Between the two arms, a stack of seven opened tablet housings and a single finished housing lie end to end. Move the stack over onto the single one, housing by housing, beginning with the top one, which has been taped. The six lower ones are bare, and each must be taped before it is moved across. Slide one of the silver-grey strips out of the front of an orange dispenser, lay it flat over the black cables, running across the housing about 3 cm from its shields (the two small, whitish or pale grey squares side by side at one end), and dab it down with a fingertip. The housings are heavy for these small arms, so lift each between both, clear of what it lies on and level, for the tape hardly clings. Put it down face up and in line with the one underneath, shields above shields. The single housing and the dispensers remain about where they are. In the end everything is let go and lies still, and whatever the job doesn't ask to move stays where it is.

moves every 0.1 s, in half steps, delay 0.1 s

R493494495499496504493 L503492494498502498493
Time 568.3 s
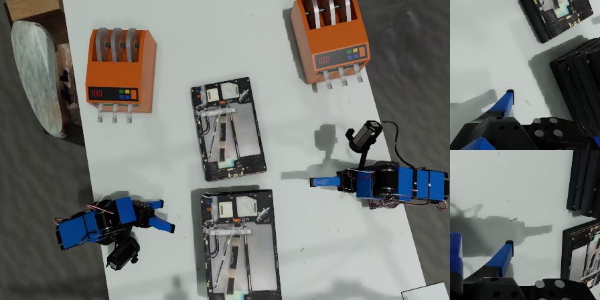C581 R548715262459591503591541507114 L453724248556581518419548534114

R481488491499492508493 L508484487495504495493
R469478477498482512477 L514472476489506492477
R457470466497476518480 L521458469488508490481
R453468456495472517467 L526454464486510489467
R452470449493472517477 L529454462484510489477
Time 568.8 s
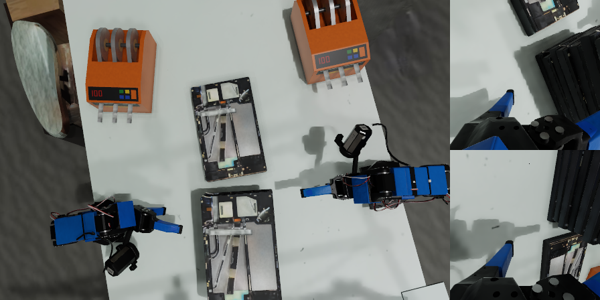C581 R541710257451587495585549519088 L456718243560579509423555533087

R452470437491470519471 L532450455480510488471
R452472425491468519481 L536448445477512490482
R455474407487464518485 L543448434473514491486
R457478393485464518494 L551448423471512491494
R460490410488472514500 L547466439479508494500
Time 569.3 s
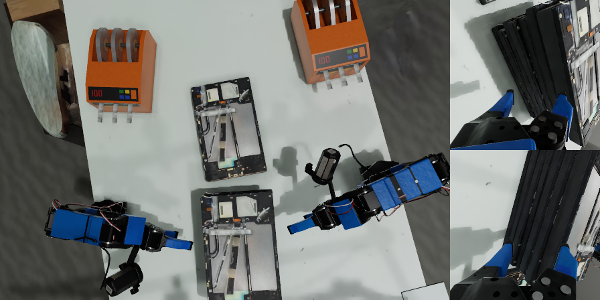C581 R529702237442576471567565536052 L466706229566574487430567525052

R465500431490484509500 L541482458486504498500
R471502469495496503500 L526494480494500499500
R479502494500504502500 L513496496
R485500504 L504498499
R492500501 L502496498
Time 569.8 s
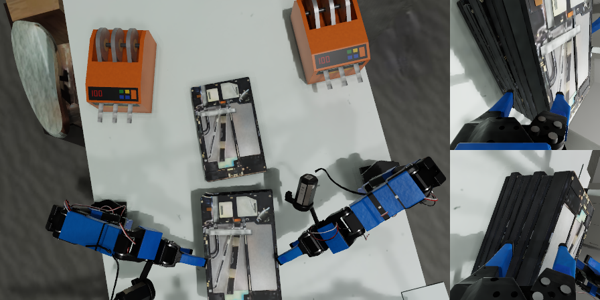C581 R523702225442572461560570539051 L474703223567572480431570520051

R493498503 L502496498
R493498503
R493498503 L501496496
R493498503
R496500501
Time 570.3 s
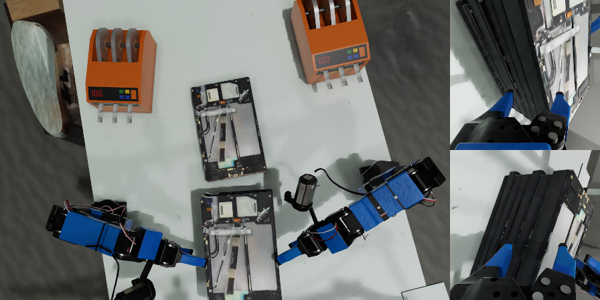C581 R522702225441571461560570538051 L474703222567571480432570520051

hold
hold
hold
R490500500 L510500502500496500500
R480500499500504500500 L520498501
R472500499500506500500 L528498503500494500500
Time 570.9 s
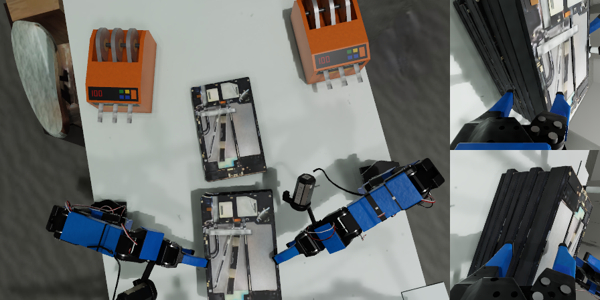C581 R520702225440571462560571537051 L475703222567571480432570520051

R468500499500506500500 L534498504498494500500
R470500497 L530500505498494500500
R476502498500504500500 L524498504500496498500
R484502499 L518498503
R490500500 L512498502498496498500
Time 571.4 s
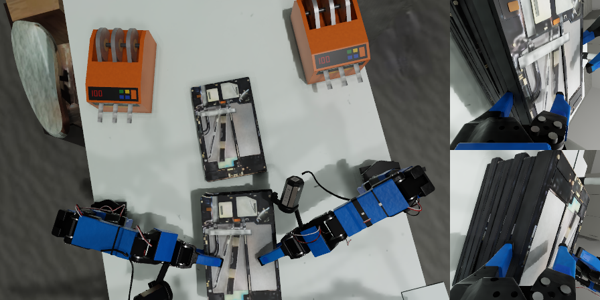C581 R514702224439571464561571535051 L482703222568571482431570518051

R490498500 L510496504
R491494503497502504500 L508494503
R483476505492506513500 L511480508496494487500
R476460508488508520500 L516464513493492479500
R476448510486508524500 L516454513494492477500
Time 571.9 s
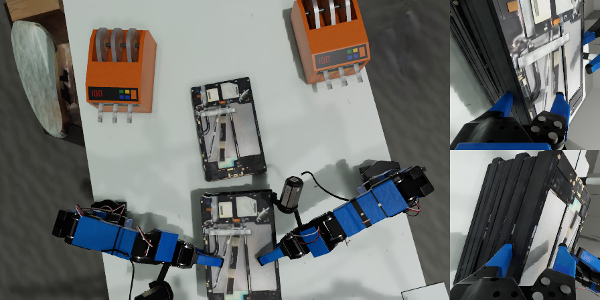C581 R514702224440572465562570535051 L482703222567572482430569518051

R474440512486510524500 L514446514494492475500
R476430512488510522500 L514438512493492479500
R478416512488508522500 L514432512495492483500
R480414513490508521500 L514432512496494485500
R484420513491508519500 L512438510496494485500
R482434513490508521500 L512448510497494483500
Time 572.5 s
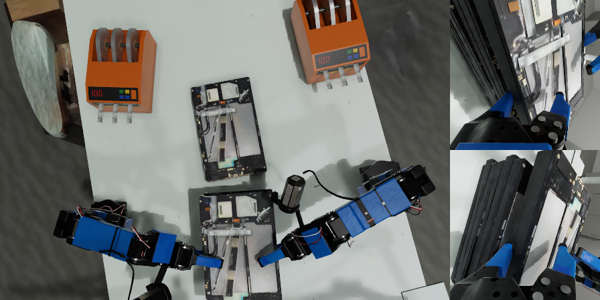C581 R514695225440572465563570535051 L482696223566573483429569517051

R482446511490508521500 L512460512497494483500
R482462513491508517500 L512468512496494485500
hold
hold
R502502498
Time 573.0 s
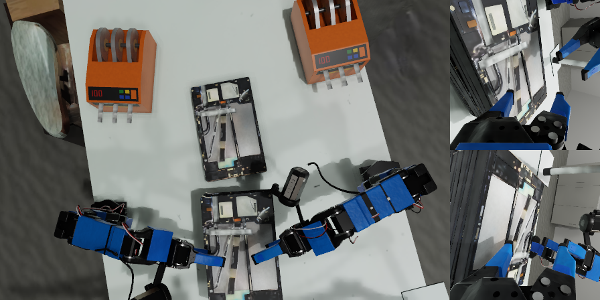C581 R509684227428559464553581526051 L485687225576562483439578512051

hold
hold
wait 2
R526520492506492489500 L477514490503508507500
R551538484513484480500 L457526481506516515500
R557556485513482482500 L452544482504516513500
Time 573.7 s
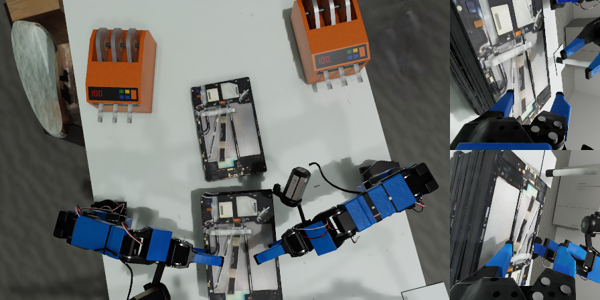C581 R512686226431562463555578528051 L482689224573566483436575514051

R554570493511484486500 L458556485503512507500
R526564500506494491500 L483556493501506504500
R499552504503500496500 L506546503502500502500
R477530502502504500500 L521524506500496498500
R468514499502506498500 L532504503500494498500
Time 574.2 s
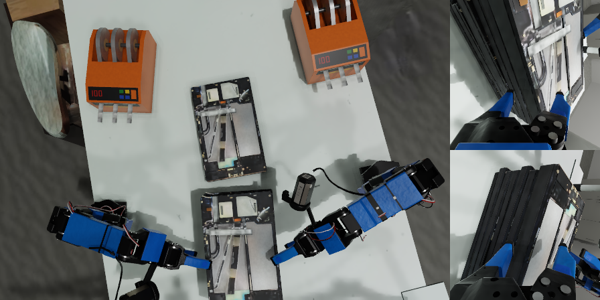C581 R520700225440570462560571536051 L477701222568571480432571520051

R467504501502506500500 L532500503
R470498499500504502500 L530494503499496496500
R478500500 L522496504
R484498499500502502500 L516496503501498496500
R488496502 L510496504
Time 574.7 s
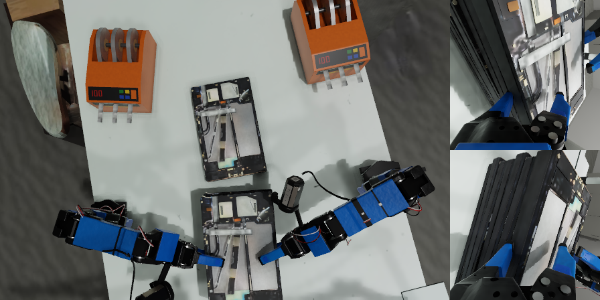C581 R514702225440571465562570535051 L482703222567572482430569518051

R489494502 L508492503
R483476505496504512500 L511478508498496488500
R476460508490506521500 L516464511496494477500
R474448512490506525500 L514454511496494475500
R474444512489506527500 L514448512496494475500
R474430512490506525500 L514440512496494477500
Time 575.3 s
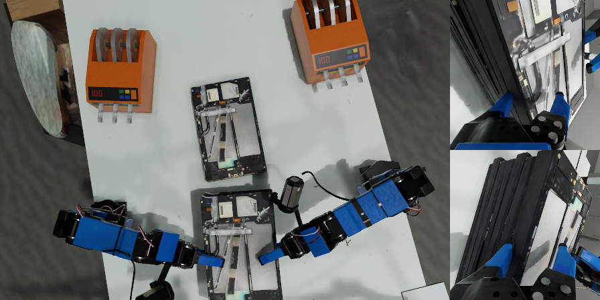C581 R514702225440572465563569535051 L482703222567572483430569518051

R476416512490508523500 L516432513497494481500
R480416511490506521500 L514430511497496483500
R482420511490506521500 L512434510496496485500
R482432511490506521500 L512448510497496483500
R482444513493506519500 L512460510497496481500
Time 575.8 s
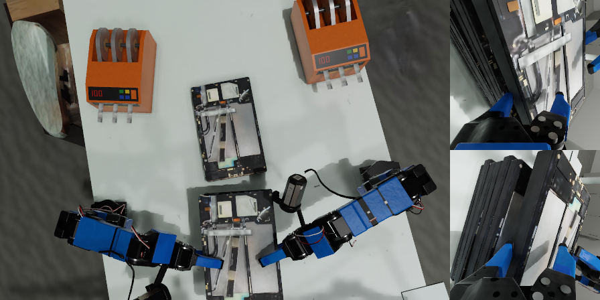C581 R514694225439571465562571535051 L482695223567573483430569518051

R482454511493506517500 L512468510497496483500
R480458511491506519500 L512468510497496483500
R480462511493506519500 L512470510496496485500
R480462511493506519500 L512470510496496485500
R480462511493506519500 L512470510497496483500
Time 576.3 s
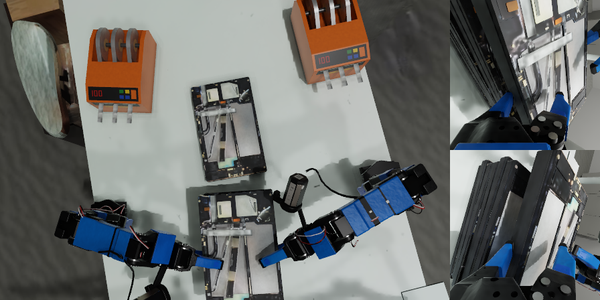C581 R514692225439571465561571535051 L482694223567572483430569518051

R480462511493506517500 L512470510497496483500
R480462511491506519500 L514470511497494483500
R480462511493506519500 L512470510497496483500
R481466519493508517500 L512468516497492483500
R480468525493512515500 L511468522497490483500
R477468541493518517500 L508464538497484481500
R477474553493522515500 L506460548497478479500
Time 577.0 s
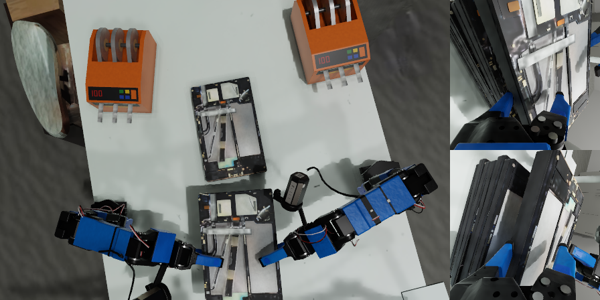C581 R514691226437569465561572533051 L482695224566573485429568517051

R474474569495528515500 L504462563497472479500
R472474581496534513500 L502466571499468482500
R473472591495538515500 L501466577499466482500
R474470595497540516500 L501464577501466480500
R476466597497540516500 L504464574501466480500
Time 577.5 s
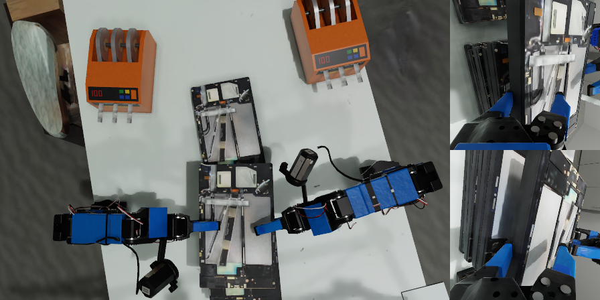C581 R512692241432570479567571520051 L480694242567574503426567497051

R477464591499538518500 L507462570504468478500
R476464585499536520500 L506466572505470481500
R474466581501532518500 L508466572505470483500
R474466581501532516500 L508468574505470483500
R475462579501530516500 L506470574507470483500
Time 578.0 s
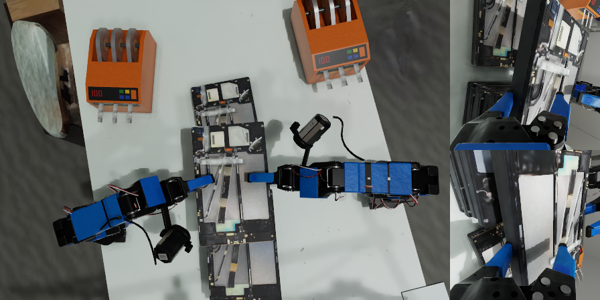C581 R509693264432573504573569495051 L477692262563573526432568473051

R475456577503528519500 L506468574509474483500
R475460579505528517500 L508470574509476485500
R474462573505524517500 L511470571511478484500
R474466569505522517500 L513472565511482482500
R473476554507514519500 L515486553511486486500
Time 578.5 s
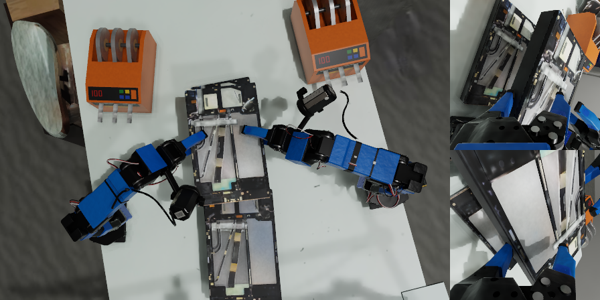C581 R506693286436573523569568474051 L474692283553573543443568455051

R470484544509510520500 L515498543512492488500
R471498528509504520500 L518508527512496486500
R473508514509500518500 L522514516513500484500
R471516501509496518500 L526522504512506486500
R472522497509494518500 L526524502512506486500
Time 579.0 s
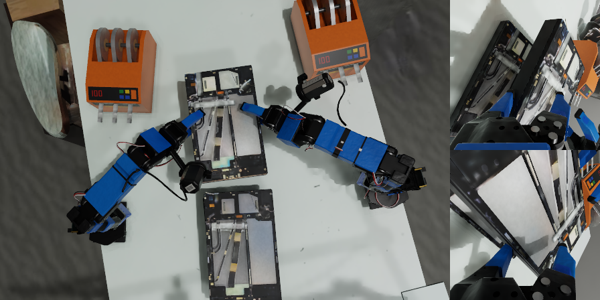C581 R505701297439573531565568466051 L473701293548572550449569449051

R470520497511494520500 L526522500514506486500
R468514495511494520500 L528518501515508484500
R468504495511494520500 L528506501515508484500
R468494495511494520500 L526496500515506484500
R468480495511492520500 L527482498515508484500
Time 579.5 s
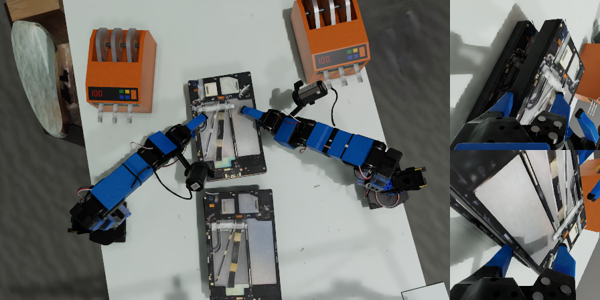C581 R505715298439573533564569465051 L472715295547572550450569448051

R471474493511492518500 L529474499515508484500
R471464493511492520500 L529468499515508484500
R471460493511494520500 L529464497515508484500
R469458491511492520500 L529460499515508484500
R469460491511492520500 L529462499515508484500
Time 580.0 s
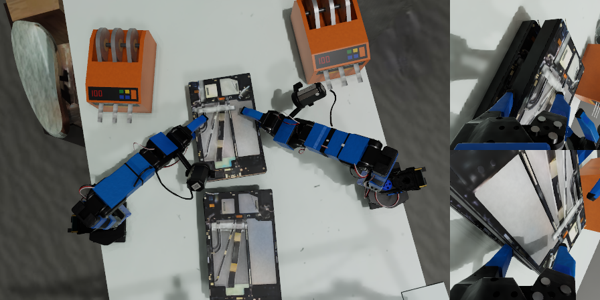C581 R505718299439572533563569465051 L472717295547572551450569448051

R471458493511494520500 L529460497515508484500
R469458493511492520500 L529460499515508484500
R469458493511492518500 L529462497515508484500
R469458493511492520500 L529462497515508484500
R468460495511494520500 L529464499515508484500
R468462495511494520500 L528466501515508484500
R468468499511494520500 L532472501515508484500
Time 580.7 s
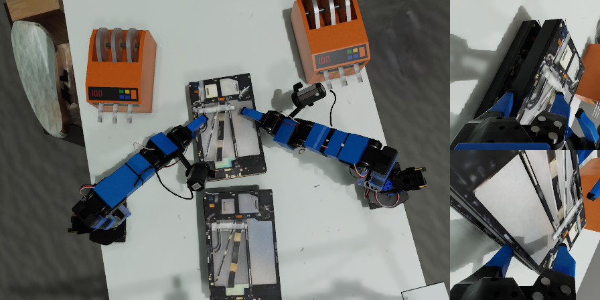C581 R505718299439572533563569465051 L472718295547572551450569448051

R467472503511496520500 L534476504517508483500
R467472503511496520500 L532476503517508483500
R465472500513494520500 L530476501515508484500
R468472497511494518500 L531474499514508486500
R468470497509494518500 L529472499512508486500
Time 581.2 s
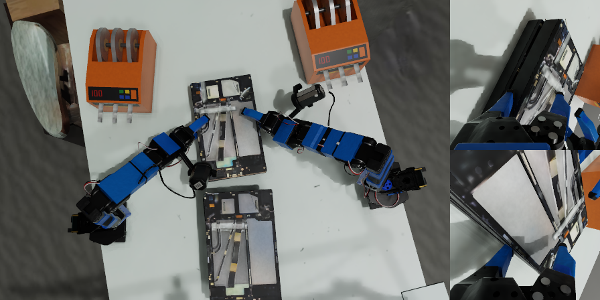C581 R506722299440573533564568464051 L473722296547572551450569448051

R470470497509494518500 L529472499512506486500
R470470495510494516500 L529470499512508486500
R470470495510494516500 L529468497514508486500
R470468495509494518500 L529466497514508486500
R470468495510494516500 L529466497514508486500
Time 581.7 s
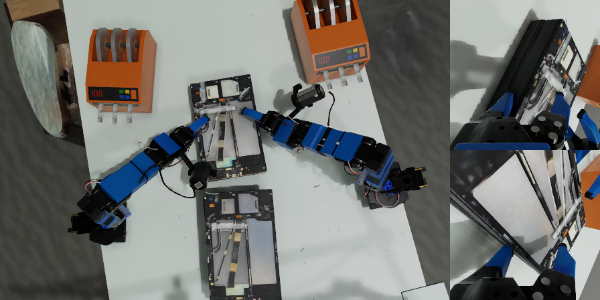C581 R506722300440573533563569464051 L473723296547572551450569448051

R468468497512492516500 L529466497512508486500
R470470495510492516500 L529466497512508486500
R470468495509494518500 L529468497512508486500
R470468497509494518500 L529466499514508486500
R470470495510494516500 L529466497514508486500
R468468495510492516500 L529466497512508486500
R474472498510494516500 L525472498510506489500
R480480499506496511500 L520478499510506491500
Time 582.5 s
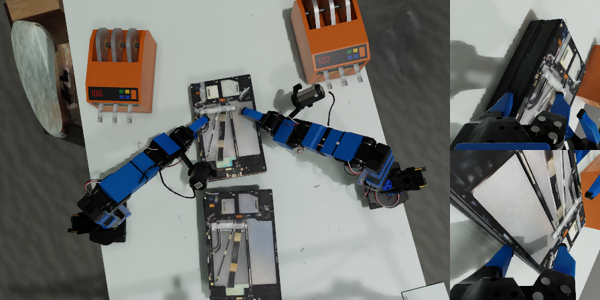C581 R506722300440573533563569464051 L473723296547572551450569448051

R491492505505500507500 L510488502505502495500
R504504511502504500500 L498500500500500498500
R520504515500508500500 L482500499500496500500
R534500518500512500500 L468498499500490500500
R536486494498504498495 L446482497496482499500
R536478467497496495495 L431474490492476501500
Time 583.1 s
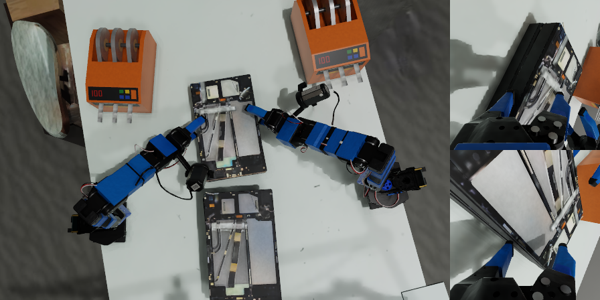C581 R508721301440571536560571463051 L469721295547570553453571448051

R520458439500482498489 L424460495484458489494
R512452417500472498492 L416458502477442482494
R500446403500464500488 L417460512478428472493
R497448396500458500491 L418466517475420465500
R500446391500454502488 L418468515478416464495
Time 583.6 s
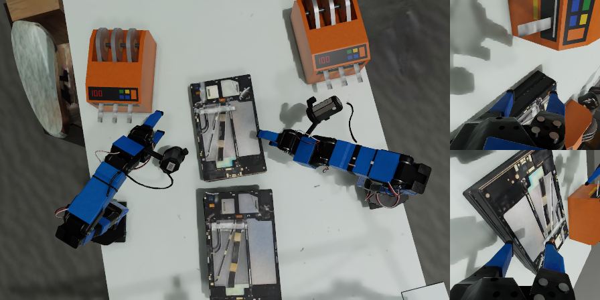C581 R512709283433571524566571476036 L448712296530576558498561421043

R505444387500452502491 L421466513482416464500
R512446389502450502488 L424470506482416464495
R520446390502448502492 L425472500486416463500
R520452392500448502488 L428478496488416464495
R518462391500448502491 L432484497488414464500
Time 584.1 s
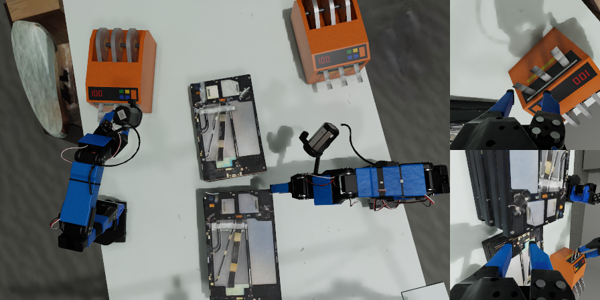C581 R516697254431572493571570507019 L427707297509582557574533442037

R509482412500458502492 L440498510493422466495
R497498433500470502500 L445510523496432473500
R494504464502484500500 L463524530497458483500
R496502485500494500500 L476532535501478492500
R499498496 L488526520501490496500
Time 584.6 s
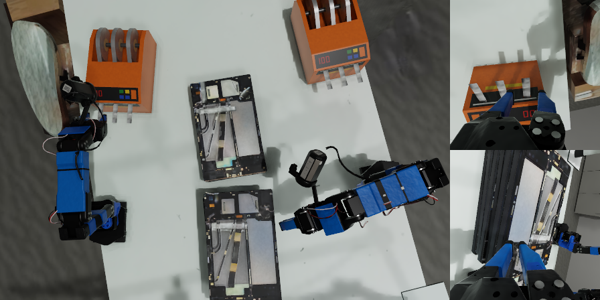C581 R518694238435571474567570525010 L414709300497585553599509492031

R499498496 L497514508
L499506504
hold
hold
hold
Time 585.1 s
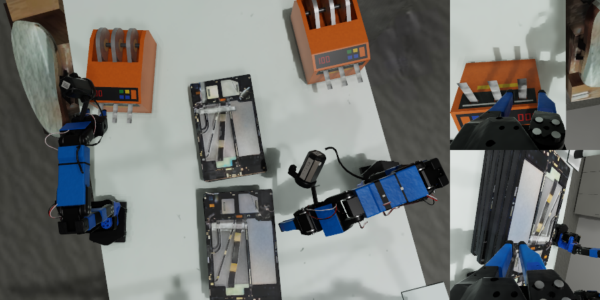C581 R518694237435571474567570526010 L413711303496584554600508495031

hold
hold
hold
hold
L500508500
L500514500498500500500
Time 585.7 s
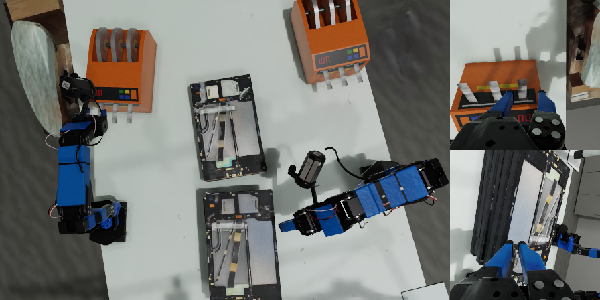C581 R518694237435571474566570526010 L413711303496584554600508495031

L498524498
L498528500
L492520499500502502483
L488506500499502504483
L489500502499502504481
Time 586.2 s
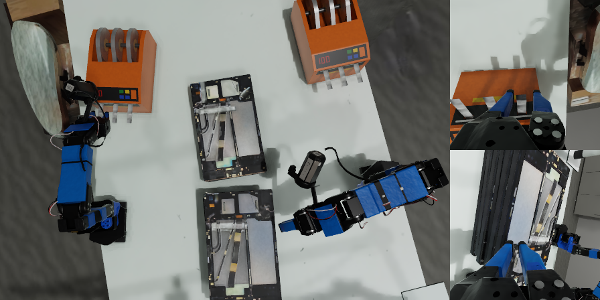C581 R518694237435571474566570526010 L412717303495584553600508496021

L489498502501502504490
L494496501
hold
hold
L498496502
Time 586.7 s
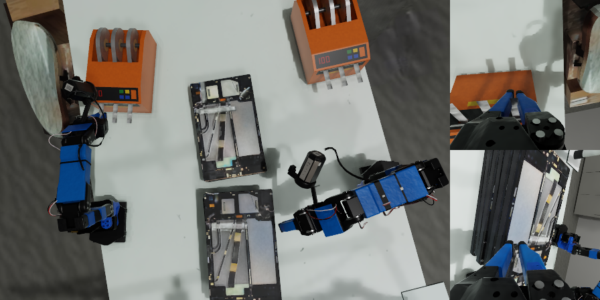C581 R518694237435571474566570526010 L410717302494585553599510495006

L498496502
L500496502
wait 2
L498498489
L500496478
L499496455500500502500
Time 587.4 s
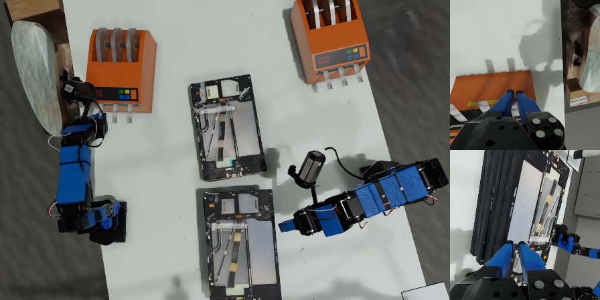C581 R518694237435571474566570526010 L410717302494584553599511495006

L498498439497500504500
L497494435497500504500
L499490433497500504500
L522474443499512504500
L542460452500524502500
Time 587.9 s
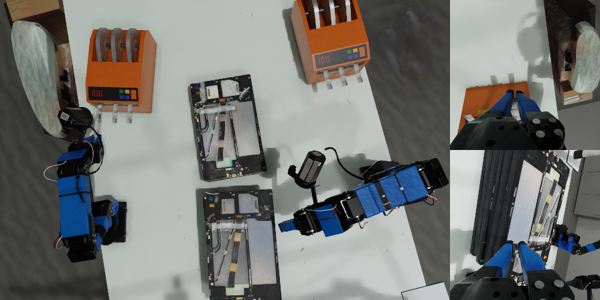C581 R518694237435571474566570526010 L409713287491583554599514495006

L570452459500540498500
L591450463501554492500
L600458460498560489500
L603464456494562489500
L602472448491564490500
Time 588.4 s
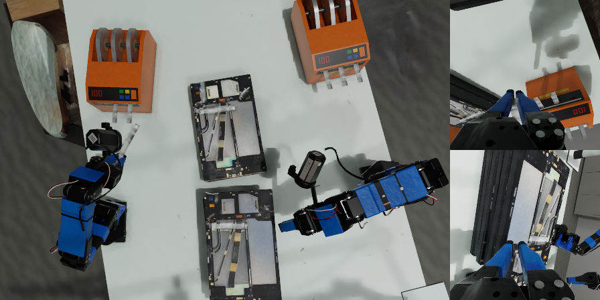C581 R518694237435571474566570526010 L431703275518585550587509452006

L601478444489564490500
L601486440489562492500
L602490438491560494500
L598496433490556496500
L597498429492550497500
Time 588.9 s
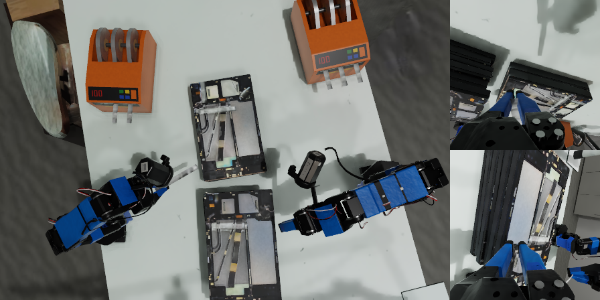C581 R518694237435571474566570526010 L458698260546586523547498412006

L595502427494544499500
L595506427496542499500
L580506436498532500500
L564506444498524500500
L538502464498514498500
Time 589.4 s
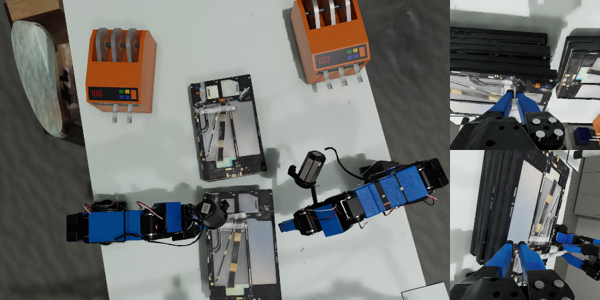C581 R518694237435571474566570526010 L481700243550587502512495401006

L517502481498506498500
L508498491
L501502494
L499500494
L499500494
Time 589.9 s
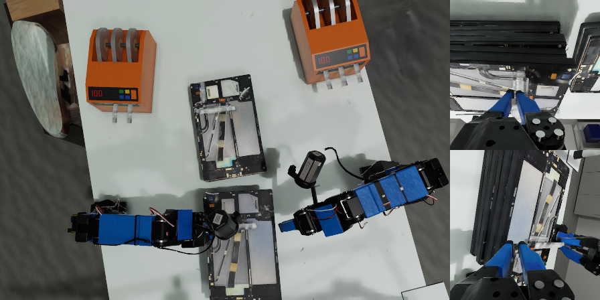C581 R518694237435571474566570526010 L485700240552586499508494400006

L501500496
L499502494
L499502496
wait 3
R500500502 L500506500
L500512500
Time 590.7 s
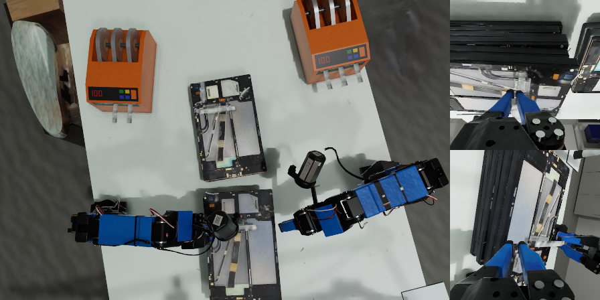C581 R518694237435571474566570526010 L485700239552585499507494400006

L498518500
L498524500
L498514500
L500508500
L500502498500500498512
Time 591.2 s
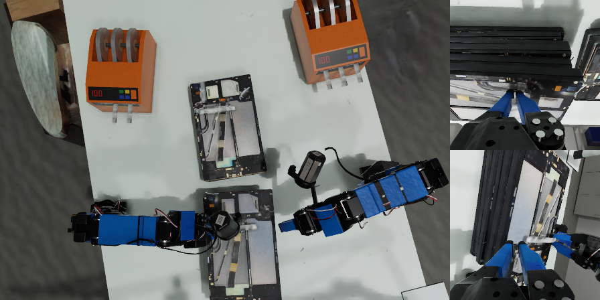C581 R518694237435571474566570526010 L485705239551586499507494400006

L501498496500500498512
L499486496500504500513
L498478498504506501506
R493500503500502500500 L497472493513526496506
R487500504 L495470491524542490500
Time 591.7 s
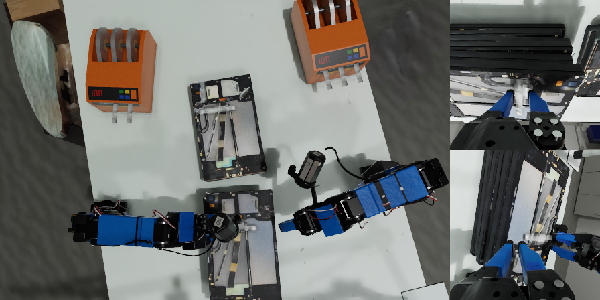C581 R518694237435571474566570526010 L485702238552586498503496400021

R461500502500506500500 L492480485535562486508
R439500500500508500500 L491488482543574483507
R425506500500508498500 L489498478547576484510
R419510499500510498500 L488496476548576482507
R425512498500508498500 L486496475550576480509
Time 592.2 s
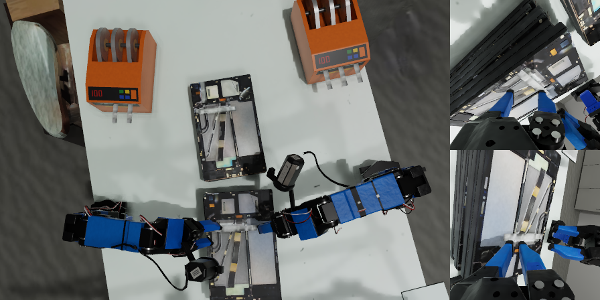C581 R505694236434571477568570523010 L483699234559580494446534423033

R433512501500506500500 L484498475550574480506
R449518502 L481498470552574480509
R463526502500504500500 L481498470553574476506
R481542503501502492500 L478512476542560479507
R497556508505502485500 L475524482533546483500
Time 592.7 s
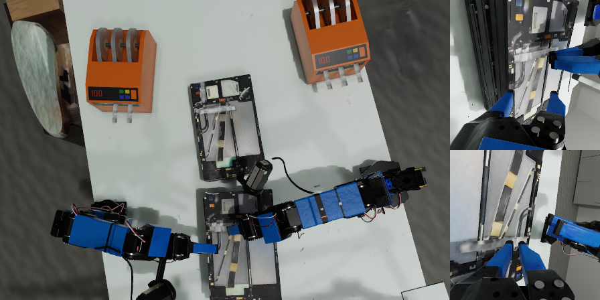C581 R491699235433572480569570520009 L479698226567573485426567496045

R507552509505502485500 L483534491520526491500
R512550510505502483500 L496538497507510497500
R505524507504502490500 L510528504504502499500
R497502504500500500500 L521514506502496498500
R496478501499500504500 L515508505
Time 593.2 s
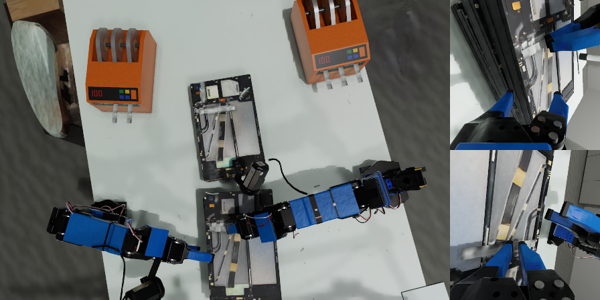C581 R490702235434573481570568520009 L478705224569570482432571517048

R492456501497500508500 L508500503
R494456501499500506500 L503500505
R498466502 L501500504
R500486502 L501498504
L501498504
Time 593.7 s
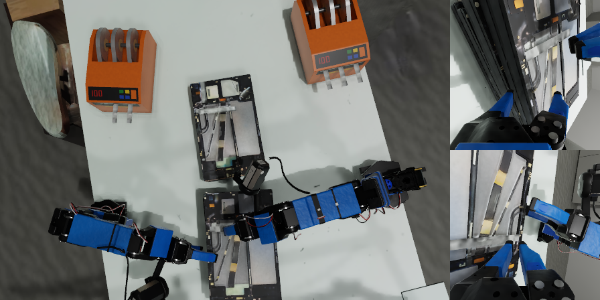C581 R489694235431570480567571519009 L479707224568571483431570517048

R502504502
R501502504
hold
hold
R509500495500498502500
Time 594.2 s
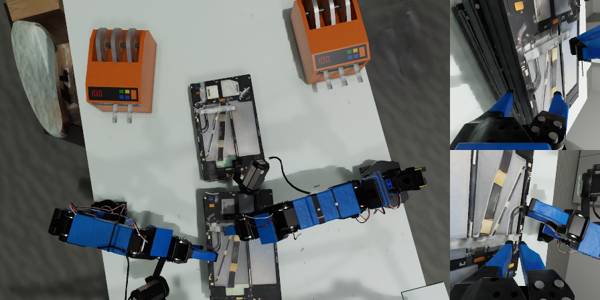C581 R489694235432571480568571519009 L479707224568571483431570517048

R514496490497496504500
R533500483500492502513
R546496481499490504513
R563502472500484502521
R574504470500482500515
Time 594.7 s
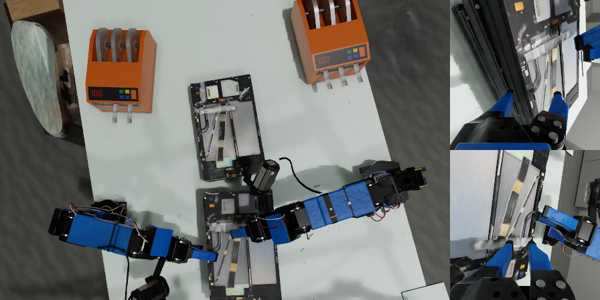C581 R497696234434572477568570522022 L479707224568571483431570517048

R586506468500478502520
R593508467497474504513
R582526473500476502513
R566540481500480502507
R532542491500490500500
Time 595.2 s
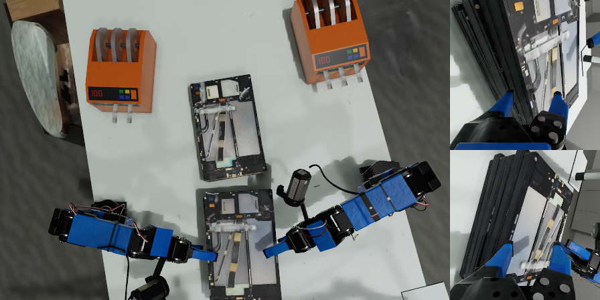C581 R517700227439571465562570535047 L479707224568571483431570517048

R502538498500500498500
R488522498500502500500
R484512497500504500500
R488502498
R494498499
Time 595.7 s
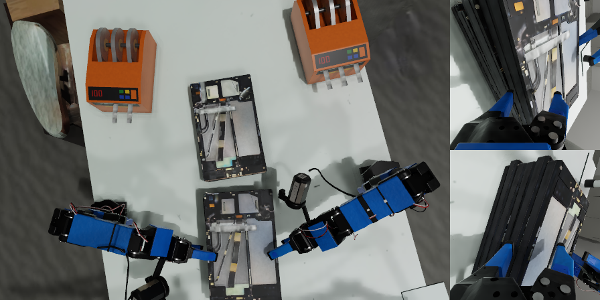C581 R518707226440572464562569536049 L479707224568571483431570517048

R496494499
R496496499
hold
hold
hold
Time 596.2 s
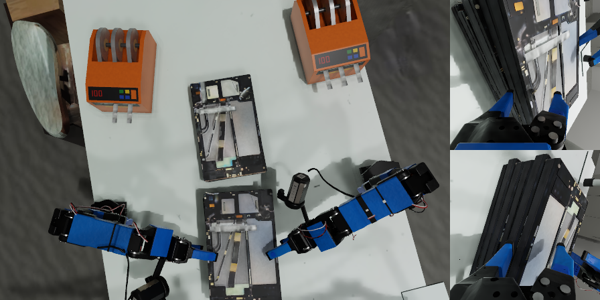C581 R518707226440571464562570536049 L479707224568571483431570517048

hold
hold
R496500501 L506500501
R490500500500502500500 L512500502
R482500499500504500500 L518502503500496502500
R478502498 L522502502
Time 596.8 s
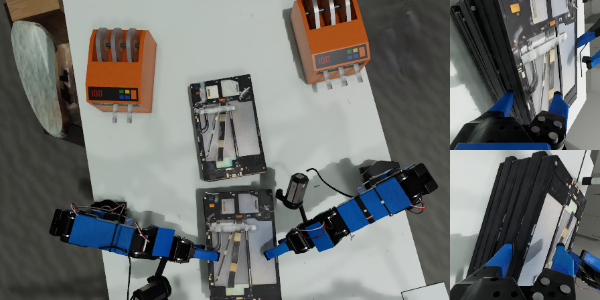C581 R516706226439571465562570535049 L480707225568571484431570516048

R482502499500504500500 L518502501
R488502500 L512502500498498500500
R490498500 L510500502
R490494500497502504500 L508498501498498498500
R483476503494504513500 L511482506498498488500
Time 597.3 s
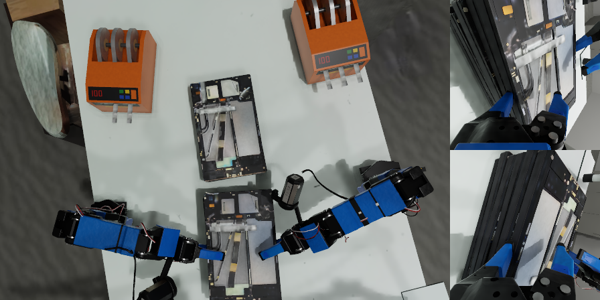C581 R514707226439572466563570535049 L482707225568572485430570516048

R474458508490506523500 L517466509497496479500
R472448508488508524500 L517454509496496475500
R472442510488508526500 L516446511496494473500
R474428510488508524500 L516436511496494477500
R474414510490508525500 L514428511497496479500
R478408511490506523500 L513424508497496479500
R482414511490506521500 L511430506497496483500
R480426511490506523500 L513444508497496483500
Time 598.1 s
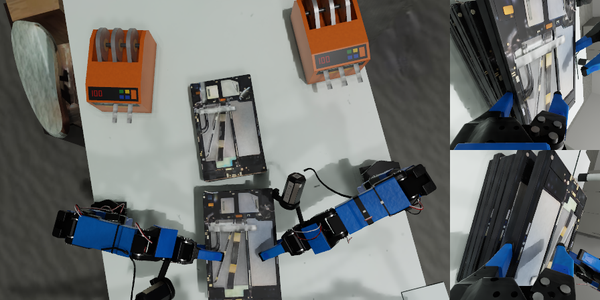C581 R514700226439572466563570534049 L482700225568572485430570516048

R480442509490506523500 L513462508497496483500
R480450509490506521500 L513470506497496483500
R480450511490506521500 L513470506497496483500
R480452509490506521500 L513470508496496485500
R478452509490506521500 L513470508496496485500
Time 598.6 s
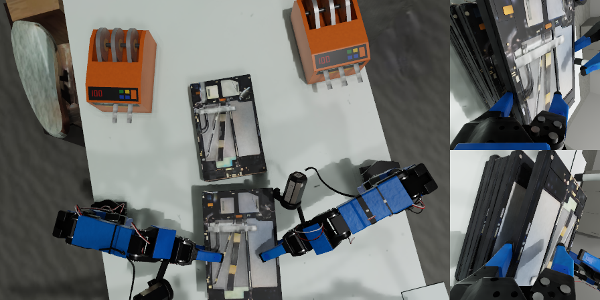C581 R514698226439571466563570534049 L482698225568571485430570516048

R480452511490506521500 L513470506497496483500
R480452509490506521500 L513472506497496483500
R480454509490506521500 L513472506497496483500
R480454509490506521500 L513470506497496483500
R479456517490508521500 L512470514497494483500
R480458523491512519500 L511470520497490483500
R477458539491518519500 L508470536497484483500
R475460555493522519500 L506470550497478483500
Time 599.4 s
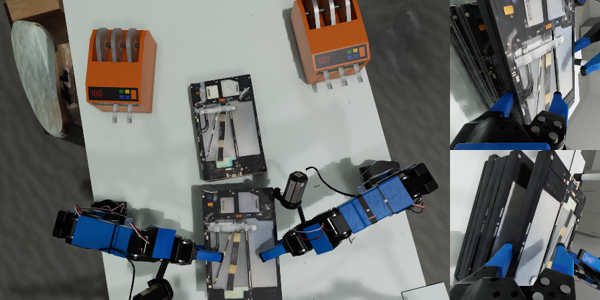C581 R514697227438571466563570533049 L482697226569571486430570514048

R474460571493530519500 L504472561499472484500
R472458585493536519500 L503470569499468484500
R472458595494540521500 L500470573501466484500
R474456595496540522500 L500468573501466484500
R472452593496540524500 L502472573503466484500
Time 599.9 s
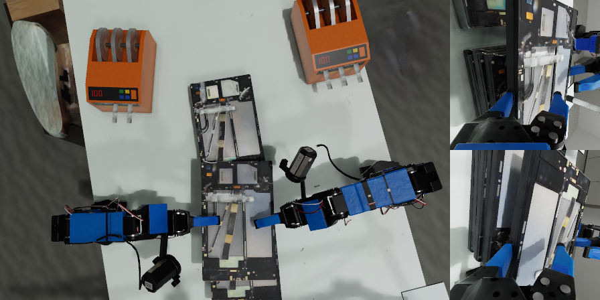C581 R512698244434573483570569518049 L480696244570571506429570495048

R473450587498538524500 L504472572503468484500
R475450579500534524500 L504472572502468486500
R475456577500532522500 L504474574504468488500
R475456579501532520500 L504478574504470488500
R475454579503530521500 L504478572506472487500
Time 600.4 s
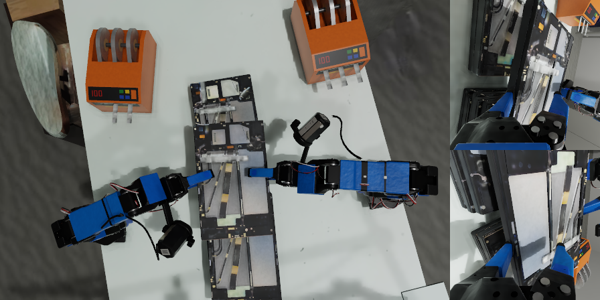C581 R509698267432573506573568493049 L477694265565570530436572472049

R475454577505528519500 L506478572506474489500
R475458577505526517500 L508478572506476489500
R474462571505522517500 L509476568508478487500
R475466565505520517500 L510480564510482488500
R475476553507514517500 L512494553510488488500
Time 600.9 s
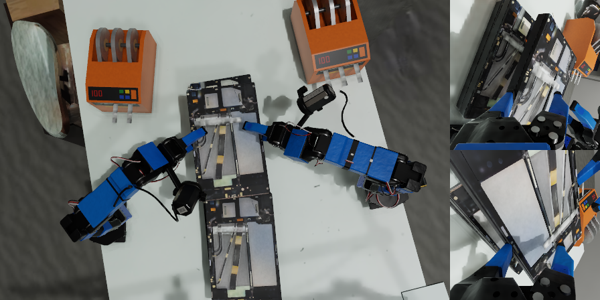C581 R506697289436572526567569472049 L474695285554571546445571455049

R471486540509508520500 L514506539508492489500
R472502524507504517500 L516518523508496491500
R474510510508500515500 L518524513508500489500
R476508498510496516500 L520522503510504489500
R477504492510494516500 L521518497510506491500
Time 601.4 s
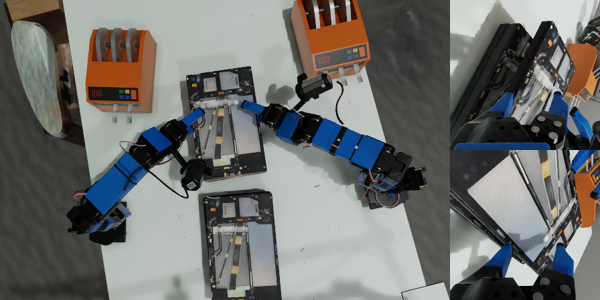C581 R505705299439572533563569465049 L472704295549570552451572450049

R477490492509494518500 L521504495508506491500
R475482490509494518500 L521494493508506491500
R475472490508494515500 L521486493510506489500
R477468490508494515500 L521480493510506489500
R476464488510492516500 L521478493510506491500
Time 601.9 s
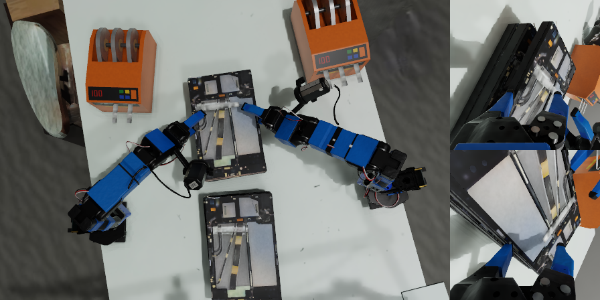C581 R505710299439572534563570465049 L472709296548570552452571449049

R476464488508492515500 L521476493510508491500
R475464490508494515500 L521476493508506489500
R476464488508492515500 L521478493508506489500
R479470490508494513500 L519480495508506491500
R479470490508494513500 L519480493508506491500
R479468490508494513500 L519478495508506491500
R479472490508494513500 L519482495510506491500
R481476493506494513500 L519486495508506491500
R479482494508496515500 L523492496508506491500
R479490494508496515500 L523498496510508491500
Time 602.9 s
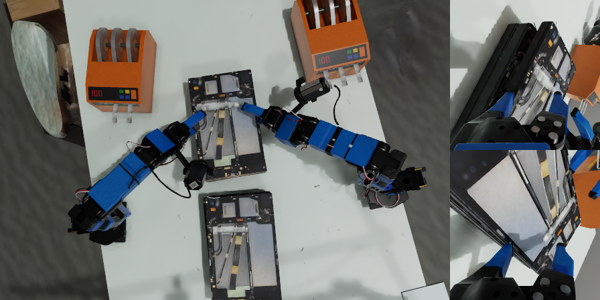C581 R505711300439572534562570465049 L472710296549570553452572449049

R479492492508494513500 L523500494510508491500
R479488490508494513500 L521498493508506491500
R479488490506494511500 L522496491505506493500
R481486491505494509500 L520496489505508495500
R482484489505494509500 L520492491507508493500
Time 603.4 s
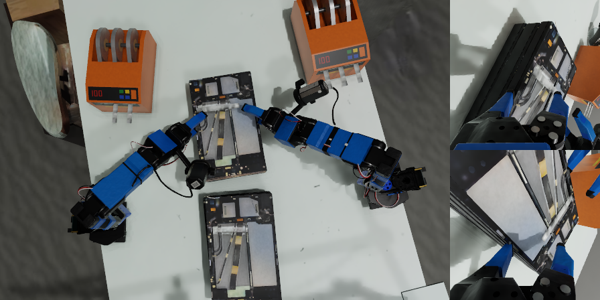C581 R505715300439571534562570465049 L472714296548570552452571449049

R482484489505494509500 L520488491505508493500
R482484489505494509500 L520488491505508495500
R482482489505494509500 L522488489505508495500
R482482489505494509500 L522488489505508495500
R482484489507494509500 L520488491505508495500
R482484489505494509500 L520488491505508495500
R481482491505494509500 L520486491505506493500
R482482489505494509500 L520488491505506493500
R482482489505494509500 L520488491505508495500
R482484489505494509500 L522486491505508495500
R482484489507494509500 L520488491505508495500
R485488491505494507500 L518492491503506496500
R489492492503496505500 L513496492503504496500
R499502496500498500500 L503508492498502502500
R510514502497502495500 L495516495495500505500
R522512504497506495500 L479514492493496505500
R534508506497508495500 L465512492491492507500
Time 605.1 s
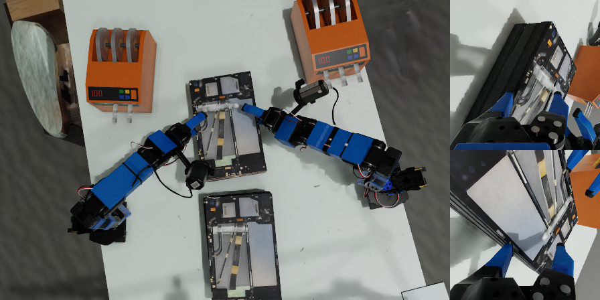C581 R505714300438570535561571465049 L472714296549569553452572450049

R537494482495500491496 L451490504489478502500
R534488455494492489500 L439478512484468497500
R516476426493478491490 L430472521476448486496
R504474401494466489492 L427474524465432476500
R504476391496460489488 L425480524464424470494
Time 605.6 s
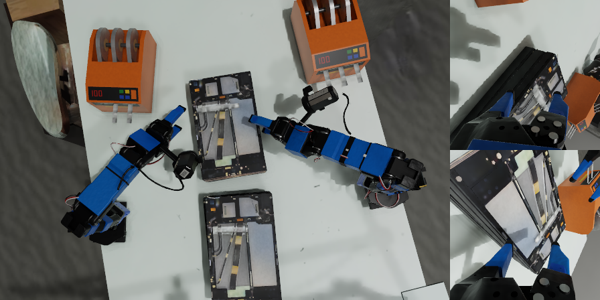C581 R508706290433569529563573472042 L460709298539573556476567430047

R504482389498456489491 L423486522467418466500
R511484388498454488487 L421492513467416464494
R517484387498454488491 L422492507469416464500
R526484391500454490488 L423496501472416463495
R534486392500452490492 L425496498474416463500
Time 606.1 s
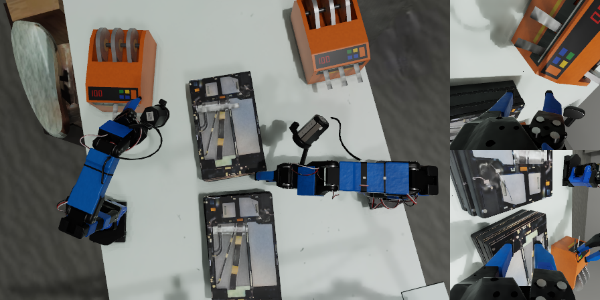C581 R510698261431572500572569499025 L441704303522578558554540426039

R537498399502452488488 L428500492476416462494
R536508403502454490491 L433504489478414462500
R528522430502466488493 L441522488481426466495
R520532455504476488500 L449538491486436473500
R513528482504490490500 L464548498486460486500
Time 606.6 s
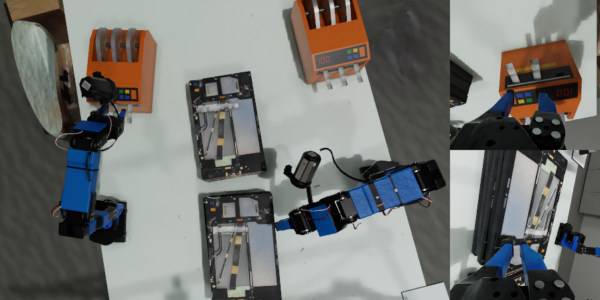C581 R516696237437574475568568527011 L426704302507582556598504482032

R509518495504498490500 L477552504488480496500
R506516503504500490500 L488538500490490498500
R508516503504500490500 L493524495490494500500
R507518505504500490500 L493514495494496501500
R507516505503500492500 L493512495494496501500
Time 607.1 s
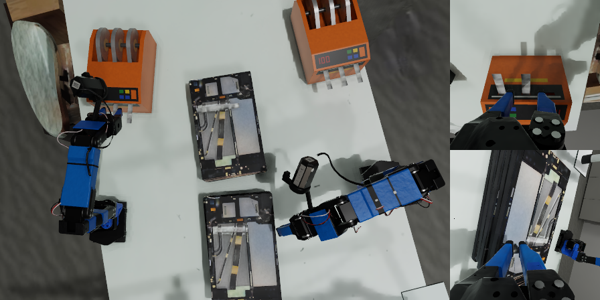C581 R517697235439574473568567529010 L423710303504583556600499494031

R505510505 L493512493492496501500
R504508503 L493510493492496501500
R500504502 L493510493494496501500
R502504502 L497508495
L497506495
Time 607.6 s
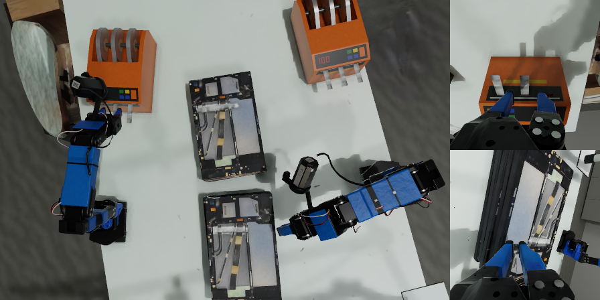C581 R517698235440575474569566530010 L422711303504583555600499495031

L498502498
L500502500
hold
hold
hold
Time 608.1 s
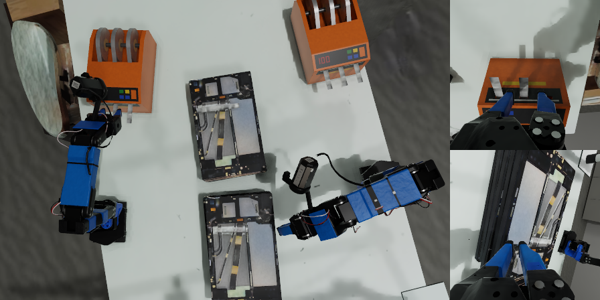C581 R517698235440576474570565530010 L422711303504584555600499495031

hold
L500508500
L498516500
L498526500498502502500
L498528500
L494520499500500502484
L490506500501502504484
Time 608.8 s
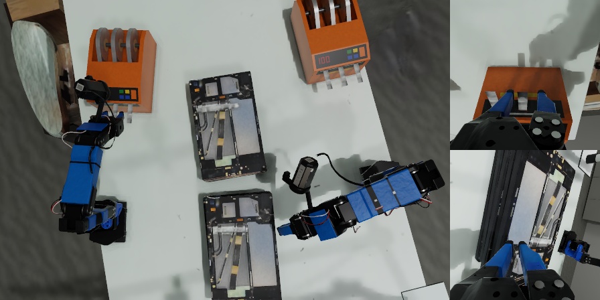C581 R517698235440576474570565530010 L421716302503585553600499496028

L488502502501502504482
L490500500501502504489
L496498501502502502495
hold
hold
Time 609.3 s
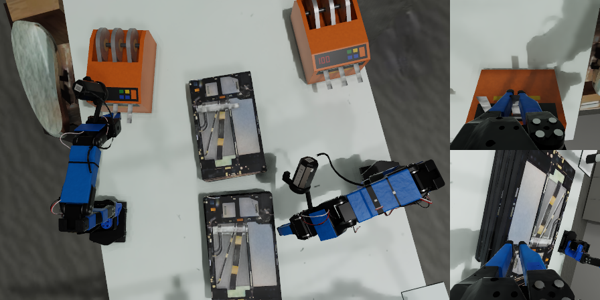C581 R517698235440576474570565530010 L419717302502585553600501496008

hold
L500496490
L498494477
L497494457
L498494441
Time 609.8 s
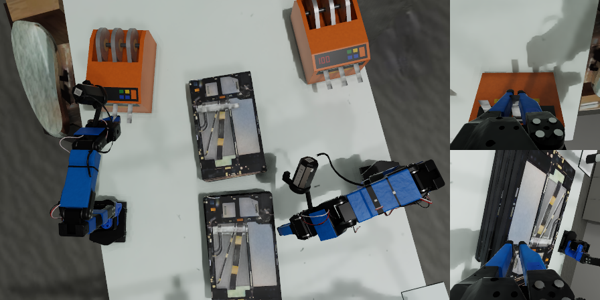C581 R517698235440576474570565530010 L419717299501584554600501496008

L499492435
L499488435
L514474438500512502500
L533462439500524500500
L558460435500544498500
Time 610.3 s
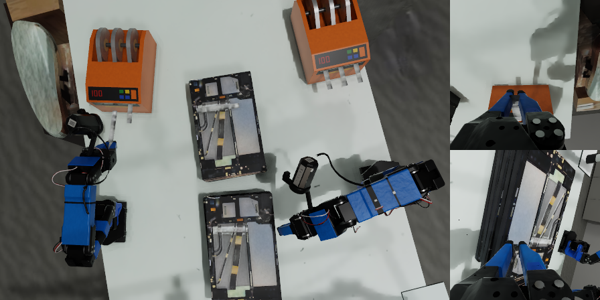C581 R517698235440576474570565530010 L420712282503585552600501492008

L574460433501560496500
L582466437499568494500
L581472440497572493500
L586478443497574493500
L592482444497572493500
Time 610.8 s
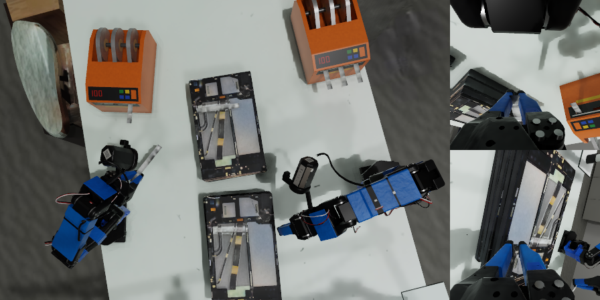C581 R517698235440576474570565530010 L440705265534586538577497437008

L597490443495568495500
L601492442497562495500
L602498438496554497500
L602500436498546498500
L596504437498538498500
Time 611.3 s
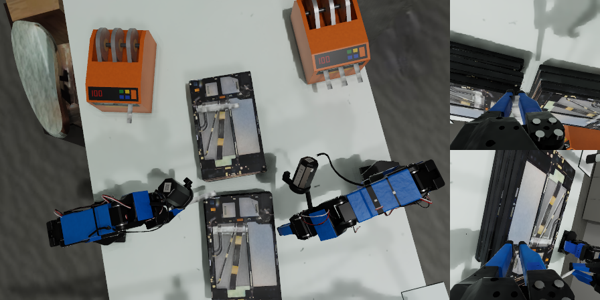C581 R517698235440576474570565530010 L466704250549586510530493405008

L591502438499532496500
L569502453498522498500
L551500464499516496500
L526498480499508496500
L508498491
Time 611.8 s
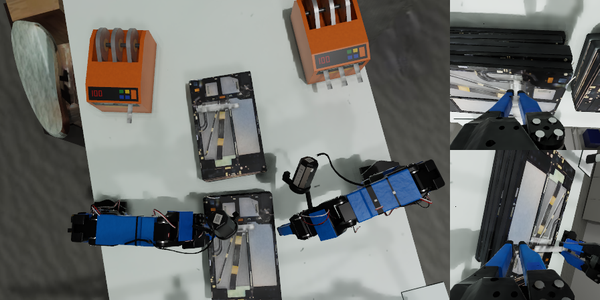C581 R517698235440576474570565530010 L484705238551586498509493401008

L503496496
L501496496
L501496496
L503496496
L503496496
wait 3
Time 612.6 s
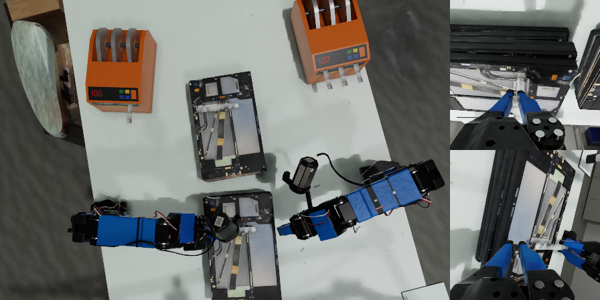C581 R517698235440576474570565530010 L485705238552586497508492401008

hold
L498506500
R500502500 L498512500
L498520500
L498528500
L498518500
L498508500
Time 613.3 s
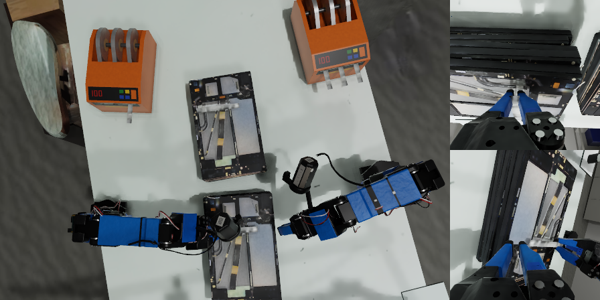C581 R518699235441576474570565530010 L486709238552585497508492401008

L498504498500500500511
L499500496500500500511
L498490498500502502512
L498480498504506503506
R491498503500502500500 L495474493513526496506
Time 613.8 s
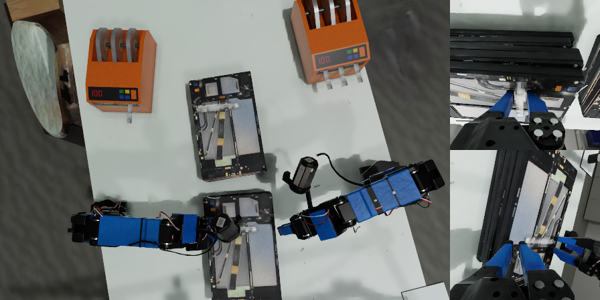C581 R518699235441576474570565530010 L485709237552585497508492401020

R484494501500504502500 L494472489524544490500
R456496499497508504500 L490482484535560488507
R431496499497510508500 L491494482543574485506
R415502498496510510500 L488502478547576486509
R407504497496510510500 L486498475547576484507
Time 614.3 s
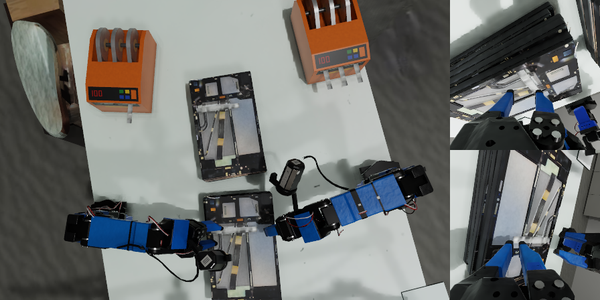C581 R508699234439575476570566527010 L484704233558581493458523412030

R419510499497508508500 L484498475550576480509
R431514499499506508500 L484500473552576480506
R453524500499504504500 L483500471552576478509
R471532503 L481500470553574476506
R492544509501504492500 L476512476544562479507
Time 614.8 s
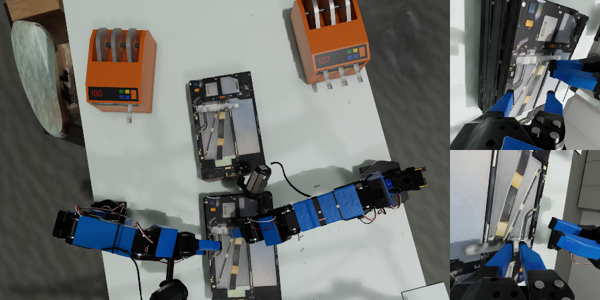C581 R492704233435573479569569522010 L481703226566574485425563480043

R508556512505502483500 L473524479537552482505
R509540508504500487500 L482536489524532490500
R509532508504502488500 L490542496511512498500
R499504504500502498500 L506532503504502501500
R492478501497502508500 L519518505502496500500
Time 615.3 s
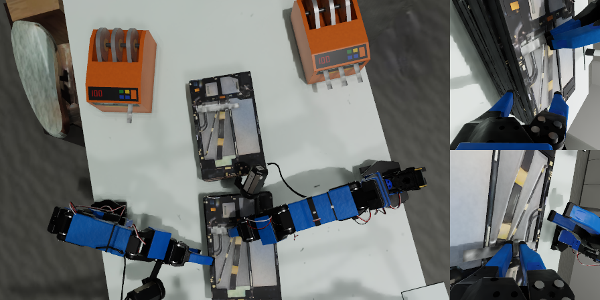C581 R491707233435573479570568522010 L477709222569570480432571518049

R492460499497500508500 L515510505
R490442498498500510500 L505506505
R492454501497500508500 L505500505
R496474501 L503500505
R500490502 L501500504
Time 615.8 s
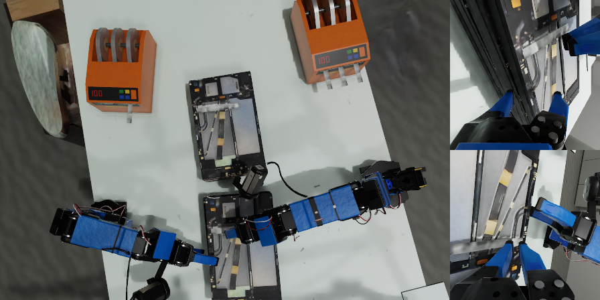C581 R490701233433571479568570521010 L479712221568571480431570519049

R498492502 L501502504
R498496502 L501502504
R500496502
R500496502
hold
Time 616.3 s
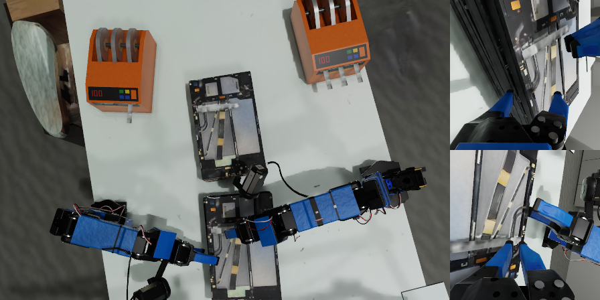C581 R490700233433571478568571521010 L479712222568571481431570519049

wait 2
R509500495500498500500
R518504491500496500500
R537506484500490500514
R552506480500488500514
R570504469500482502522
R580506469500480502515
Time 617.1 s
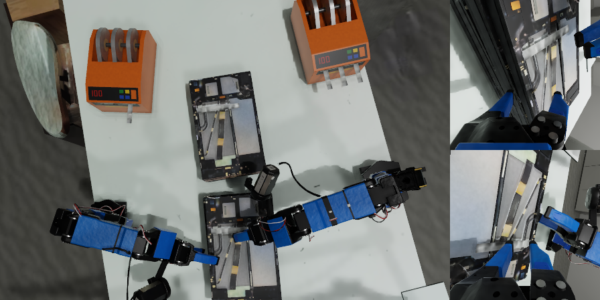C581 R498701232435572475567570525024 L479712222568571481431570519049

R588512468500476500520
R594516469500472500513
R577532476500476500511
R555546485500482502506
R521544493500494500500
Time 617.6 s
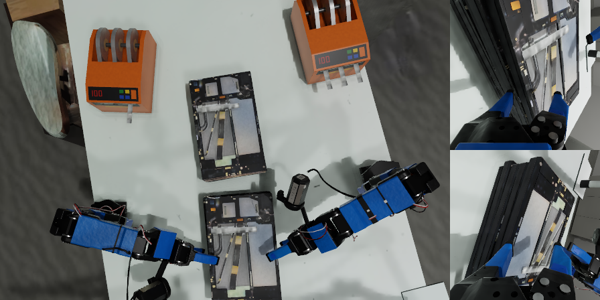C581 R519706225440571463561570537048 L479712222568571481431570519049

R492532499500502498500
R484520499500504498500
R486510498
R488500498
R494498499
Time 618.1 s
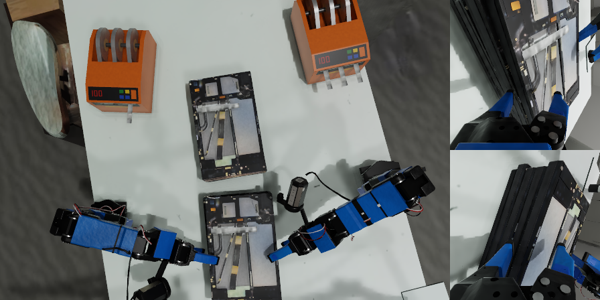C581 R519712224441572463561570538050 L479712222568571481431570519049

hold
hold
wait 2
R494500499498502502500 L506498499
R490500498 L512500502
R484502501500504500500 L518498503500496498500
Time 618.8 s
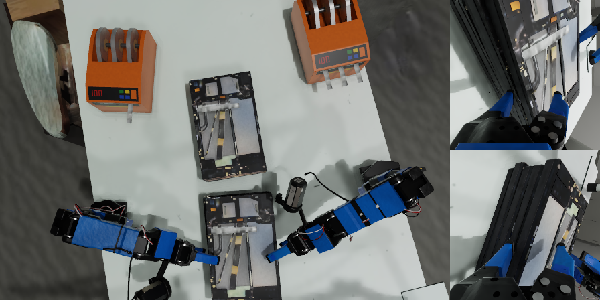C581 R518712224440571463561570537050 L480712222567571481431570519049

R478502500 L522498502
R482500499500504500500 L518498501
R488500500 L512498502
R490498500 L508496501498498498500
R492496501 L508494501
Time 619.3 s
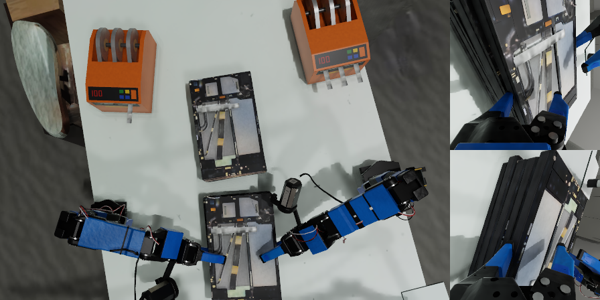C581 R515712224440572464562570536050 L483712222568572483431570518049

R481476505494504513500 L513476506498496488500
R468454507488508524500 L519458509496494477500
R468442507486508526500 L519450509494494475500
R466436509485508528500 L520442512494494473500
R468424509485508528500 L518430511496494475500
R470408507488508526500 L516416511496494475500
R474404508488508524500 L515412509494496475500
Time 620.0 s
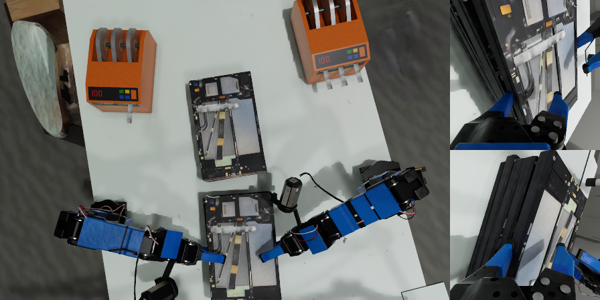C581 R515710224440571464562570536050 L483710223567572483430569518049

R476408508488508524500 L513414508494496477500
R476422508488508524500 L513426508494496477500
R476436508488506522500 L513442508496496477500
R476444508488506522500 L513450508496496477500
R476446508488506522500 L513454508494496477500
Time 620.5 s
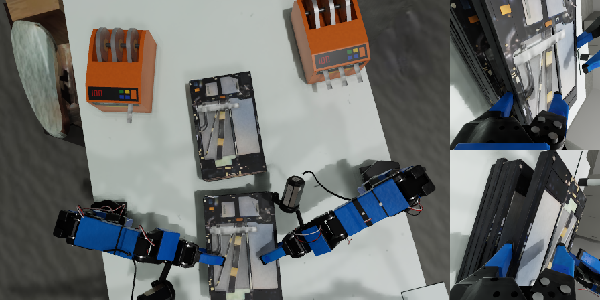C581 R515703225440571464562570536050 L483703223567572483430569518049

R476448508488506522500 L513454508494496477500
R474448508488506522500 L513454508495496479500
R474448508488508522500 L513454508495496479500
R476448508488506522500 L515456509494496477500
R476450508490506523500 L513458506495496479500
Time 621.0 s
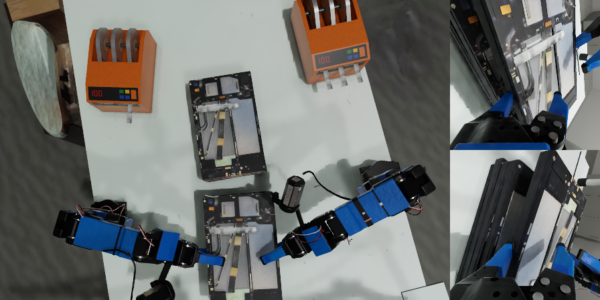C581 R515703225439571464561571536050 L483703223568572483431570518049

R476450508490506523500 L513456506495496479500
R475452514490510521500 L514458514495492479500
R476456522491512519500 L511460520495490479500
R475456538491518519500 L508460536495484479500
R471456552490524521500 L508462550497478481500
R470458572492530521500 L506466564497472483500
R468456584492536521500 L503464569497468481500
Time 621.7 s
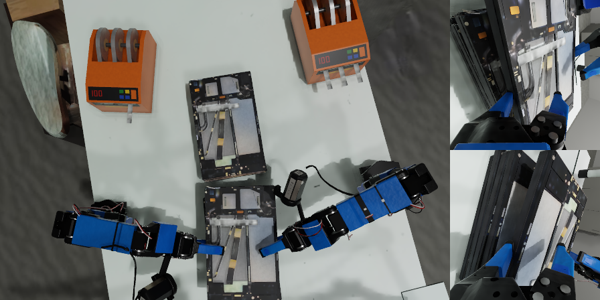C581 R514703230437571468564570532050 L482702230569572490429570511049

R468452592492540523500 L501462577499466480500
R468448594494540525500 L501462577501466480500
R469446590496540526500 L500462575501466480500
R469442586495538528500 L500462571503468482500
R470442582497536528500 L502466571503468484500
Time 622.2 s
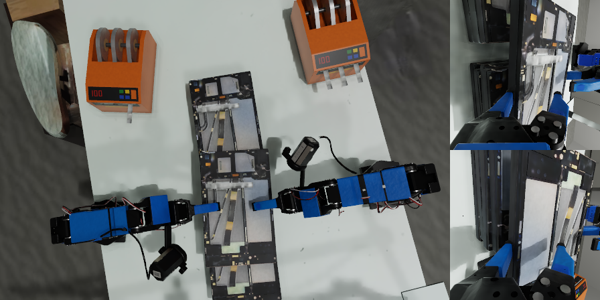C581 R511704251433574491573567510050 L480701250570571513430571488049

R470446580500532526500 L502468573503468484500
R470450580502532525500 L502472571504470487500
R472450581502532523500 L504472574506472487500
R473452579503530521500 L504470574506472487500
R473454579505528519500 L504470574507472485500
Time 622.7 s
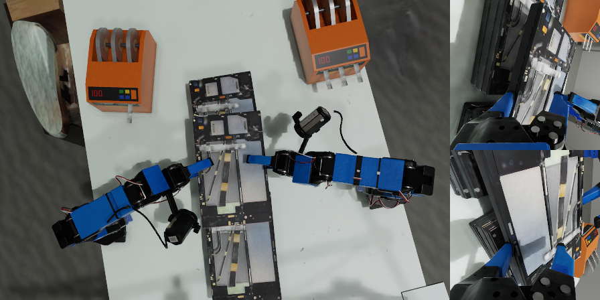C581 R508702274432573513571569486050 L476700271562571535438571466049

R473458577505524517500 L506470572509476485500
R473462575505522517500 L508472572511478486500
R473466562507518517500 L510474560511484486500
R473470552509514520500 L512476551512488486500
R474476534509508518500 L514478535512494486500
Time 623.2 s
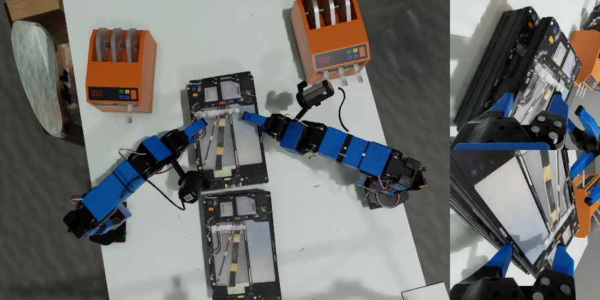C581 R506702294437572530565570469050 L473702290550572548447570451049

R474478522509504518500 L514480523512498486500
R477476506508498515500 L517480509510502488500
R480476497508496515500 L518480501510504489500
R479470492508494515500 L519476495510506489500
R479468492508494515500 L519472495510506488500
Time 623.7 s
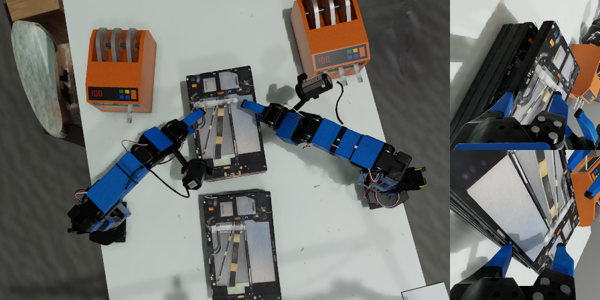C581 R505704299439571534562570465050 L472704295548571552451570449049

R480470488508494515500 L519472493510506489500
R480468488508494515500 L519472493510506489500
R480468488508494513500 L519474495510506489500
R479468490508492513500 L519474493510506489500
R479470490508494513500 L519472493510506489500
R480468488508494515500 L519472493510506489500
R479468490508494515500 L519472493510506489500
R481472491508494513500 L517476495508504491500
R483478491506494511500 L517480495508504491500
R483484491506494511500 L517484495508506491500
R483488493506496511500 L517492497508506491500
R483496493506496511500 L519496495508506491500
R483498491506494511500 L519498495508506491500
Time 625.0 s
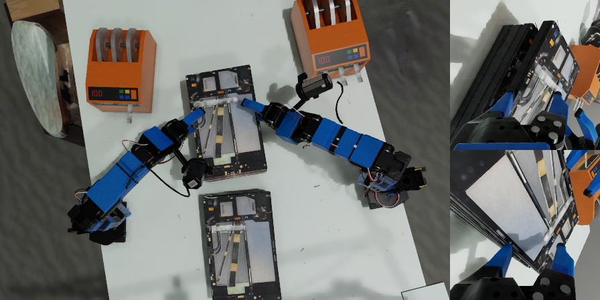C581 R505705300438570535561571465050 L472705296548571552451571449049

R483498491505494509500 L519498495508506491500
R484496489505494509500 L517498493505506493500
R484494487505494507500 L517496493505506495500
R486490488503494507500 L517492493505506495500
R486488488503494507500 L515488492505506495500
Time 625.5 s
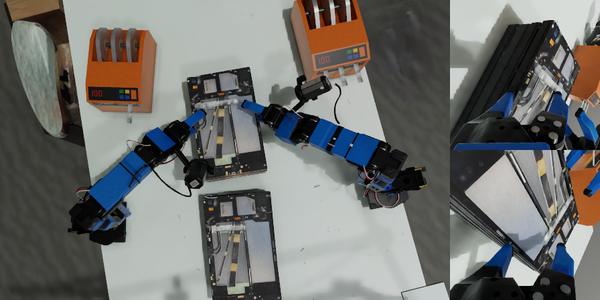C581 R505709300439571535561571465050 L472709296548571552451570449049

R484484487505494509500 L515488492505506495500
R486486488505494507500 L517486493505506493500
R486484488505494507500 L515486492505506493500
R484484487505494509500 L515486492505506493500
R484484487505494507500 L518486491505506493500
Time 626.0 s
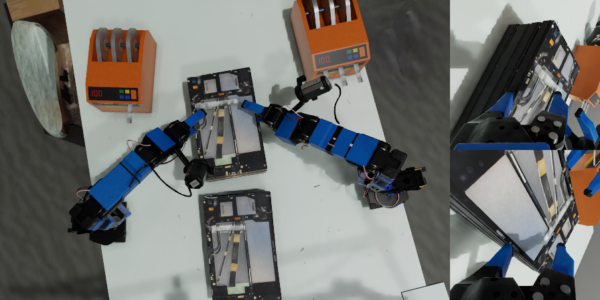C581 R505709300439571535561571465050 L472709296548571552451571449049

R486486488503494507500 L518486491505506495500
R484484487505494509500 L515486492505506495500
R484484487505494509500 L515486492505506495500
R488488490503496507500 L513490492505504495500
R489492490503496505500 L511494494503504496500
R501504494500498498500 L503502494500502500500
R511514498497500493500 L495510495495500503500
R522510500497504495500 L479508494493494503500
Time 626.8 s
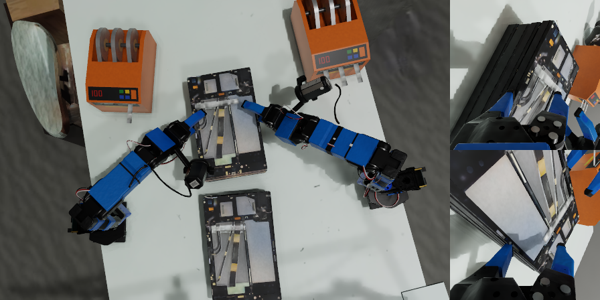C581 R505709300438571535561571465050 L472709296548570552451571449049

R534504504497508495500 L464506494493490505500
R534494479495500493496 L451488502488478500500
R530492454494490489500 L443480511482468497500
R518486428494478489490 L440474516474450484496
R504484403496466489492 L440476518466432472500
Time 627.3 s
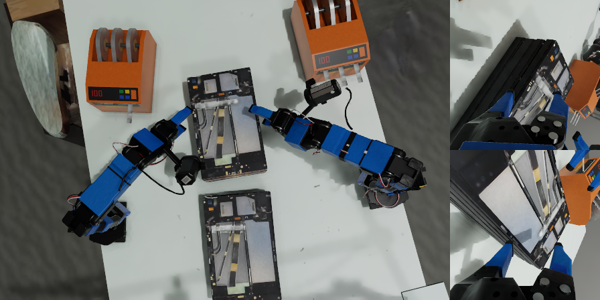C581 R509704295435569533561573468046 L465705297543572555464569437048

R500490392496460489488 L440486518463424465494
R502498393496458489491 L439496516464420464500
R510504392498458488488 L436500510464420464494
R516506393498456488491 L436500506466420462500
R526508395500456488488 L439502502470418461495
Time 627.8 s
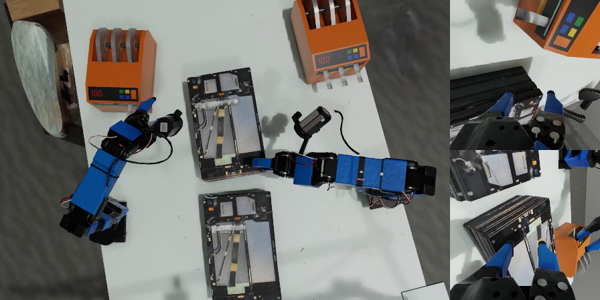C581 R508699267430571507570571492029 L450702301529577557540544420040

R534506396500454488491 L440504498470418461500
R535518400502454488488 L442508492470418461495
R534528406502456488492 L445514489472416461500
R528536432502468488493 L451526492475426465495
R520540455504478488500 L456538495481434470500
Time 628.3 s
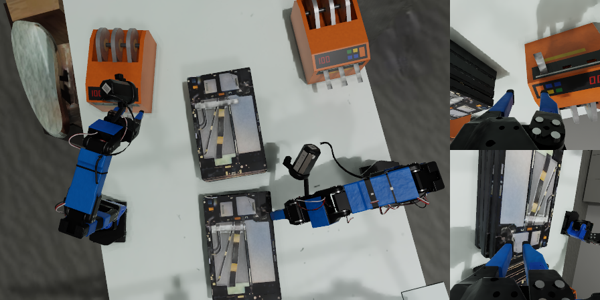C581 R514699241436574480571568522013 L437702301517581557595502468034

R512532480504490490500 L470550499485458483500
R509522495504496490500 L479552505489478494500
R508516503503500492500 L488540502490490500500
R508516503503500492500 L490526498489496502500
R508516503504500490500 L492516497494496501500
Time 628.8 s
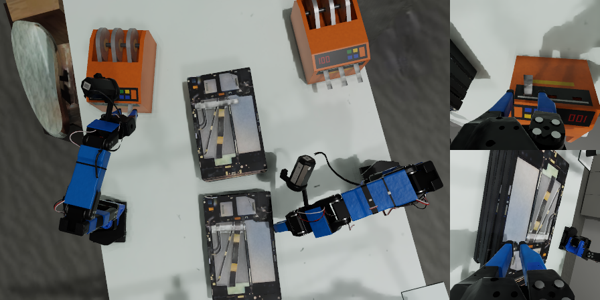C581 R515702236438574475569567527010 L432710302513582555599489494031

R508516503503500492500 L493512495494496501500
R506512503503500494500 L493510495492496501500
R504506503 L493510493492496501500
R502504502 L493510493494496501500
L493510493494496501500
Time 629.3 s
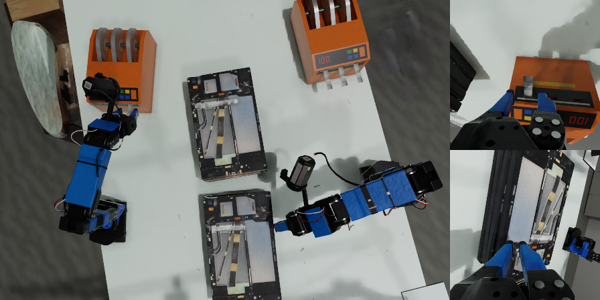C581 R516703237439576476570565528010 L432711303512583555599489494031

L495506495
L496504497
hold
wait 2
L498510500
L500516500
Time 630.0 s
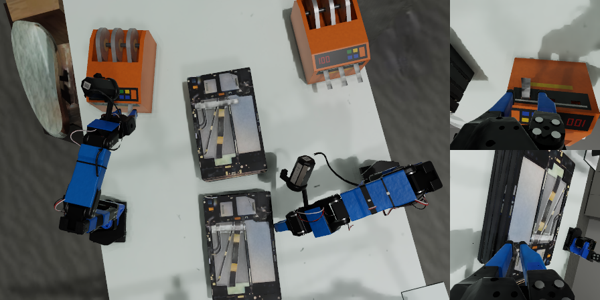C581 R516703237440576476571565528010 L431712302512583554599489495031

L500524498498502502500
L498528500
L494520501500502502483
L488508500501500504483
L490500500501502504481
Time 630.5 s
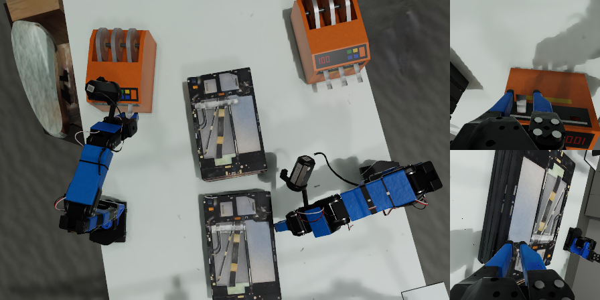C581 R516703237440576476571565528010 L430717302511584553599490496021

L492496501501502504490
L496496501
L498498502
L500496502
hold
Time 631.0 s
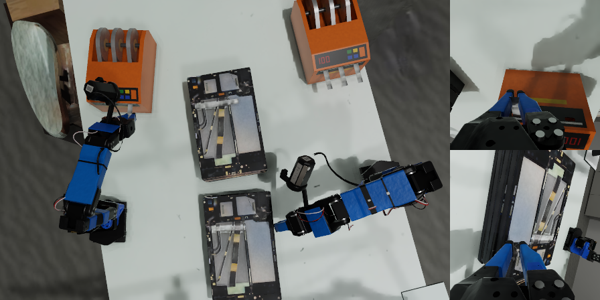C581 R516703237440576476571565528010 L429717302509585552600492496007

L500498490
L501496480500500498500
L501496458
L502494440500502498500
L508494430498506498500
L512492431498510498500
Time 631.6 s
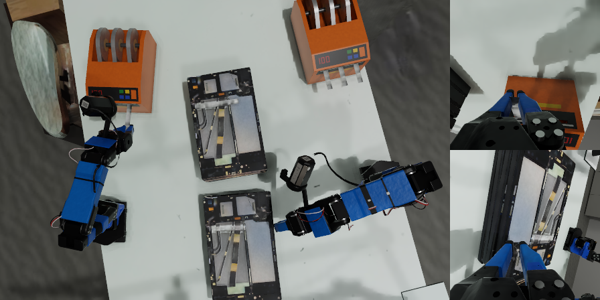C581 R516703237440576476571565528010 L428716292511584554599491495007

L537474433500530498500
L563460436500548498500
L578454436502564498500
L584454433502574498500
L587466429502578500500
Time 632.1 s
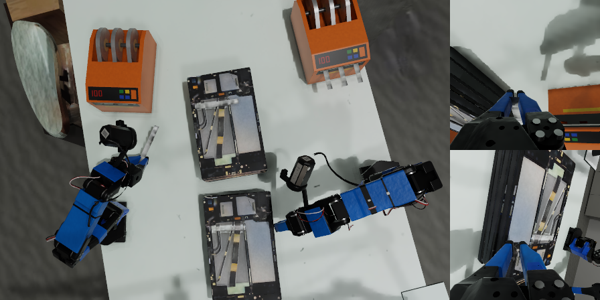C581 R516703237440576476571565528010 L442709274530585543590490458007

L589476428500580502500
L590488424500576502500
L590494422502572498500
L590504422500562498500
L590510422500556498500
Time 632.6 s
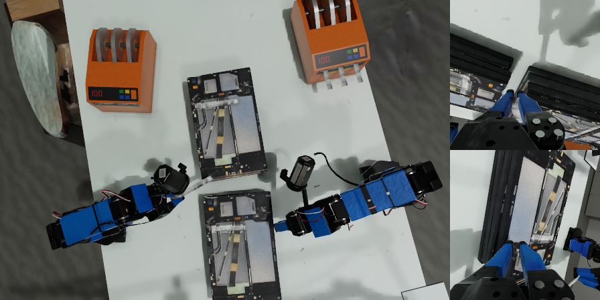C581 R516703237440576476571565528010 L465705254549586514543490410007

L581516426500546498500
L574518431500536498500
L552512454500524498500
L531504473501514496500
L514498486501506496500
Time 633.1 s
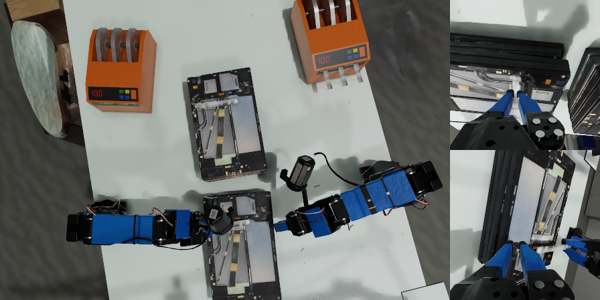C581 R516703237440576476571565528010 L482710239550586499514491401007

L505498493
L503496496
L503498494
L503498494
L503496494
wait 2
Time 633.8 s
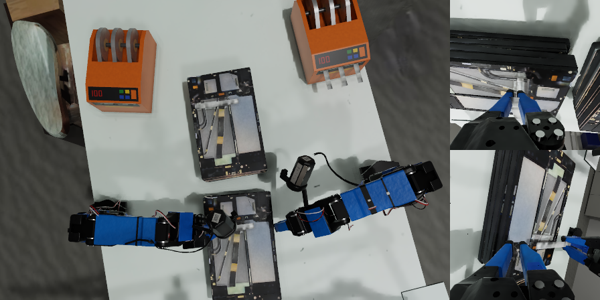C581 R516703237440576476571565528010 L484710238551586498512490401007

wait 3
L498510500
L498516502500500502500
L498522502
L498528500
L496524499
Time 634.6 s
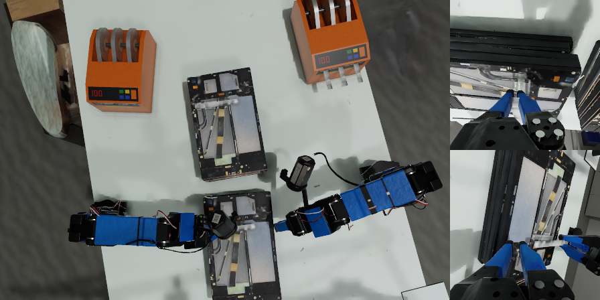C581 R516703237440576476571565528010 L484712238553585497511490401007

L496514499
L498506498500500500511
L499502496498500500511
L496490497500502500512
L496478497502504500506
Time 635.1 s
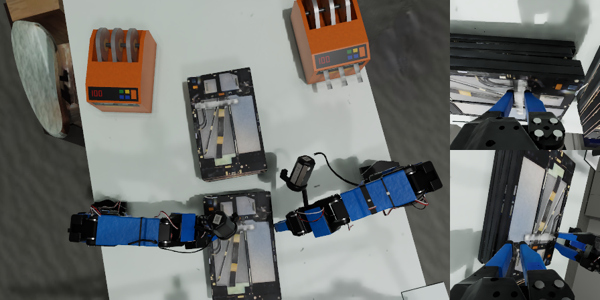C581 R516703237440576476571565528010 L484714237553585497510490401017

R492496499498502502500 L497472493513522496506
R486496502 L495470491524542492500
R462496500500506502500 L492480485535560488508
R440496496500508502500 L493490481543572483506
R428502496500508500500 L489498478545576483509
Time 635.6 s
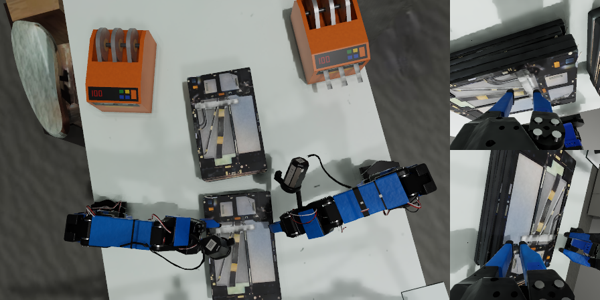C581 R512704236441577477572564527010 L484709235556582495473512404027

R423504497500508500500 L488498478547574484506
R429506498500506502500 L486498475548574482509
R436506497500506500500 L484498473548576480506
R448510497 L483498471550574478509
R458514499500504502500 L481498470551574476506
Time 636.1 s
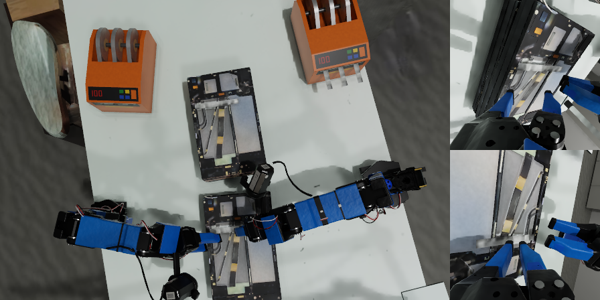C581 R494706234439576480573565523010 L481708228564576487426555461040

R473528502500504498500 L478510476544564479508
R487540506501504494500 L473520477537556482505
R503546509504502488500 L480534485524534490500
R512550512505502485500 L489544494511516496500
R505532509503502492500 L504532503506504499500
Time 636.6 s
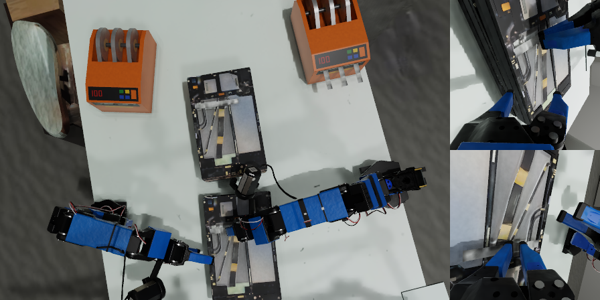C581 R489712234441579482575561523010 L476712222568570480432571518048

R503520507501502494500 L517518507502496500500
R498490502500502502500 L515508507
R488460500496502510500 L507504505
R488452500496502510500 L506500503
R492448501499500508500 L503500505
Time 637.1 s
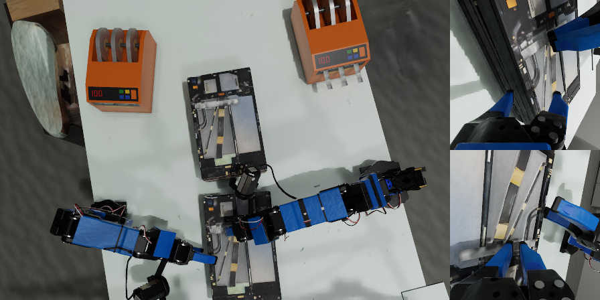C581 R489710234440578481574563523010 L478716222567571480432570520048

R496466501 L501498504
R498482502 L501500504
R497490504 L501500504
R497492504 L501500504
R498494502
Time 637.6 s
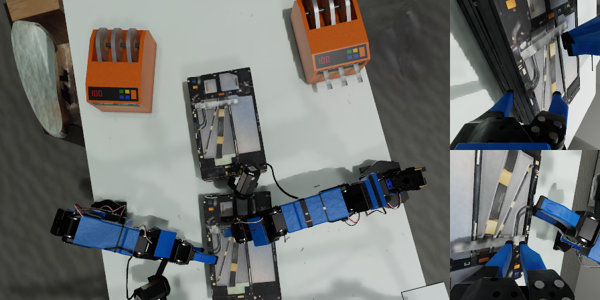C581 R488706233439577481574564522010 L478716222567571481432570520048

R500496502
R500494502
R498496502
hold
hold
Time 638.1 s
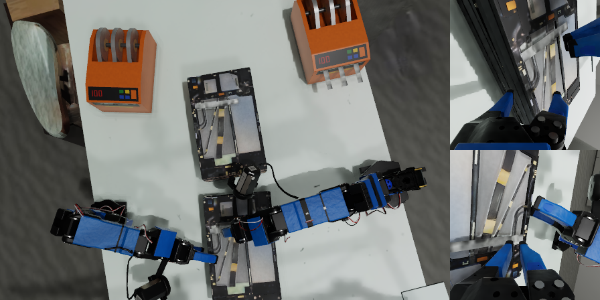C581 R488705234438576481573564522010 L478716222567571481432570520048

R507502497
R513504492500498500500
R526504488500494502510
R535502486499492504510
R548502480499490504517
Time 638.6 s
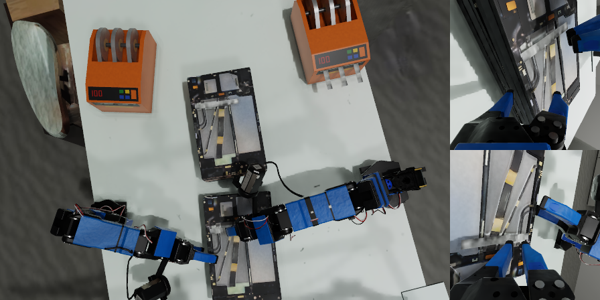C581 R492706234439577481573564523015 L478716222567571481432570520048

R557504477499486506512
R567506477497484506517
R573506476497482506511
R580510473497478506515
R583516475497476506510
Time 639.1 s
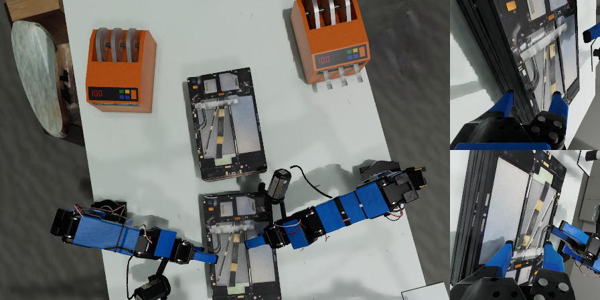C581 R508707229438573472567568530039 L478716222568571481432570520048

R568530481497480504509
R551544486498486502505
R519542493500494500500
R492532499500502500500
R484520499
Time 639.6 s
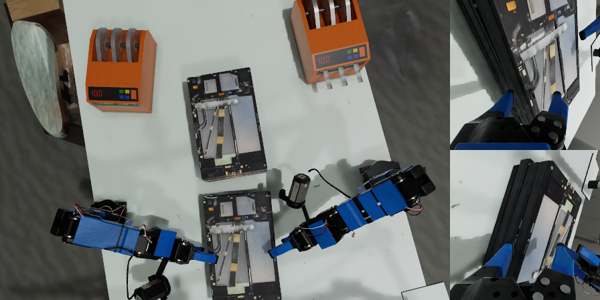C581 R519714226440571463561571536049 L478716222568571481432570520048

R484508497
R488500498
R496498497
hold
hold
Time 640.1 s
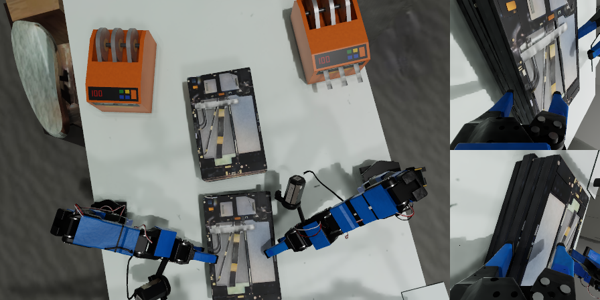C581 R517717226440572464562570536049 L478716222568571481432570520048

R494500499500502502500 L506500501498498500500
R488502498 L512500502
R482500497500504500500 L518498503498496500500
R476500498 L522498502498496500500
R480500499 L518500501
R488502500500502500500 L514498502500496500500
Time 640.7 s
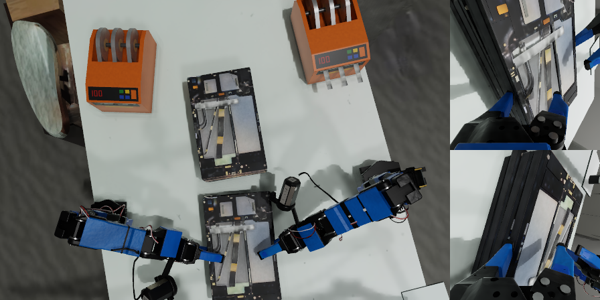C581 R514716225438570465561571535049 L481717222568571482431570519048

R491502503 L510496504498496498500
R491500503 L510494504
R479478503494504513500 L517474507496496485500
R467456505488506524500 L523456510496494475500
R463442506487508528500 L523448510494494473500
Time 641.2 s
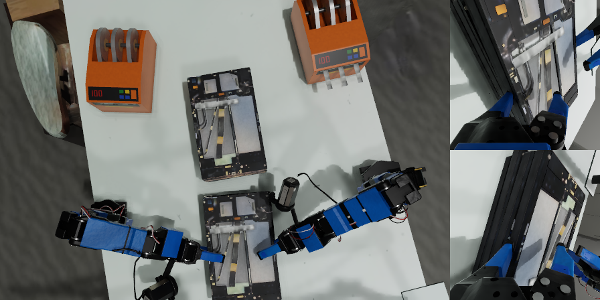C581 R514716225439571465562570535049 L482717222567572482431569519048

R460432508485508532500 L524440512493492470500
R464422508485508528500 L522426512493492470500
R466408509485508528500 L520412512494494473500
R470402507488508526500 L519408509494494475500
R475406506488506524500 L515412509494494477500
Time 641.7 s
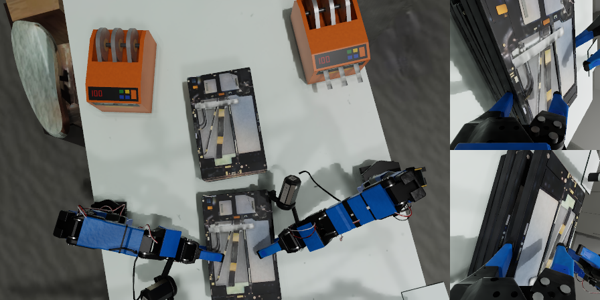C581 R513712226439571466562570534049 L482713223567572483430569518048

R475418506488506524500 L515424509494496475500
R473432504488506524500 L515440509496496475500
R473442504488506524500 L517448507496496477500
R473444504488506524500 L517450509494494477500
R473444504488506524500 L517450507494496477500
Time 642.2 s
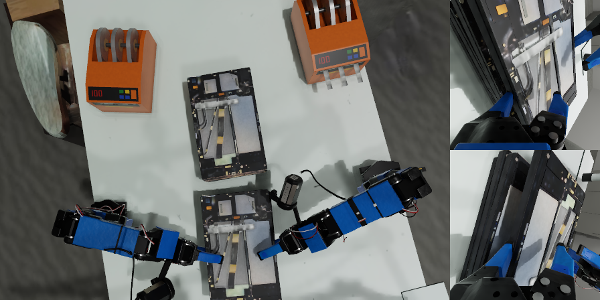C581 R513707226438571466562571534049 L482708223568571483431570518048

R473446506488506524500 L517452507494496477500
R473446506488506524500 L517452509494494477500
R473444504488506524500 L517452507494496477500
R473446506488506524500 L517452507494496477500
R473446506488506524500 L517452509494494477500
R475442506488506524500 L517448509494494477500
R474438508488508522500 L516444511496494477500
R476430512488508522500 L514436514496492477500
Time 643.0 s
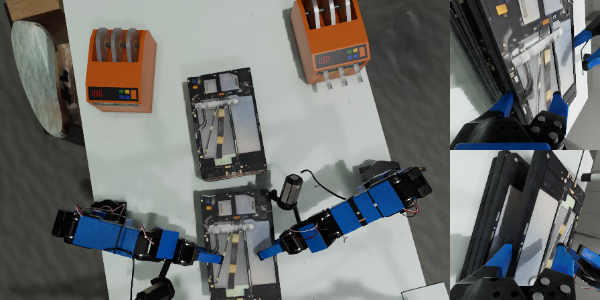C581 R514707226438571466562571534049 L482707223568571483431570518048

R475424516490510523500 L513432518495490479500
R475422530490514523500 L511428530495486479500
R475422540490518521500 L507428542495482481500
R474428557490524521500 L505434556497476481500
R475434565492528523500 L504440563497472479500
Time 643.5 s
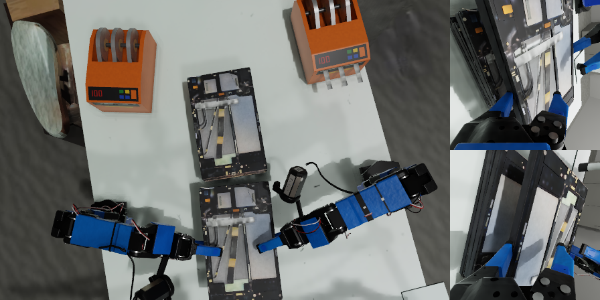C581 R513700231437572470565570530049 L481700229569572489429570512048

R475446579492534521500 L502450573499466480500
R475456587494538521500 L501458579499464480500
R475458589496538522500 L503462582501462482500
R476458585496538522500 L502464575501464482500
R476454583498536524500 L502466573503466482500
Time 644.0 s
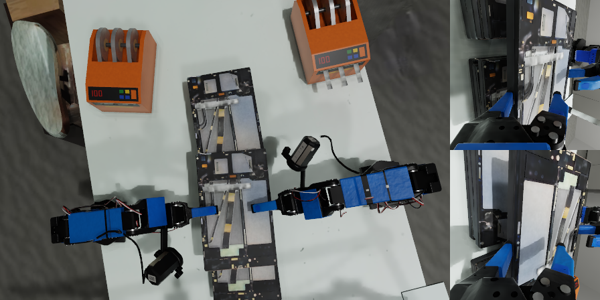C581 R511699250432573490572568511049 L479696249569571511430570489048

R475454579500534524500 L504472574504468487500
R475456579501532520500 L504476576504468488500
R475458579503530519500 L504480576504470490500
R477458579503530519500 L504476576506470489500
R477460577503528519500 L504474576506472487500
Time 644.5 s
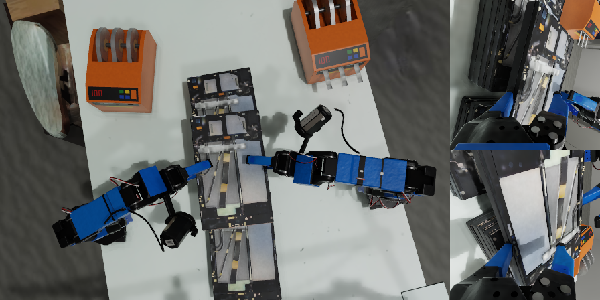C581 R508698273432573512571569487049 L476695270562570534438571467048

R477462577505526517500 L504474576508474487500
R478464573506524515500 L504474574508476487500
R477468563506520515500 L506478564508482487500
R479474555506516515500 L507482554510486488500
R479476539508510515500 L510484538510492489500
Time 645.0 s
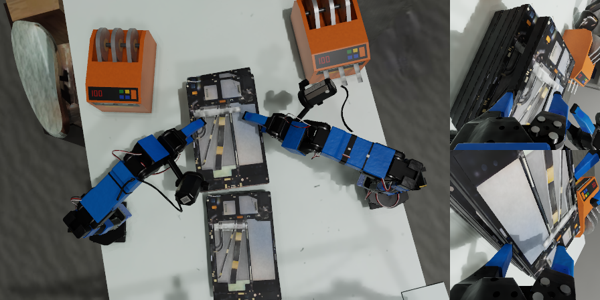C581 R506697293437572529565569469049 L474696290552570549448571452048

R477474527509504518500 L512484526508496489500
R480476511508500515500 L512484512508500491500
R482478501508498513500 L514484500508502491500
R481474495508496515500 L515482496508504491500
R483472495508496513500 L515478496508504491500
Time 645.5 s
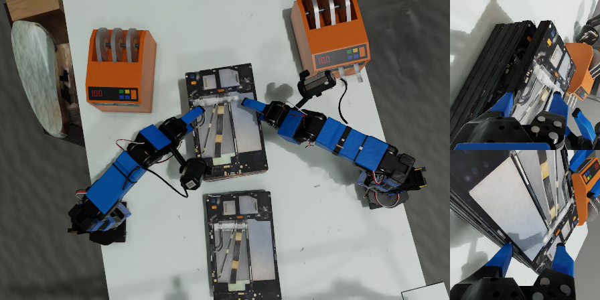C581 R506699299439571534562570465049 L473698295548571552451571449048

R483470493508494513500 L515480496508504491500
R481470493508494513500 L515480496508504491500
R481470493508496515500 L515478494508504491500
R483470491508496515500 L515480494508504491500
R485474493506496511500 L513482496508504491500
R485476493506494511500 L513482496507504493500
R485474493506494511500 L513482494507506493500
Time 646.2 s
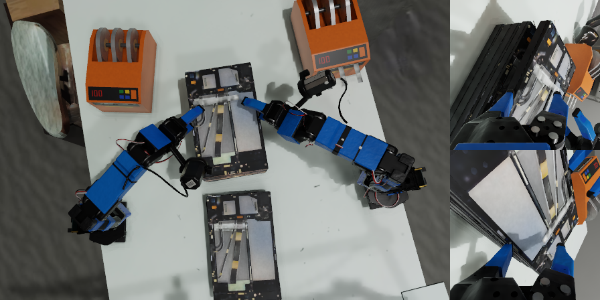C581 R506699299438571534562570465049 L473698295548571552451571449048

R485480491506496511500 L513486494507504493500
R485486491504496511500 L513490494505504493500
R483492493507496509500 L513496496507504493500
R483498495507494509500 L513498496508504491500
R485498493507496509500 L515498494508504491500
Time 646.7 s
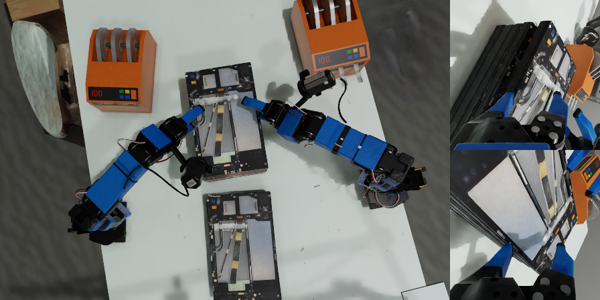C581 R506700300439571534562570465049 L473700296548570552451571449048

R485498491506496511500 L515496494508504491500
R485498491505494509500 L513496492505506495500
R485496491503494507500 L513496492505506497500
R486494489503494507500 L513492492505504495500
R488494490503494505500 L513494492503504494500
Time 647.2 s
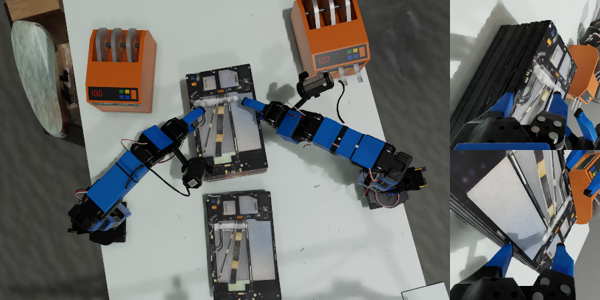C581 R506703300438571535561571465049 L473703296548571552451571449048

R488490490503494505500 L513492494505504495500
R488488490503494507500 L513490494505506495500
R488490490503494507500 L513488492505506495500
R488490490503494507500 L513488494505504495500
R488490490503494507500 L513488492503504494500
R488490490503496505500 L513488492503504494500
R488492490503496505500 L513490494505504495500
R489490490503496505500 L513490492505506495500
R491494492 L511492494503504496500
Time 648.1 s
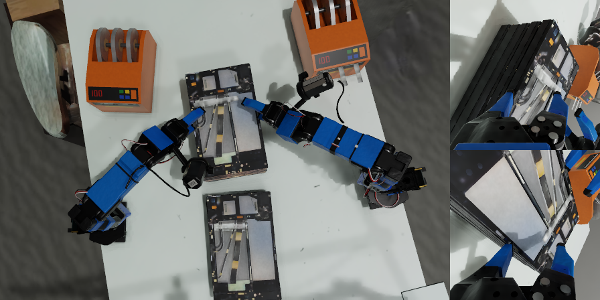C581 R506704300438571535561571465049 L473704296548570552451571449048

R493500493502496502500 L509498495500504498500
R503508496498500498500 L503504494498502502500
R510516500495502493500 L492512497495498503500
R525514506497506493500 L481508493495496503500
R540512513497512493500 L467504488493494505500
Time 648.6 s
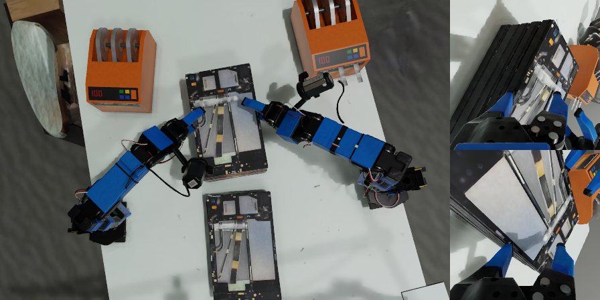C581 R506703300438570535561572465049 L472703296549570553452572450048

R562512529503510484500 L470494459493502505495
R578520543507508473500 L480488428493514505495
R585520547517496460493 L499492398493530507488
R588520545524482451493 L514500379492544509490
R593520540523478447491 L517510371492554509484
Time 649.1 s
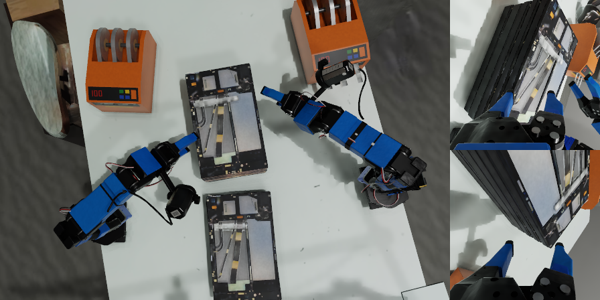C581 R518702308447572545572566479046 L471698279557570544444572458039

R596522534519476446494 L515518371494558509489
R595522526513474445492 L509528372494560511485
R592522517511472445494 L503530375496560510490
R583528512504476454493 L503542395498552510487
R575536511497482459495 L510552415498542512491
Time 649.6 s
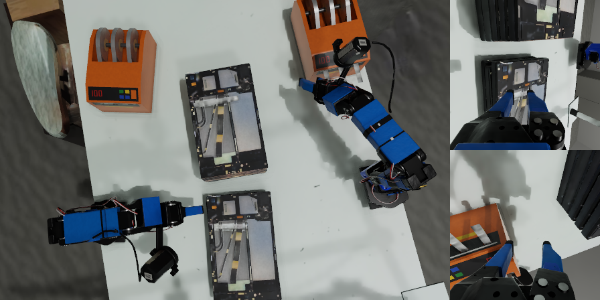C581 R539704317467579552595529515035 L476702244568573507427568493017

R553540511494494475500 L508542451498524510494
R533540512492502487500 L503532480501510508500
R520534503489502490500 L499520494499502506500
R514522498491504494500 L496514499499500508500
R513516496492504497500 L496510501499498506500
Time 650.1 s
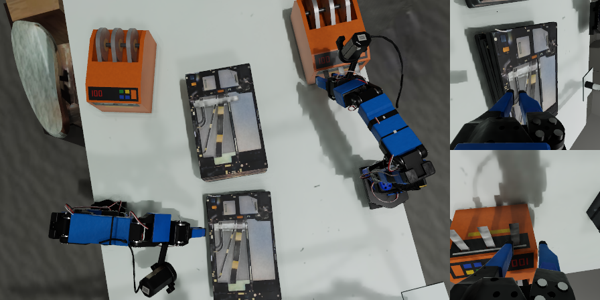C581 R546709320477583551597514522031 L478708235567574496426567506009

R513514494492502497500 L494510501499498506500
R513514494492502497500 L494508501499498506500
R513514494492504497500 L496508501499498506500
R513514494492504497500 L496506501
R509510495494502497500 L496506501
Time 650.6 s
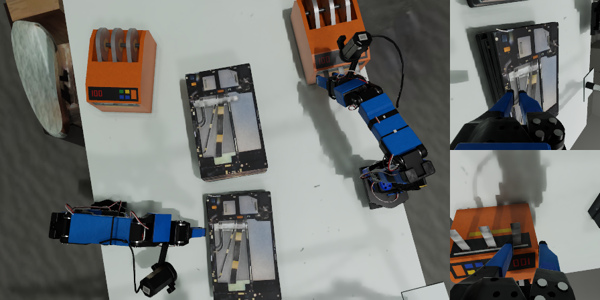C581 R547709320477583551597514521031 L478708235566575496425566505009

R505508497
R502504498
R503504496
hold
hold
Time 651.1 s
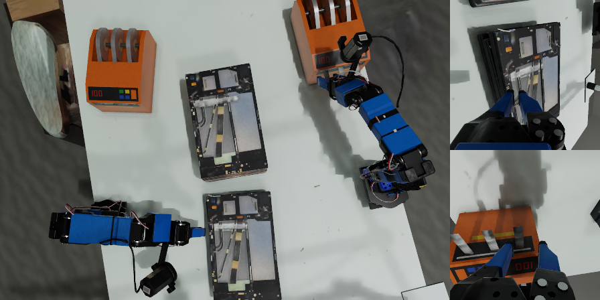C581 R548710320478584550597513520031 L478708235566575496425566505009

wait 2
R500508500
R500518500
R498526500
R498530498
R492518497498500502484
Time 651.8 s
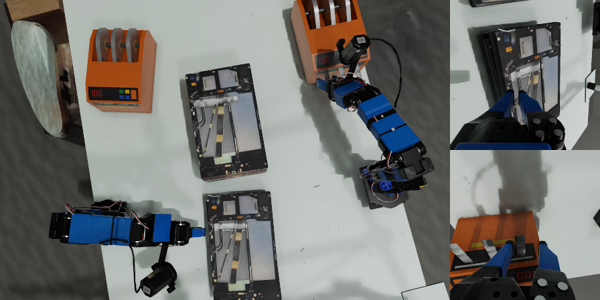C581 R548714320478584550597513520031 L478709235566575496425566505009

R485506495497498504484
R484498499501498504481
R482496501503500505489
R488496500501500504495
R494498499
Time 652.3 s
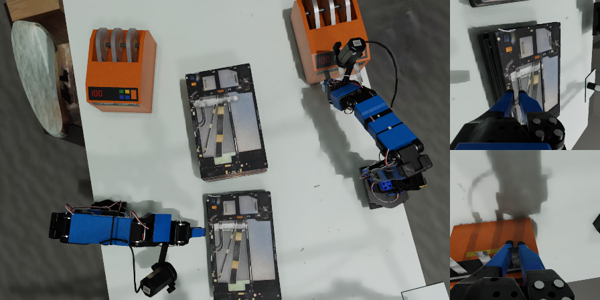C581 R546716319478585548597514520008 L478709235566575496425566505009

R492498499
R494498501
R494498501
R494498499
R494498499
R496498501
hold
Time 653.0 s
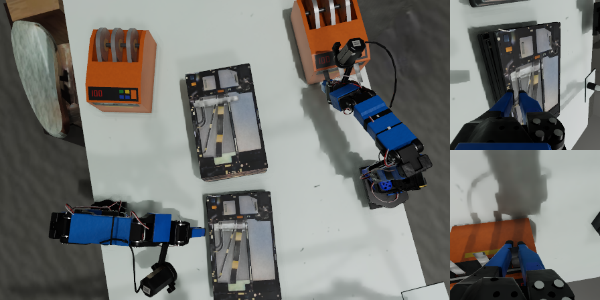C581 R546716319477585548597515520008 L478709235566575496425566505009

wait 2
R502498490
R506496479500500502500
R510496455499500504500
R512496437497500506500
R509490435499496506500
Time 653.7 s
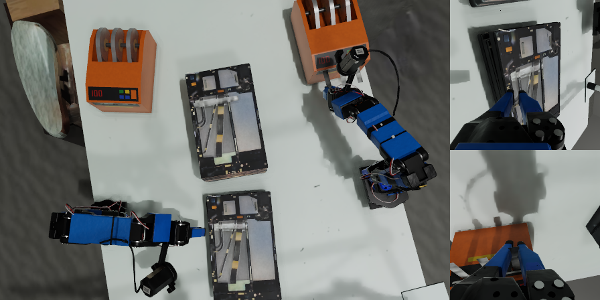C581 R547715313475584548596517520008 L478709235566575496425566505009

R505488434497492504500
R481468434498476502500
R458446436502462502500
R445438430502448500500
R438436425502438498500
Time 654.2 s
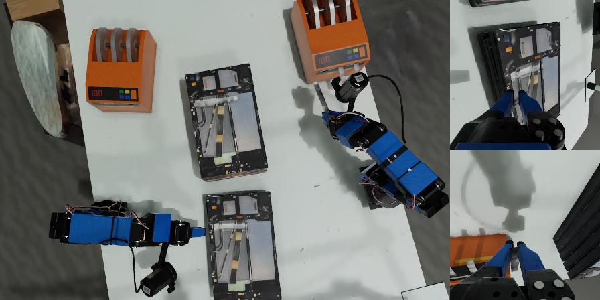C581 R542707296464584541590520539008 L478709235566575496425566505009

R437450415503432496500
R439460407503430496500
R441478401501428494500
R440490399505428495500
R442510397503434494500
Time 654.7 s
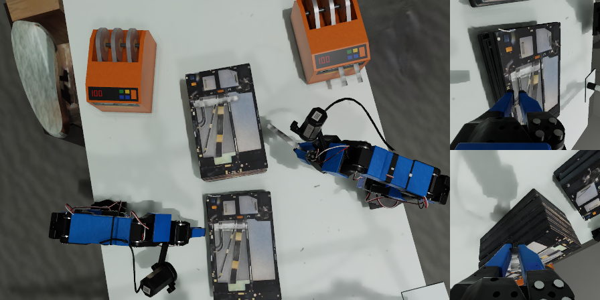C581 R525695273446583515551518584008 L478709235566575496425566505009

R442522399505440497500
R441534403504448499500
R442544407504454499500
R443552414503462496500
R442556419502470498500
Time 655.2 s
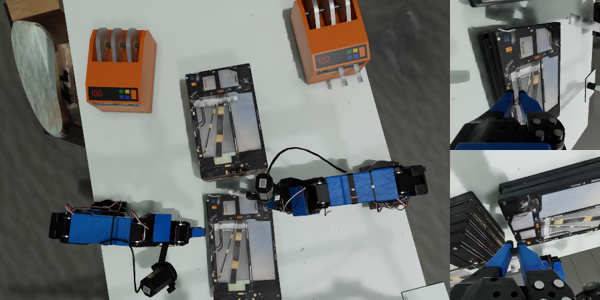C581 R510703247448585491507515599008 L478709235566575496425566505009

R456548438502478498500
R469538452502484498500
R482520475502490500500
R493510491
hold
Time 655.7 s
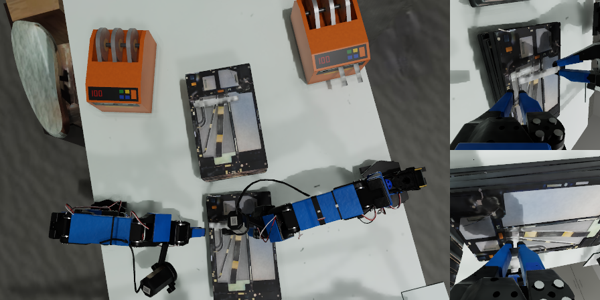C581 R501713234451586484493515599008 L478709235566575496425566505009

hold
hold
hold
R502510500
R504518501500500498500
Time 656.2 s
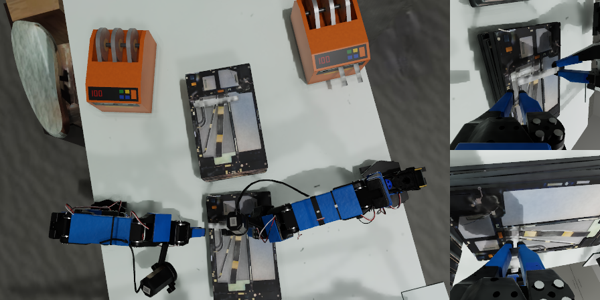C581 R500713234450585484492514599008 L478709235566575496425566505009

R506526503
R506532501
R504524503
R505516505
R503508507502500498511
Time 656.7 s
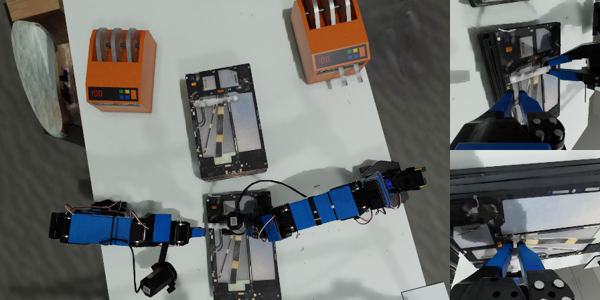C581 R500717234450585483492514599008 L478709235566575496425566505009

R500504510502500498511 L502498500
R499488508500504500512 L518498503
R499474504498506502506 L532498505500498498500
R511474496486516502507 L556500507500496498500
R520474487476526500505 L576502509
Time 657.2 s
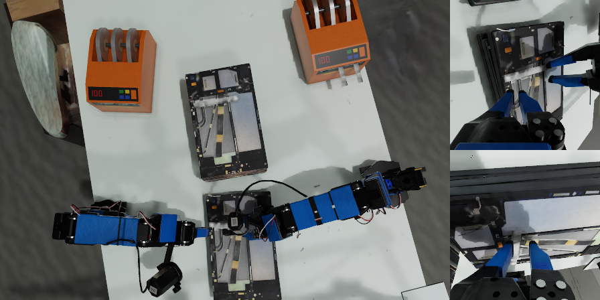C581 R500715234449584483493516599022 L482710235563578496422563505009

R535486484464540498510 L570512508501496496500
R542494477451548500508 L560518506501496494500
R548500480448550497512 L533532508500498502500
R550500480444548495508 L513538506501498506500
R550502482443544490512 L495542505502500512500
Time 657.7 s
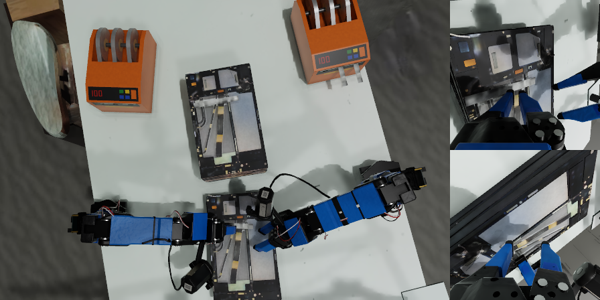C581 R509712230441576473532553579036 L495716236562578498422562503009

R549502484441542488508 L483542507501500516500
R547518488451532488509 L493524507500498510500
R544534491463520490505 L497510504501500504500
R529544499481510491500 L506484503501500496500
R516548503495504493500 L514458502500498488500
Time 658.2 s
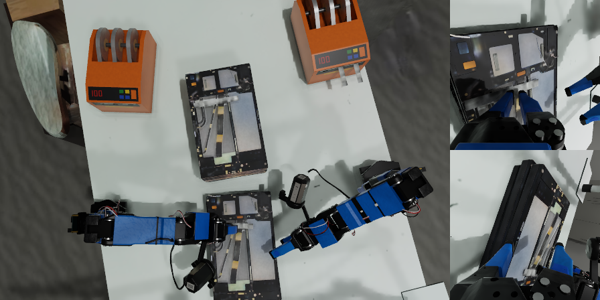C581 R520715226435565460554576536048 L496718236562578498422562503009

R495536505499506496500 L512452502500500490500
R479518503500506498500 L506458503
R483506503500506498500 L504470501
R489500504 L502484502
R497502506 L502492502
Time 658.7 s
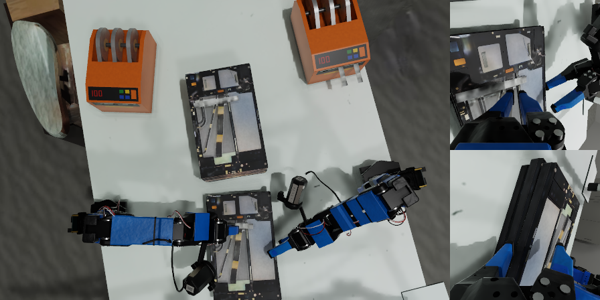C581 R519721225436565460556576535048 L497712236563578498422563503009

R497502504 L502494502
R497502504 L502494502
R499502506 L502496502
R499502504 L500496502
L502494502
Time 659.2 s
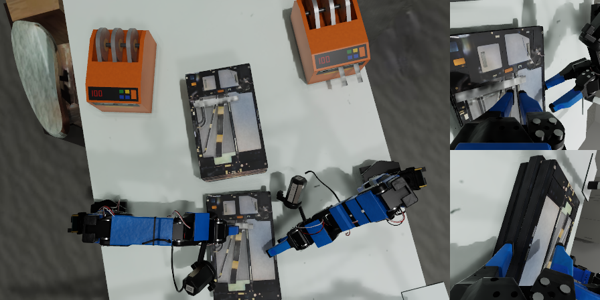C581 R518721225435565461556576534048 L497711236563577498423563503009

hold
hold
hold
L491500492501502496500
L485502483499506496500
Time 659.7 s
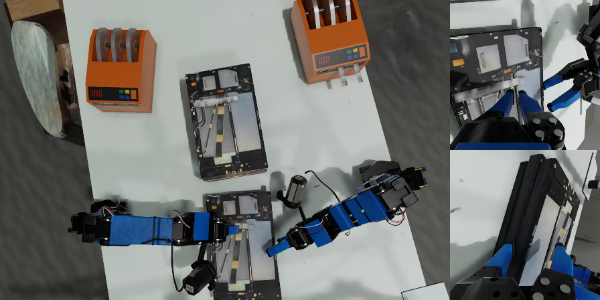C581 R518721225435566461556576534048 L497710236564576498424564502009

L466508470499512494518
L450508459500518490518
L437512455498522488526
L431514452498524486517
L436528459498524489518
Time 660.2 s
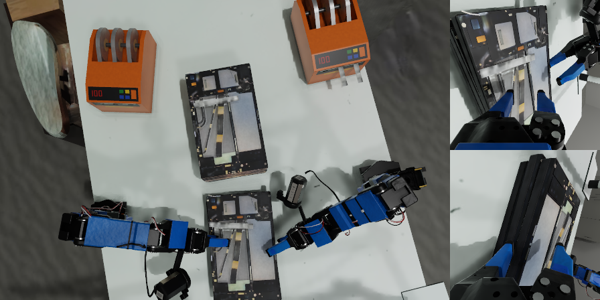C581 R518721226435566461556575534048 L485711228571569489432572510034

L444542468497520493510
L470546483500510500506
L493544495
L510528500500498500500
L518514503
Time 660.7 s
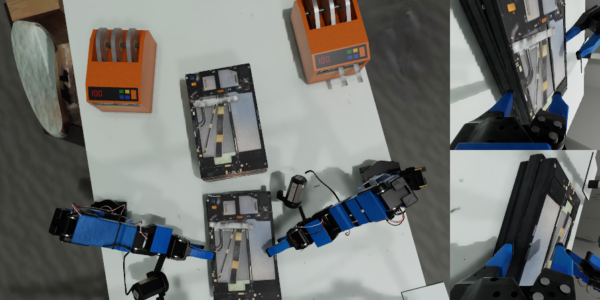C581 R518721226435566461556575534048 L478719223574564480438576516048

L512504502
L506498501
hold
hold
R496500499500502500500 L506502499500498500500
R492502501 L512500500
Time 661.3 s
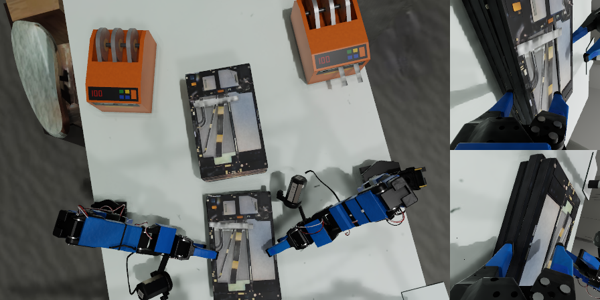C581 R518721225435566461556575534048 L479721223573566481436575516048

R482500501500504498500 L518500503500496500500
R476498500500506498500 L522500504
R482500499 L518502503500496500500
R488500500 L514500500
R488498500498502502500 L508500501
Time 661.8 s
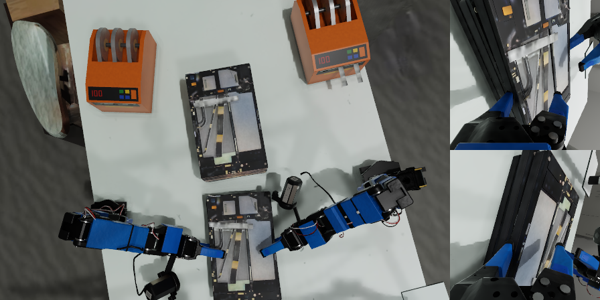C581 R515721225435567463558575533048 L482721224573566483436575515048

R489494502497504504500 L508496501499498496500
R477470504491506515500 L515476505496496485500
R463448504485508528500 L523456508496496477500
R459436505483510530500 L525446508495496471500
R456428507483510532500 L525440510495494471500
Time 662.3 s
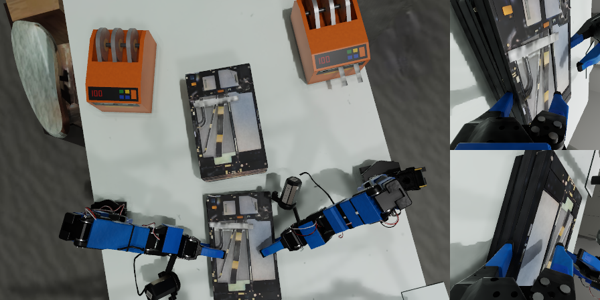C581 R515722225436567463559574533048 L482721224573567483435575515048

R460414508485508530500 L525422508495494471500
R463400506487508528500 L525408508495494471500
R468400507487508528500 L521408508494496473500
R471400505487506528500 L515410507496496475500
R471414505488506526500 L515424507496496475500
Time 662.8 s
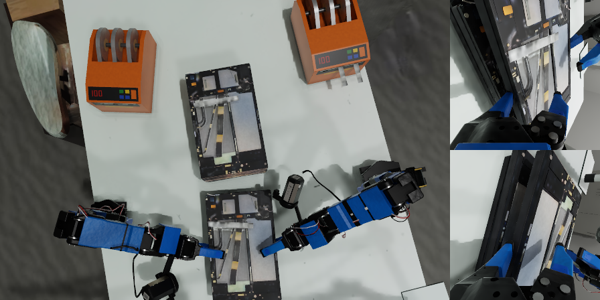C581 R515715226435567463559575531048 L482714224573566483436575515048

R469428505488506526500 L517440507496496477500
R469436505488506526500 L517448507496496477500
R469440505488506526500 L517450507496496477500
R469440505488506526500 L517450507496496475500
R469440505488506526500 L517452507496496477500
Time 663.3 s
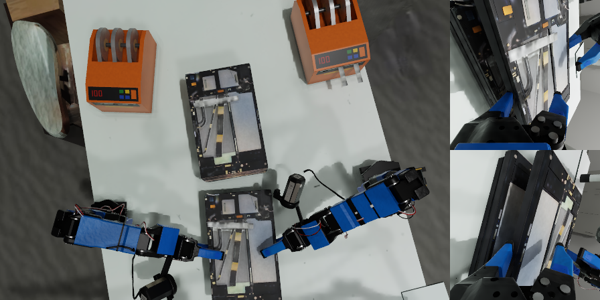C581 R515712226435566463559575531048 L482711224574566483436575515048

R469440505488506526500 L517452507496496477500
R469440505488506526500 L517452507496496475500
R469440505488506526500 L517452505496496475500
R469440505488506526500 L519452505496496477500
R469436505488506526500 L517448507496496477500
R470432507488508524500 L517444509496494477500
R470422509488508524500 L516436511496494477500
R472418512488508524500 L514430512495494479500
R473408514488510524500 L512422514495494481500
R477400516490510523500 L510416516497492481500
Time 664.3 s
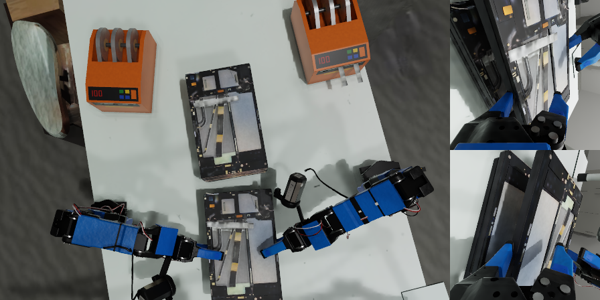C581 R515708226435567464559574531048 L482707225573566484436575515048

R478396521490510525500 L507416519497492481500
R480400525490512525500 L507420521497490481500
R478410537490516523500 L505430531497486481500
R478418547490520523500 L503438541499482484500
R477430563492528523500 L503448557498474486500
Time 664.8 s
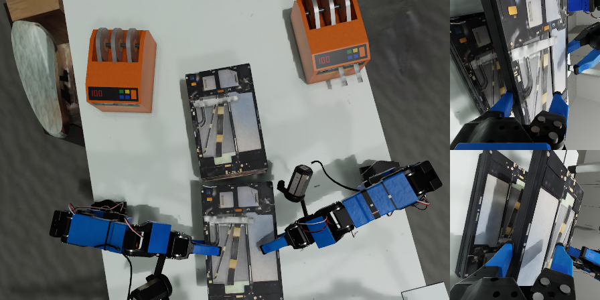C581 R514697231433567468561574528048 L482695229575565489435576510048

R476436573492532523500 L501456565498470486500
R476446583494536521500 L500464573500466486500
R477454587496538522500 L498470575501466484500
R475450587496538526500 L498476573502466486500
R478450585498536524500 L500482571502468490500
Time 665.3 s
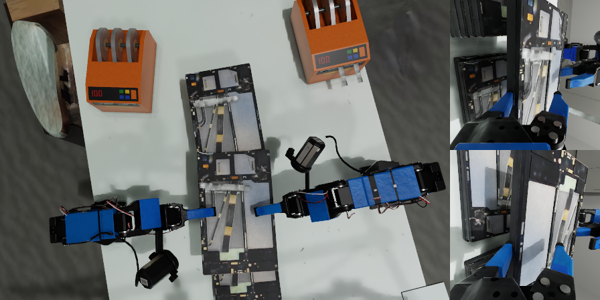C581 R511694249428568487568573510048 L479690248577563512437577491048

R478454582498534522500 L502486571501468492500
R479458578501532520500 L502488571501470494500
R479460580501532518500 L504486574503470492500
R477460579503530519500 L504482574504470490500
R477460577505528517500 L504480574506472489500
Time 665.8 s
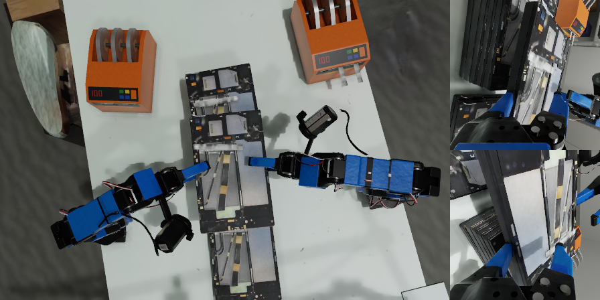C581 R509693271428568512567573487048 L476690269567565536442576470048

R477460575505526517500 L504478574508474489500
R478464573505524517500 L505478570508478489500
R478468569506522515500 L505480568508480489500
R479470555508516515500 L507482554508484489500
R479472543507510517500 L509486544510490489500
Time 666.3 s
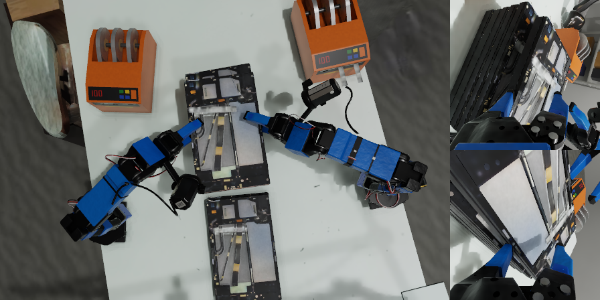C581 R506692292433568531561574470048 L473691289555565552452576456048

R479476527508506515500 L512490526508496491500
R479474515509500518500 L512488514508498489500
R481470503510498516500 L513488504508502491500
R483470495508496515500 L514486498508504491500
R484470489508494513500 L517488493507506493500
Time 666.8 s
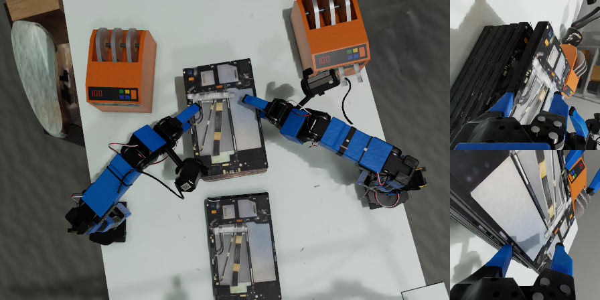C581 R505694299435567536558574466048 L472693295552565556455576453048

R484468489508494515500 L517486493507506493500
R484466489508494515500 L515484492507506493500
R484466489508494515500 L515484492507506493500
R484468489508494515500 L517484493507506493500
R484468489508494515500 L513486494505504493500
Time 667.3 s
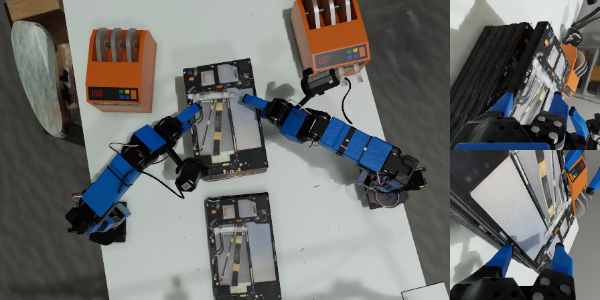C581 R506694300435567536558574466048 L472693296552565556456576453048

R484468489508494513500 L513486494505504493500
R482468489508494515500 L513486494505506493500
R484474489508494513500 L513490492505506495500
R486480488506494511500 L513494492505506495500
R483486491508494513500 L515498494505506493500
R481490491508494513500 L515500492507506493500
R483488491508494513500 L513500492507506493500
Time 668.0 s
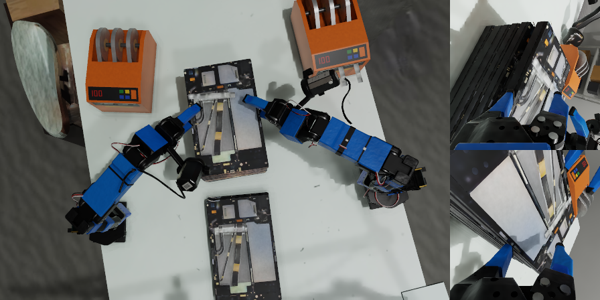C581 R506696300436567536558574466048 L473695296552565556456576453048

R482488489508494513500 L513496492508504491500
R482488489506494511500 L514496490505506493500
R484488489507494509500 L514496490505506497500
R484488489505494509500 L512494492503506496500
R484488487505494509500 L512494492503504496500
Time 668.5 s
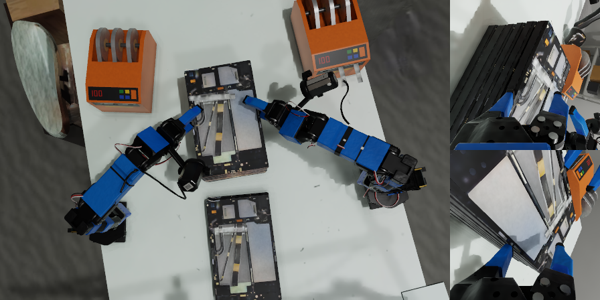C581 R506699300436567537558574465048 L473698296552564556456577454048

R484484487507494509500 L512494492503504496500
R484480489506494511500 L513492492505506497500
R484482487505494509500 L513492492503506496500
R484482487505494509500 L512492492503504496500
R484482489507494509500 L512492492505506497500
R484482489507494509500 L513492492505506497500
R484482487505494509500 L511492494503504496500
R484480487506494511500 L511494494
R486486489505494509500 L509496493
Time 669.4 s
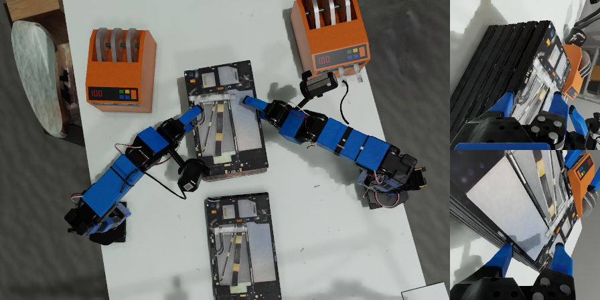C581 R506699300436567537558574465048 L473698296552564556456577454048

R487490492503494507500 L507500495500502498500
R497498495502498502500 L499508496496500501500
R504504501500500498500 L490514498495498505500
R519502507500504498500 L477516494493494507500
R534502514501508496500 L463516490490492509500
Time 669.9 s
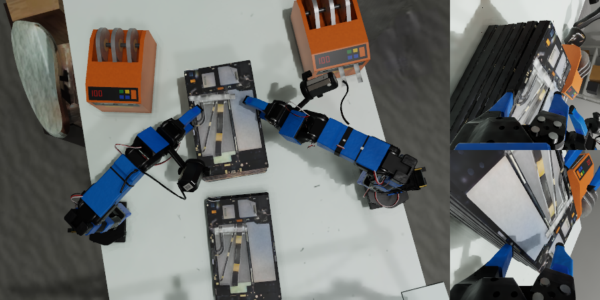C581 R506699300435567537557574466048 L472697295553563557456578454048

R554504529506508487500 L462508463490498509496
R570510542512508478500 L466500436491508507500
R578510545522496465495 L481504406492524509489
R580512546528484456495 L497514384490538511491
R584512544526478452492 L506530377489550514486
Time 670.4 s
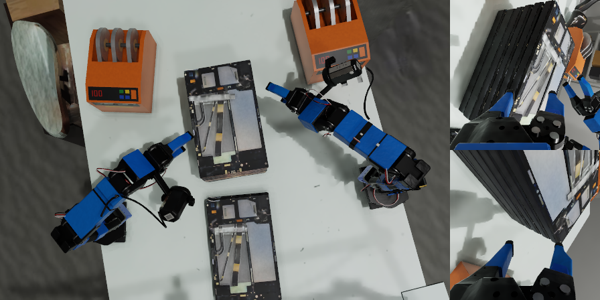C581 R521700310448571547569567475046 L469694279560564548450577460041

R587514537523476447495 L510542378489556516490
R589516527519474448493 L506548377493560517486
R590516521515472448495 L500548378495562515491
R587516512511470449493 L506558393495556515487
R584516508506470452495 L513566409499548518491
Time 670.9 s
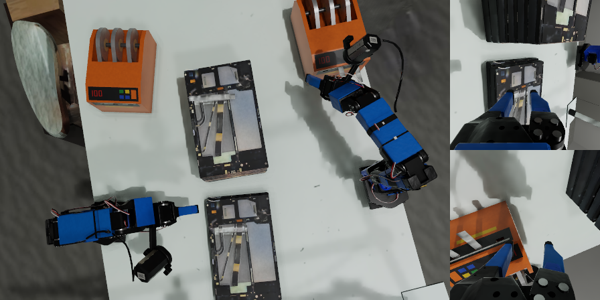C581 R543704319472580553596529507037 L473703244570571507429570493021

R567524509500480464495 L518560438499532516490
R551532511498488475500 L520552465500516512494
R527530511498494488500 L511534486501506508500
R509524510 L498520498501500508500
R501512504 L495514505501498508500
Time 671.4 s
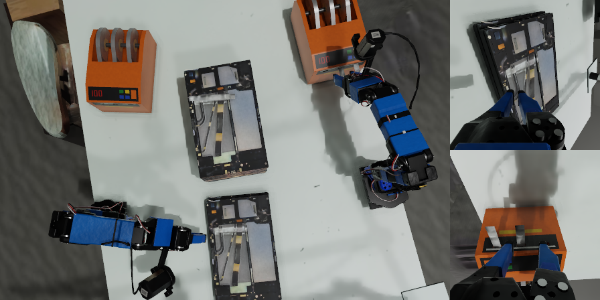C581 R556709321485585551598505520032 L478712231567574491427568510008

L495514507501496508500
L493512505501496508500
L493512507501496508500
L495512507501496508500
L495510505501498506500
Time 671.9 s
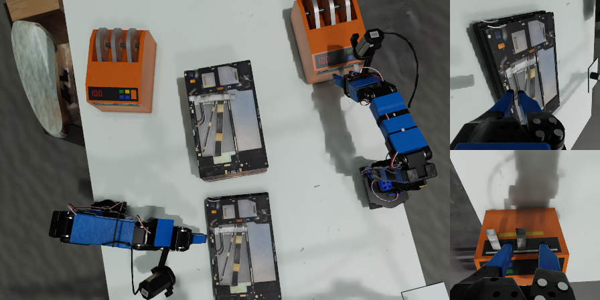C581 R557710322486585551598504520032 L478712231567574491427567510008

L495506503
L498504502
hold
hold
R500510500
R500518500
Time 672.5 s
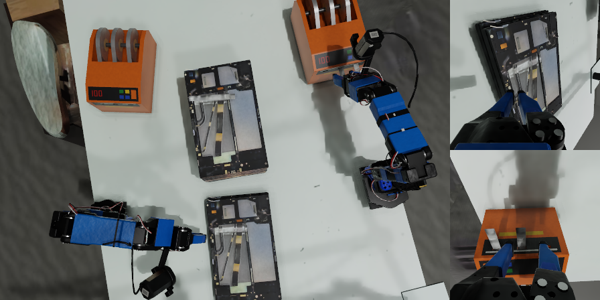C581 R556710322486585551598504521032 L478713231566575491426566510008

R501528496
R499532496
R493522495496500501483
R487510494495500503483
R486502498497502504481
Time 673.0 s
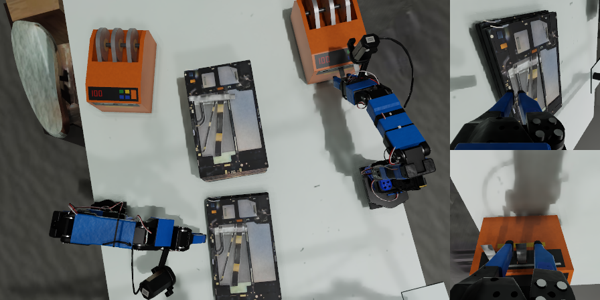C581 R556716322486585551598504521022 L478713231566575491426566510008

R484500497499500504490
R490500498
R494500499
R496498499
R496498501
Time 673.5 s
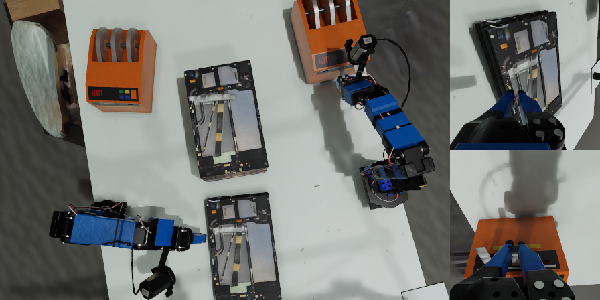C581 R555716321484585550598506521009 L478713231566575491426566510008

R496500499
R496500499
R496498501
hold
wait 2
R502498488
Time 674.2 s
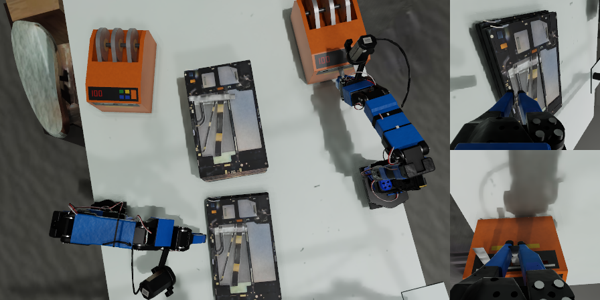C581 R555716321484585550598506521008 L478713231566575491426566510008

R503494480502502502500
R509494457500502502500
R514494441
R511496433498498502500
R508496430498496502500
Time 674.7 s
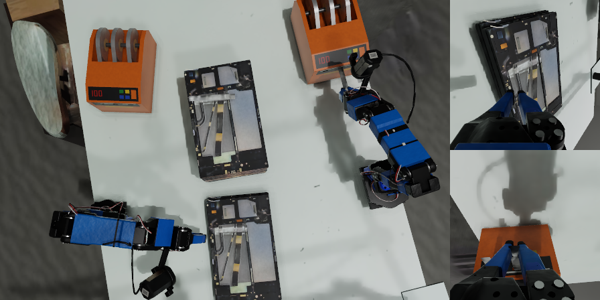C581 R556715312483584551598508521008 L478713231566575491426566510008

R492494426500482502500
R476492423500470502500
R463490417500454502500
R454492409500440502500
R451492405500428502500
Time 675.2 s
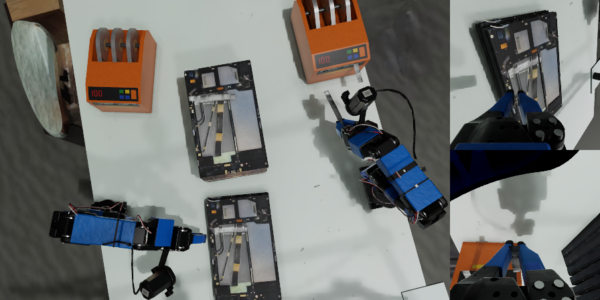C581 R551713291469585543588509546008 L478713231566575491426566510008

R452492401498422502500
R452492399497418504500
R454490399497418504500
R458494402496426501500
R458498402496432499500
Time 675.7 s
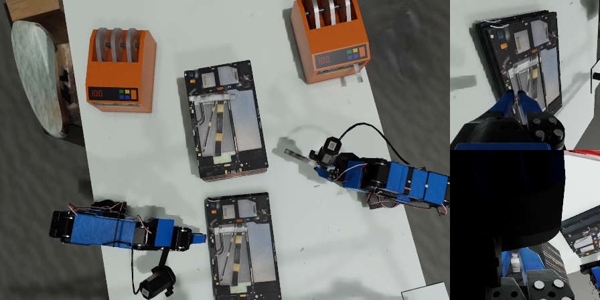C581 R539712265448585509536512592008 L478713231566575491426566510008

R456504412498444500500
R456508422498456498500
R453510431498468498500
R447510439500476498500
R442512448500484498500
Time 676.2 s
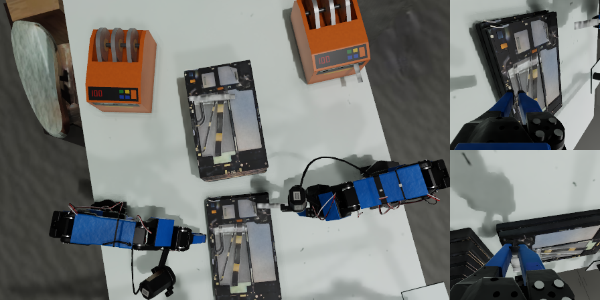C581 R526713244450585485495514599008 L478713231566575491426566510008

R435512453500488500500
R432514460
R429514466500498498500
R435514479
R437512489500504500500
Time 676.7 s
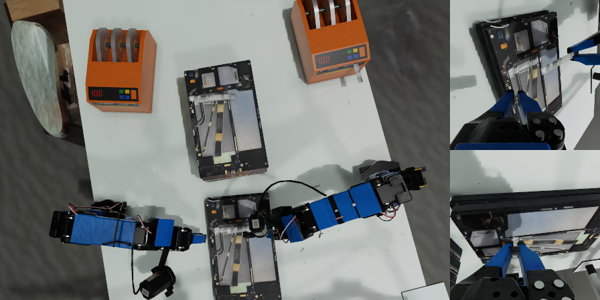C581 R508716233450585481487515598008 L478713231566575491426566510008

R460510497
R478504500
R489504504
R497502506
R499500506
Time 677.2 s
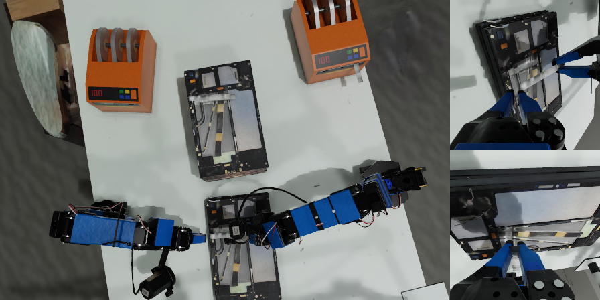C581 R501717230450585481487515598008 L478713231566575491426566510008

R499500506
R499500506
R497498506
R499500506
hold
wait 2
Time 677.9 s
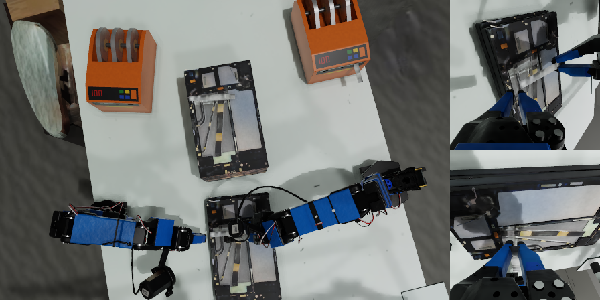C581 R501717231451585481488515598008 L478713231566575491426566510008

hold
R502508500
R504518501
R502526500
R502530500
R502522500
R502514502
R500504502500500502510
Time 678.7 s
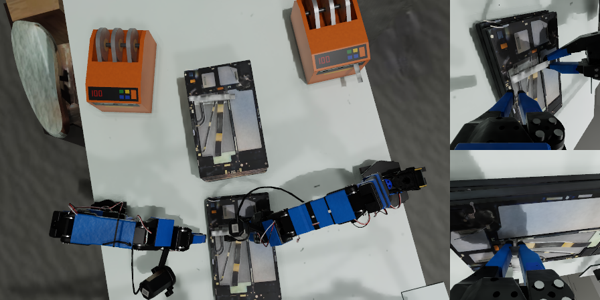C581 R501722231451585482488514598008 L478713231566575491426566510008

R499500504502498502510
R498486502500500502512 L515498505498496500500
R498472500497504504507 L529500509500494500500
R508470491487514504508 L555498511499492496500
R519472485477524504505 L575500511499492496500
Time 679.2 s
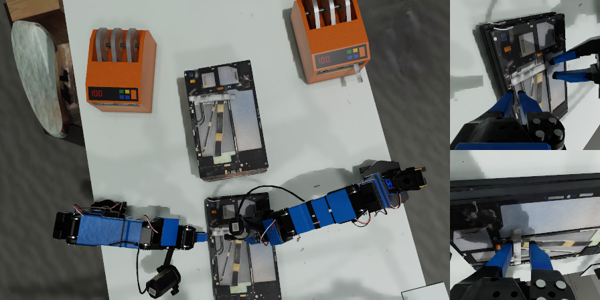C581 R501720231450585482491516598022 L481716232562578493422562509008

R532486479463536504510 L571508510499494496500
R538490476450546506508 L563514509499494494500
R546496479445548501512 L539526509500496498500
R548498480440546498508 L517532507500498502500
R548498480438542496512 L497538506500498510500
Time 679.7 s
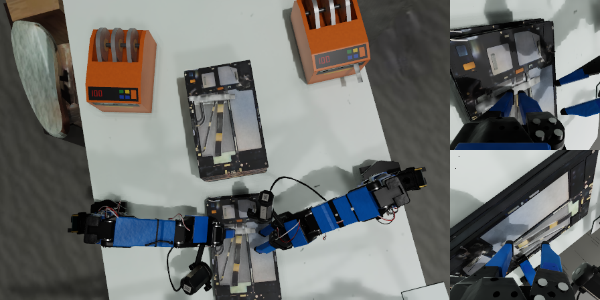C581 R510718228440575471530554579036 L495721233561579496421562506008

R548498482436538493508 L485540506502498514500
R547514486448526493509 L491524507501498508500
R546530489461516491505 L495514505501498504500
R532538493477508492500 L504488503500500498500
R517544497493502495500 L514462500500500490500
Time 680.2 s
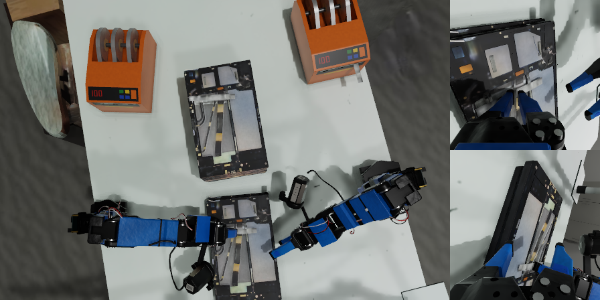C581 R520720225432560457549580534048 L496722233562578496422562505008

R496530497498502500500 L514452500500498488500
R480514499498504500500 L506454501499500492500
R480502497 L506466501499500494500
R490502498498502502500 L504482503
R496500501 L504490503
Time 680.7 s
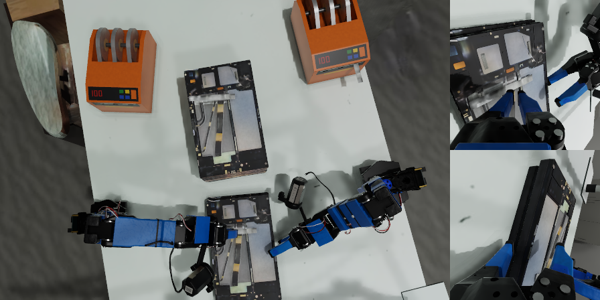C581 R519726224433561458552579532049 L496717233563578496422563505008

R496498499 L504492503
R498498498 L504490501
R498496500 L502492502
R498496500 L502494500
R498496500 L502496500
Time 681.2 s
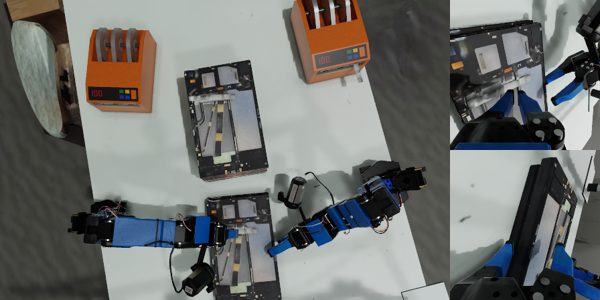C581 R519727224433562458552579532049 L496716233563577496423564505008

hold
hold
hold
hold
L491500492501504496505
L485502483499506494505
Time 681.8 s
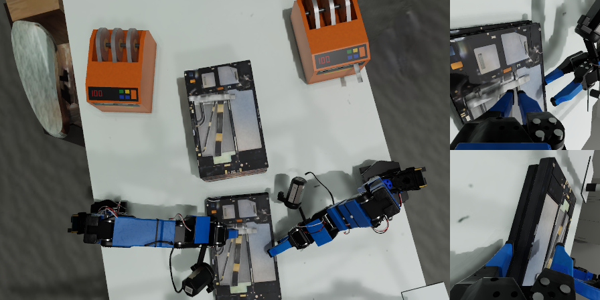C581 R519727224433561458552579532049 L496716234564576496424565505009

L466510472499512492516
L451510464498516488514
L440512458499522484523
L435514453497526483516
L436526457496524485518
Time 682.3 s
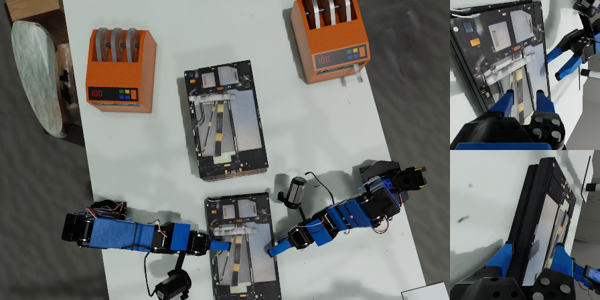C581 R519727224433561458552579531049 L486716226573567486435575512033

L441538464498522488511
L459546479501514496508
L479546492502506502500
L502532500502500502500
L518518503502496500500
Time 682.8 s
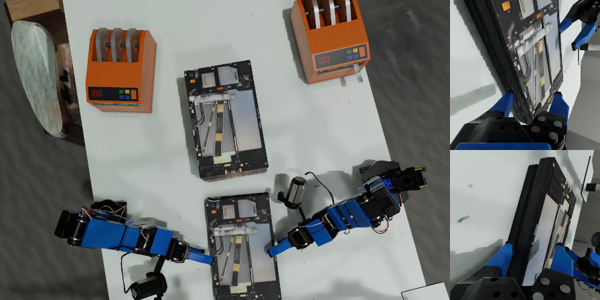C581 R519727224433561458552579531049 L477724220577559475443580518049

L516508503
L508504501
hold
hold
hold
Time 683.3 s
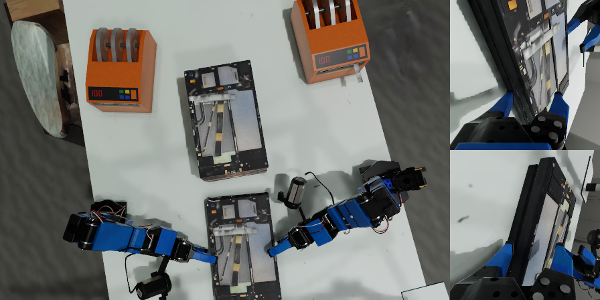C581 R519727224433561458552579531049 L479726220576560476442580518049

hold
R494500499 L504502501500498502500
R490500500502502498500 L510502504
R482498497 L515502505502496502500
R478500498500504500500 L521502506
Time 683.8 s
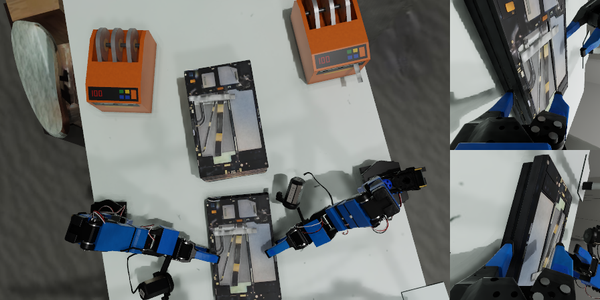C581 R517725224431559458551580530049 L480726221577560477442580517049

R482500499 L518500503500496500500
R488504500 L510502502
R488498500 L510498502
R488494500498502502500 L508496503
R473468502491506515500 L517474507498496486500
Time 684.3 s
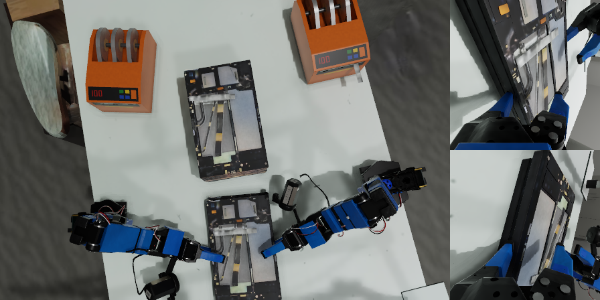C581 R515727224432561459553579531049 L482726221575562478440578517049

R459444501485508528500 L527452509494494473500
R459438503485508528500 L529446511495494471500
R455426503483510532500 L531436511493492468500
R459414505483510530500 L531418511493494468500
R463406504488508526500 L529404509493494470500
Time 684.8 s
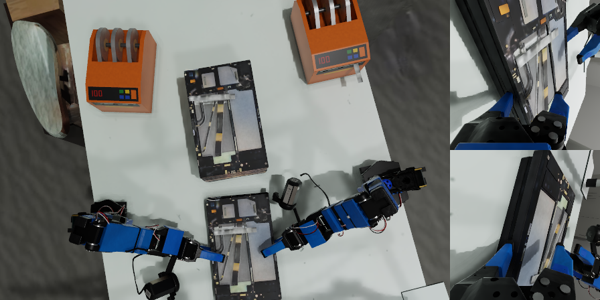C581 R515725224432561459553579530049 L482725221576562479441579516049

R467404505488506524500 L523402510494494473500
R473406506488506524500 L519404509494494475500
R473418506488506524500 L521418510494494473500
R471434505488506524500 L523432510494494473500
R471444505488506522500 L523442508494494475500
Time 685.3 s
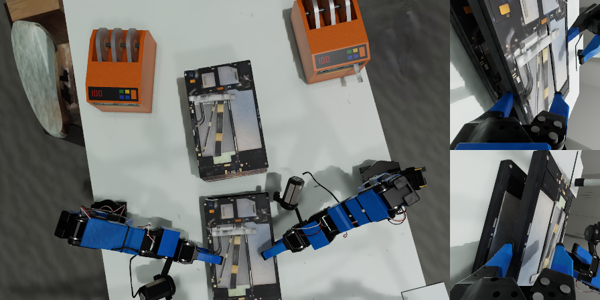C581 R515717224431560459553580529049 L482717221576561479441579516049

R471446505488506522500 L523444510494494473500
R471448505488506522500 L523444510494494473500
R471448505488506524500 L523444508494494473500
R471448505488506522500 L523444510494494473500
R471446503488506522500 L523444510494494473500
R471448505488506522500 L523444510494494475500
R471448505488506522500 L523444510494494473500
R471442505488508524500 L523440510494494473500
R470438507488508522500 L522436512494494475500
R470426509488508522500 L520428512496494475500
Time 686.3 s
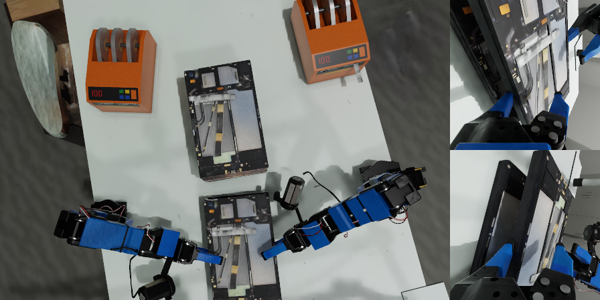C581 R515716224431560459552580529049 L482716221576561479441579516049

R470418509488508524500 L518422513496494477500
R472408510488508522500 L516412515496492477500
R473402514490508521500 L514406514496492477500
R477398514490508523500 L511406518496492477500
R479400517488510522500 L509404520496492477500
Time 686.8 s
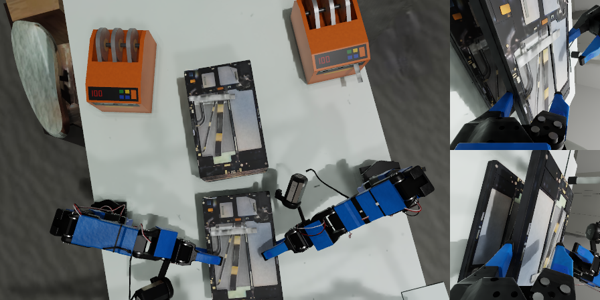C581 R515707225431561461554579529049 L482708222576562480440578516049

R481400519490510521500 L507406517495492479500
R483400517491510519500 L507412517497492481500
R482406523491510519500 L509420522497490483500
R483412528491512519500 L508428526498488486500
R483424542493518517500 L508440538498484489500
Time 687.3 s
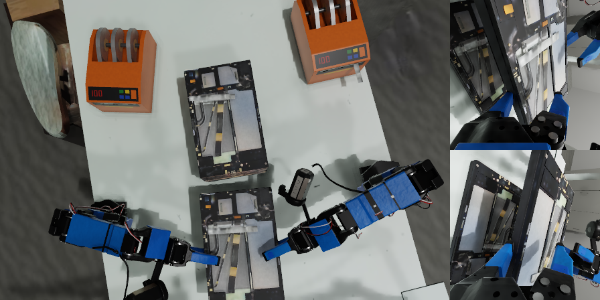C581 R515693227430561462554579528049 L482693225577561483440579513049

R483432552493522517500 L506448548498478489500
R481446568493530517500 L502458561500472488500
R479452580495534517500 L498464571500468486500
R479460588495538517500 L497468579501464484500
R481464592497540518500 L497468579501464484500
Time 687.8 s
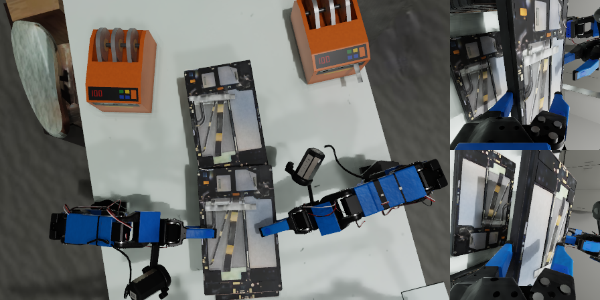C581 R513688240425562476559579518049 L480687239579561500439579500049

R481464588497538518500 L498474575502466488500
R482460584497536518500 L500482571502468490500
R483462580499534516500 L502484571501468492500
R481466576499532516500 L504488572501470494500
R481466576502532514500 L504486572503472492500
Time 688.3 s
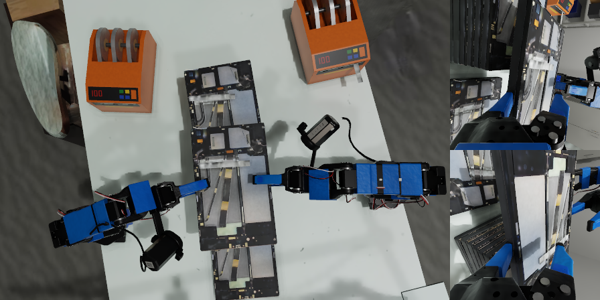C581 R510688263422563503562578496049 L478685260575559528444580479049

R480462574503528517500 L502482571506472491500
R479462576503528517500 L502480573506474489500
R480464574504526515500 L504480572506474489500
R478464569506524515500 L505484568506478491500
R477466565507520517500 L506486564508482491500
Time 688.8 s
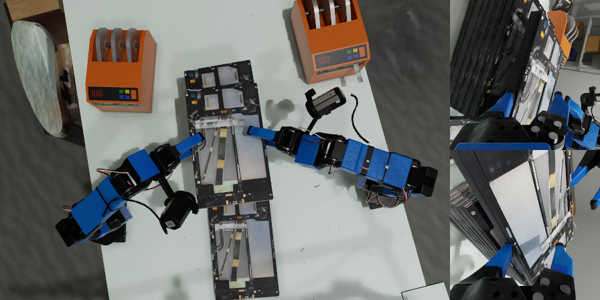C581 R508687285427563526559577477049 L475684281564560549453580464049

R479470553507516517500 L508488552508486491500
R479470541509510518500 L508490540507490493500
R480472525509504518500 L511490522507496493500
R482474511508500515500 L512492512507500493500
R484474499508496513500 L514492502507504493500
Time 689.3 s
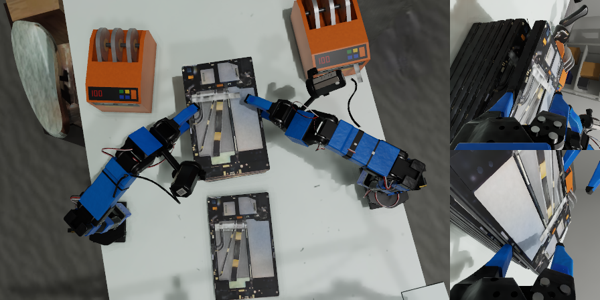C581 R506688298431562538554579469049 L473686294556560558459580457049

R483472491508494513500 L515490494507506493500
R484470489508494513500 L516490490505506495500
R484470487508494513500 L516488490505506495500
R484468487508494515500 L516488490505506495500
R482468487508494515500 L516486490507506495500
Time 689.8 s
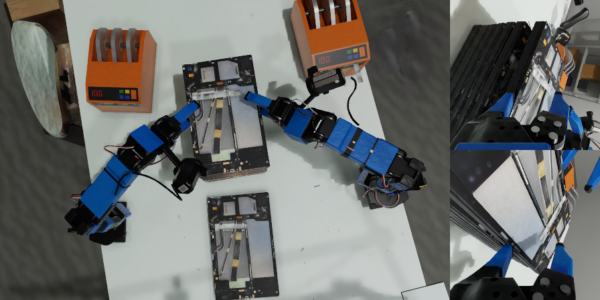C581 R506689300431562538553579468049 L473688295555559559459580457049

R484468487508494513500 L516486490507506495500
R484470487508492513500 L516486490505506495500
R484470487508494513500 L514486490507506493500
R486472488506494513500 L514486490507506495500
R486472488506494513500 L513490492505506495500
R486474488506494511500 L513488492505506495500
R486474488506494511500 L514486490505506495500
R486472488506494511500 L513488492505506495500
R486474488506494511500 L514488490505506495500
R486472488506494513500 L513488492505506495500
R486480488506494511500 L513488492505506495500
R486486488505494509500 L514490490505506495500
R486490489504494511500 L512494490507506493500
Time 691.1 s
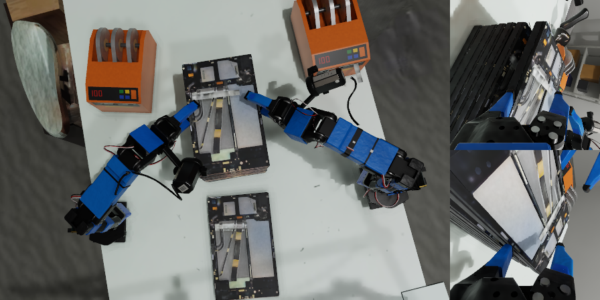C581 R506689300431561539552579469049 L472688296555559559459580457049

R484496489507494509500 L512498488510506491500
R486500489505494509500 L514500488507506493500
R486500488505494509500 L514500490505506495500
R486504486503494505500 L514500490505506495500
R488504486502494502500 L514500490505506497500
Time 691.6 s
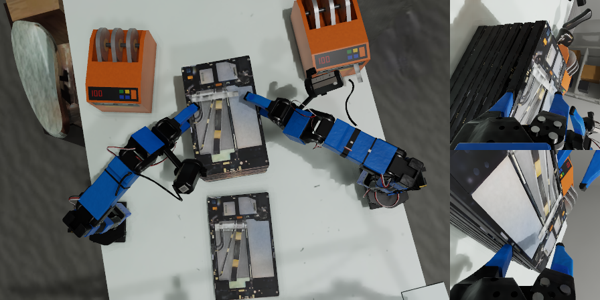C581 R506692300430560539551580469049 L472692295555560559459580456049

R488498486502494502500 L514496490505506497500
R488496486502494502500 L514494490505506497500
R488494486501494504500 L516492490505506495500
R488494486501494504500 L516492490505506495500
R488492486503494505500 L514490490505506497500
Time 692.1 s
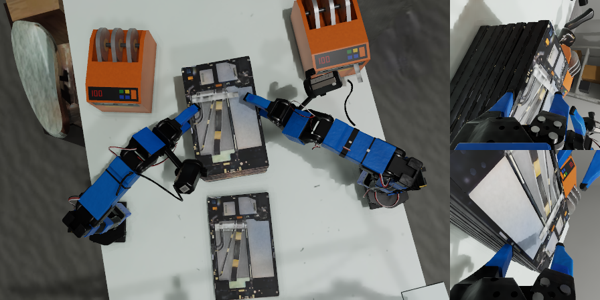C581 R506693300431561539552580469049 L472693295554560559459580456049

R488492486503494505500 L514490490505506497500
R488492486501494504500 L514488490505506495500
R488490488503494505500 L514488490505506495500
R488492486501494504500 L514488490505506495500
R490492488501494504500 L514492490503506496500
R491496490502496502500 L512494492502506498500
R493500493500496500500 L509498493
R501508496498498498500 L501504496498502502500
R510514502497502493500 L492512499495498503500
R525510510497506493500 L479512494495496503500
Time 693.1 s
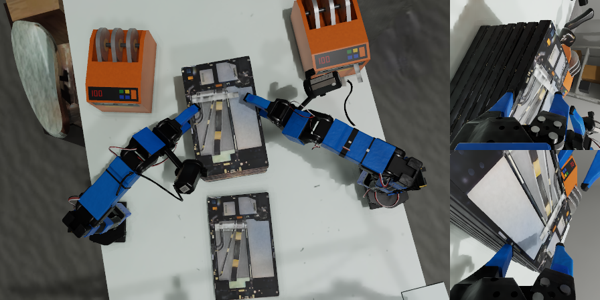C581 R506694300431561539552579469049 L472693295555560559459580456049

R540510517497512493500 L465514492493492505500
R563518537503516482500 L457514468493496507496
R582532554507516469500 L454524446490502509500
R593534562517508456496 L464534421490512509490
R597536561521498445500 L476546401488526512492
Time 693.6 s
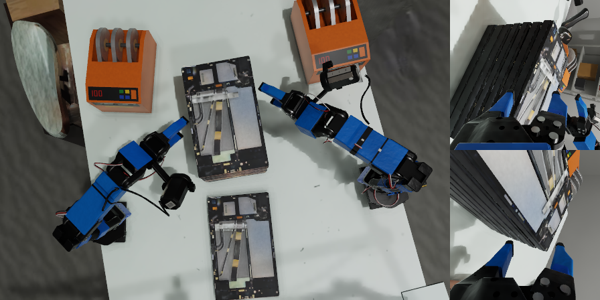C581 R515692307437561549556579474048 L466692286558557558459582459045

R601538553520490439493 L490558391487538516488
R604538546517486436495 L500568389487548518492
R608538534511486437493 L501572387488554520488
R611538527506484438495 L501572387490560521492
R611538514500480439493 L503572397494556521489
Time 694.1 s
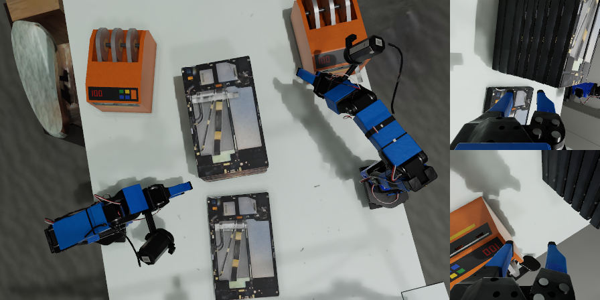C581 R538698320464573559590543502040 L468705255570567524437574478028

R609538506495478442495 L505568410496552522492
R600540498490482450494 L521550435499538518488
R594544493485484455500 L534536455500524514492
R571546498485494471500 L533524473500512510492
R550548502484504485500 L529516487501504506500
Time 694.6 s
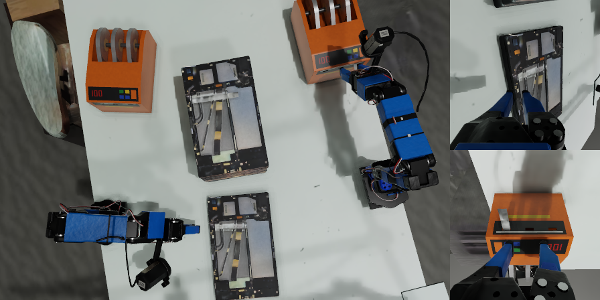C581 R561704323488581558598499522032 L474717235566575496425566505012

R529540499487502492500 L514514498
R515526496490504496500 L501510504501498506500
R512518492490502498500 L495508505501498506500
R512518490490502498500 L495510507501496506500
R512514490490504498500 L493512507501496508500
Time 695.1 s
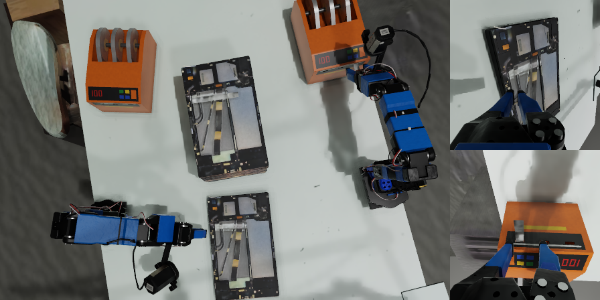C581 R564709325491583556598495522032 L478718233566575494425566507008

R512514490490504498500 L493510507501496508500
R512514490490502498500 L495508505
R512514490490502498500 L497504504
R508512491492502499500 L497504504
R505508495
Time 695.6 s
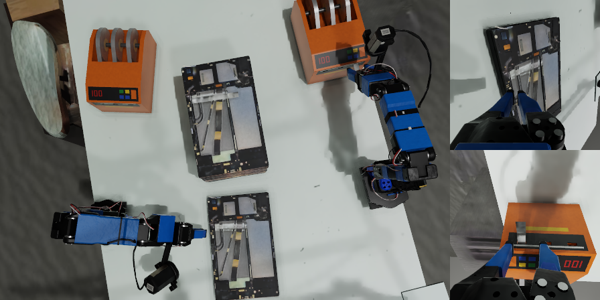C581 R565709325492583555598495521032 L478718233565575494425566507008

R505504497
hold
hold
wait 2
R500510500
R500516500
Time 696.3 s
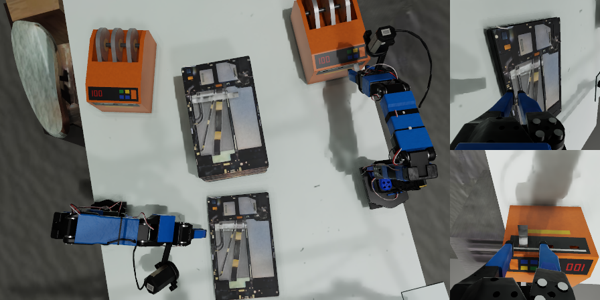C581 R565710324493584554598495520032 L478718233565576494425565507008

R499526496
R498528500
R492518499500500502483
R484506497499500504483
R484500499499500504481
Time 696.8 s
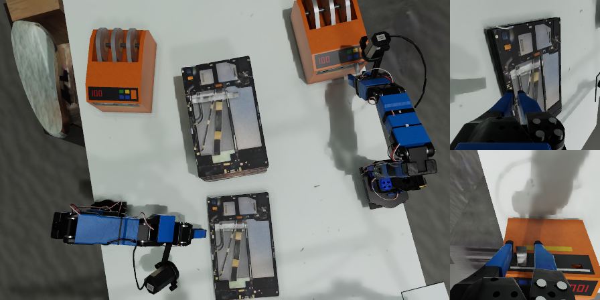C581 R565716323493585552598496520022 L478718233565576494425565507008

R484498499501500504490
R490498500502500502495
R494498501
R494498501
R493498503
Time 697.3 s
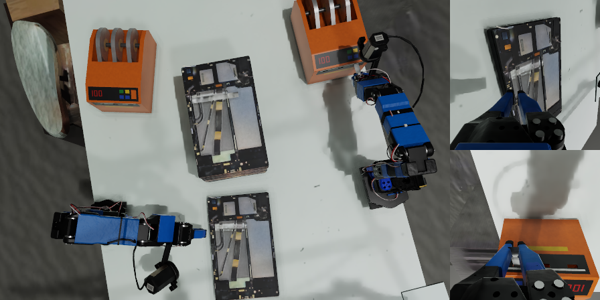C581 R564716323492586551598497521008 L478718233565576494425565507008

R493498503
R494498501
R496498501
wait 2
R501496492
R505492483504500501500
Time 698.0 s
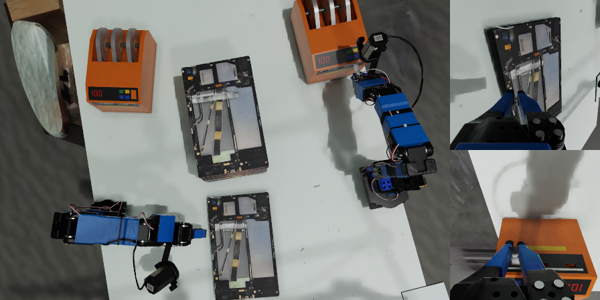C581 R564716323492586551598497521008 L478718233565576494425565507008

R511496457500500498500
R516496440
R512498431498496498500
R503498432498494498500
R484500428498482500500
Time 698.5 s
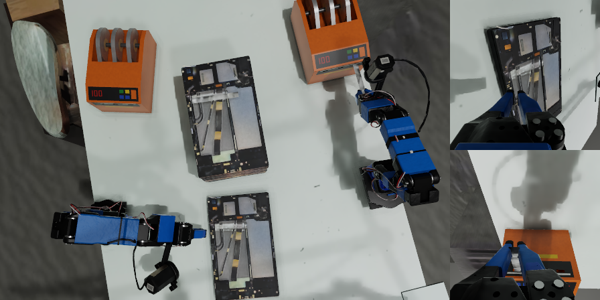C581 R565715311491584553598497521008 L478718233565576494425565507008

R464500425498470502500
R446500422500454502500
R437502416497440504500
R436502412495432505500
R436502410495428505500
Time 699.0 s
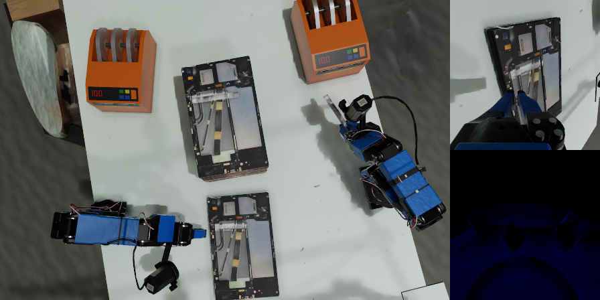C581 R553715290470585543582500558008 L478718233565576494425565507008

R440502407493426505500
R447504404491426503500
R451504405491430503500
R453502405491436503500
R458504412492446499500
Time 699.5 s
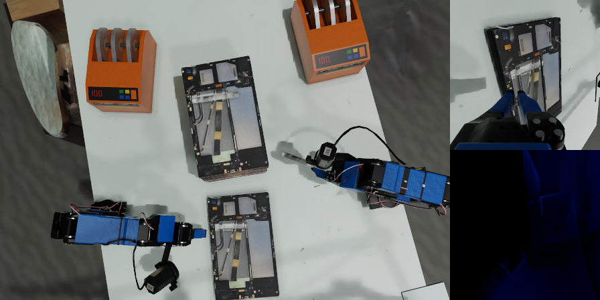C581 R538716265448585509530508595008 L478718233565576494425565507008

R459506420494454497500
R459510430496466497500
R456510438496474497500
R449510443496480497500
R444510446498484498500
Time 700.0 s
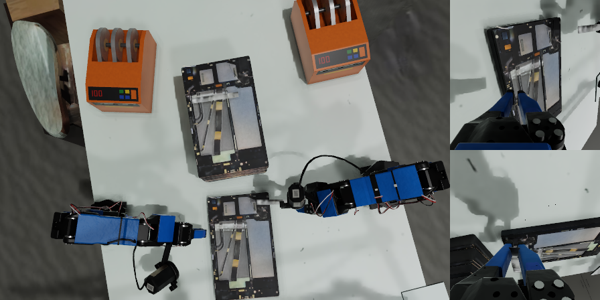C581 R526718246449585487496513599008 L478718233565576494425565507008

R437514451498490498500
R430514456498494500500
R430514470500498498500
R430516480500502498500
R441514490500506498500
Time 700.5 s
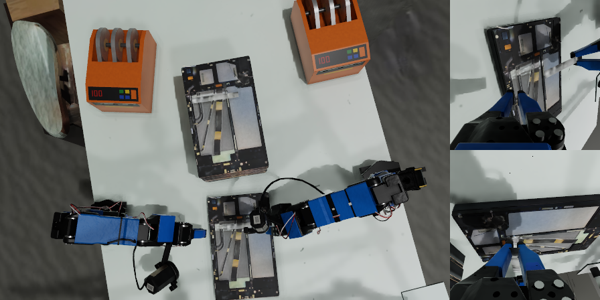C581 R508720234449584481488514598008 L478718233565576494425565507008

R456512499501506496500
R473506502
R489504504
R495500507
R499502508
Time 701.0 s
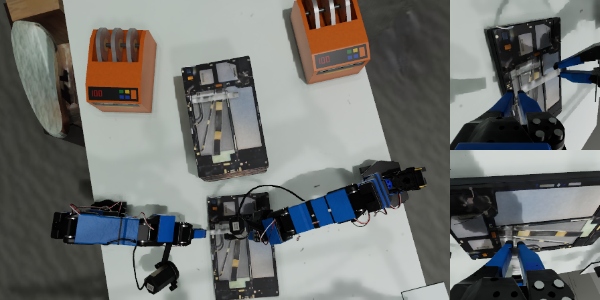C581 R501722232449584482489515598008 L478718233565576494425565507008

R499502508
R499502508
R499502508
R499500506
hold
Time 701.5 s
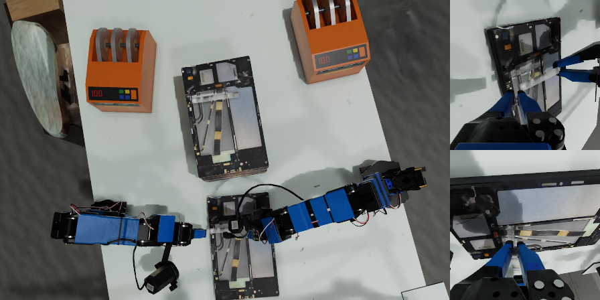C581 R500722232450585482490515598008 L478718233565576494425565507008

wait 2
R502508502
R502516500
R502524500
R502530498
R502524500
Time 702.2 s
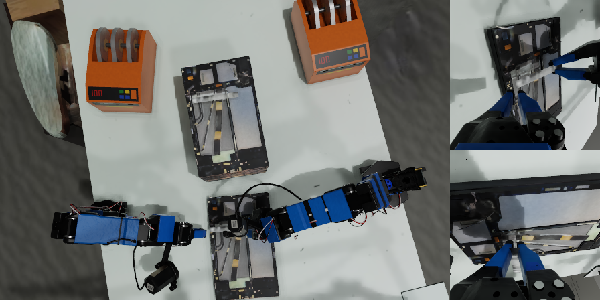C581 R500725233450585483490514598008 L478718233565576494425565507008

R502516502
R501506504500500500510
R501500504502498502510
R502488502500500502512 L512502502
R500478500498504502507 L525502506500496500500
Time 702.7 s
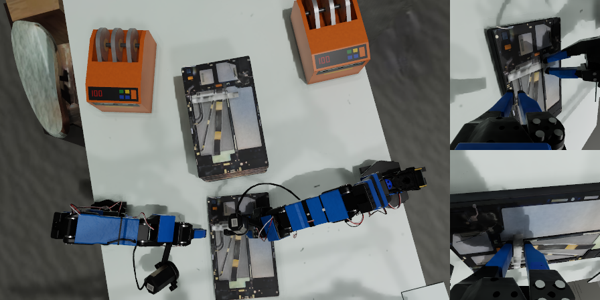C581 R501728233452586483491514599017 L478719233564577494424564507008

R508470491487514504508 L551502509500494498500
R517472485477522506505 L574502508501494496500
R530482479464534510510 L572510508501496496500
R538492476450542510508 L564516507501496496500
R546498477444544505511 L540526505
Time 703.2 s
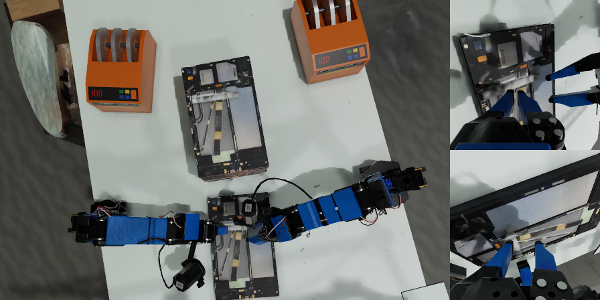C581 R504723232443579478513536592029 L491723235562578497422562504008

R548496478439542502508 L518532503500498500500
R550498480437538500512 L497536504500500510500
R550498480434534497508 L485538504502500514500
R549512486444526493509 L486530502502500512500
R548524490455516492506 L493516503501500504500
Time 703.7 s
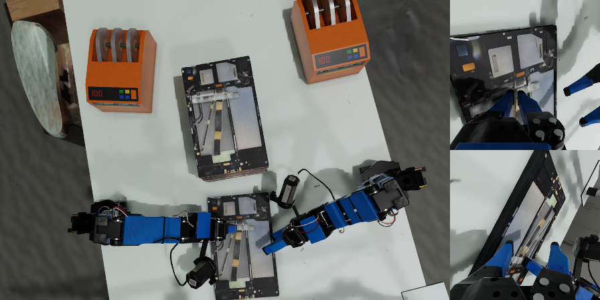C581 R515722227430560462542578545045 L495727236562579498422562503008

R534536491472506495500 L504490501501500496500
R521542495490500496500 L514464498500500490500
R500532498496502497500 L512456498500500490500
R482522499500504500500 L506456499499500494500
R482510499 L506468501
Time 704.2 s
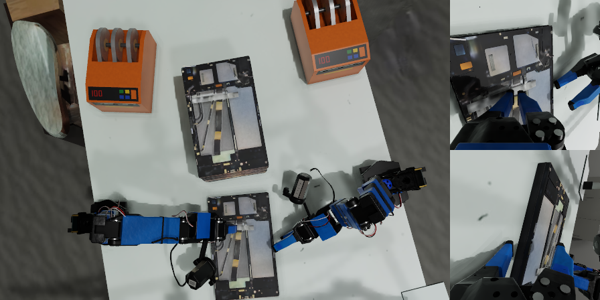C581 R520730226429556457548583528049 L496724236562578498422562503008

R488502498 L504482499
R494500499 L504488499
L504490499
L502492500
L502492500
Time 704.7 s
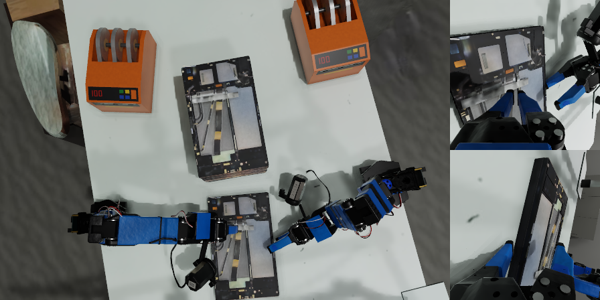C581 R518731226428554457547584527049 L496722236563578498422563503008

L502494500
hold
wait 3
L493500493501504496500
L484502485501506494500
L468508474500512490516
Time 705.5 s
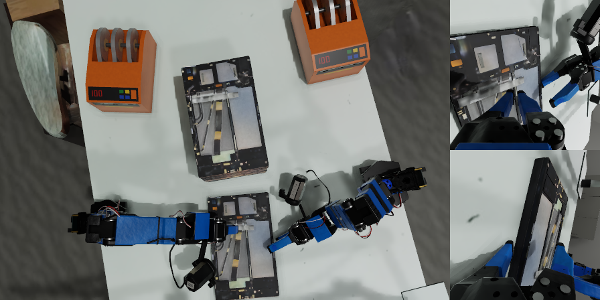C581 R518731226428554457547584527049 L496720236566575497425566502008

L455510466499516484516
L444510458499520482524
L438512457497522479516
L438518461497522479520
L439524464497522483512
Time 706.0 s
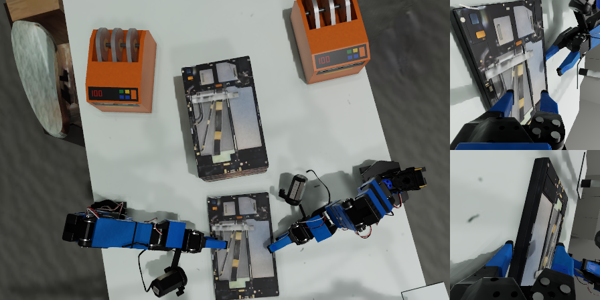C581 R518731226428554457547584527049 L484721227578561486440579510037

L451534476497518491509
L462542486500512498500
L485540495502504502500
L504530501502500502500
L518516503500498500500
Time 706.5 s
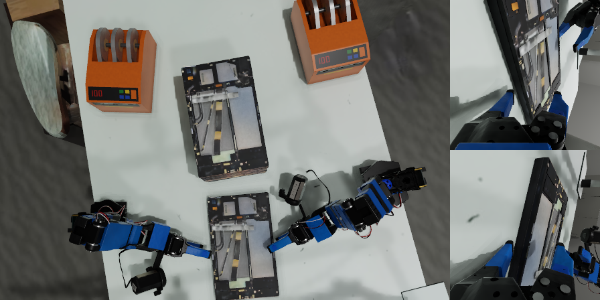C581 R518731226428554457547584527049 L475729223580555477447583515048

L522506502500498498500
L512504500
hold
hold
hold
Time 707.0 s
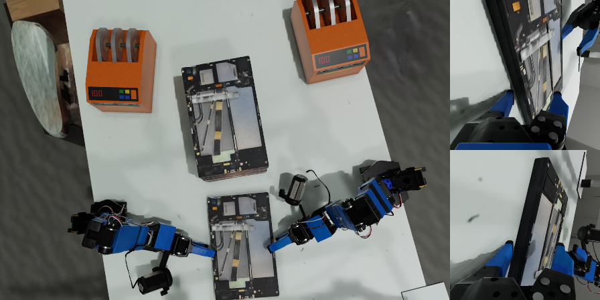C581 R518731226428554457547584527049 L478730223581555478447584514048

R494498499498502500500 L504504501502500502500
R490498498 L510502502
R482498499500504500500 L515502505500496502500
R478500498 L519504505
R480498499 L516504503502498502500
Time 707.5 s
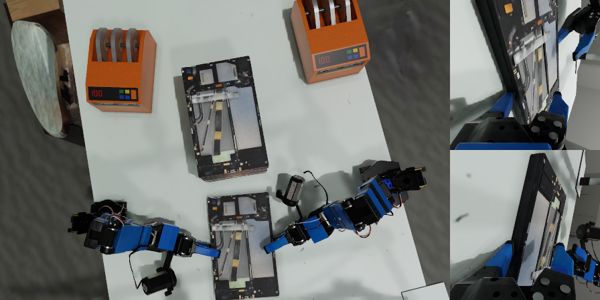C581 R516730225427554458547584526049 L481730223582553479448585513048

R488500500500502500500 L510504502
R488496502 L510500502
R488494502 L510496504500498498500
R471468501491506517500 L519474505498496486500
R457446501483510528500 L533452510495494471500
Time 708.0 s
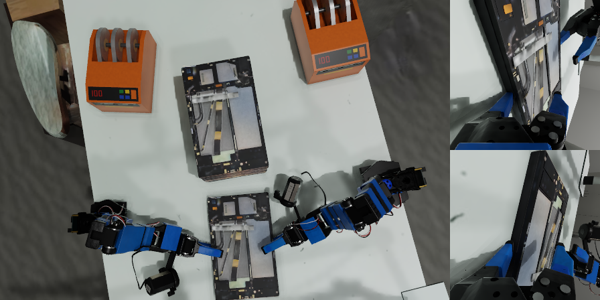C581 R515731225428556458549583527049 L482730223581555479446583513048

R457438503483510530500 L533446510495494469500
R455428505482510534500 L537436510495494467500
R457418505485510530500 L533424510495494471500
R461406506486510526500 L529412511496494475500
R463400506486508526500 L523408510496494473500
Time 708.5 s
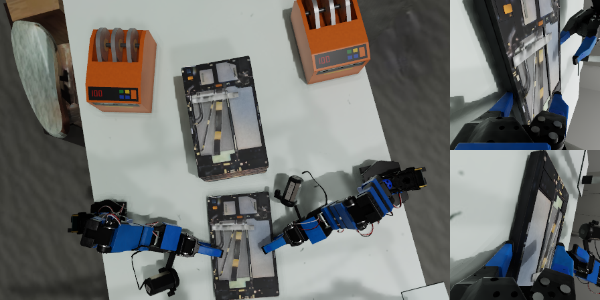C581 R515729225428556459549583527049 L482728223580556480445583514048

R466398507486508526500 L519408509494494473500
R468410507486508526500 L519422509494494473500
R466422507486508526500 L521436510494494473500
R466436507486508526500 L523448510496494475500
R464442506486508526500 L521452510496494477500
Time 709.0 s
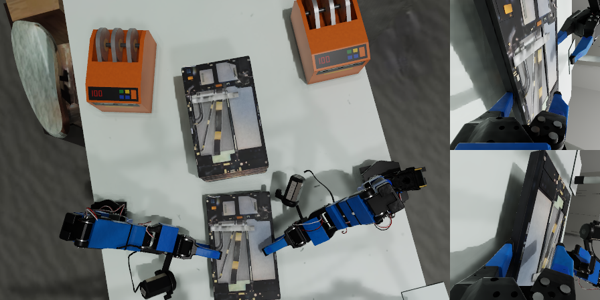C581 R515722225428556459549583527049 L482721223581554480447584513048

R464442506486508526500 L521452510496494477500
R466442507486508526500 L521452510496494477500
R465442504486508526500 L521454510496494477500
R464444506486508526500 L523454510496494477500
R466444507486508526500 L523454510496494477500
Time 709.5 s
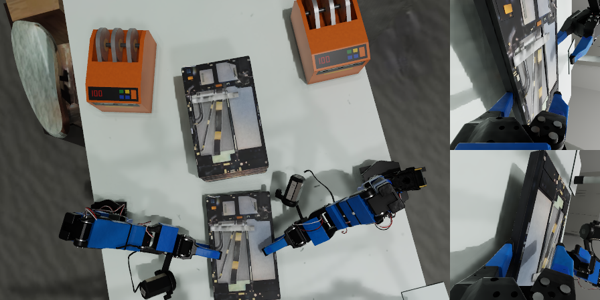C581 R515722225428556459549583527049 L482720223581554480447584513048

R466442507486508526500 L521454510496494477500
R464442506486508526500 L521454510496494477500
R464438506486508526500 L523448510496494477500
R466432507486508526500 L523440510496494475500
R468422509486510524500 L522430512496494475500
R468416509488510524500 L522422512496494477500
R470404511488510526500 L518412513496494477500
R471394513488510526500 L514406514496492477500
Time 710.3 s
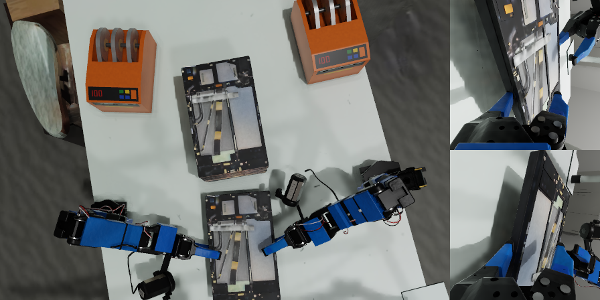C581 R515717226428556459550583527049 L482716224581556480446583513048

R473388516486510526500 L512404516496492477500
R475388516486510526500 L509404518497492479500
R475390514488510524500 L508408515497494479500
R479392515488510522500 L508410515497494479500
R481394517488510522500 L505412517497492483500
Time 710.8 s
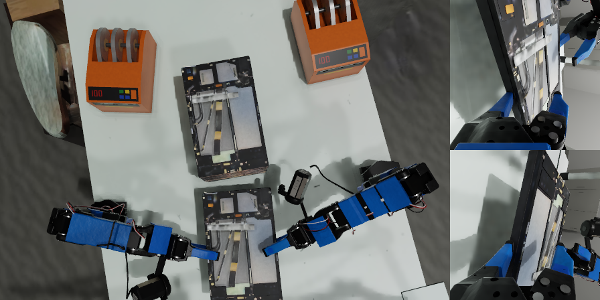C581 R515704227428557461551582526049 L482703225581555482446583512048

R483398517488510522500 L505416517497492483500
R485400520490510523500 L507422517498492486500
R485402520490510521500 L508430515500492490500
R486408524491512519500 L507436517499492492500
R487416530491514517500 L508444526499488494500
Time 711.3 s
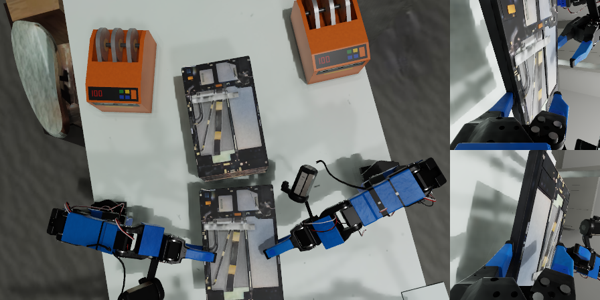C581 R515690228427556461550583525049 L481689226583554483447584511048

R485426544491520517500 L506452539499482494500
R483436556493524517500 L504460547499478494500
R482448572493532515500 L500470561499472492500
R482454582493536517500 L499478569501468492500
R481458590495540517500 L498484575501466494500
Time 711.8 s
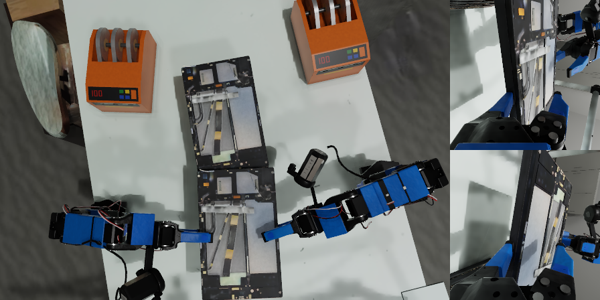C581 R513683238423557472554582518049 L480681238584554498446584501048

R483460590495540517500 L496482574501466492500
R481464590497540518500 L498486573501466492500
R482468582497536516500 L500490571501468494500
R481470578500534514500 L500490571501468494500
R481474576500532512500 L500488571503470494500
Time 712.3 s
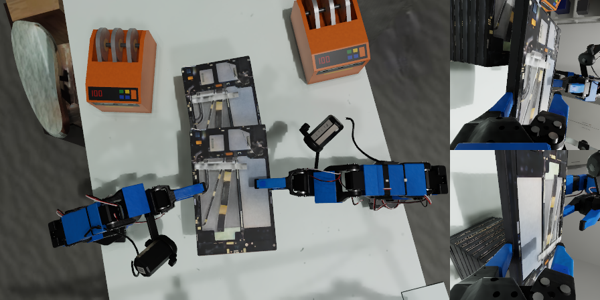C581 R510681261417556500556583498049 L477679259580554528449584483048

R481470576500532514500 L502486573505472493500
R484470574502530514500 L502484573506472491500
R484470574504528515500 L502480571506474491500
R482470574504526515500 L502480571506476491500
R481470568504522515500 L503484567508480491500
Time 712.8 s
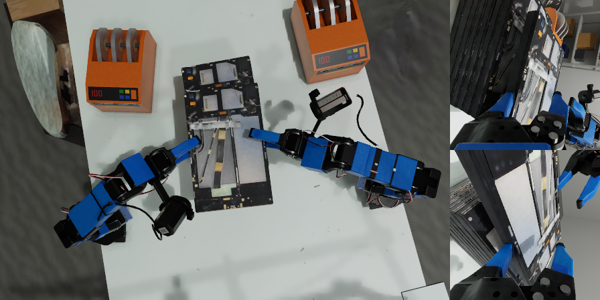C581 R508680283421556526553583481049 L474680279567555550456583467048

R479474563506520515500 L504488560508482491500
R480478547506514515500 L505490543508488491500
R482480534506508515500 L507488534508492491500
R486484514506502513500 L509492518507498493500
R488488502504498511500 L513496504507502495500
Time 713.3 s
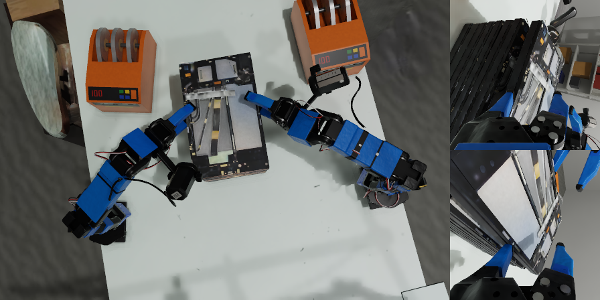C581 R506681298427556539549583472049 L472682294558555561462584461048

R487484494504496511500 L513494496505504495500
R488482488504494511500 L513490494505506495500
R488480488504494511500 L513488494507506495500
R488478488504494511500 L513486492507506495500
R488478486504494511500 L513486492505506495500
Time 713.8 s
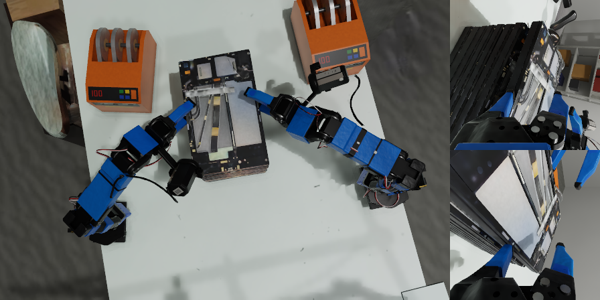C581 R506682300427555541548583472049 L472682295557555562463584460048

R488480488504494511500 L513488492505506493500
R490482488505496509500 L511488494505504495500
R490482488505496509500 L513490494505506497500
R488482488505494509500 L512488492505506495500
R488482488505494509500 L512490492505506495500
R490486488503496509500 L512490492507506495500
R490490486503496509500 L513492492505506495500
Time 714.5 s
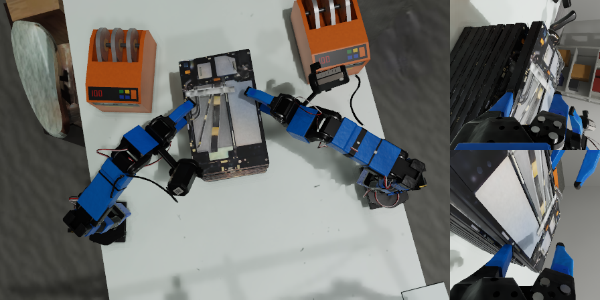C581 R506682300427555541547583472049 L472683295557554562463584460048

R490494486504494511500 L512496490505506495500
R492494488506496511500 L512496488510506491500
R490496486505494509500 L512498488508506491500
R490496486505494509500 L514500488507506495500
R492498487503494507500 L514500490505506497500
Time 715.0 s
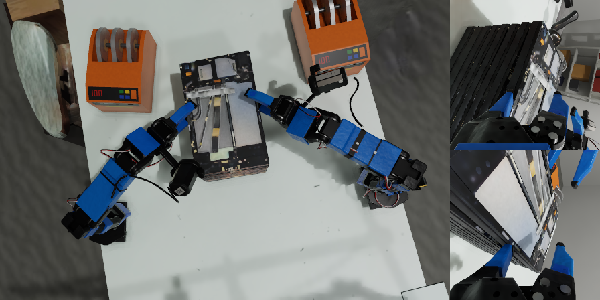C581 R506685300427554542546584472049 L472686295557554562463584461048

R492502487501494504500 L514504490502506498500
R490498486501494504500 L514502488502506498500
R490496488501494504500 L514500490502506498500
R490490488503496505500 L514498490502506498500
R490490488503494505500 L512496490502506498500
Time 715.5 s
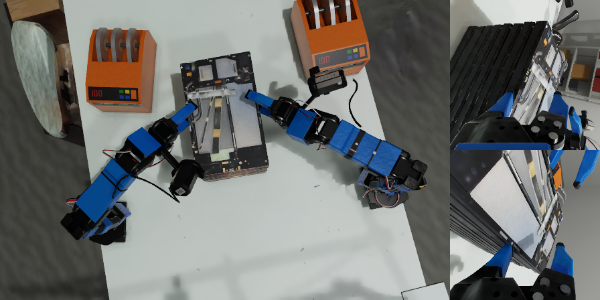C581 R506687300427554541547584472049 L472687295557554562463584461048

R490492488501494504500 L512494488502506498500
R490490488503494507500 L514496490502506498500
R490488488503494507500 L512496490502506498500
R490490488503494507500 L512494490502506498500
R490488488503494505500 L514496490502506498500
R492490488501496504500 L512496490502506498500
R492490488501496504500 L512494490502506498500
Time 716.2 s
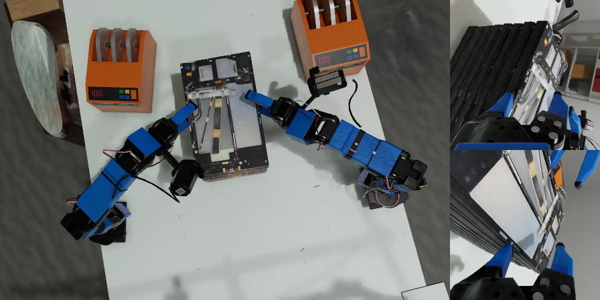C581 R506687300427554541547584472049 L472688295557554562463584461048

R491488490503496505500 L510496491502506498500
R493494491502496502500 L509500493
R495496493 L507502495500504500500
R500504498498500498500 L499506496497502504500
R510512504497502493500 L492510497495498503500
R523512506497506493500 L479510494493494505500
R535512508497508493500 L465512492493492507500
R557510499497510493500 L447508479493490505500
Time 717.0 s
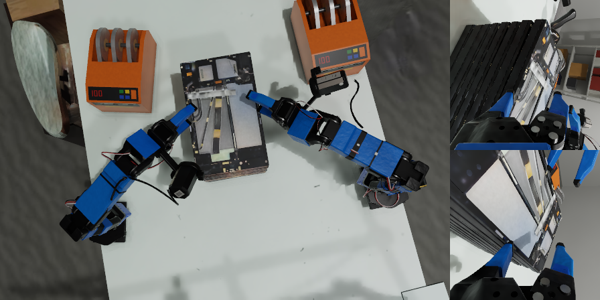C581 R507686299426553542545585473049 L471686294559552562464586463048

R573512488495510491500 L435508465493490505500
R579506475495508493500 L429502452495492503500
R581508463495506493500 L429506440495494505500
R579506463497504493500 L440506447495496503500
R575508462497504493500 L452508458495496503500
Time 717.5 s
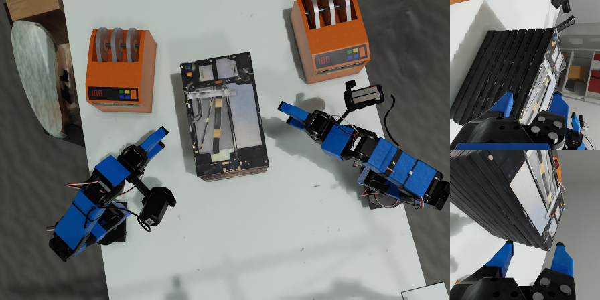C581 R523684292427553544544585472049 L457684281557551564465586462048

R558510471497504495500 L469512477493496505500
R544510481497504495500 L483510493495494505500
R526514492495504493500 L490510498495496505500
R512514502497504493500 L490510500495496503500
R508516503495504493500 L489512502495494503500
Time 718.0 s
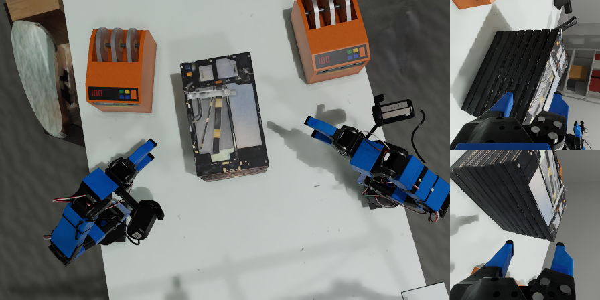C581 R533683286427552544544586472049 L453684276557552564465585462048

R508514503495504493500 L491510503495496505500
R508514503497504493500 L491510503495496505500
R508514503497504493500 L491510503495494503500
R506510503497504493500 L494506501
R504506503 L496504501
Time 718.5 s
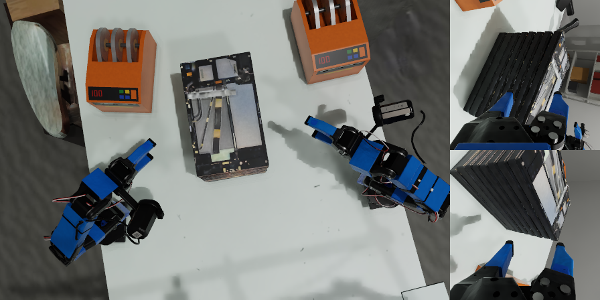C581 R534684286428554544545584470049 L452685276555553564465585460048

hold
hold
hold
hold
hold
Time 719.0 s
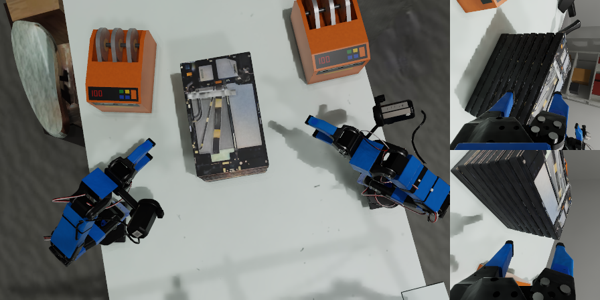C581 R534685286429554545545584470049 L452685277555554564464584459048

hold
hold
hold
hold
hold
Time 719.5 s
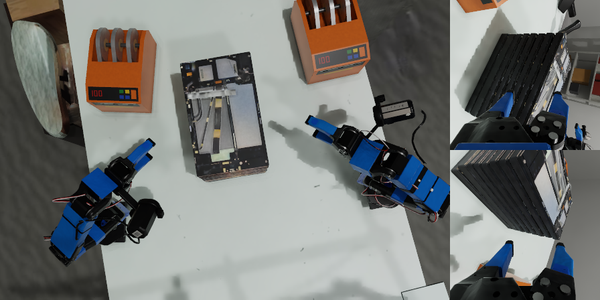C581 R534685286429554544545584470049 L452685277555554564465584459048

hold
hold
hold
hold
hold
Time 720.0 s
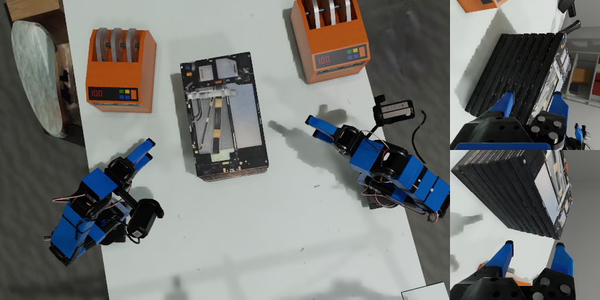C581 R534685286429554545545584470049 L452685277555554564465584459048

done
